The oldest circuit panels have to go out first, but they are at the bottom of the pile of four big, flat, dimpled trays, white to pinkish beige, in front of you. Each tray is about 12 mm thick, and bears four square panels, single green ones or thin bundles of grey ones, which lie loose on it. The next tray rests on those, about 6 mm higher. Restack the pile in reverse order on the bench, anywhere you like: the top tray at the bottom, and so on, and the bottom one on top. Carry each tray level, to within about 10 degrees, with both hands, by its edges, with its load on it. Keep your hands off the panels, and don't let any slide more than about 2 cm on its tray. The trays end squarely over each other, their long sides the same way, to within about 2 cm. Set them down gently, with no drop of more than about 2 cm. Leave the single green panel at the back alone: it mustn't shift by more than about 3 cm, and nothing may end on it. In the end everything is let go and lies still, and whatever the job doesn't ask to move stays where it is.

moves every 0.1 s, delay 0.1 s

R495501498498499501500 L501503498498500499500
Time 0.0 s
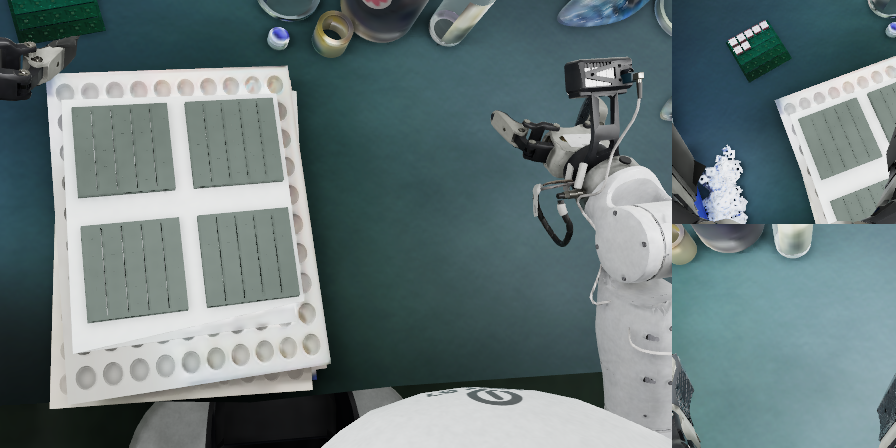C572 R604676335483558580598503519121e627672214 L457640327517558579598499480120e439649212

R490502496496499502500 L501506496496500498500
R481502494493498503495 L502511493493500497500e487487493
R475502492492497504495 L502514491492500496500e483482491
R469501492491497505493 L501520488490500496493
R467502490489497506500 L502522487488500494493
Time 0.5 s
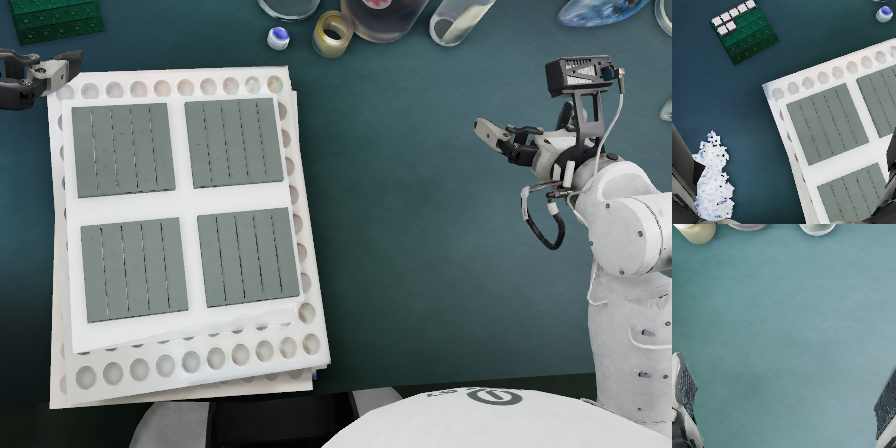C572 R597678331478566572597509521117e625673218 L458645324521565573598491480120e435645210

R465502491488496506494e499499522 L503522487487500494492e486483495
R466503491488496506500e504498523 L502520488488500494495e482478494
R467504491489496504494 L500522487488500495494
R467504491489496505500 L501523487487499494500
R465504491488496506494e534486533 L502523487487500494494e488482498
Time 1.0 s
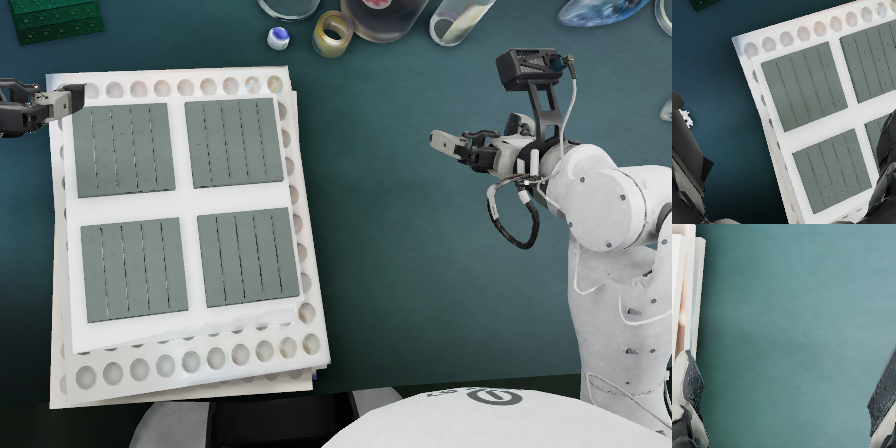C572 R580681325468577555594523523108e624672228 L460655318530575559595475484109e431639208

R469504491488496504500e542480537 L502522489488500494500e485477498
R473505493489496502494 L499524488487500495494
R469505492489496504500 L501525487487500494500
R468506492488496504494e507486530 L502523488488500494494e491484503
R468506492487496504500e503486529 L502522489488500494500e489479504
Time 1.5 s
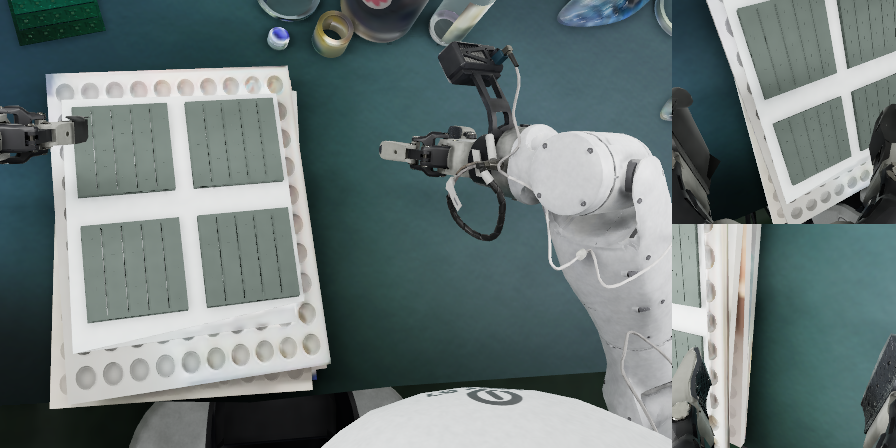C572 R563683319457584534590538522100e633666243 L462666312540582542591460490101e427634208

R470505494488496504494 L499524488487499496494
R468505493488496505500 L501524489487499495500
R466506492488496506494 L502523489487500493494
R468506493488496505500 L502523490488500493500e495489510
R479504495492498503500e497492515 L501515494493500496500e492483507
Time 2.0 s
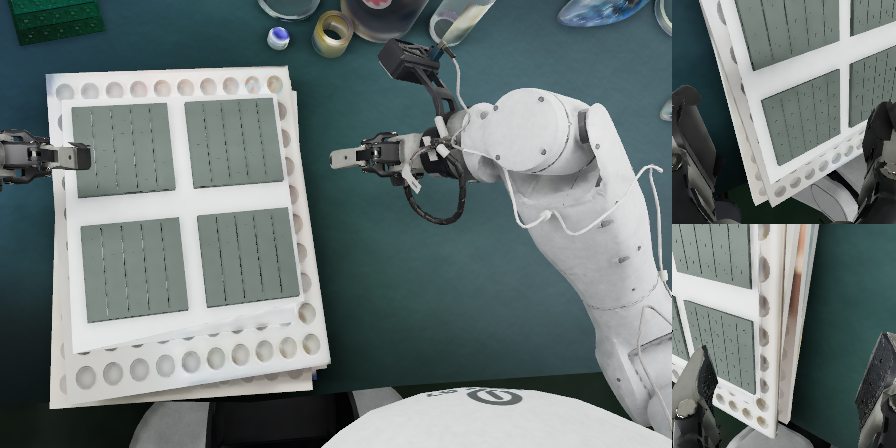C572 R547687314448585511585549518092e629662253 L463678306550583523586448500093e425630212

R483502497494499502500 L497513494494500499500
R484504498494498502500 L501513494493500497500
R482504496493498503500 L502513494493500496500
R486503496495498502500e500492511 L502509496495500497500e497492507
R488502497496498502493e505489512 L501507497496500498493e495488506
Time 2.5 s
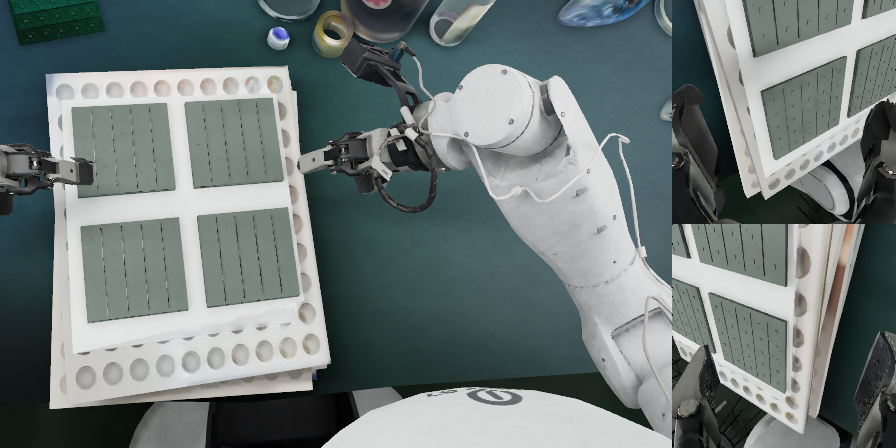C572 R537688311444583499582556514091e624660258 L464685303555582514582444507091e424627215

R494503500497499500493 L498508497497500500493
R494502500497500500500 L500506498497500499500
R493501499497499501500 L500505499
R492501498498499502500e505491509 L501505498498500498500e498493504
R493501498498499501500e508490510 L501505498498500498500e497491505
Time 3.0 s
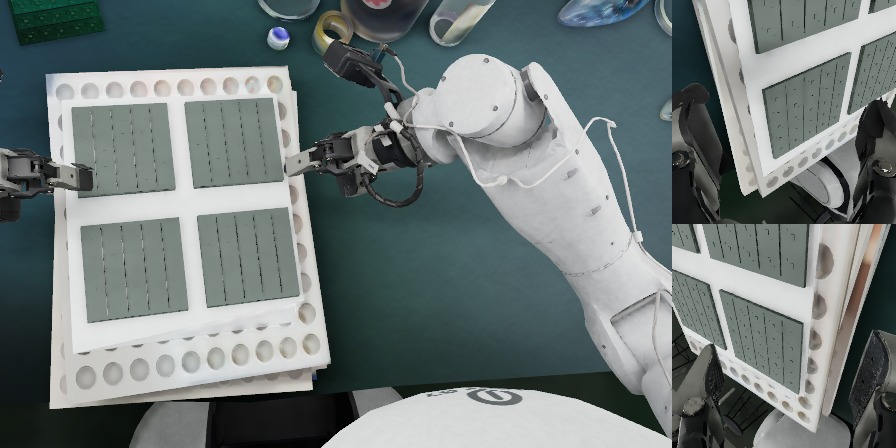C572 R533689310442581493580558513085e624657262 L464688302557581510581442510085e423625216

R498503500498500499500 L498505498497500500500
R497501500 L499503499
R497500500
Re503496504
Re504495504
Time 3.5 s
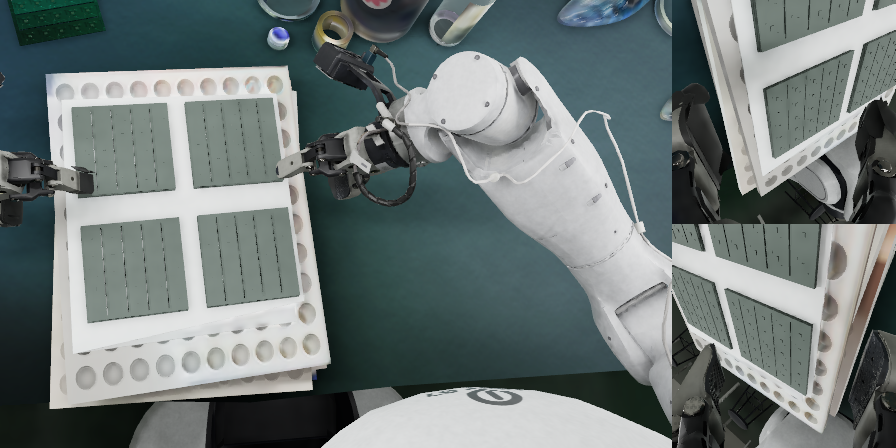C572 R531690309442581491580559511085e625655264 L464689301558581508580441511085e422624218

R502501501
hold
hold
hold
hold
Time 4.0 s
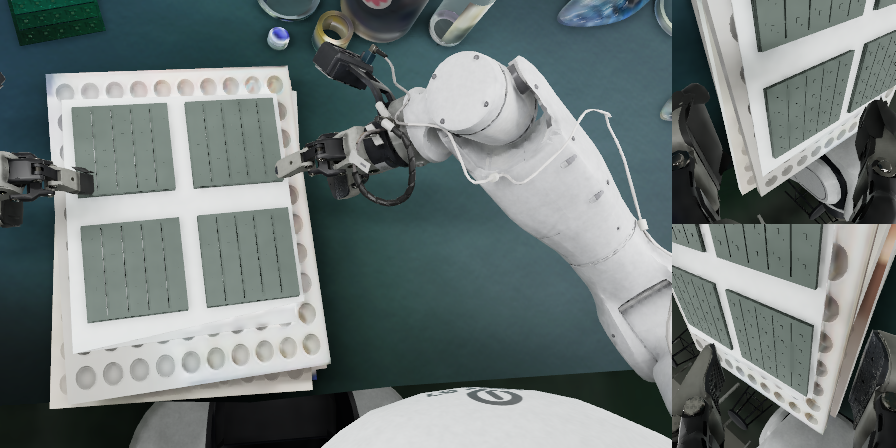C572 R532690310442581491580559511085e626654265 L464689301558581508580441511085e422624218

hold
hold
hold
R500503496 L501504496
R499507492500499500500 L502508491
R498516489 L504515490
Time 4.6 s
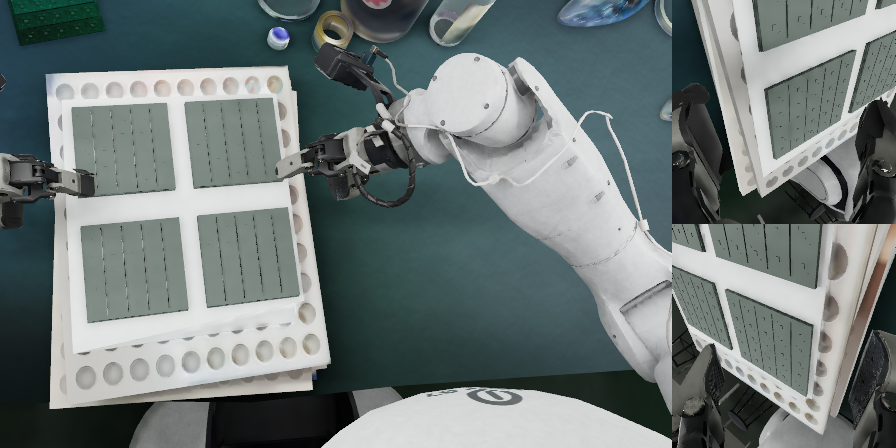C572 R532690309442581491580559511085e626654265 L464690300558581508580441512085e423624217

R496521490 L505519491
R494521493e501502498 L507520495e501502499
R492518496e498500501 L509518497e502504502
R492510498 L509509501
R490504498 L510503502
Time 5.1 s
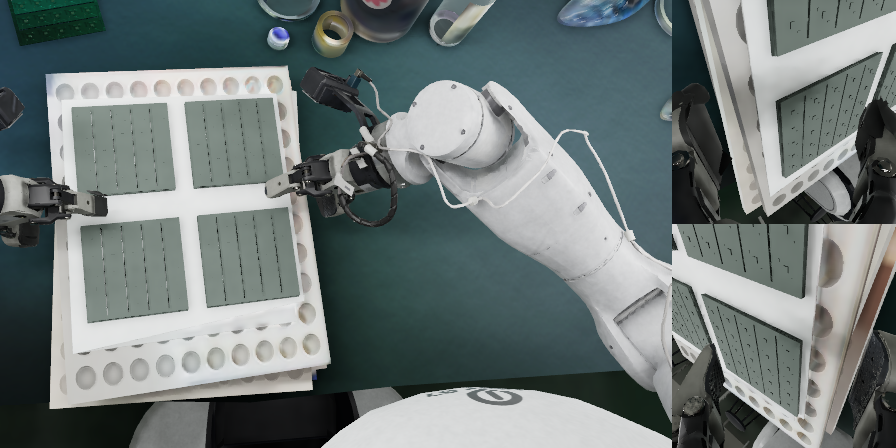C572 R529699306442581491580559512085e626656263 L467699297558581507580442512085e423625216

R488501497 L510500502
R490501498 L511500502
R491498498 L509498502
R491495497 L509497502
R489493496 L511496502
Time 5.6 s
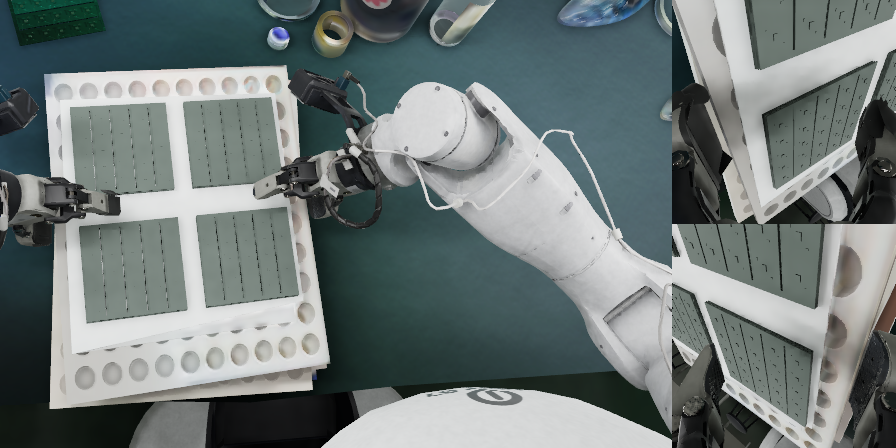C572 R526700306443582491581558511085e623656263 L470700298557582507581443513085e424626217

R487491495 L514494501
R488487495500498502500 L513490501501500497500
R489484494500497503500 L512486500501501497500
R489481493500497503500 L511484500501501497500
R489481493500497503500e501493507 L512483500501502497500
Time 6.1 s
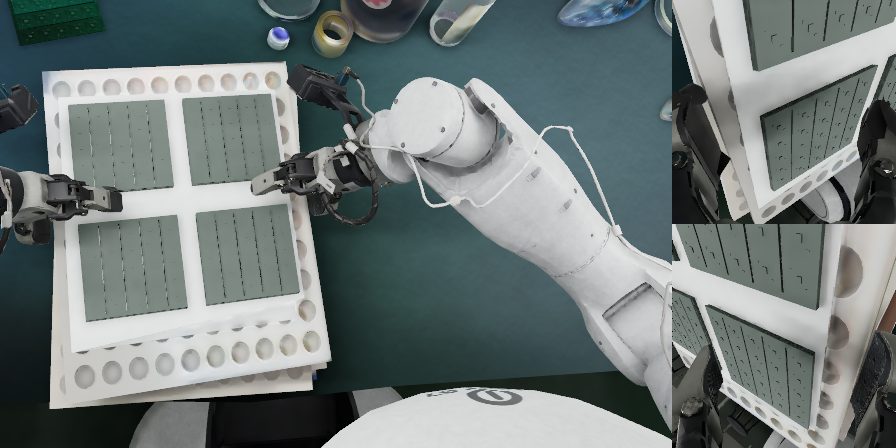C572 R526697306444582492582557510087e623655265 L470698299556583508582444514087e423625217

R490485494500497503500e501494506 L512487500501502496500
R491491494500497502507 L513491500501502496500e498496501
R491493493500497503500 L513493500501502496507e499496501
R490493492500497503500 L512494500501502497500
R490493492500498503500 L512494500501501497500
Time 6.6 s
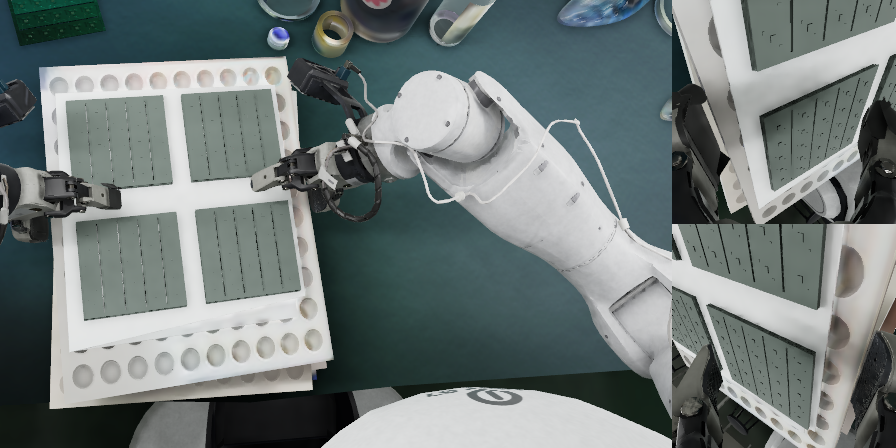C572 R525695306444582492582557511087e624653266 L470695299556583508582444514088e422623217

R490493492499498503500 L512494500501501497500
R491494492499497502500 L513494499501502496500
R491494493499497502500 L513494499501502496500
R490493493500497503500 L513495499501501496500
R490493493500497503500 L512495499501501497500
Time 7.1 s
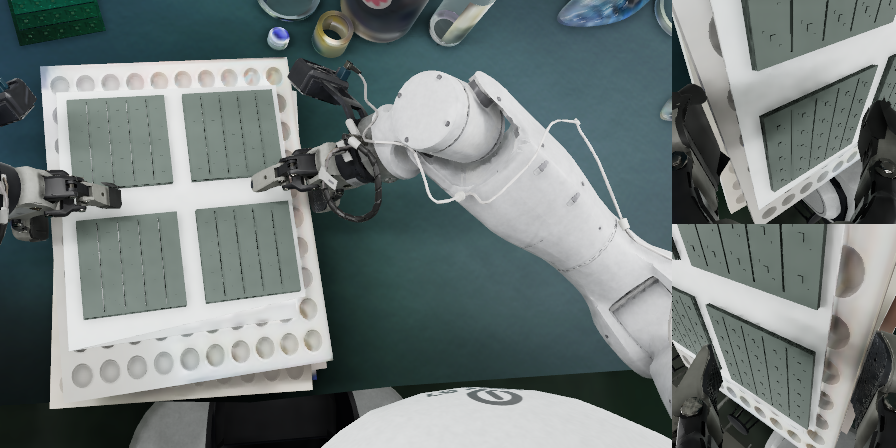C572 R526695306444582492582557511087e624653266 L470695299556583508582444514088e422623217

R490493492500497503500 L512494499501502497500
R496490493500498503500 L518491500501502497500
R501488493500498503500 L523488501501502497500
R511487494499498503500 L533487501501502496500
R518487494499498502500 L540488501501503496500
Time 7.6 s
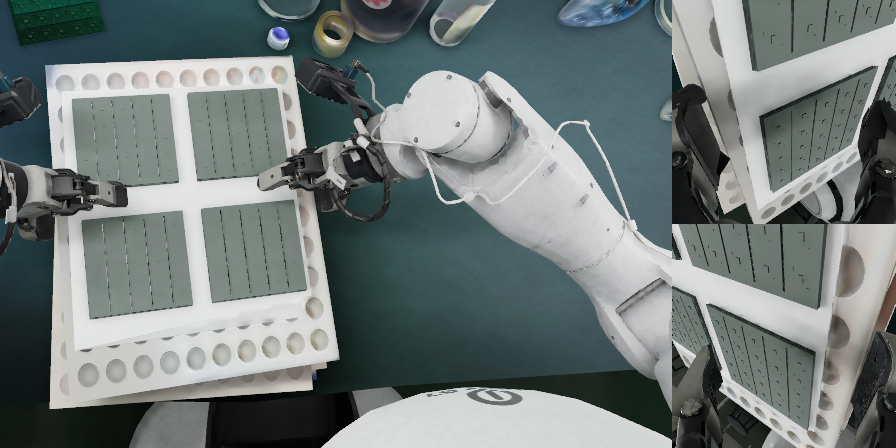C572 R528693306443582492581557511087e627653266 L473694299555583508582444514088e422623218

R524490494 L546490501501503496500
R526493494500498503500 L548492501501503497500
R528495494500498503500 L550493500502503497500
R528495494e528492491 L550493500502503496500
R527495494e527490492 L549493500501503496500
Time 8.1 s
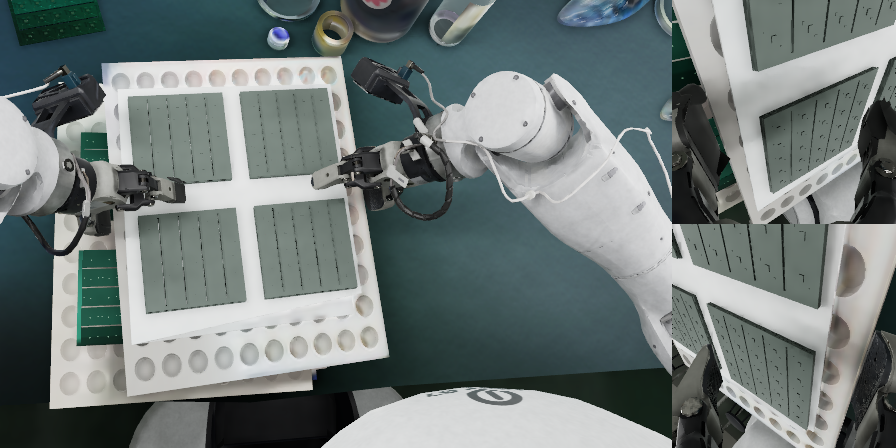C572 R545692307443582492581557510087e639651262 L489693301555583508582444514088e426630222

R527495495500499502500 L549492500501504496500
R527495495 L549492500501504496500
R527496495 L549492499501503496500
R526496495 L549492499501503497500
R526496494 L549492499501503497500
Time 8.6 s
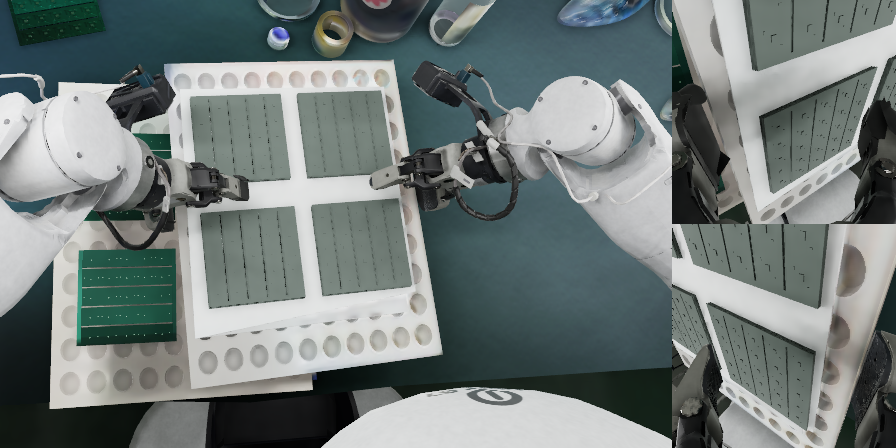C572 R563692309443582493581557509087e652646256 L507693303556583507582444513088e432637229

R527496494500499502500e522485489 L549492499501504496500
R526496494e521484489 L549492499501504496500
R526496495 L548492499501503497500
R525495495499498503500 L547492499501503497500
R525496495499498503500 L548492498501503497500
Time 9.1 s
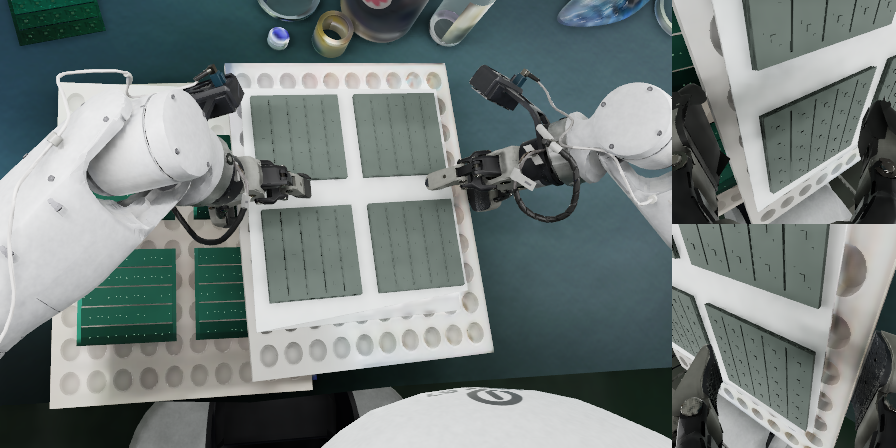C572 R581692310443582494582557508088e663640250 L526692305556583507582444511088e441644238

R525496496499499503500 L548492498501503497500e529515515
R525496495499499503500 L547492498500503496500e530515515
R525497495499498503500 L547492497500503496500
R525497496499498503500e512485492 L547492497500504497500
R525497497e511484492 L547492498500504497500
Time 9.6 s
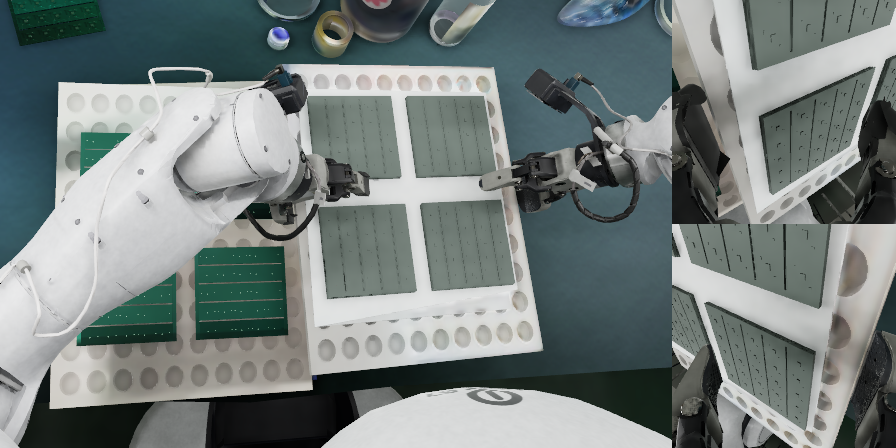C572 R599692310443582494582557507088e669634244 L544692306556582506582443510088e453650245

R525496498 L547491498501503497500
R524496497500499502500 L547492498501503497500
R524499497 L546495498501503497500
R523503498500499503500 L545498497500503497500
R517512497499499504500 L538507496500503497500
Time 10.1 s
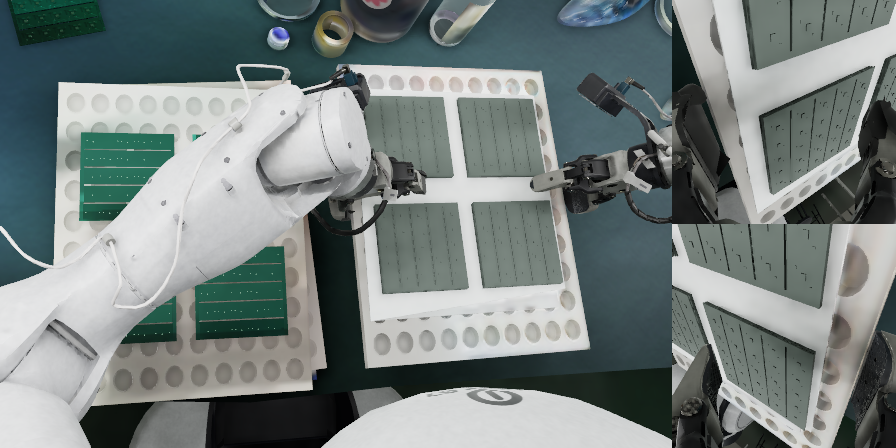C572 R617693311444583495582556506088e674628240 L562693308557582505582443509088e466652252

R511519498499499503500 L533514496500503497500e528510497
R502523497499499503500 L524519496500502498500e523511493
R496523498500498503500 L518518495499501497500
R490514498500498503500 L513509496500501497500
R490512498500498503500e498501505 L512506496500502497500
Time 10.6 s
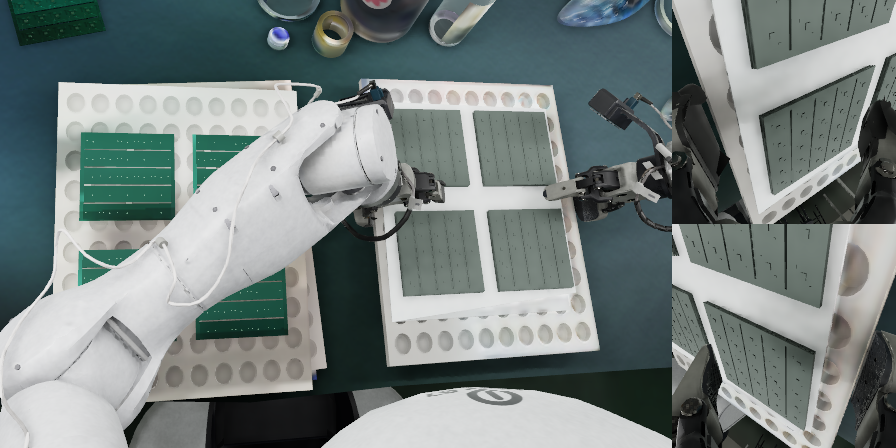C572 R626703311444582495582557505088e673629240 L570703308557582504582443508088e476656252

R490512499500498503500e498501506 L513506497501502497500
R491511498500498503500 L513506496500502498500
R490507500501498503500 L512503495
R489505500501498503500 L511501496500501497500
R489505500500498503500 L511500497501501497500
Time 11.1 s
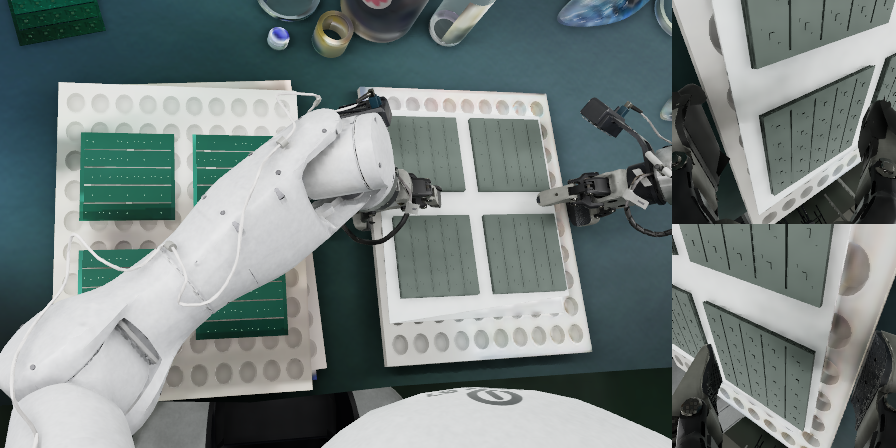C572 R627709311444582495582557505088e673630241 L571708308557582504582443508088e478657251

R489505499500498503500 L511500497501502497500
R489505499500498503500 L511499497501502497500
R488502499500498503500 L510497496
R487502499500498503500 L510497496
R488503499501498503500 L510499497e508504495
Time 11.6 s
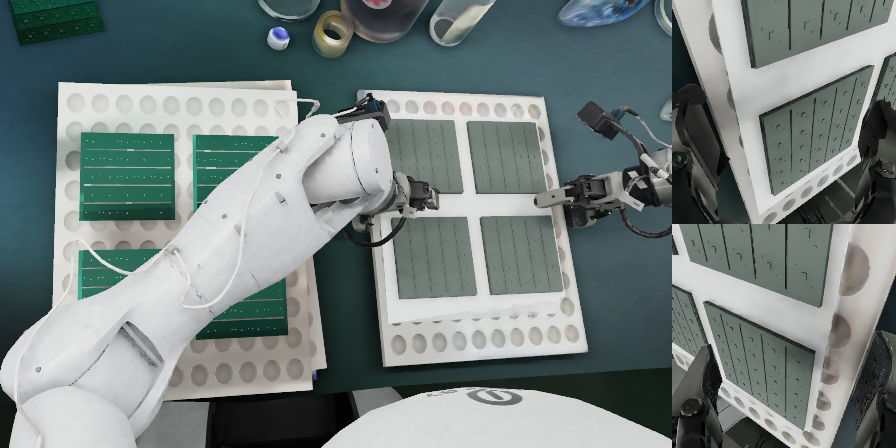C572 R627712311443582495582557505088e672631242 L572711309557582505582443507088e479657250

R488502499501498503500e499499504 L510497496e508504496
R488500499500498503500e499499504 L510494496499501497500
R488497500500498503500 L510492497500501497500
R488497500500498503500 L510492497500501497500
R487497500500498503500 L510492497500501497500
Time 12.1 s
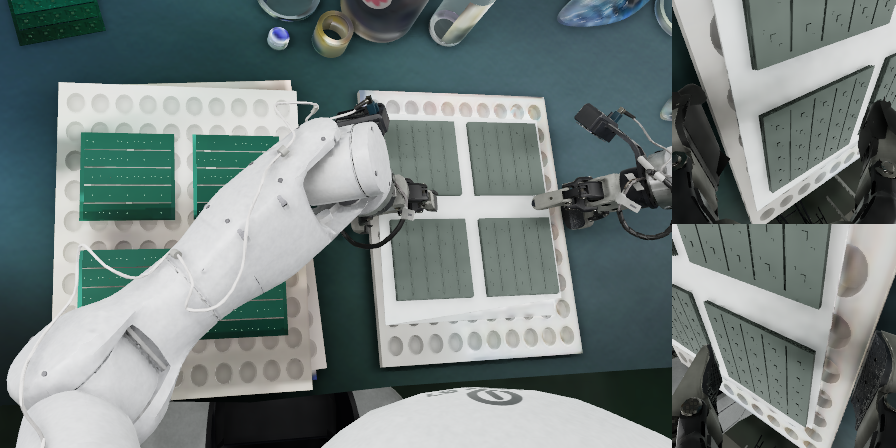C572 R628713311443582495582557505088e672630242 L572713308557582504582443507088e480658249

R487497500501498503500 L510492497500501497500
R487497500501498503500 L510492497500501497500
R488497500500498503500 L510492497500501497500
R488497499500498503500 L510492497500501497500
R488497500500498503500 L510492497500501497500
R487497500501498503500 L510492497500501497500
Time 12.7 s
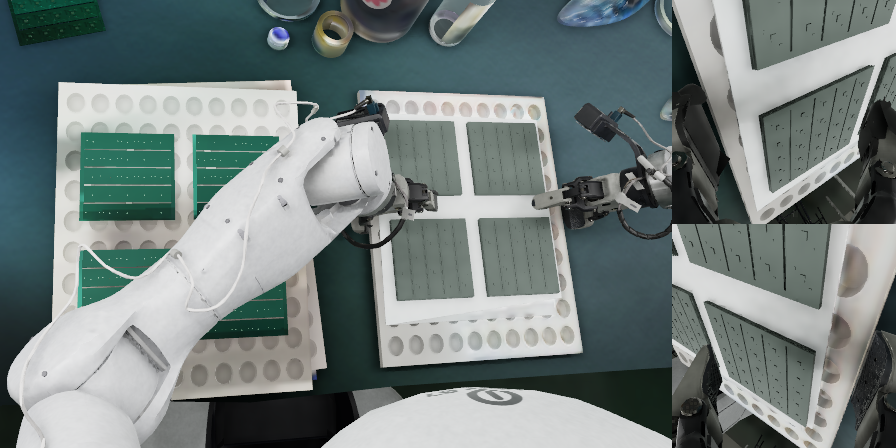C572 R628713311443582495582557505088e672631243 L572713308557582504582443507088e480658249

R490499500501498503500 L507494498500501497500
R492500500501498503500 L505497498500501497500
R496500499 L501498498500501497500
R499499499 L496499499
R504497500 L492496500
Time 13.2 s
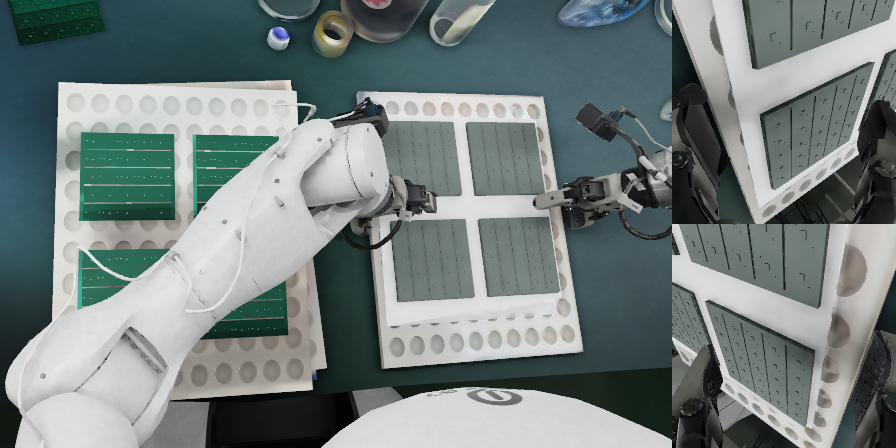C572 R628713311442581495581558506086e672630242 L572713308558581504581442507087e479658249

R509495501 L488494500
R508485502 L490486500
R505476501500500500514 L494477500500500500514
R502468501 L498467501
R501464501500500500495 L498463503501500500495
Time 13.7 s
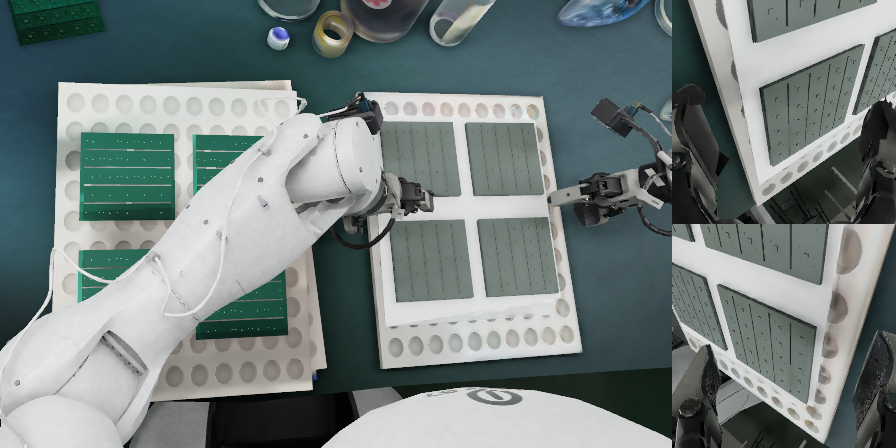C572 R631707311441581494580559506093e673628242 L568706307559581503581441507093e475658248

R493469500501500500488 L490468502501500499488
R484475499501500500491 L481474501501500499491e485498496
R473487497 L469488500e480501490
R468495497 L466495498
R465500495e499499504 L462500497
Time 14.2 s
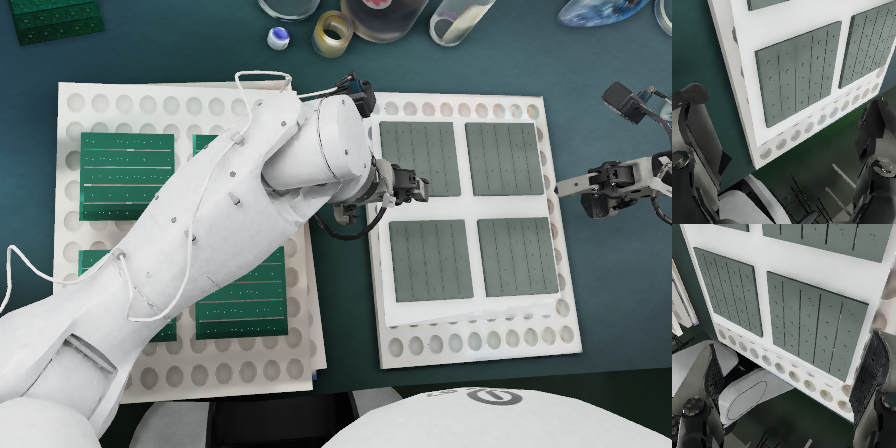C572 R624695311441581495581559506085e676624240 L560695306559581503581441505085e468656248

R463502494e498500505 L463499497
R464500495 L463500497
R464499495 L463500497
R464499495 L463500496
R463500495 L463500496
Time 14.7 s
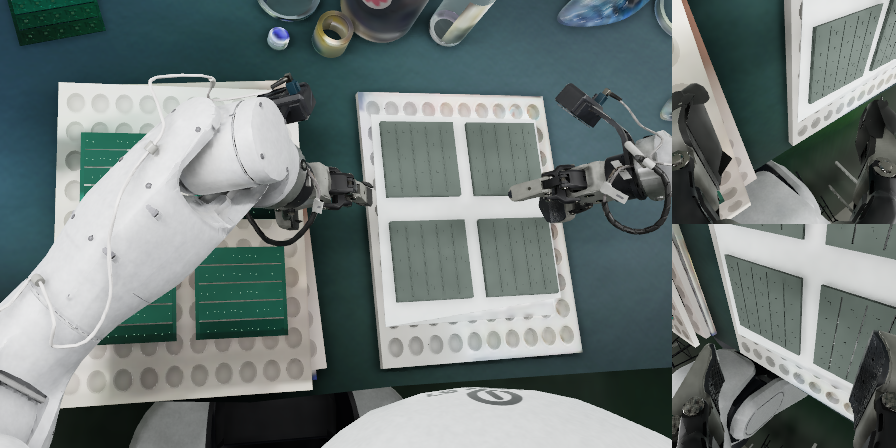C572 R607695308441581495581559505085e674625242 L542695304559581503580441506085e455654240

R463500495 L463500496
R463500494 L463500497
R464500494 L463500497e474485487
R463500495 L463500497e474483488
R463500495 L462500498
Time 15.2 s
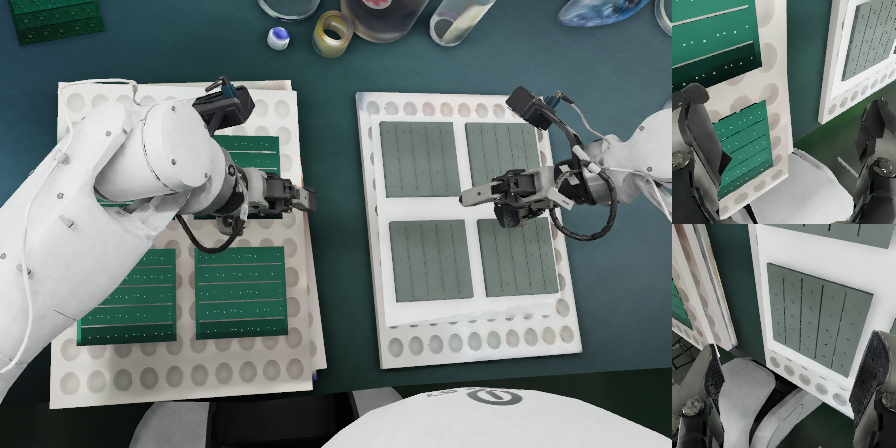C572 R590695305441581495581559505085e671630246 L524695301559580503580440506085e443649233

R463499495 L463500497
R464499495e486518509 L463500496
R464499495e484519509 L462500496
R462499494 L462500496
R463499495 L462501497e481479489
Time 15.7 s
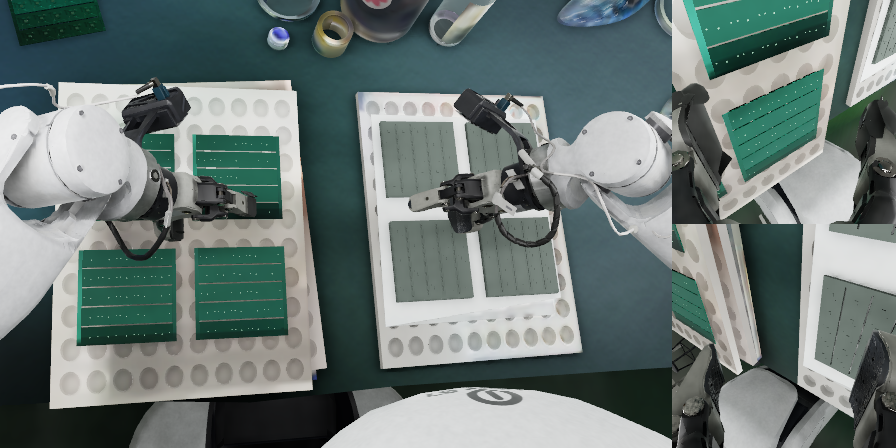C572 R572695303442581495581559506085e664637251 L507694299559580504580441505085e434641225

R463499494 L462501497500500501500e482477490
R463499495 L461502497
R463499495 L462501496
R463499495 L462500496
R464499496500500500500 L462500497
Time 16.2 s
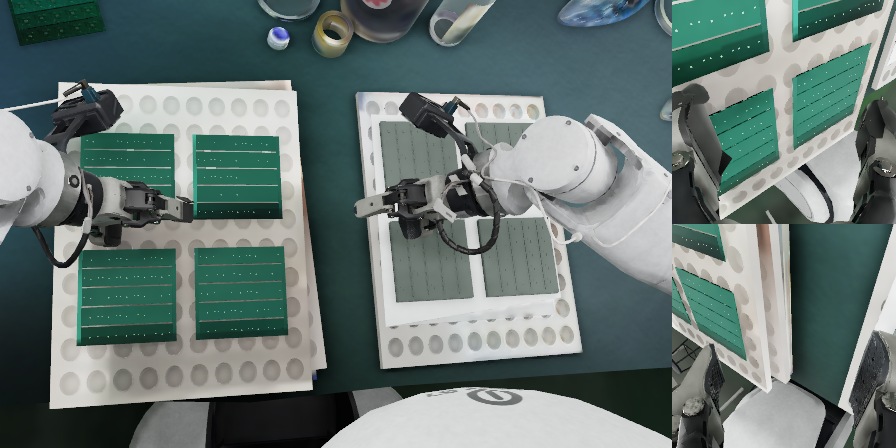C572 R555695300441581494581559506085e655643257 L489695297559581503580441504085e427632219

R465499496 L463501497
R478499497 L476501498
R481500497 L479500498e494485499
R480500499 L480499498e493484499
R478499497 L476501499
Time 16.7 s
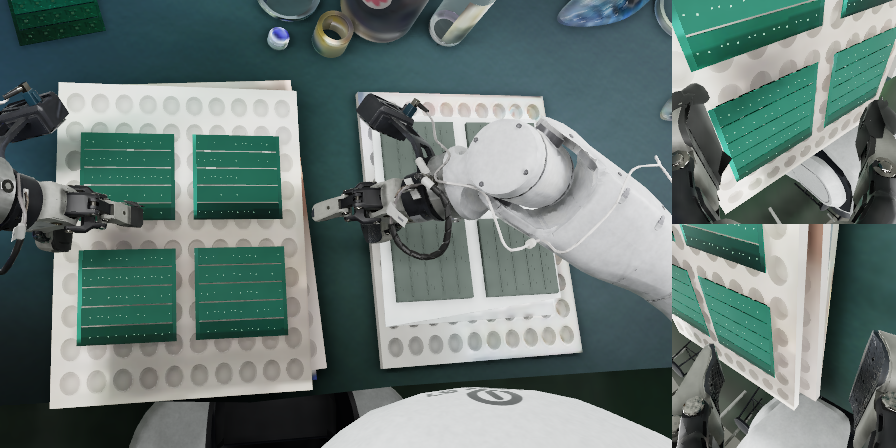C572 R542695298442581495581559505085e646647261 L476695295559580503580441505085e423626216

R485499499 L485500499
R488500499 L488500499
R489500499 L489499499
R490500498 L489499499
R492500499 L490500500
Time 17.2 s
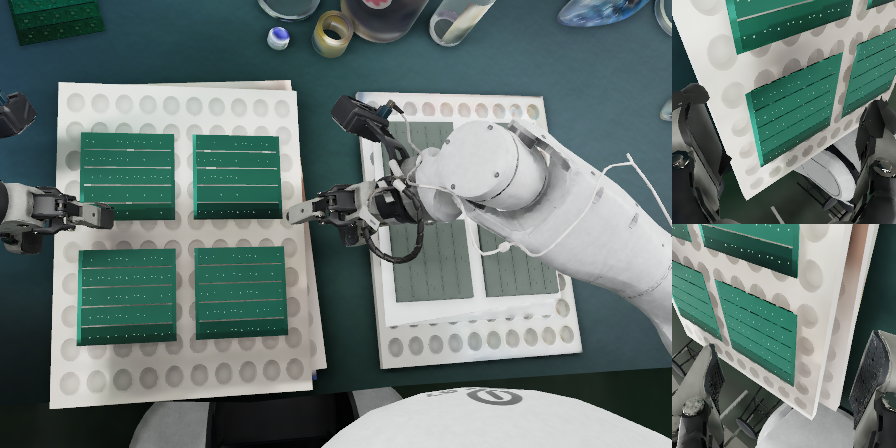C572 R536695297441581494581559506085e641649263 L469695294559581503581441505085e422622215

R492500500 L492500500
R493500500 L492499500e497491503
R493500499 L492499500e497490503
R493500499 L491500500
R495500499 L496499500
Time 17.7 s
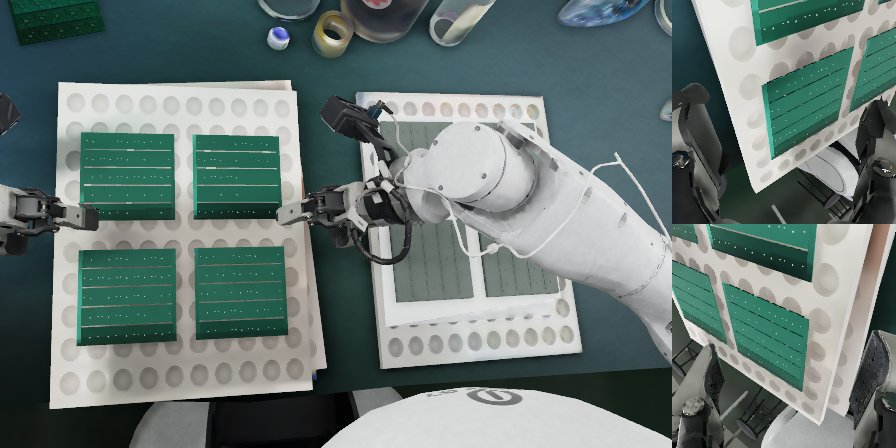C572 R533695296441581495581559506085e639650264 L465695293559581503581441505085e421619216

R497500500 L498499500
hold
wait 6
R499505500 L502505501
R498510500 L503510501
R496516499 L505517501
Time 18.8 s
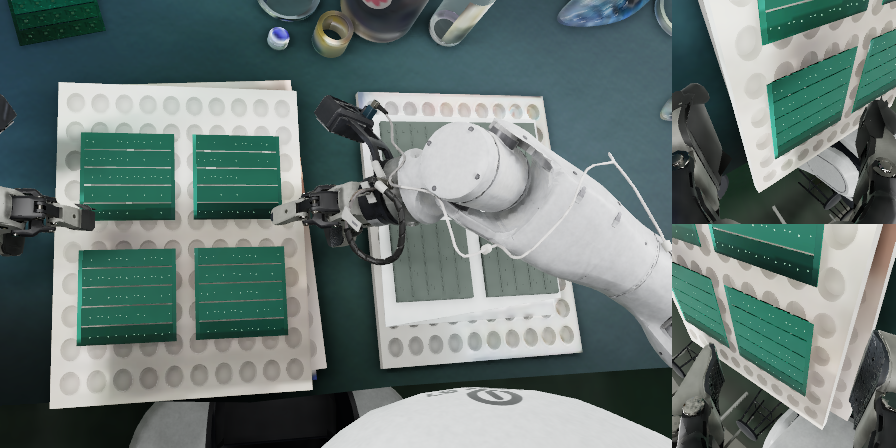C572 R531696297441581495581559506085e637650264 L465696293559581504581441505085e421619216

R495520498 L506521501
R493518498 L508519500
R493515498 L509514500
R491508498 L509508501
R491504498 L509504501
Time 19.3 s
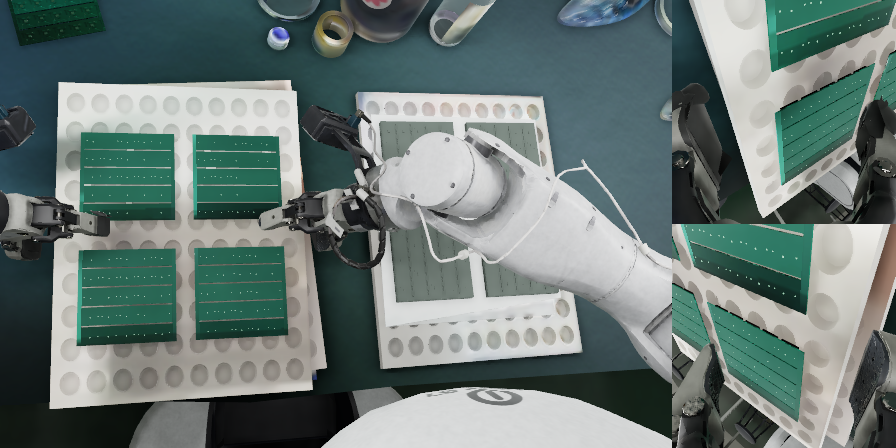C572 R528704297442581495581559506085e634653263 L468704294559581504581441505085e423624217

R490500498 L509501501
R491500499 L510500500
R491498498 L509499500
R490495497 L511498500
R488493496 L513497500
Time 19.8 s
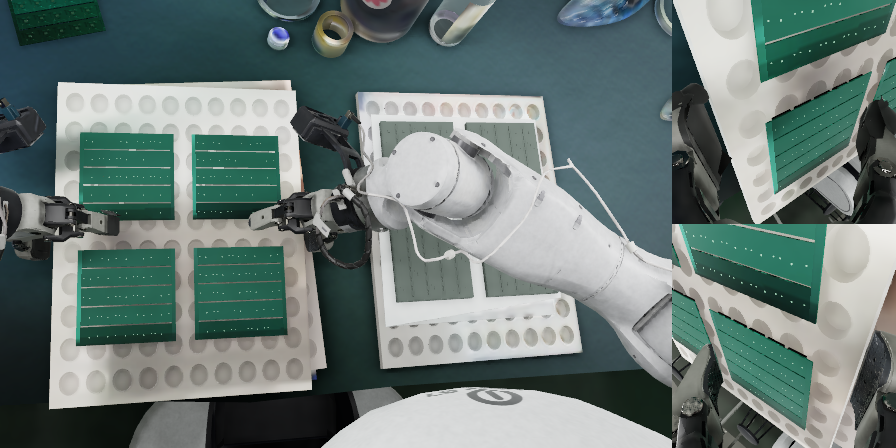C572 R526705296443582495582557504087e631653264 L470704294557582504582443506086e423626217

R486491496 L515496500
R487487495501499503500 L514492500500502497500
R488482494501498504500 L514488499500503496500
R488479494500497504507e500494507 L514485498500502496507e497492503
R490480494500497503500e501492508 L515484499500502496500e497491502
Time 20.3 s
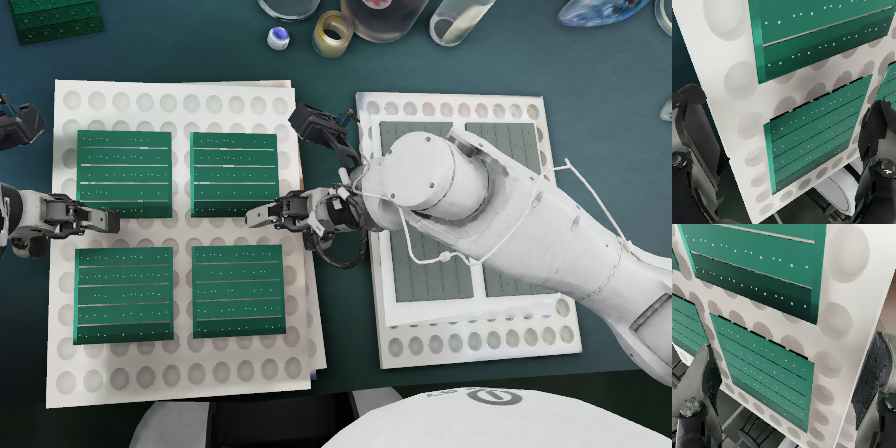C572 R525703297444583496582556503088e631653264 L470703294556583504582444507088e423625217

R490484494501498503500 L515489498500502497500
R490489493500498504500 L515493498500502497500
R490492493500497504500 L516495497500502496500
R490492494500497503500 L516496498500502496500
R490492494500497503500 L515496498501502496500
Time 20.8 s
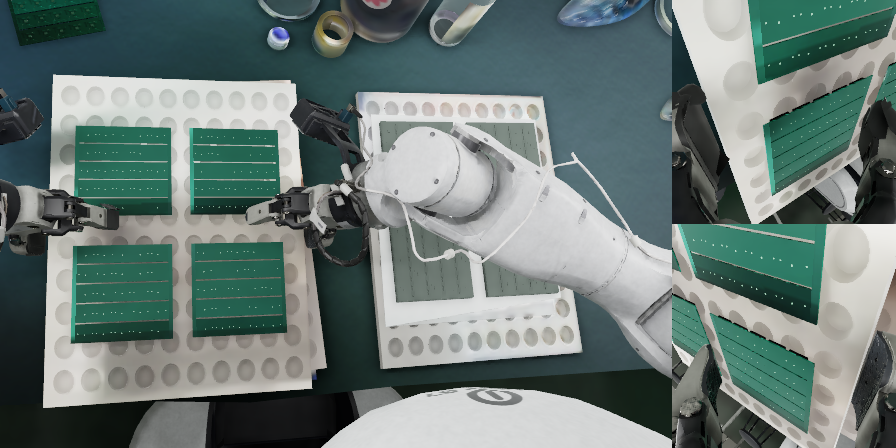C572 R525700297444583497583556503088e631651266 L470700295555583504583444507089e422622218

R490492493500497503500 L515496498501502496500
R490492493500497504500 L515495497500502496500
R490492493500497504500 L515495498500502496500
R490491493500497504500 L515495498500502496500
R490491493500498503500 L515495498500502496500
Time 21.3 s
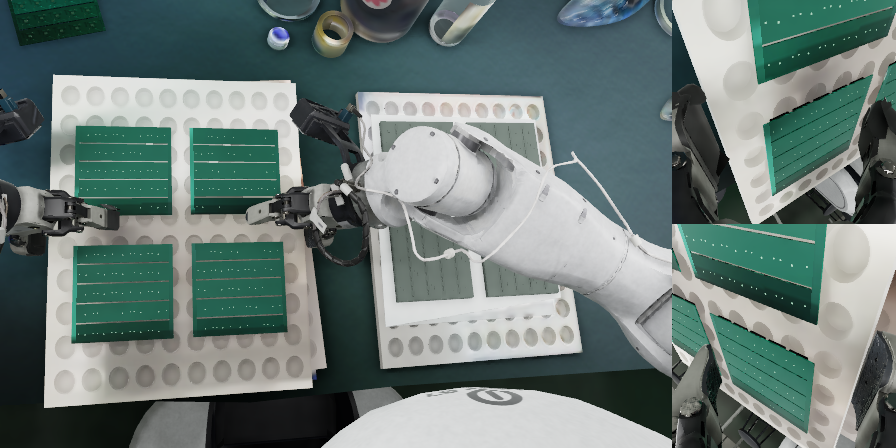C572 R525700297444583497583556504088e631651266 L470700295555583504583444507089e422622218

R490491493500498503500 L515495498500502496500
R490492493500497504500 L515495498500502496500
R490492493500497504500 L515496498500502496500
R490492494500497504500 L515496498500502496500
R490492494500497503500 L515495498500502496500
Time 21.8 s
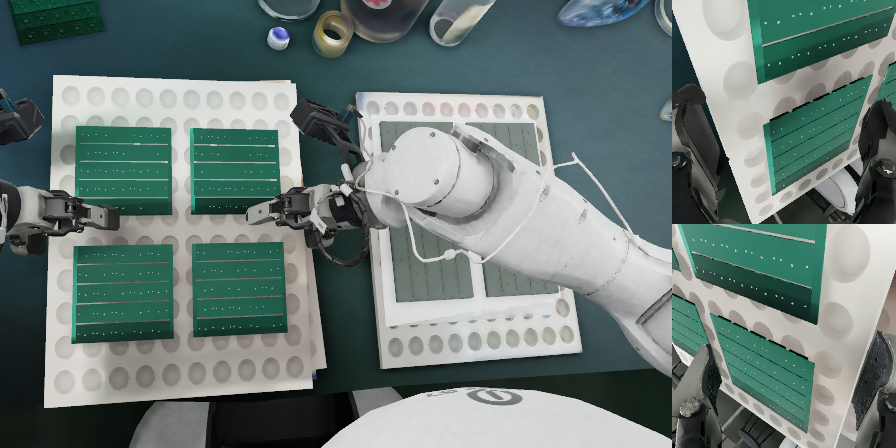C572 R525700297444583497583556504088e631651266 L470700295556583504583444507089e422622218

R490492494500497503500 L515495498500502496500
R490492493500497503500 L515496498500502496500
R490492493500498504500 L515496498500502496500
R490492493500498504500 L515496498500502496500
R490492493500497503500 L515496498500502496500
R490491493500497503500 L515496498500502496500
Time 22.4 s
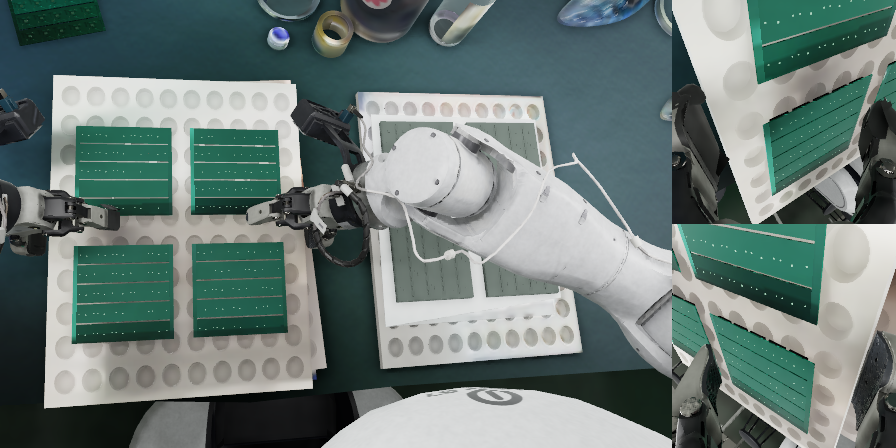C572 R525700297444583497582556504088e631651266 L470700295556583504583444507089e422622218

R490491494500497503500 L515496498500502496500
R489492494500497503500 L515496498500502496500
R489492493499498503500 L515496498500502496500
R490492493499498504500 L515496498500502496500
R490492493500497504500 L515496498500502496500
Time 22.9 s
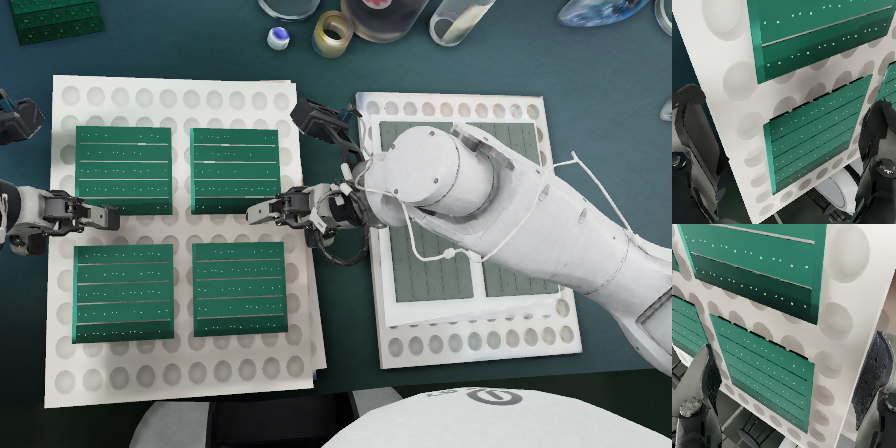C572 R525700297444583497583556503088e631651266 L470700294556583504583444507089e422622218

R490492493500497504500 L515496498500502496500
R490492493500497504500 L515496498500502496500
R490492493500497503500 L515496498500502496500
R495489494500497503500 L520493499500502496500
R501486494500497503500 L526490499500502496500
R511485495500498504500 L536489500501502496500
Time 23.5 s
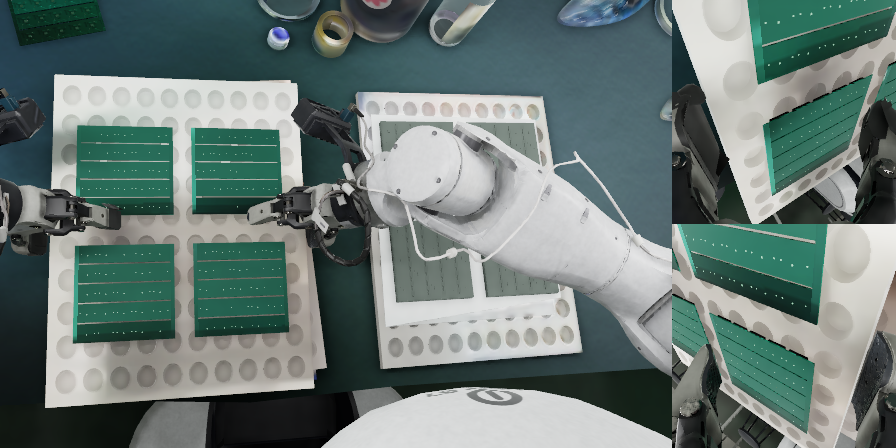C572 R526700297444583497583556504088e633651266 L471700295556583504583444507089e422622218

R518485496500498504500 L542489500501502496500
R523488497500497503500 L548491500500503496500
R525491497500497503500 L550493500500503496500
R526492498500497503500 L551494499501502496500
R526493497500497503500 L551494499501502496500
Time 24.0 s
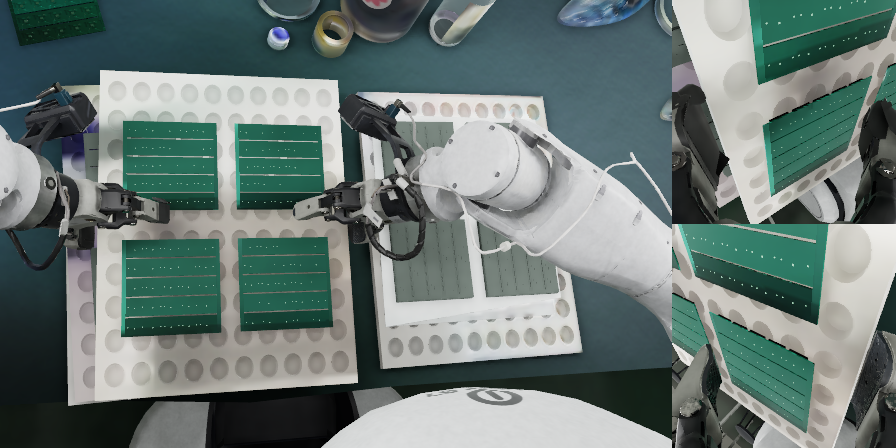C572 R541697299444583497582556504088e644647263 L485698297555583504583444508089e424627221

R526493496500498503500 L551495498500503496500
R527493496500498503500 L551494499500503496500
R526493496499497503500 L551494499500503496500
R526494497499497503500 L551493499501503496500
R526494497500497503500 L551493499501503496500
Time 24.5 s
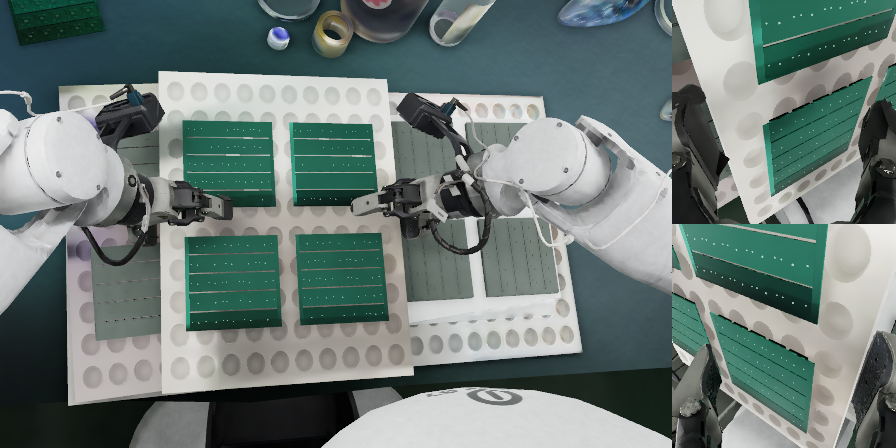C572 R558697301444583496583556504088e656641257 L503698299556583504583444508089e430635227

R526494496500498503500 L551493498500503496500
R526494496500498503500 L550493498500503496500
R525494496499497503500 L550492498501503496500e524521514
R525495496499497503500 L550492498501503496500e525521514
R526495497500498503500 L550491497500502496500
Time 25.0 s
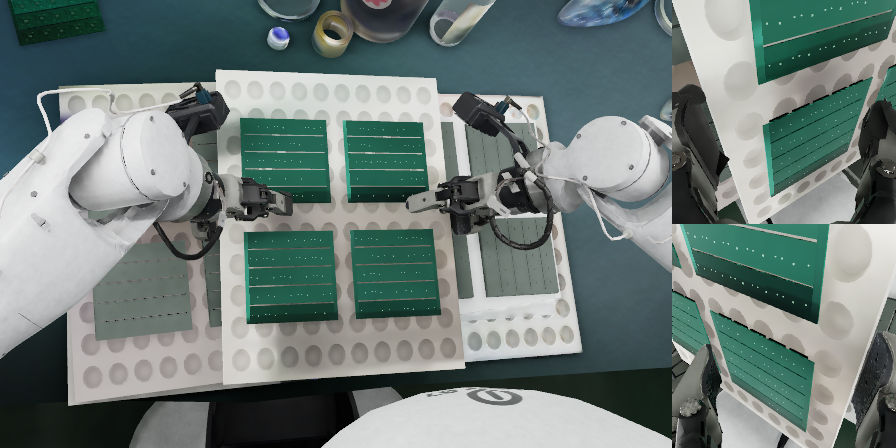C572 R576697303444583496582556505088e666635250 L521698301556583505582444508089e438643234

R525495497500498503500 L550492497500503496500
R524495497499497503500 L549493497500503497500
R524495497499497504500 L549493497500503497500
R524495498499498504500e507495488 L549493497500503497500
R524496498499498503500e506496488 L549493497500503497500
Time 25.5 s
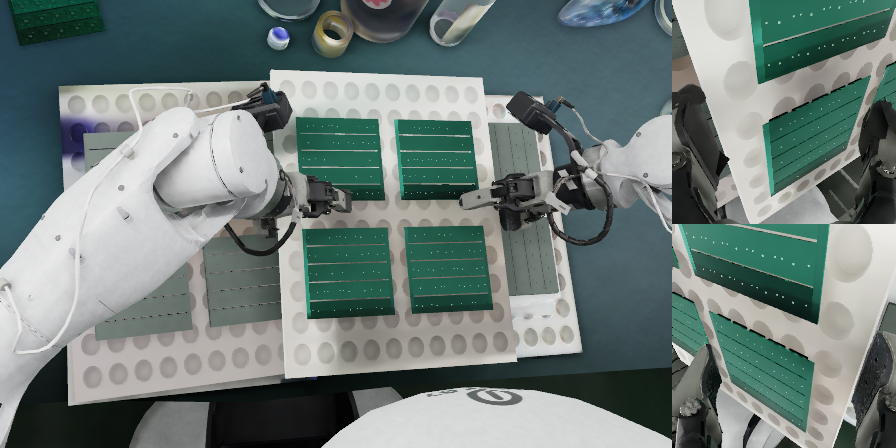C572 R595697305444583496582556505088e672629244 L539697302556583505582444508089e449649241

R523496498500498503500 L548492497500502497500
R524496498500498503500 L548492497500502497500
R524496498499498503500 L548492497500503497500
R523496498499498503500 L548492498500503497500e536509511
R523496499500498504500 L548492498501503497500e537509509
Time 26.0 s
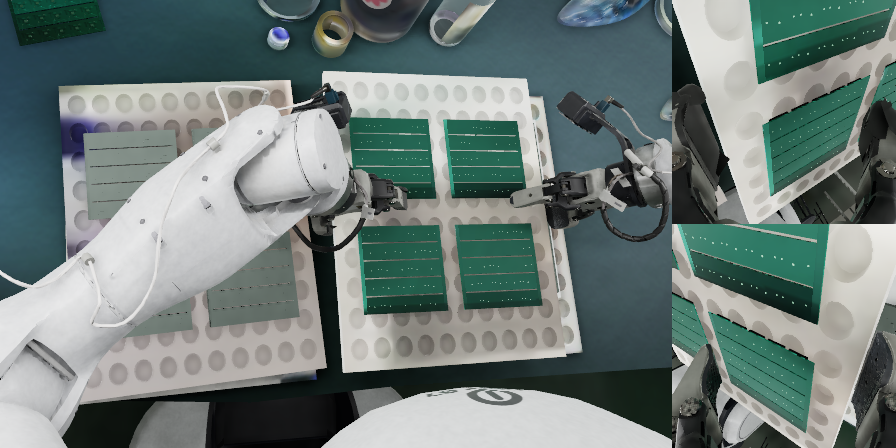C572 R612698307444583496583556505088e675625239 L557697304556583505582444508089e462653248

R521499499500498504500 L546495496500502496500
R516503499499498503500 L541498496500502497500
R506502498499498503500 L531498495500503498500
R496506498500498504500 L522502495500503498500
R491510498500497504500 L516506495500502497500
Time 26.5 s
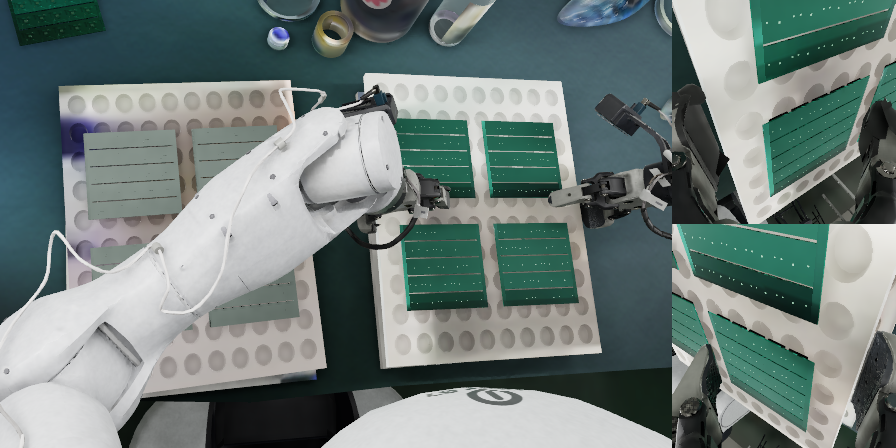C572 R626699308444583496583556505088e676623238 L571699306557582505582443508089e474656251

R489511497500497504500 L514507494500502497500
R488508497500497503500 L513504494500502498500
R488506498500498503500 L513501495500502498500
R487505498500498503500 L512500495500503497500
R487504498500498504500 L512500494500503497500e509505494
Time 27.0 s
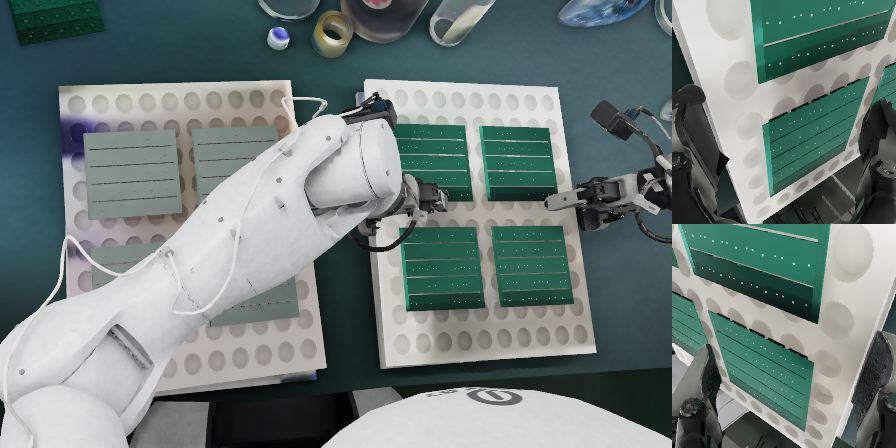C572 R627705308444583496583556505088e675625239 L572705306557582505582443508089e476657250

R487504498500497504500 L512500494500502498500e510506494
R487501498500498503500 L512496494500502497500
R486501498500498503500 L511496495500502497500
R486502498500498503500 L511497496500502497500
R486501497500497503500 L511496496500502497500
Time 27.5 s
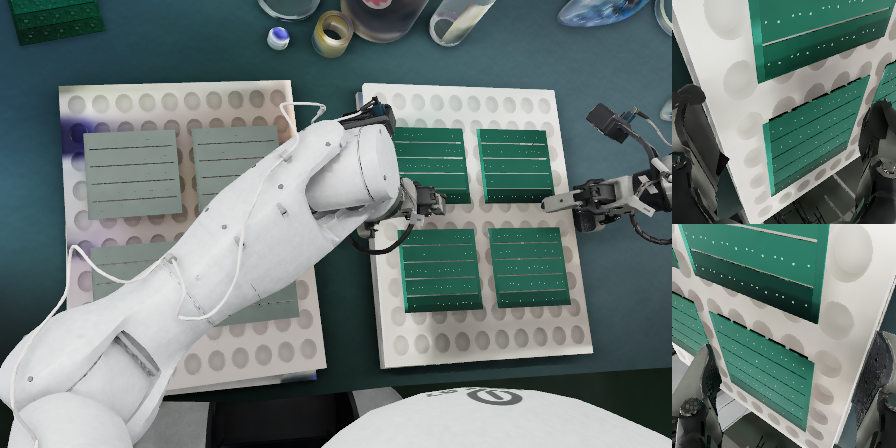C572 R628707308444583495583556505088e675626239 L572707306557582505582443508089e478658249

R486499497500497504500 L511494496500502497500
R487498498500498504500 L512492496500502497500
R487497498500498503500 L512492496500502497500
R486497498500498503500 L511492496500502497500
R486497498500498503500 L511492496500502497500
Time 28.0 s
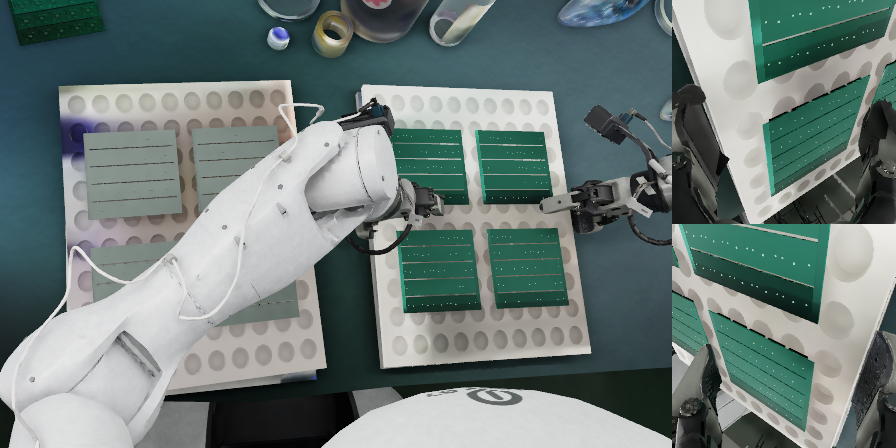C572 R628708308444583495582556505088e675627239 L572708306557582504582443508089e478658248

R486497498500498504500 L511492495500502497500
R486497498500498504500 L511492495500502497500
R489498498500498503500 L509494496500502497500
R491500498500498503500 L507497496500502497500
R495499498500497503500 L502498497
R498498498500498503500 L497499497
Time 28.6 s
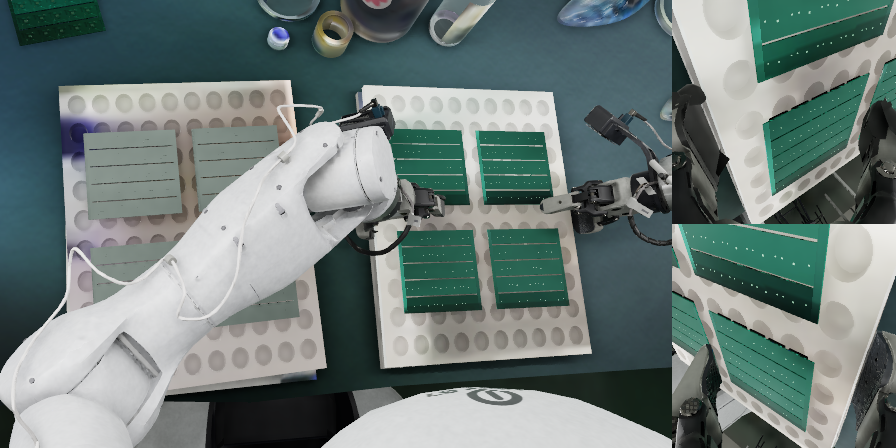C572 R628709308443582495582557505088e675627239 L572708305558582504581442507088e478658248

R503495500 L493495498
R509493500 L490493498
R509483501 L491483500
R506474501 L493475500
R489477501 L484477500e488499497
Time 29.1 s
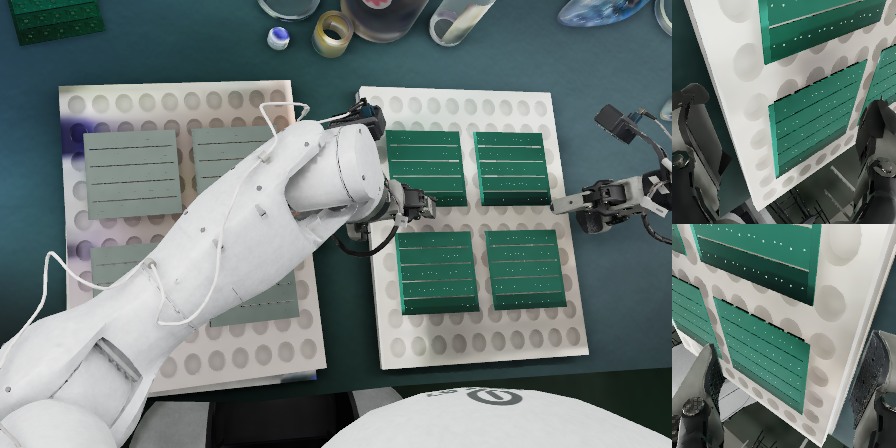C572 R630704308441581494581559506085e675626239 L569704304559581503580441507085e473658247

R476486500 L472486500e481500490
R466493498501498501500 L464496499500498500500
R465497499 L464498499
R464499498 L464500497
R463499498 L463500498
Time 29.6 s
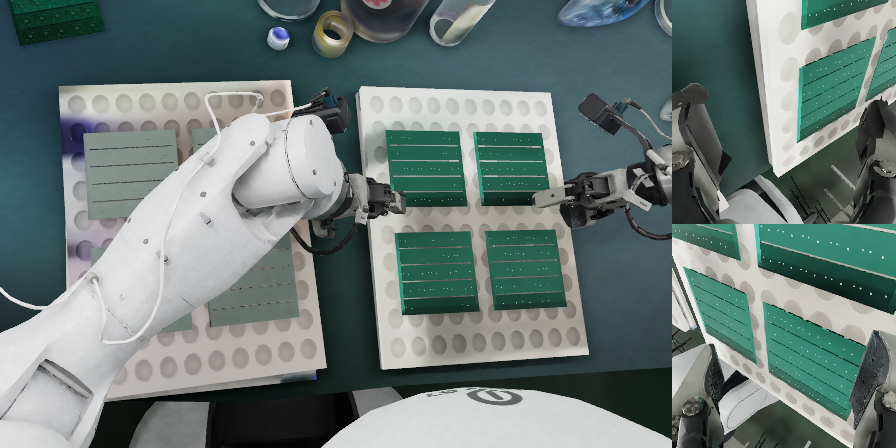C572 R617699308441581494581559506085e675625239 L554699303559580504580441507085e463657242

R463499498500498500500 L463500497
R463499498 L463500498500499501500
R463499498 L463500498
R463499498 L463500498
R463499498500498501500 L463501498
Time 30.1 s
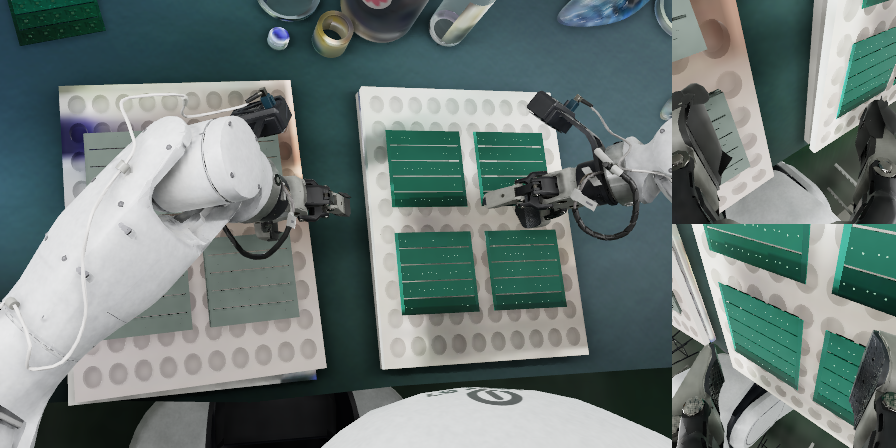C572 R600699306442581494581558507085e672630243 L536699302559581505580441507085e451654235

R463499499 L463501497500498500500
R464499499 L463500497
R464499498 L462501498
R463499498 L462501498
R463499498500498501500 L462501498
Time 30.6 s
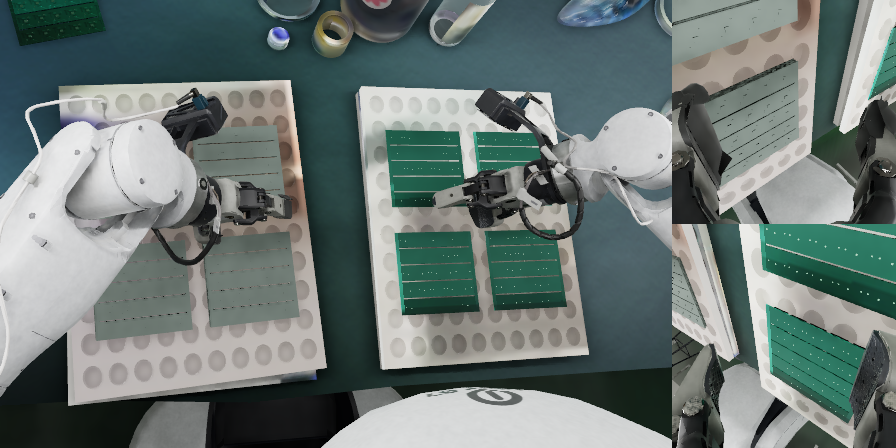C572 R582700306442581493581559508085e666636249 L518699300559580506580440508085e441649227

R463498498 L462501498
R464498499 L462501498
R464498498 L461502498499498501500
R463499498500498500500 L461502498e482480489
R463499498 L462501497e483479490
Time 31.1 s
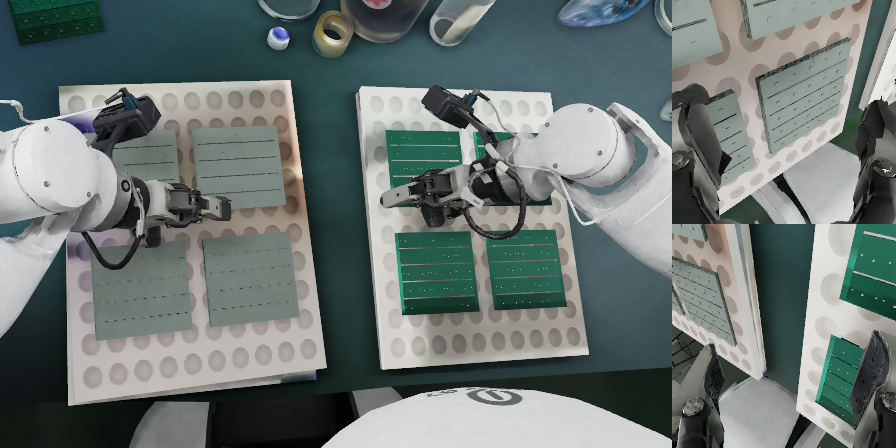C572 R564699305442581492580559509085e657641255 L500699298559580506580440508085e433642220

R464499499e476515511 L461502498
R465499499e475515509 L461502498
R464499497500499501500 L462502498499498501500
R478499498 L476501499
R481500498 L480501498
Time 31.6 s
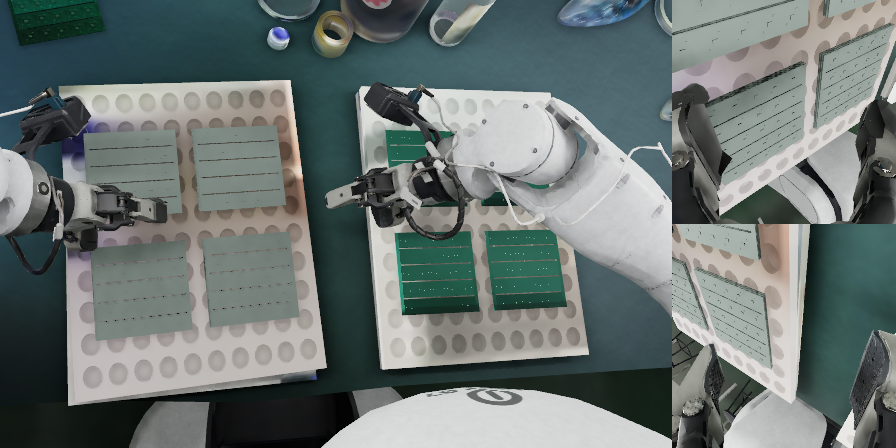C572 R547699303442581492580559510085e646647261 L482699297558581507580441510085e427633216

R481500500 L479500498e492486497
R479499498 L476501499e492485498
R487500500 L483502499
R489501500 L488502499
R490501500 L489503499
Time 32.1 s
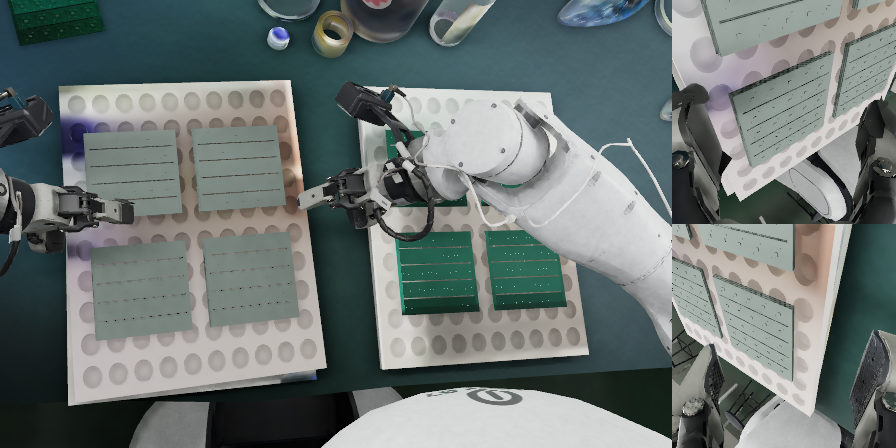C572 R539699303442581492580559511085e640649263 L474699296558581507580441510085e425629215

R490501499 L489502499
R492501500 L491501499
R493501500 L492501499
R494501500 L492502499e496492501
R494501499500499500500 L492502499e496491501
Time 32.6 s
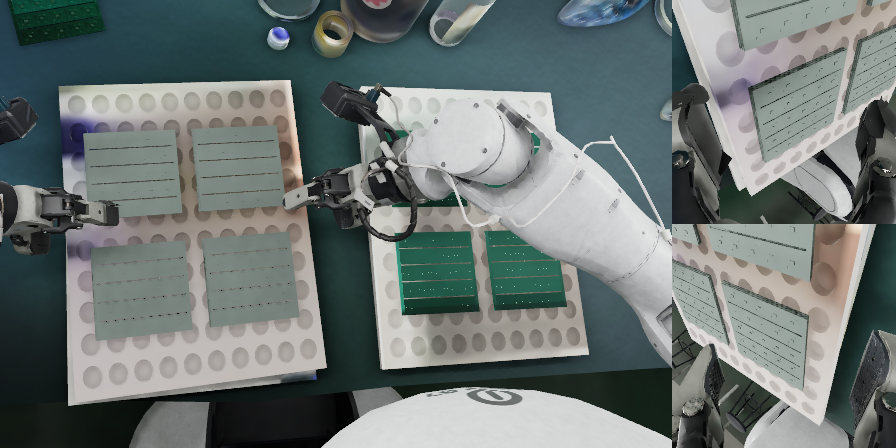C572 R535700303442581492580559511085e637650265 L470699295559581507580441510085e424628214

R494501499 L492502500
R496500500 L495501500
L498500500
hold
hold
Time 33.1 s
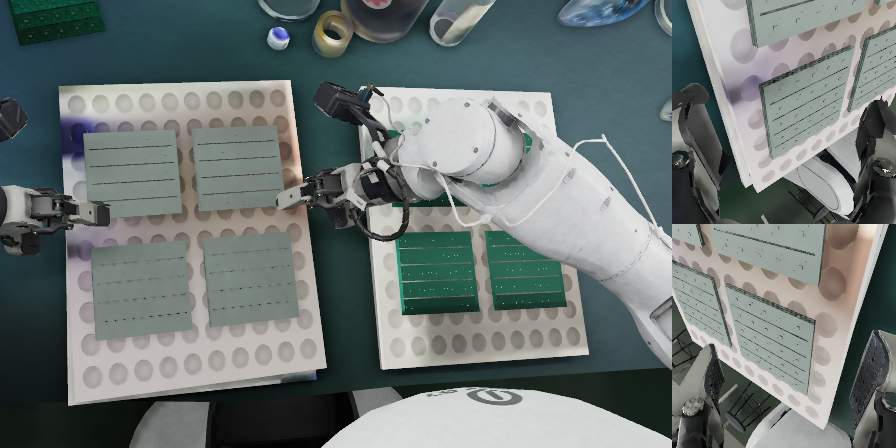C572 R533700303442581491580559511085e635650265 L468700295558581507580441510085e423626215

hold
R498505499 L500506500
R497511498 L501511500
R496518497 L503517499
R495521497 L504520500
R494519497 L505518500
R493515497 L507514501
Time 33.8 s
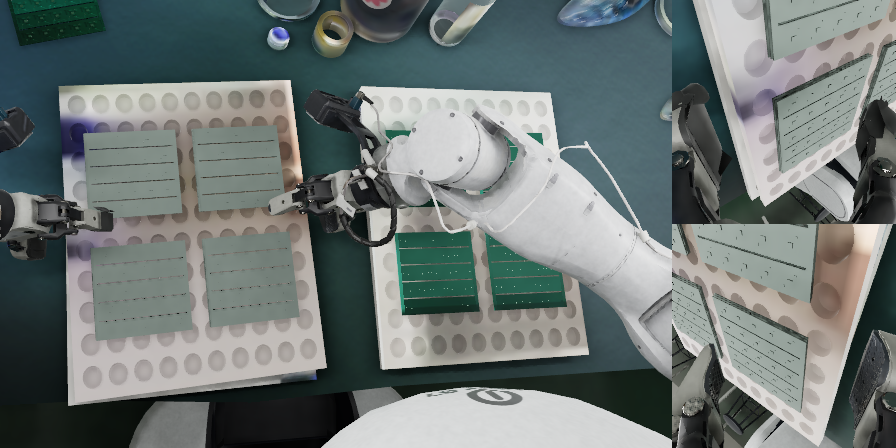C572 R532706302442581491580559512085e633652264 L468706295558581506580442510085e425629215

R492508498 L508507502
R491504498 L510503501
R491501499 L510501502
R491501498 L511500501
R491498497 L509499501
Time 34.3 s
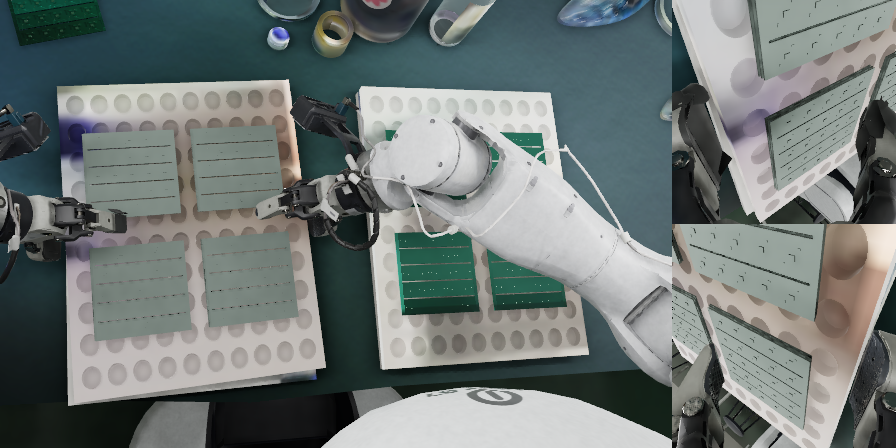C572 R528710302442581491580558511085e630653264 L472709295558581506581442511085e426632216

R490495496 L510497501
R488493495 L512496501
R486491494 L514495501
R488487494500498503500 L514491501501501497500
R488483495500498503500 L514487501502501497500
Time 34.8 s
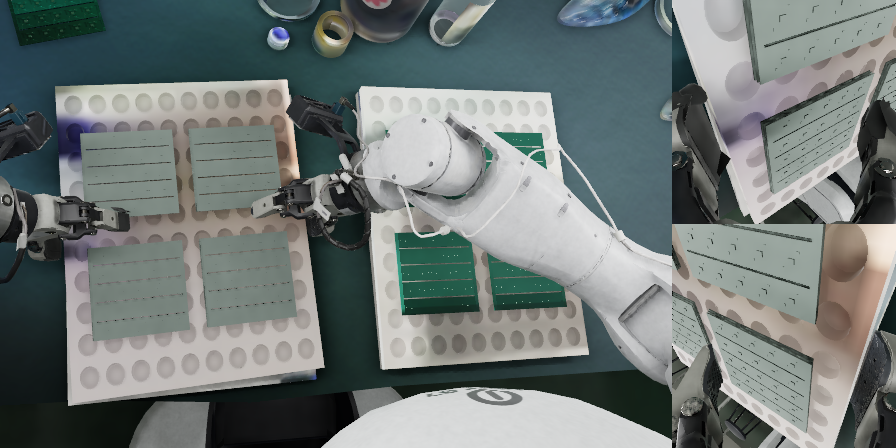C572 R527710302444582492582557510087e628653265 L472709296556583507582444512087e426632216

R489480494500498503500 L513484501501501497500
R489479494500498503500 L513484500501502496500
R489484493499497504500 L514488500501502496500
R490489494499497504500 L514492500501502496500
R490492493500498503500 L514494499501502496500
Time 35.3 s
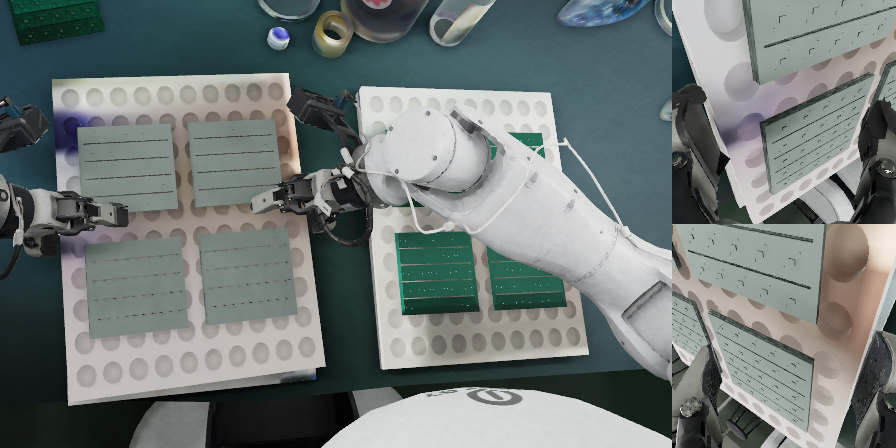C572 R527705302444583492582556510088e628652266 L472706296555583507582444512088e425630216

R490492493500498503500 L514494499501502496500
R490492493500498503500 L514494499501502496500
R491492494500498503500 L515494499501502496500
R491492494500498503500 L515494500501502496500
R491492494500498503500 L514494500501502496500
R494487494500498503500 L517489500501502496500
R497482494500498503500 L521484500501502496500
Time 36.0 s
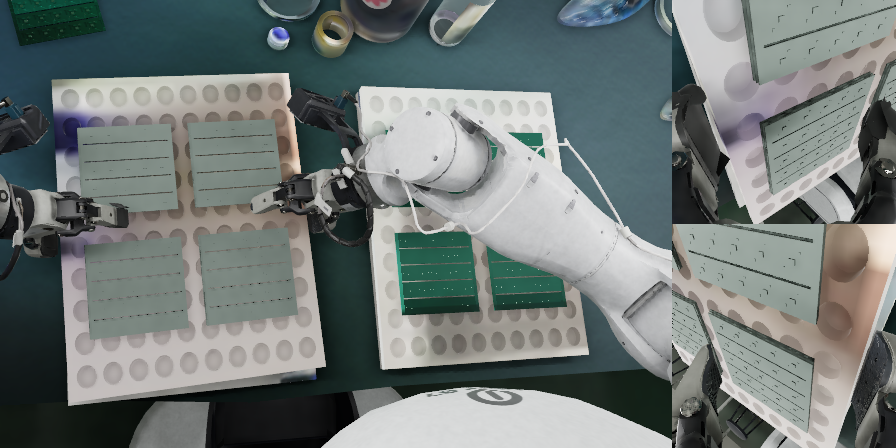C572 R527705302444583493582556509088e629652266 L472705296556583507582444512088e425630216

R503476494499498503500 L527478501501502497500
R509473494499498503500 L532474501501502497500
R517476495500498504500 L540476501501503496500
R522481495500498504500 L546481501501503496500
R525489495500498503500 L550489500501503496500
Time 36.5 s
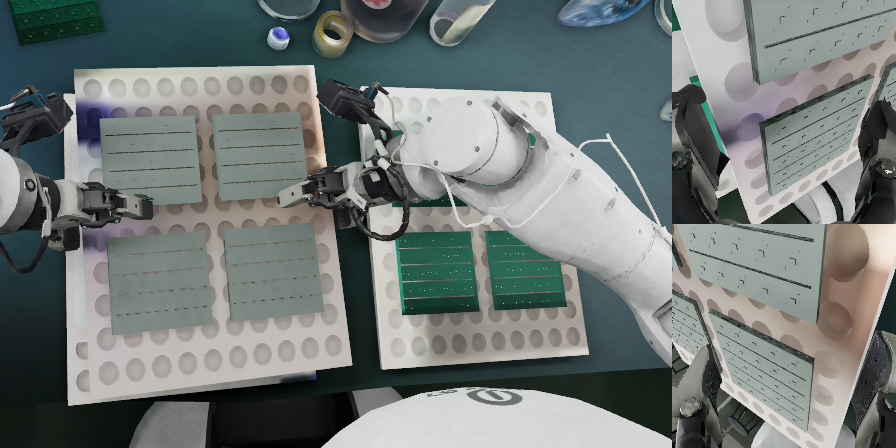C572 R536698303443582493582557509088e637649265 L481698297555583507582444513088e425629217

R526492495500498502500 L550493499501503496500
R526494494500498503500 L550494499501503496500
R526494494500498503500 L550493500501503496500
R526494494499498503500 L550492499501504496500
R526494494499498503500 L550492499501504496500
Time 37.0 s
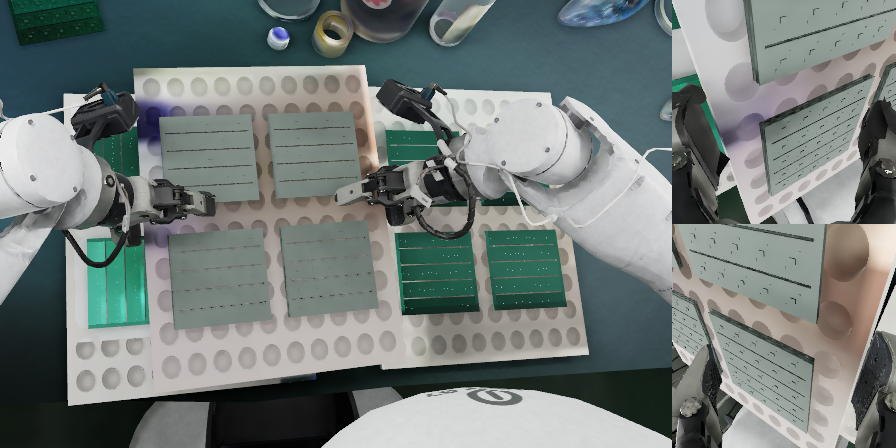C572 R553697304443582493582557508088e650646259 L498697299555583507582444512088e430637222

R526494495 L550492499501503496500
R526495494 L550493499501503496500
R525495494500499502500e516496483 L549492499501504496500
R525495494e514497483 L549492499501504496500
R525495495500498503500 L549492499501503496500
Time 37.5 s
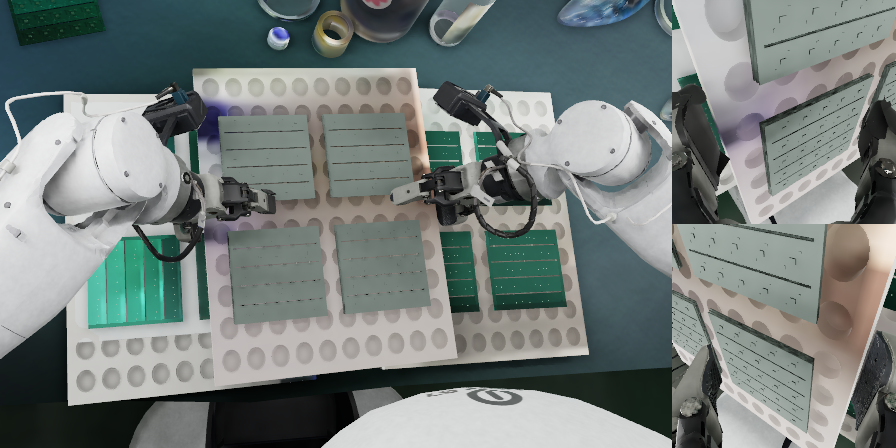C572 R571697305444582494582557508088e660641252 L516697301556583506582444511088e437644229

R525495495499498503500 L549492498501503496500
R525495494499499503500 L549492498500503497500
R524496495499499503500 L549492498500503497500
R524496495499499503500 L549492498501504496500
R524496495499498503500 L548492497501504496500
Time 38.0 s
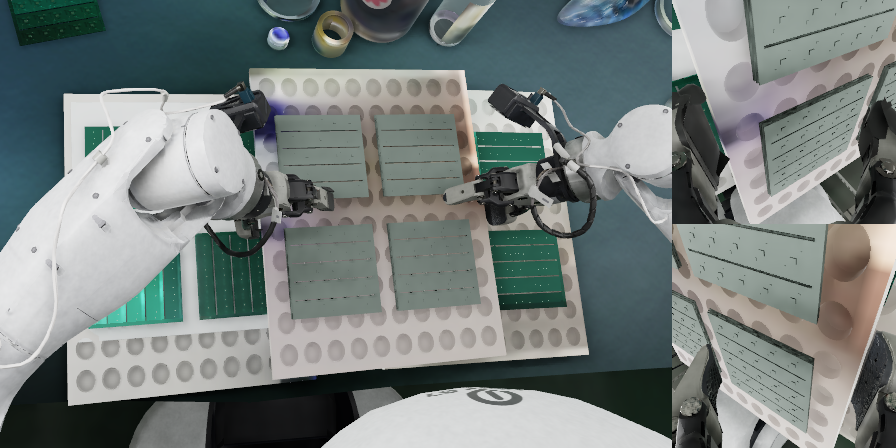C572 R589697306444582495582557507088e668636245 L533697302556583506582444510089e447650237

R524496495499498503500 L548492497500503497500
R524496496499499503500 L548492497500503497500e533513513
R524496496500499503500 L548492498501503497500e534512512
R524496496500499503500 L548491497500503496500
R523496497499499503500 L547491497500504497500
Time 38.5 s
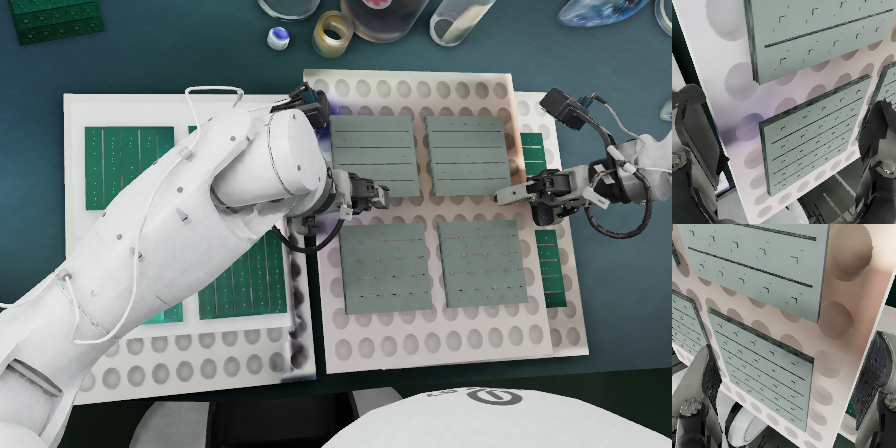C572 R606697307444583495582556507088e673630240 L551697304556583506582444510089e460654244

R523496497499499503500 L547491497501503497500
R522496498500499503500 L546491497501503497500
R517496498500499504500 L542492496500503497500
R510497498499499504500 L534491496501503497500
R503501498499499503500 L527496496501503497500e522505499
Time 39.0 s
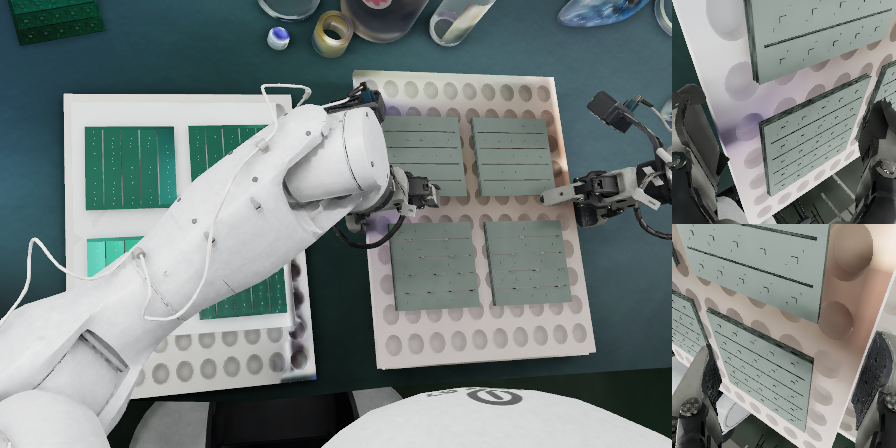C572 R622697308444583495582556506088e676626237 L567697305557582505582443509089e472656250

R498504498500498503500 L523500496501503497500e520506497
R497506497500498503500 L521501494499502497500
R494504497500498504500 L518498494500502497500
R490504498500498504500 L514498495500502497500
R487504498500498503500e499499504 L512499495500502497500
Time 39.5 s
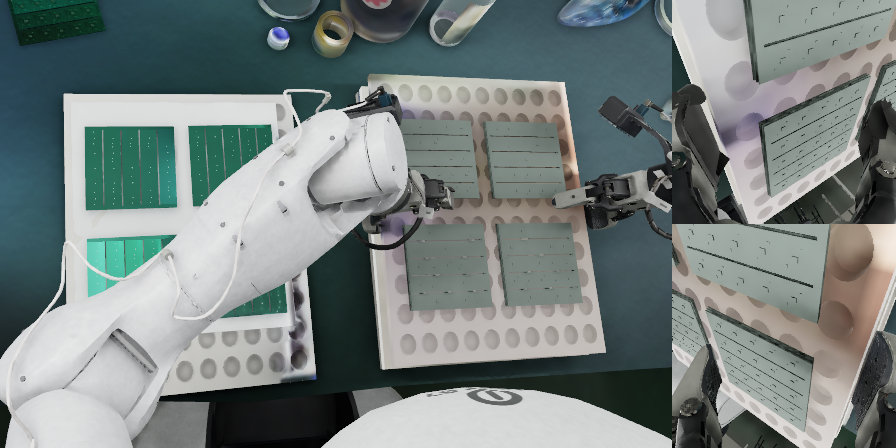C572 R628700308444583495582556505088e676626237 L572700306557582505582443508089e478657250

R486504498500498503500e499498504 L511500495500502498500
R488501499500498503500 L512498495501503497500
R488501499500499504500 L512497495501503497500e509505494
R487502499501499504500 L511498495500502497500e510505493
R487501499500498503500 L511496495500501497500
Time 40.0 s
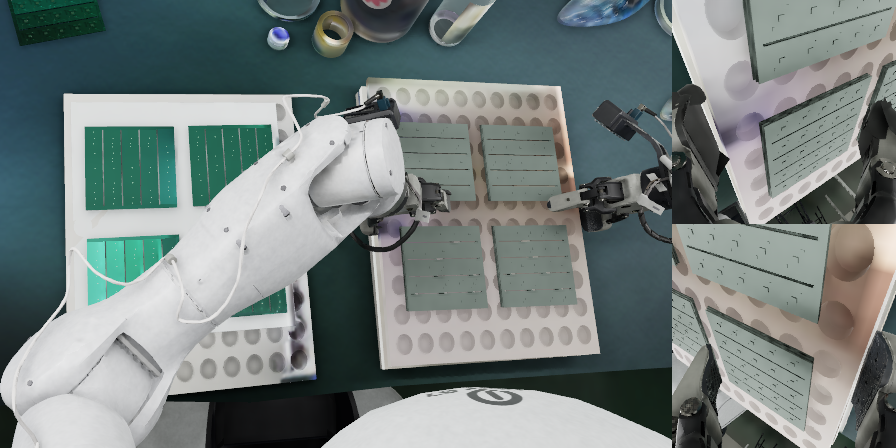C572 R628703308444583495582556505088e676626238 L572703306556582505582443507089e479659248

R487498498500498503500 L511494496500502497500
R487497499500498503500 L511492496500502497500
R487496499500498503500 L511491496500502497500
R487496499500498503500 L511491496500502497500
R487497499500498503500 L511491496501502497500
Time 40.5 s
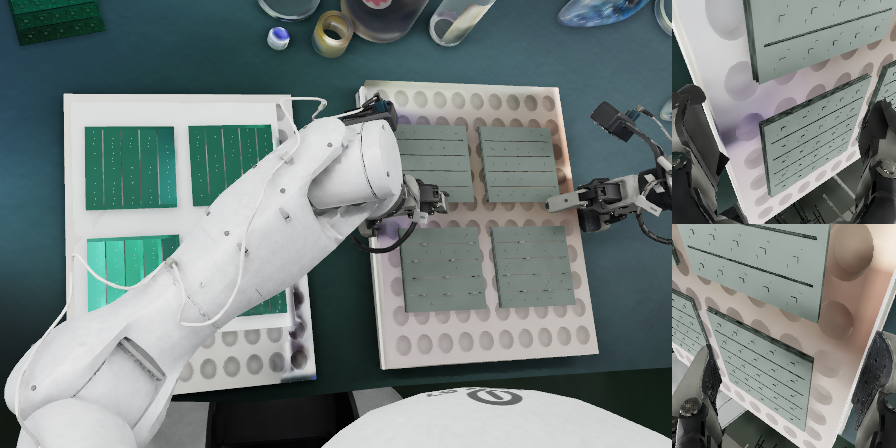C572 R627704308444583495582556505088e675626238 L572704305556582505582443508089e479659247

R487497499500498503500 L511491496501502497500
R487497499500498504500 L511491496500502497500
R490498499500498504500 L509493496500502497500
R492500499500499503500 L507496496500502497500
R496499499500499503500 L502497497500502497500
R499498499500499503500 L497498498
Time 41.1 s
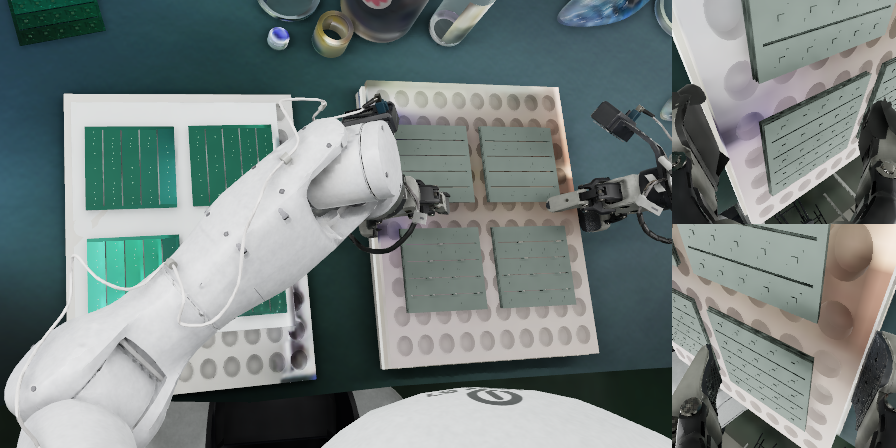C572 R628704308443582495582557506088e675626238 L572704305557582504581442507088e479659247

R504496499 L493495499
R509494500 L490493499
R509484501 L490484500
R506474502 L493475500e496499501
R490477502 L485477501e490499498
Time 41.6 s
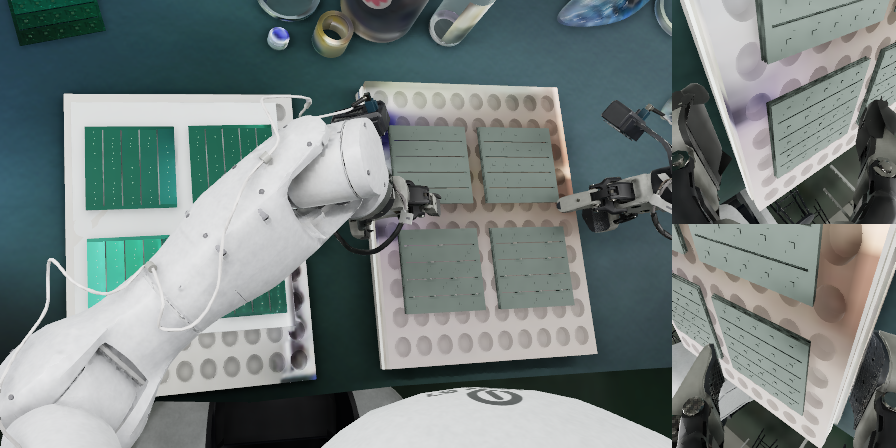C572 R630700307441581493580559506085e676625238 L568700304559581503581441507085e475659246

R477485501 L474484502
R468493499 L465495501
R465497500 L464497501
R463499499 L463499499
R463499499 L463500500
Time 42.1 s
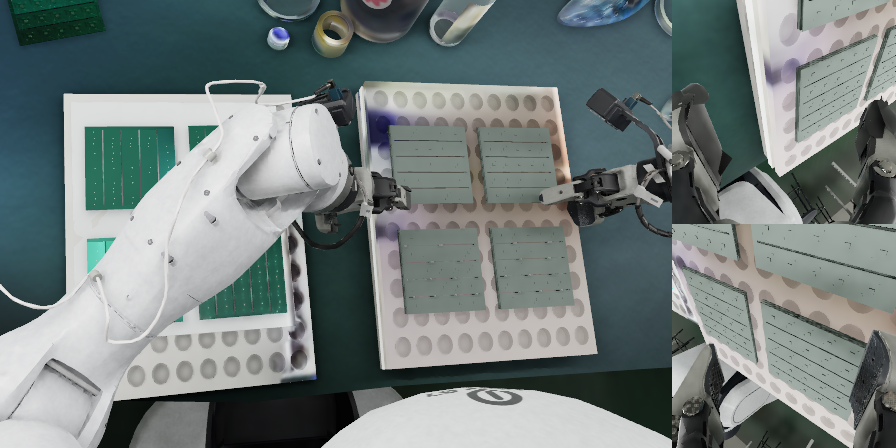C572 R618695307441581494581559505085e676625238 L554695304559581503580441506085e465658243

R464499499 L463500500
R464499499e495505510 L463500500
R464499499 L463500500
R464499499501498500500 L463500499e471486490
R464499500 L463500499e470484490
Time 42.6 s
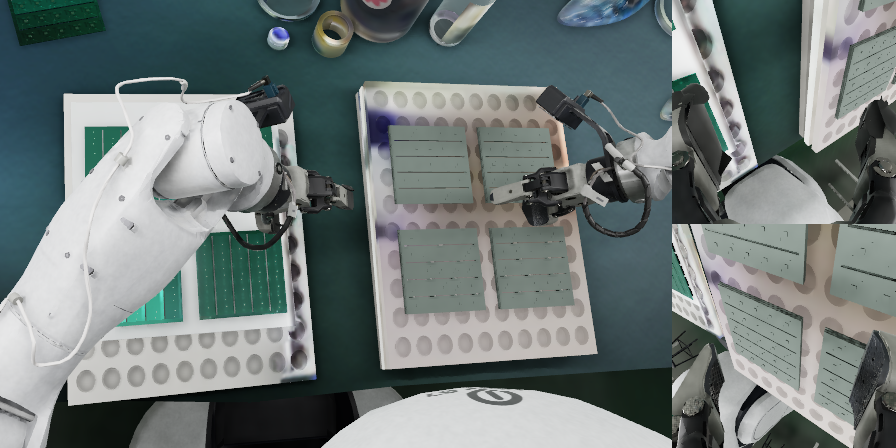C572 R600695307441581494581559506085e673628242 L536695303560580503580440506085e453655236

R463499500 L462501501
R463499500 L463500501501499501500
R464499499 L463500500
R464499499 L463500499
R464499499 L463500499e477481490
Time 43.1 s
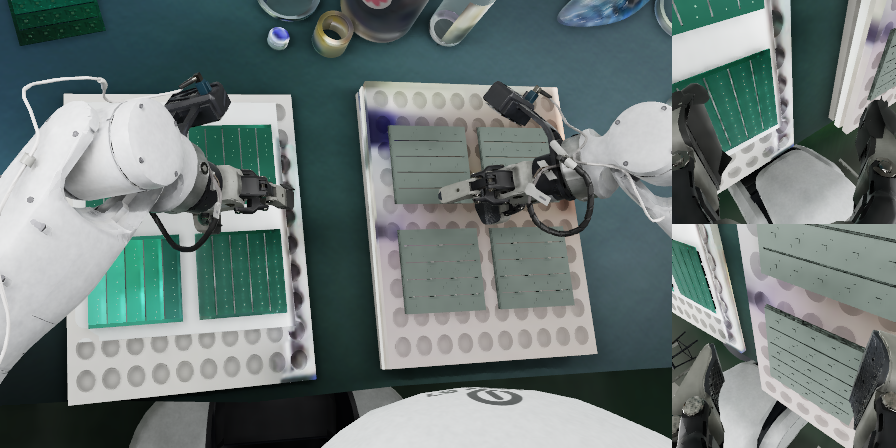C572 R583695306442581494581559507085e667634249 L518695302559581504580441506085e441648230

R463499499 L462501500e477478491
R464499499 L460503501
R464498499e479517512 L462501501
R464499499e478517512 L462501500
R463499498 L462501500
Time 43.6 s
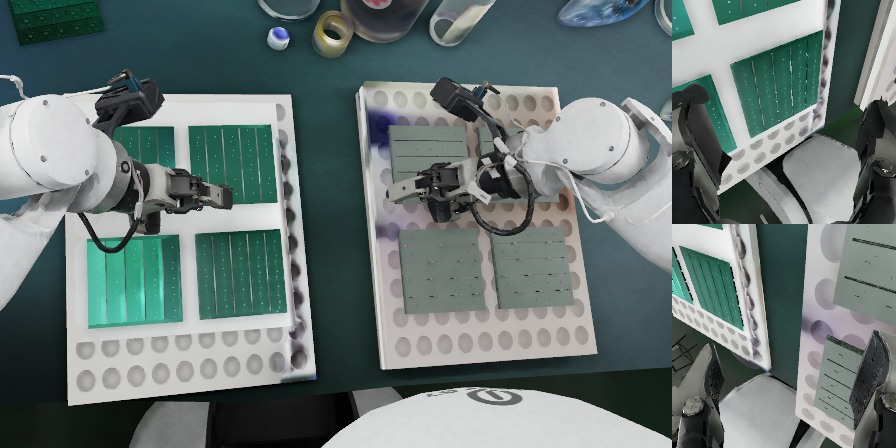C572 R565695306442581494581558507085e658641255 L500694301559581504580441506085e432639225

R464500499 L462501499e485480492
R464499500 L462501500e485478493
R464499500 L460502500
R465500500 L462502500
R466500499 L463502500499498500500
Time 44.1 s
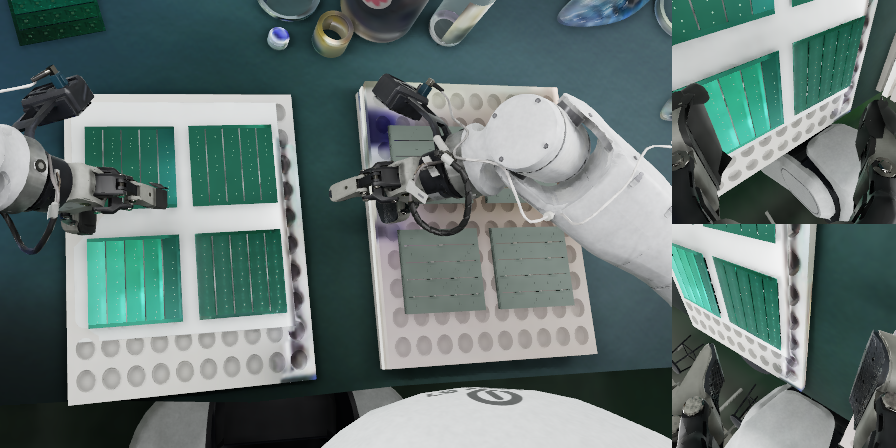C572 R547695305441581494581559507085e647646261 L481694300559581504580441506085e426631221

R479500499 L477501500
R483505500 L481506500
R484511502 L482510499e496492501
R482511499 L480511500e496491502
R489508498 L486508500
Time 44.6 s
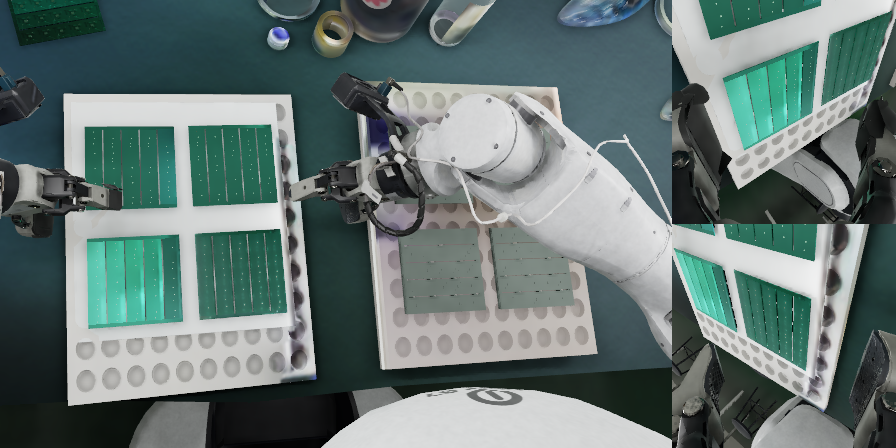C572 R536697304441581494580559508085e638649264 L470697299560580504580440507085e424628219

R493508499 L492508501
R495510500 L495509500
R496510499 L496509500
R497508499 L497508500
R497507499 L498508500
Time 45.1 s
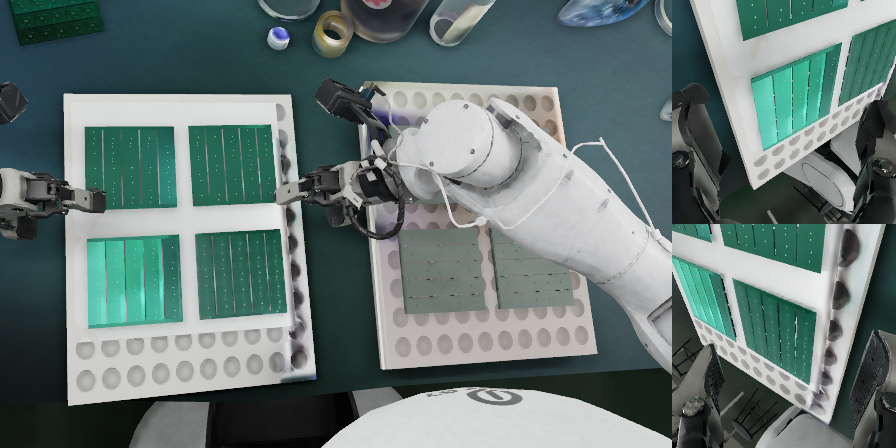C572 R533701304441581494580559508085e635651265 L466701299559580504580441507085e424627220

R497506499 L498507500e499496503
R497507499 L498506500e498495503
R497507499 L496506500
R498505499 L498504501
R499502499 L499502501
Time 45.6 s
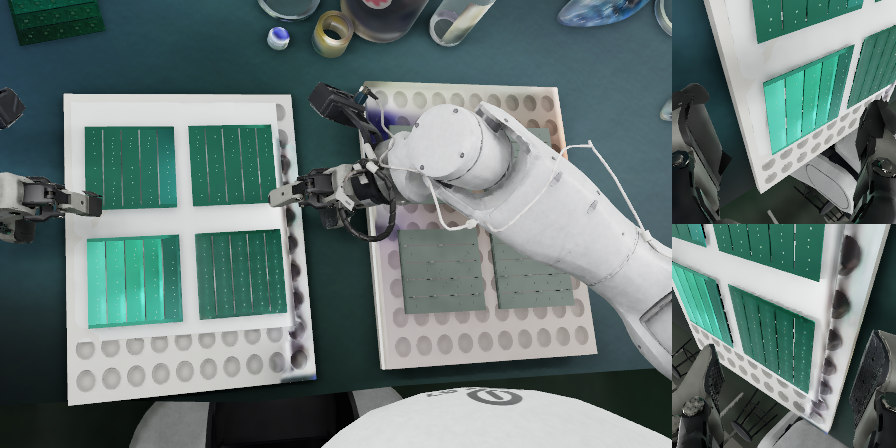C572 R531704304441581494580559507085e633652264 L465704299559580504580441508085e424627221

hold
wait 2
R499506498 L502506499
R497511497 L504511498
R496517495499499500500 L506516496
R495520495 L506520495
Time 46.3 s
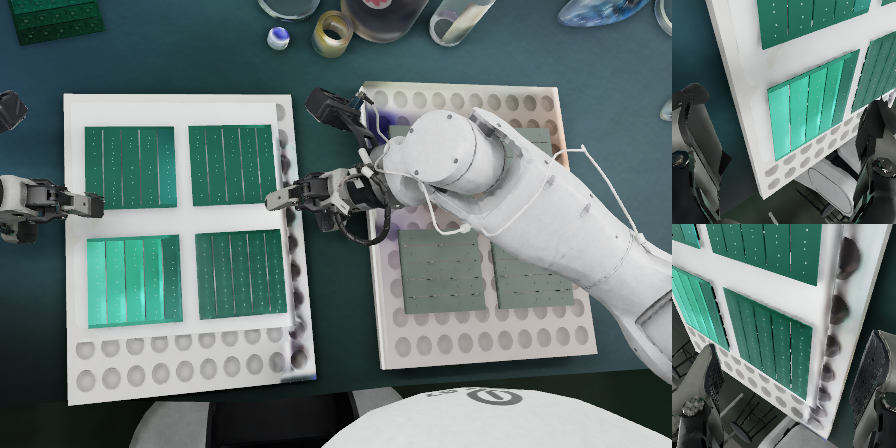C572 R531707303441581494580559508085e632653264 L465707299559581505580441507085e425628221

R495518496 L507518495
R493514496 L508514495
R492507497 L509507497
R491503498 L510504498
R491501499 L511501500
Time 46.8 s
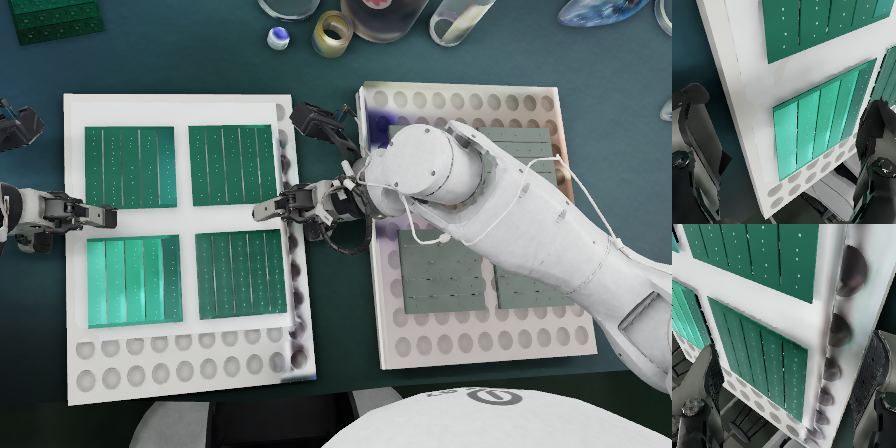C572 R527713302441581493580559508085e629655263 L469713298559581505580441508085e426631221

R491501499 L511501500
R492498499 L509499500
R491495498 L511497500
R489493496 L513496500
R487490496 L515495500
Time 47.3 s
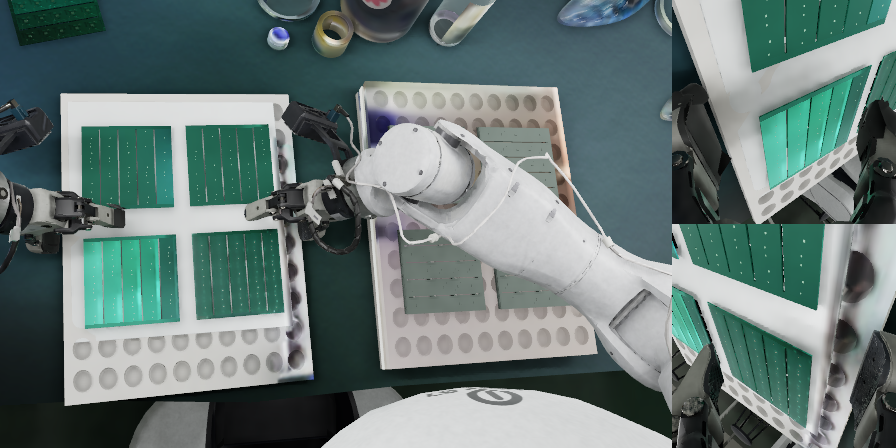C572 R525714302443582494581558507086e627655263 L471713298557582505581442509086e427631221

R488486496 L514491500
R489482495501498503500 L513487500
R489480495500497503500 L513484500501501497500
R490480495500498503500 L514483500501501497500
R490484496500498503500 L514488500501502497500
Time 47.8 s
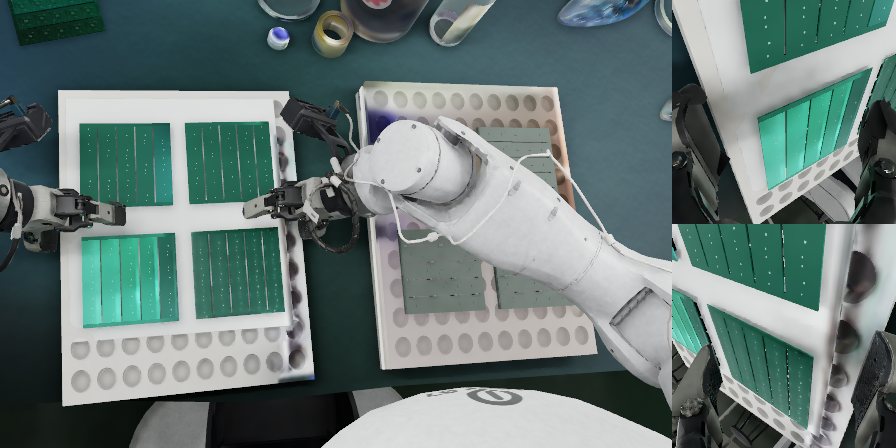C572 R525711302444583494582557506088e627655264 L471710298556583505582444510088e426630221

R490488495500498503500 L514493499501502496500
R490491495500498503500 L514495499501502496500
R490491494500498503500 L514495499501502496500
R490491494500498503500 L514494499501501496500
R490491494500498503500 L514495499500501496500
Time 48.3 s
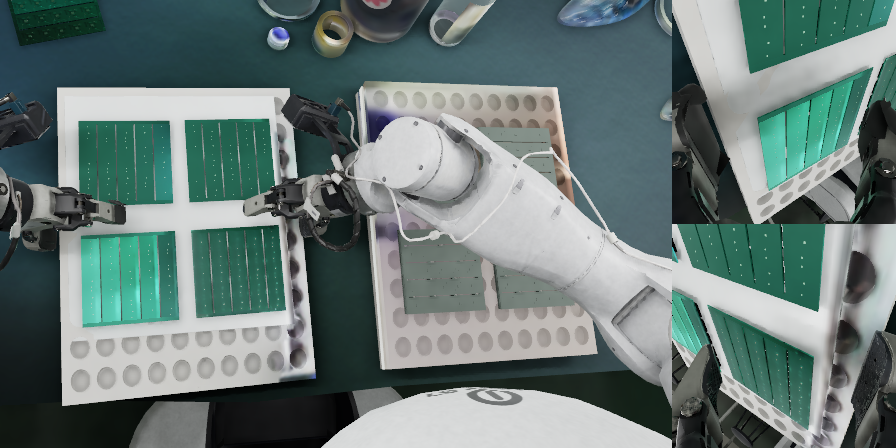C572 R525710302444583495582556506088e627654264 L471709298556583505582444509088e425629220

R490492495500498503500 L514495500500502497500
R491492495500498503500 L514495500500502497500
R491492495500498503500 L514496499501502496500
R491492494500498503500 L514496499501502496500
R490492494500498503500 L514496499500501496500
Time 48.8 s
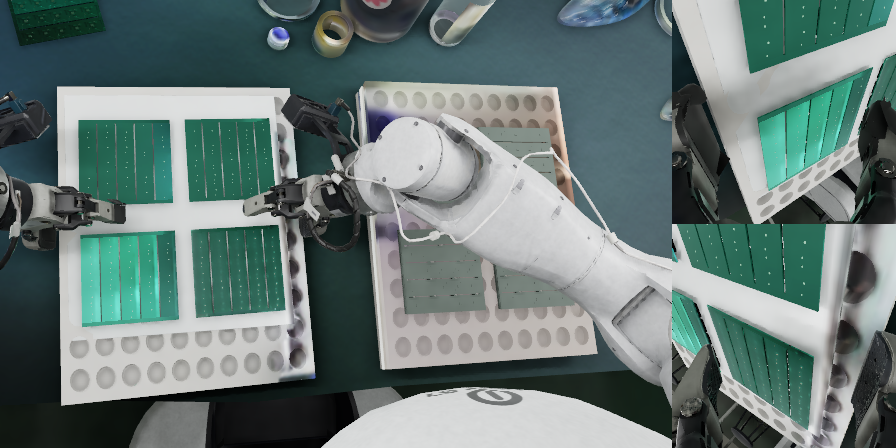C572 R525709302444583495582556506088e627654265 L471709298556583505582444509088e425629220

R490492494500497503500 L514496499500501496500
R490492495500497503500 L513496499500501496500
R492486495500498503500 L515490499500501497500
R494480495500498503500 L517484500501502497500
R496470495500498503500 L520473500501502496500
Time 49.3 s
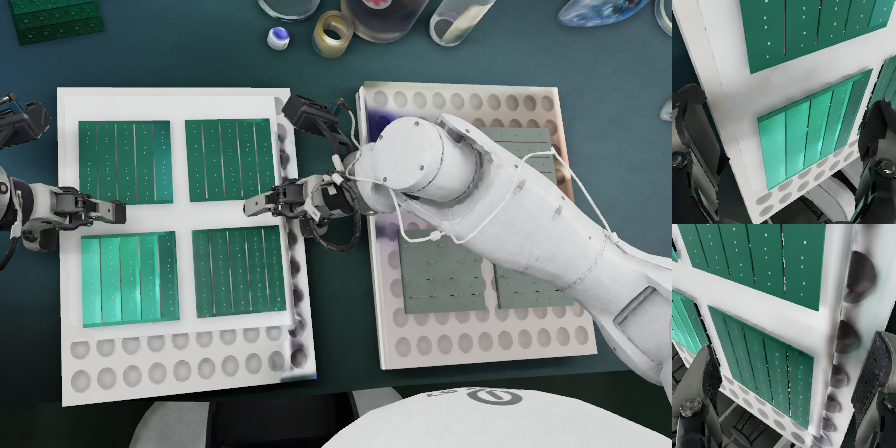C572 R525708302444583495582556507088e627654265 L471708298556583505582444510088e425628220

R498464496500498503500 L521467500501502496500
R502460496500498504500 L525463501501502496500
R505459496500497504500 L528462500501502496500
R513467497500497503500 L537469500501503496500
R520475497500498503500 L543477500501503497500
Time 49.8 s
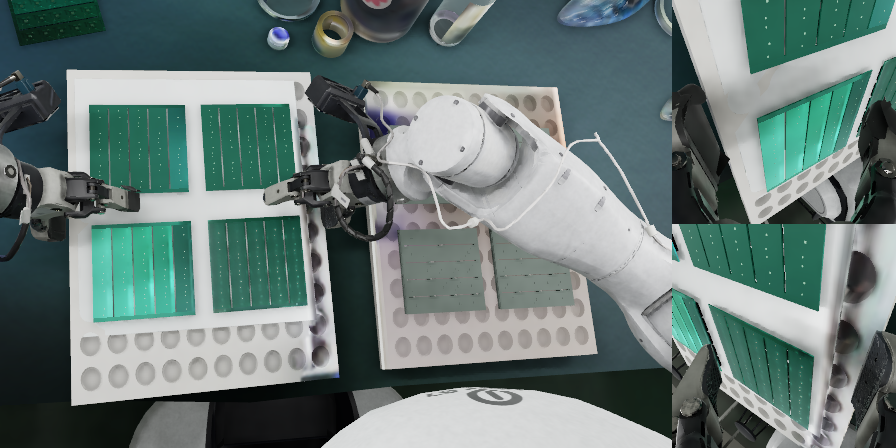C572 R530695303443582494582557506088e634650266 L476695299556583506582444510088e423624220

R526486497 L549486500501503496500
R527491497500498502500 L551491499501503496500
R528494496500498502500 L551494498500503496500
R528494496500498503500 L551494498500504496500
R527494496500498503500 L551493499501504496500
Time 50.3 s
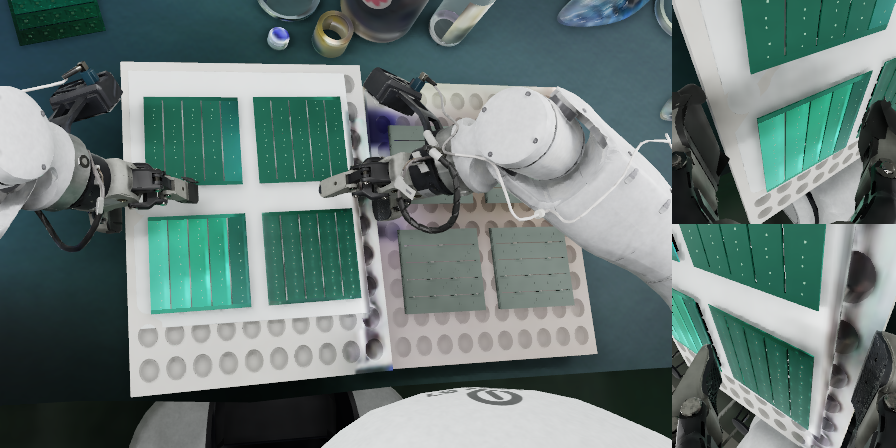C572 R547692305443582495582557506088e646645263 L493692301556583506582444510088e426630225

R527494496500498502500 L551493498501503496500
R527494495500498502500 L550493498501503496500
R527494495499497503500 L550493497500503496500
R527494495499497503500 L550492497500503496500
R527495496499498502500e515495484 L550492498501503496500
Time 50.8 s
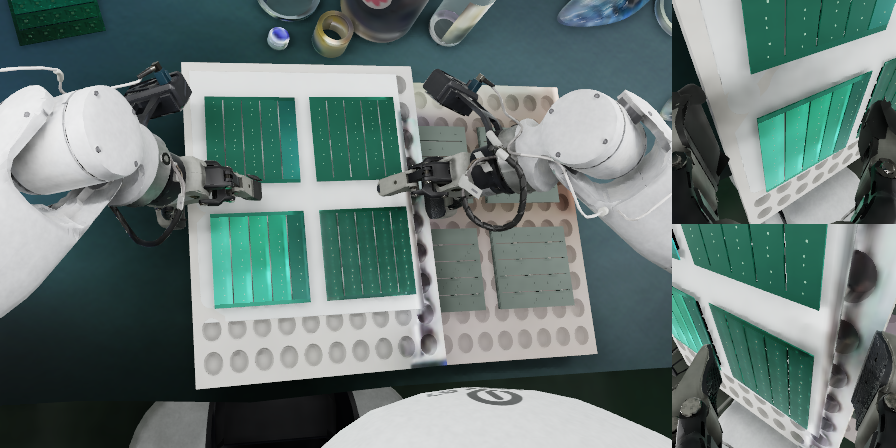C572 R565691306443582495582557506088e658641256 L511692303556583506582444510088e433637232

R526496496e514496484 L550492498501504497500
R526496496500498503500 L550492497500504497500
R527496497500498503500 L550492497500503496500
R526495496499498503500 L549493497500503496500
R525495496499499503500 L548493497500503497500
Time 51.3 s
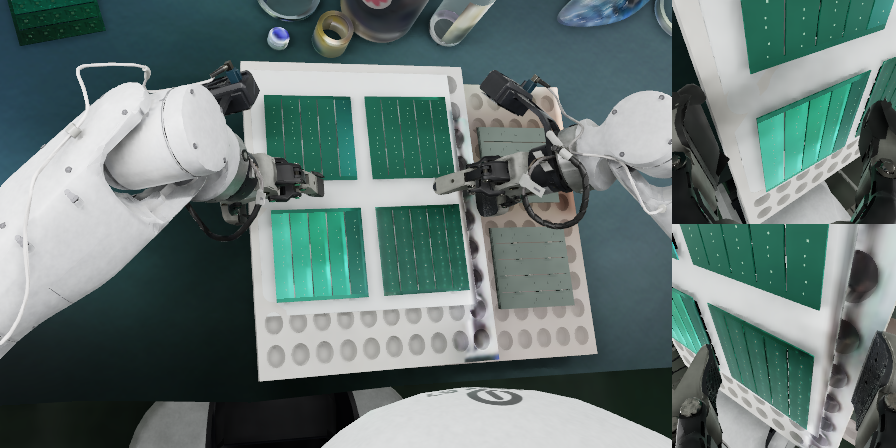C572 R583692308443582496582557507088e666636248 L529691305556583505582444509089e443644241

R525495497499499503500 L548492497501503497500
R525496497499498503500 L548492496501503497500e530514514
R525496497499498503500 L548492496500503497500e532513514
R525496497499498503500 L548492496499503496500
R525496498499499503500 L548492496500504496500
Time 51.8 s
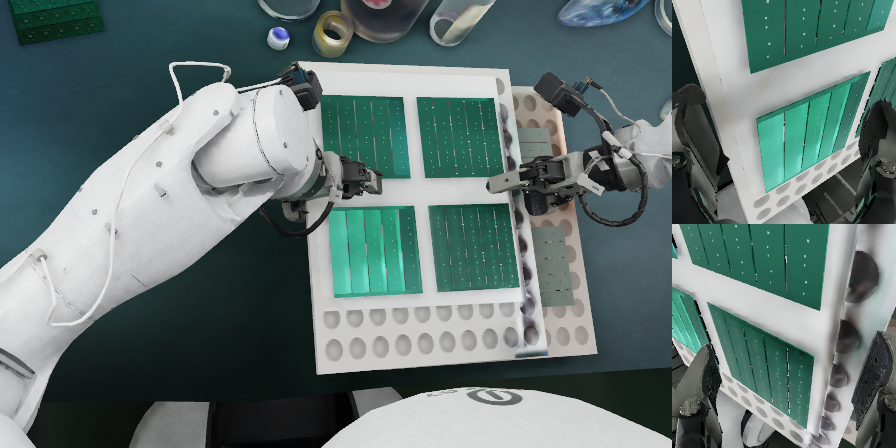C572 R601692309443582495582557506088e672631243 L547691307556583506582444509089e455649248

R524496498499499503500 L547492496500503497500
R524496498499498503500 L547492496500503497500
R522495499500498503500 L546492496500503497500
R518495499500499503500 L541492496500503497500
R510495499500499503500 L533492496501503497500
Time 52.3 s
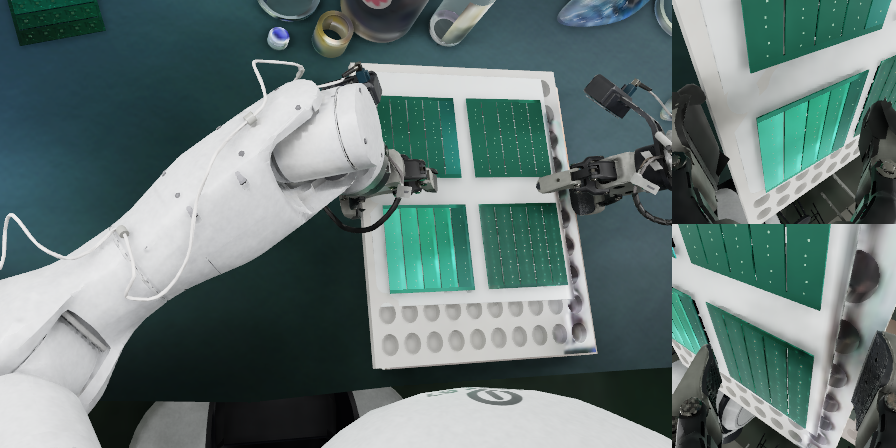C572 R619692311444583495582556506088e675626240 L565691309557582505582443509089e468651255

R504500498500498503500 L527497495501503498500
R500504498500498504500e501496503 L523501495500502498500
R498505498499498504500e500496503 L521501494500502497500e517507497
R495502498499498503500 L518498494500503497500e514506496
R491501499500498503500 L515498493499503497500
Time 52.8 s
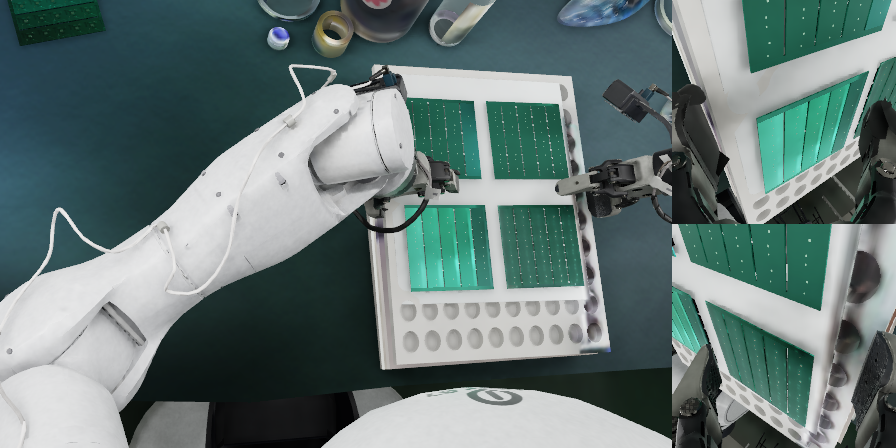C572 R626695311443582495582557505088e676624239 L572694309556582505582443508089e475652256

R488502499500498503500 L512499495500502497500
R487503499500498503500 L510499495500502497500
R487503499500498503500 L510499495500502497500
R487500499501498503500 L510496495500502497500
R487501499500498503500 L510497495500502497500
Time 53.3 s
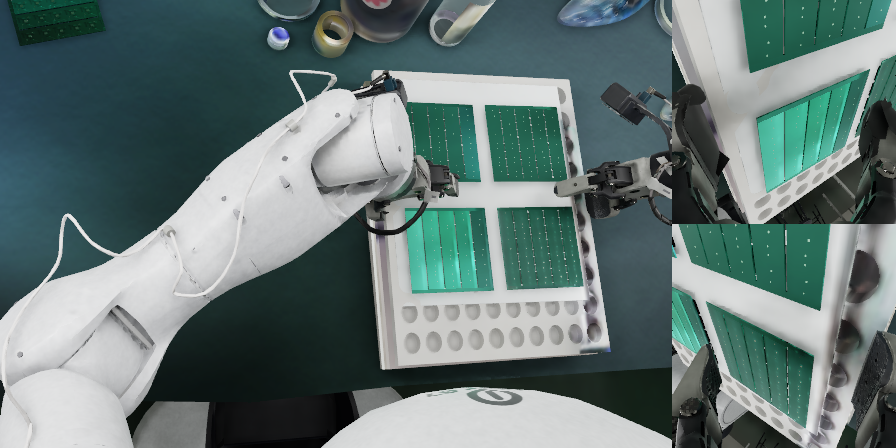C572 R627697311444583495582556505088e675625240 L573697309557582505582443508089e476654255

R487502498500498503500 L510498495500502497500
R487500498500498503500e500498503 L510496495500502497500
R487498498500498503500e500497503 L511494495500502497500
R488495499500498504500 L511492495500502497500
R488495499501498504500 L511492495500502497500
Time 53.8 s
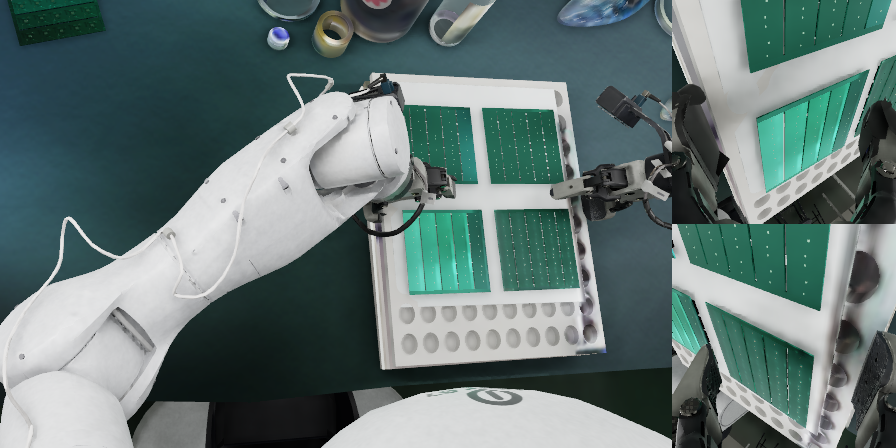C572 R626699311444583495582556505088e675624240 L572698309557582504582443508089e477654254

R488495499501498503500 L511492495501502497500
R488496499500498503500 L511492495501502497500
R487496499500498503500 L511491495500502497500
R487496499500498503500 L511491495500502497500
R487496499500498503500 L511491495500502497500
R490497499500498503500 L508494495500502497500
R492499499500498503500 L506496495500502497500
R495499499500498503500 L503497496500502497500
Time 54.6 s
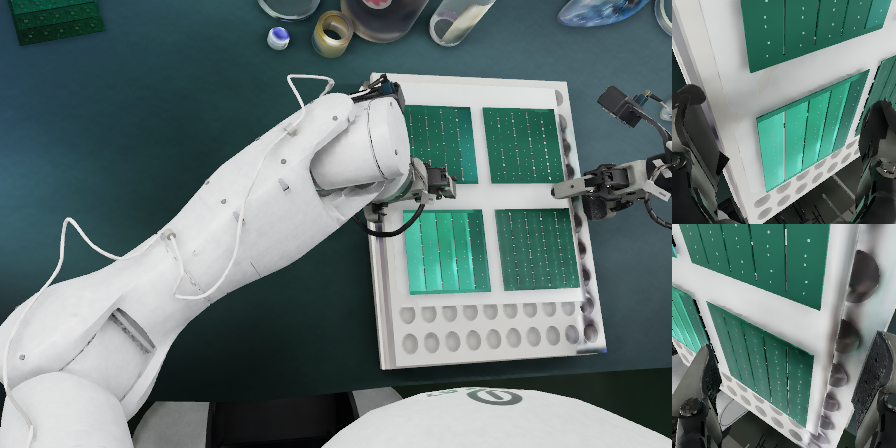C572 R627699311443582495582557505088e675624240 L573698309557582505582443508089e476654254

R498498500500499503500 L498497497
R502497500 L494497497
R506496500 L491497498
R511490500 L489491499
R514484502 L487485499
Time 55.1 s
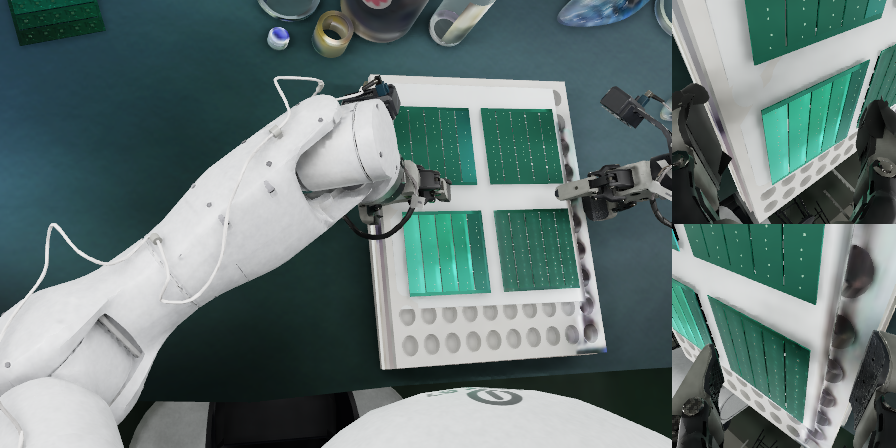C572 R628698310441580494580559506085e675624240 L570697308559581504580441506085e473654253

R516476503 L487477500
R515471502 L485472501
R515470502 L486470501e490495502
R514472502 L487471501e491495502
R509483502e503489499 L493483501
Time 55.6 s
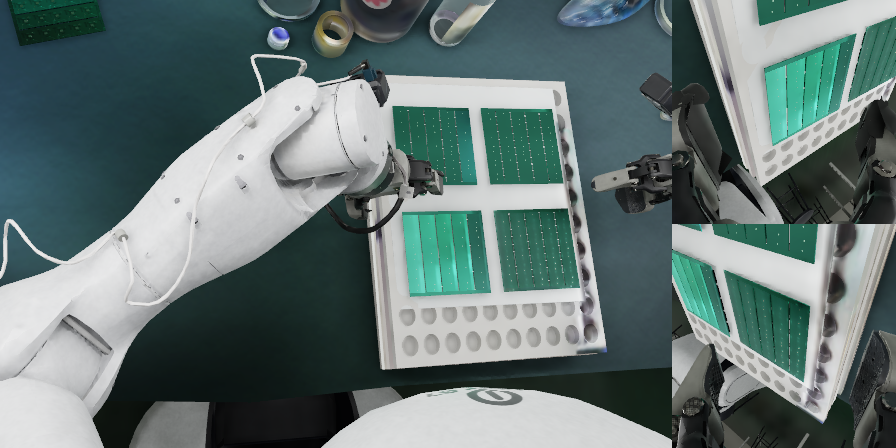C572 R635687311441580494580559506085e677620239 L564686307559581503581441506085e468652254

R504493502e502492501 L497494502
R502499500
R501498501
hold
hold
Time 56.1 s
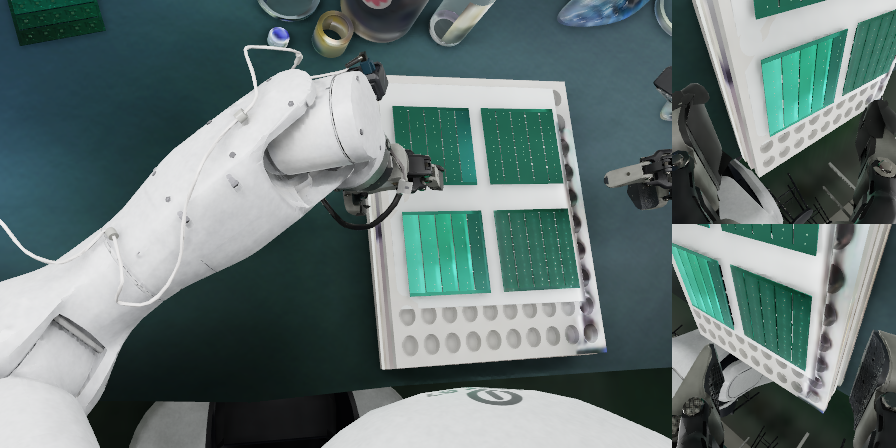C572 R636684312441581494580559506085e678617239 L562683307559581504580441506085e467651254

hold
hold
hold
hold
hold
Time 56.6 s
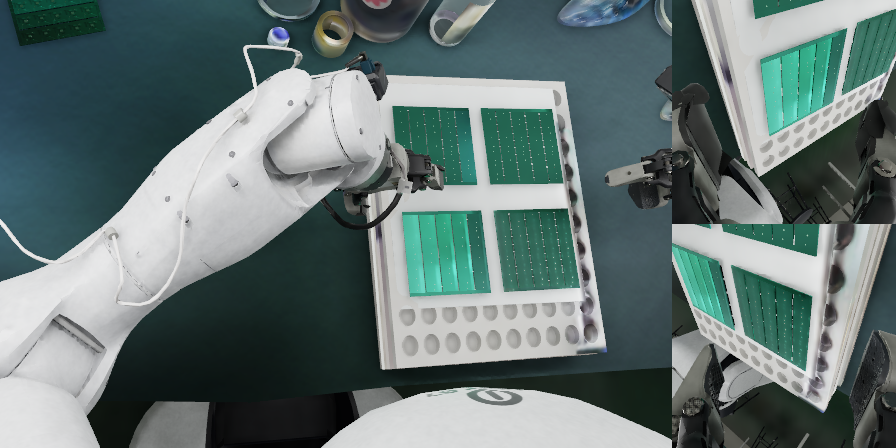C572 R636684312441581494580559506085e678617239 L562683307559580504580441506085e467651254

hold
hold
hold
hold
hold
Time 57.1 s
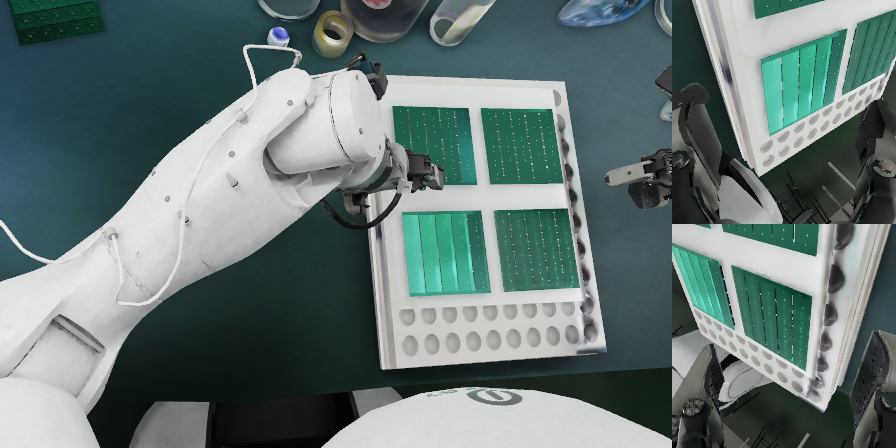C572 R636684312441581494580559506085e678617239 L562683307559580504580441506085e467651254

done
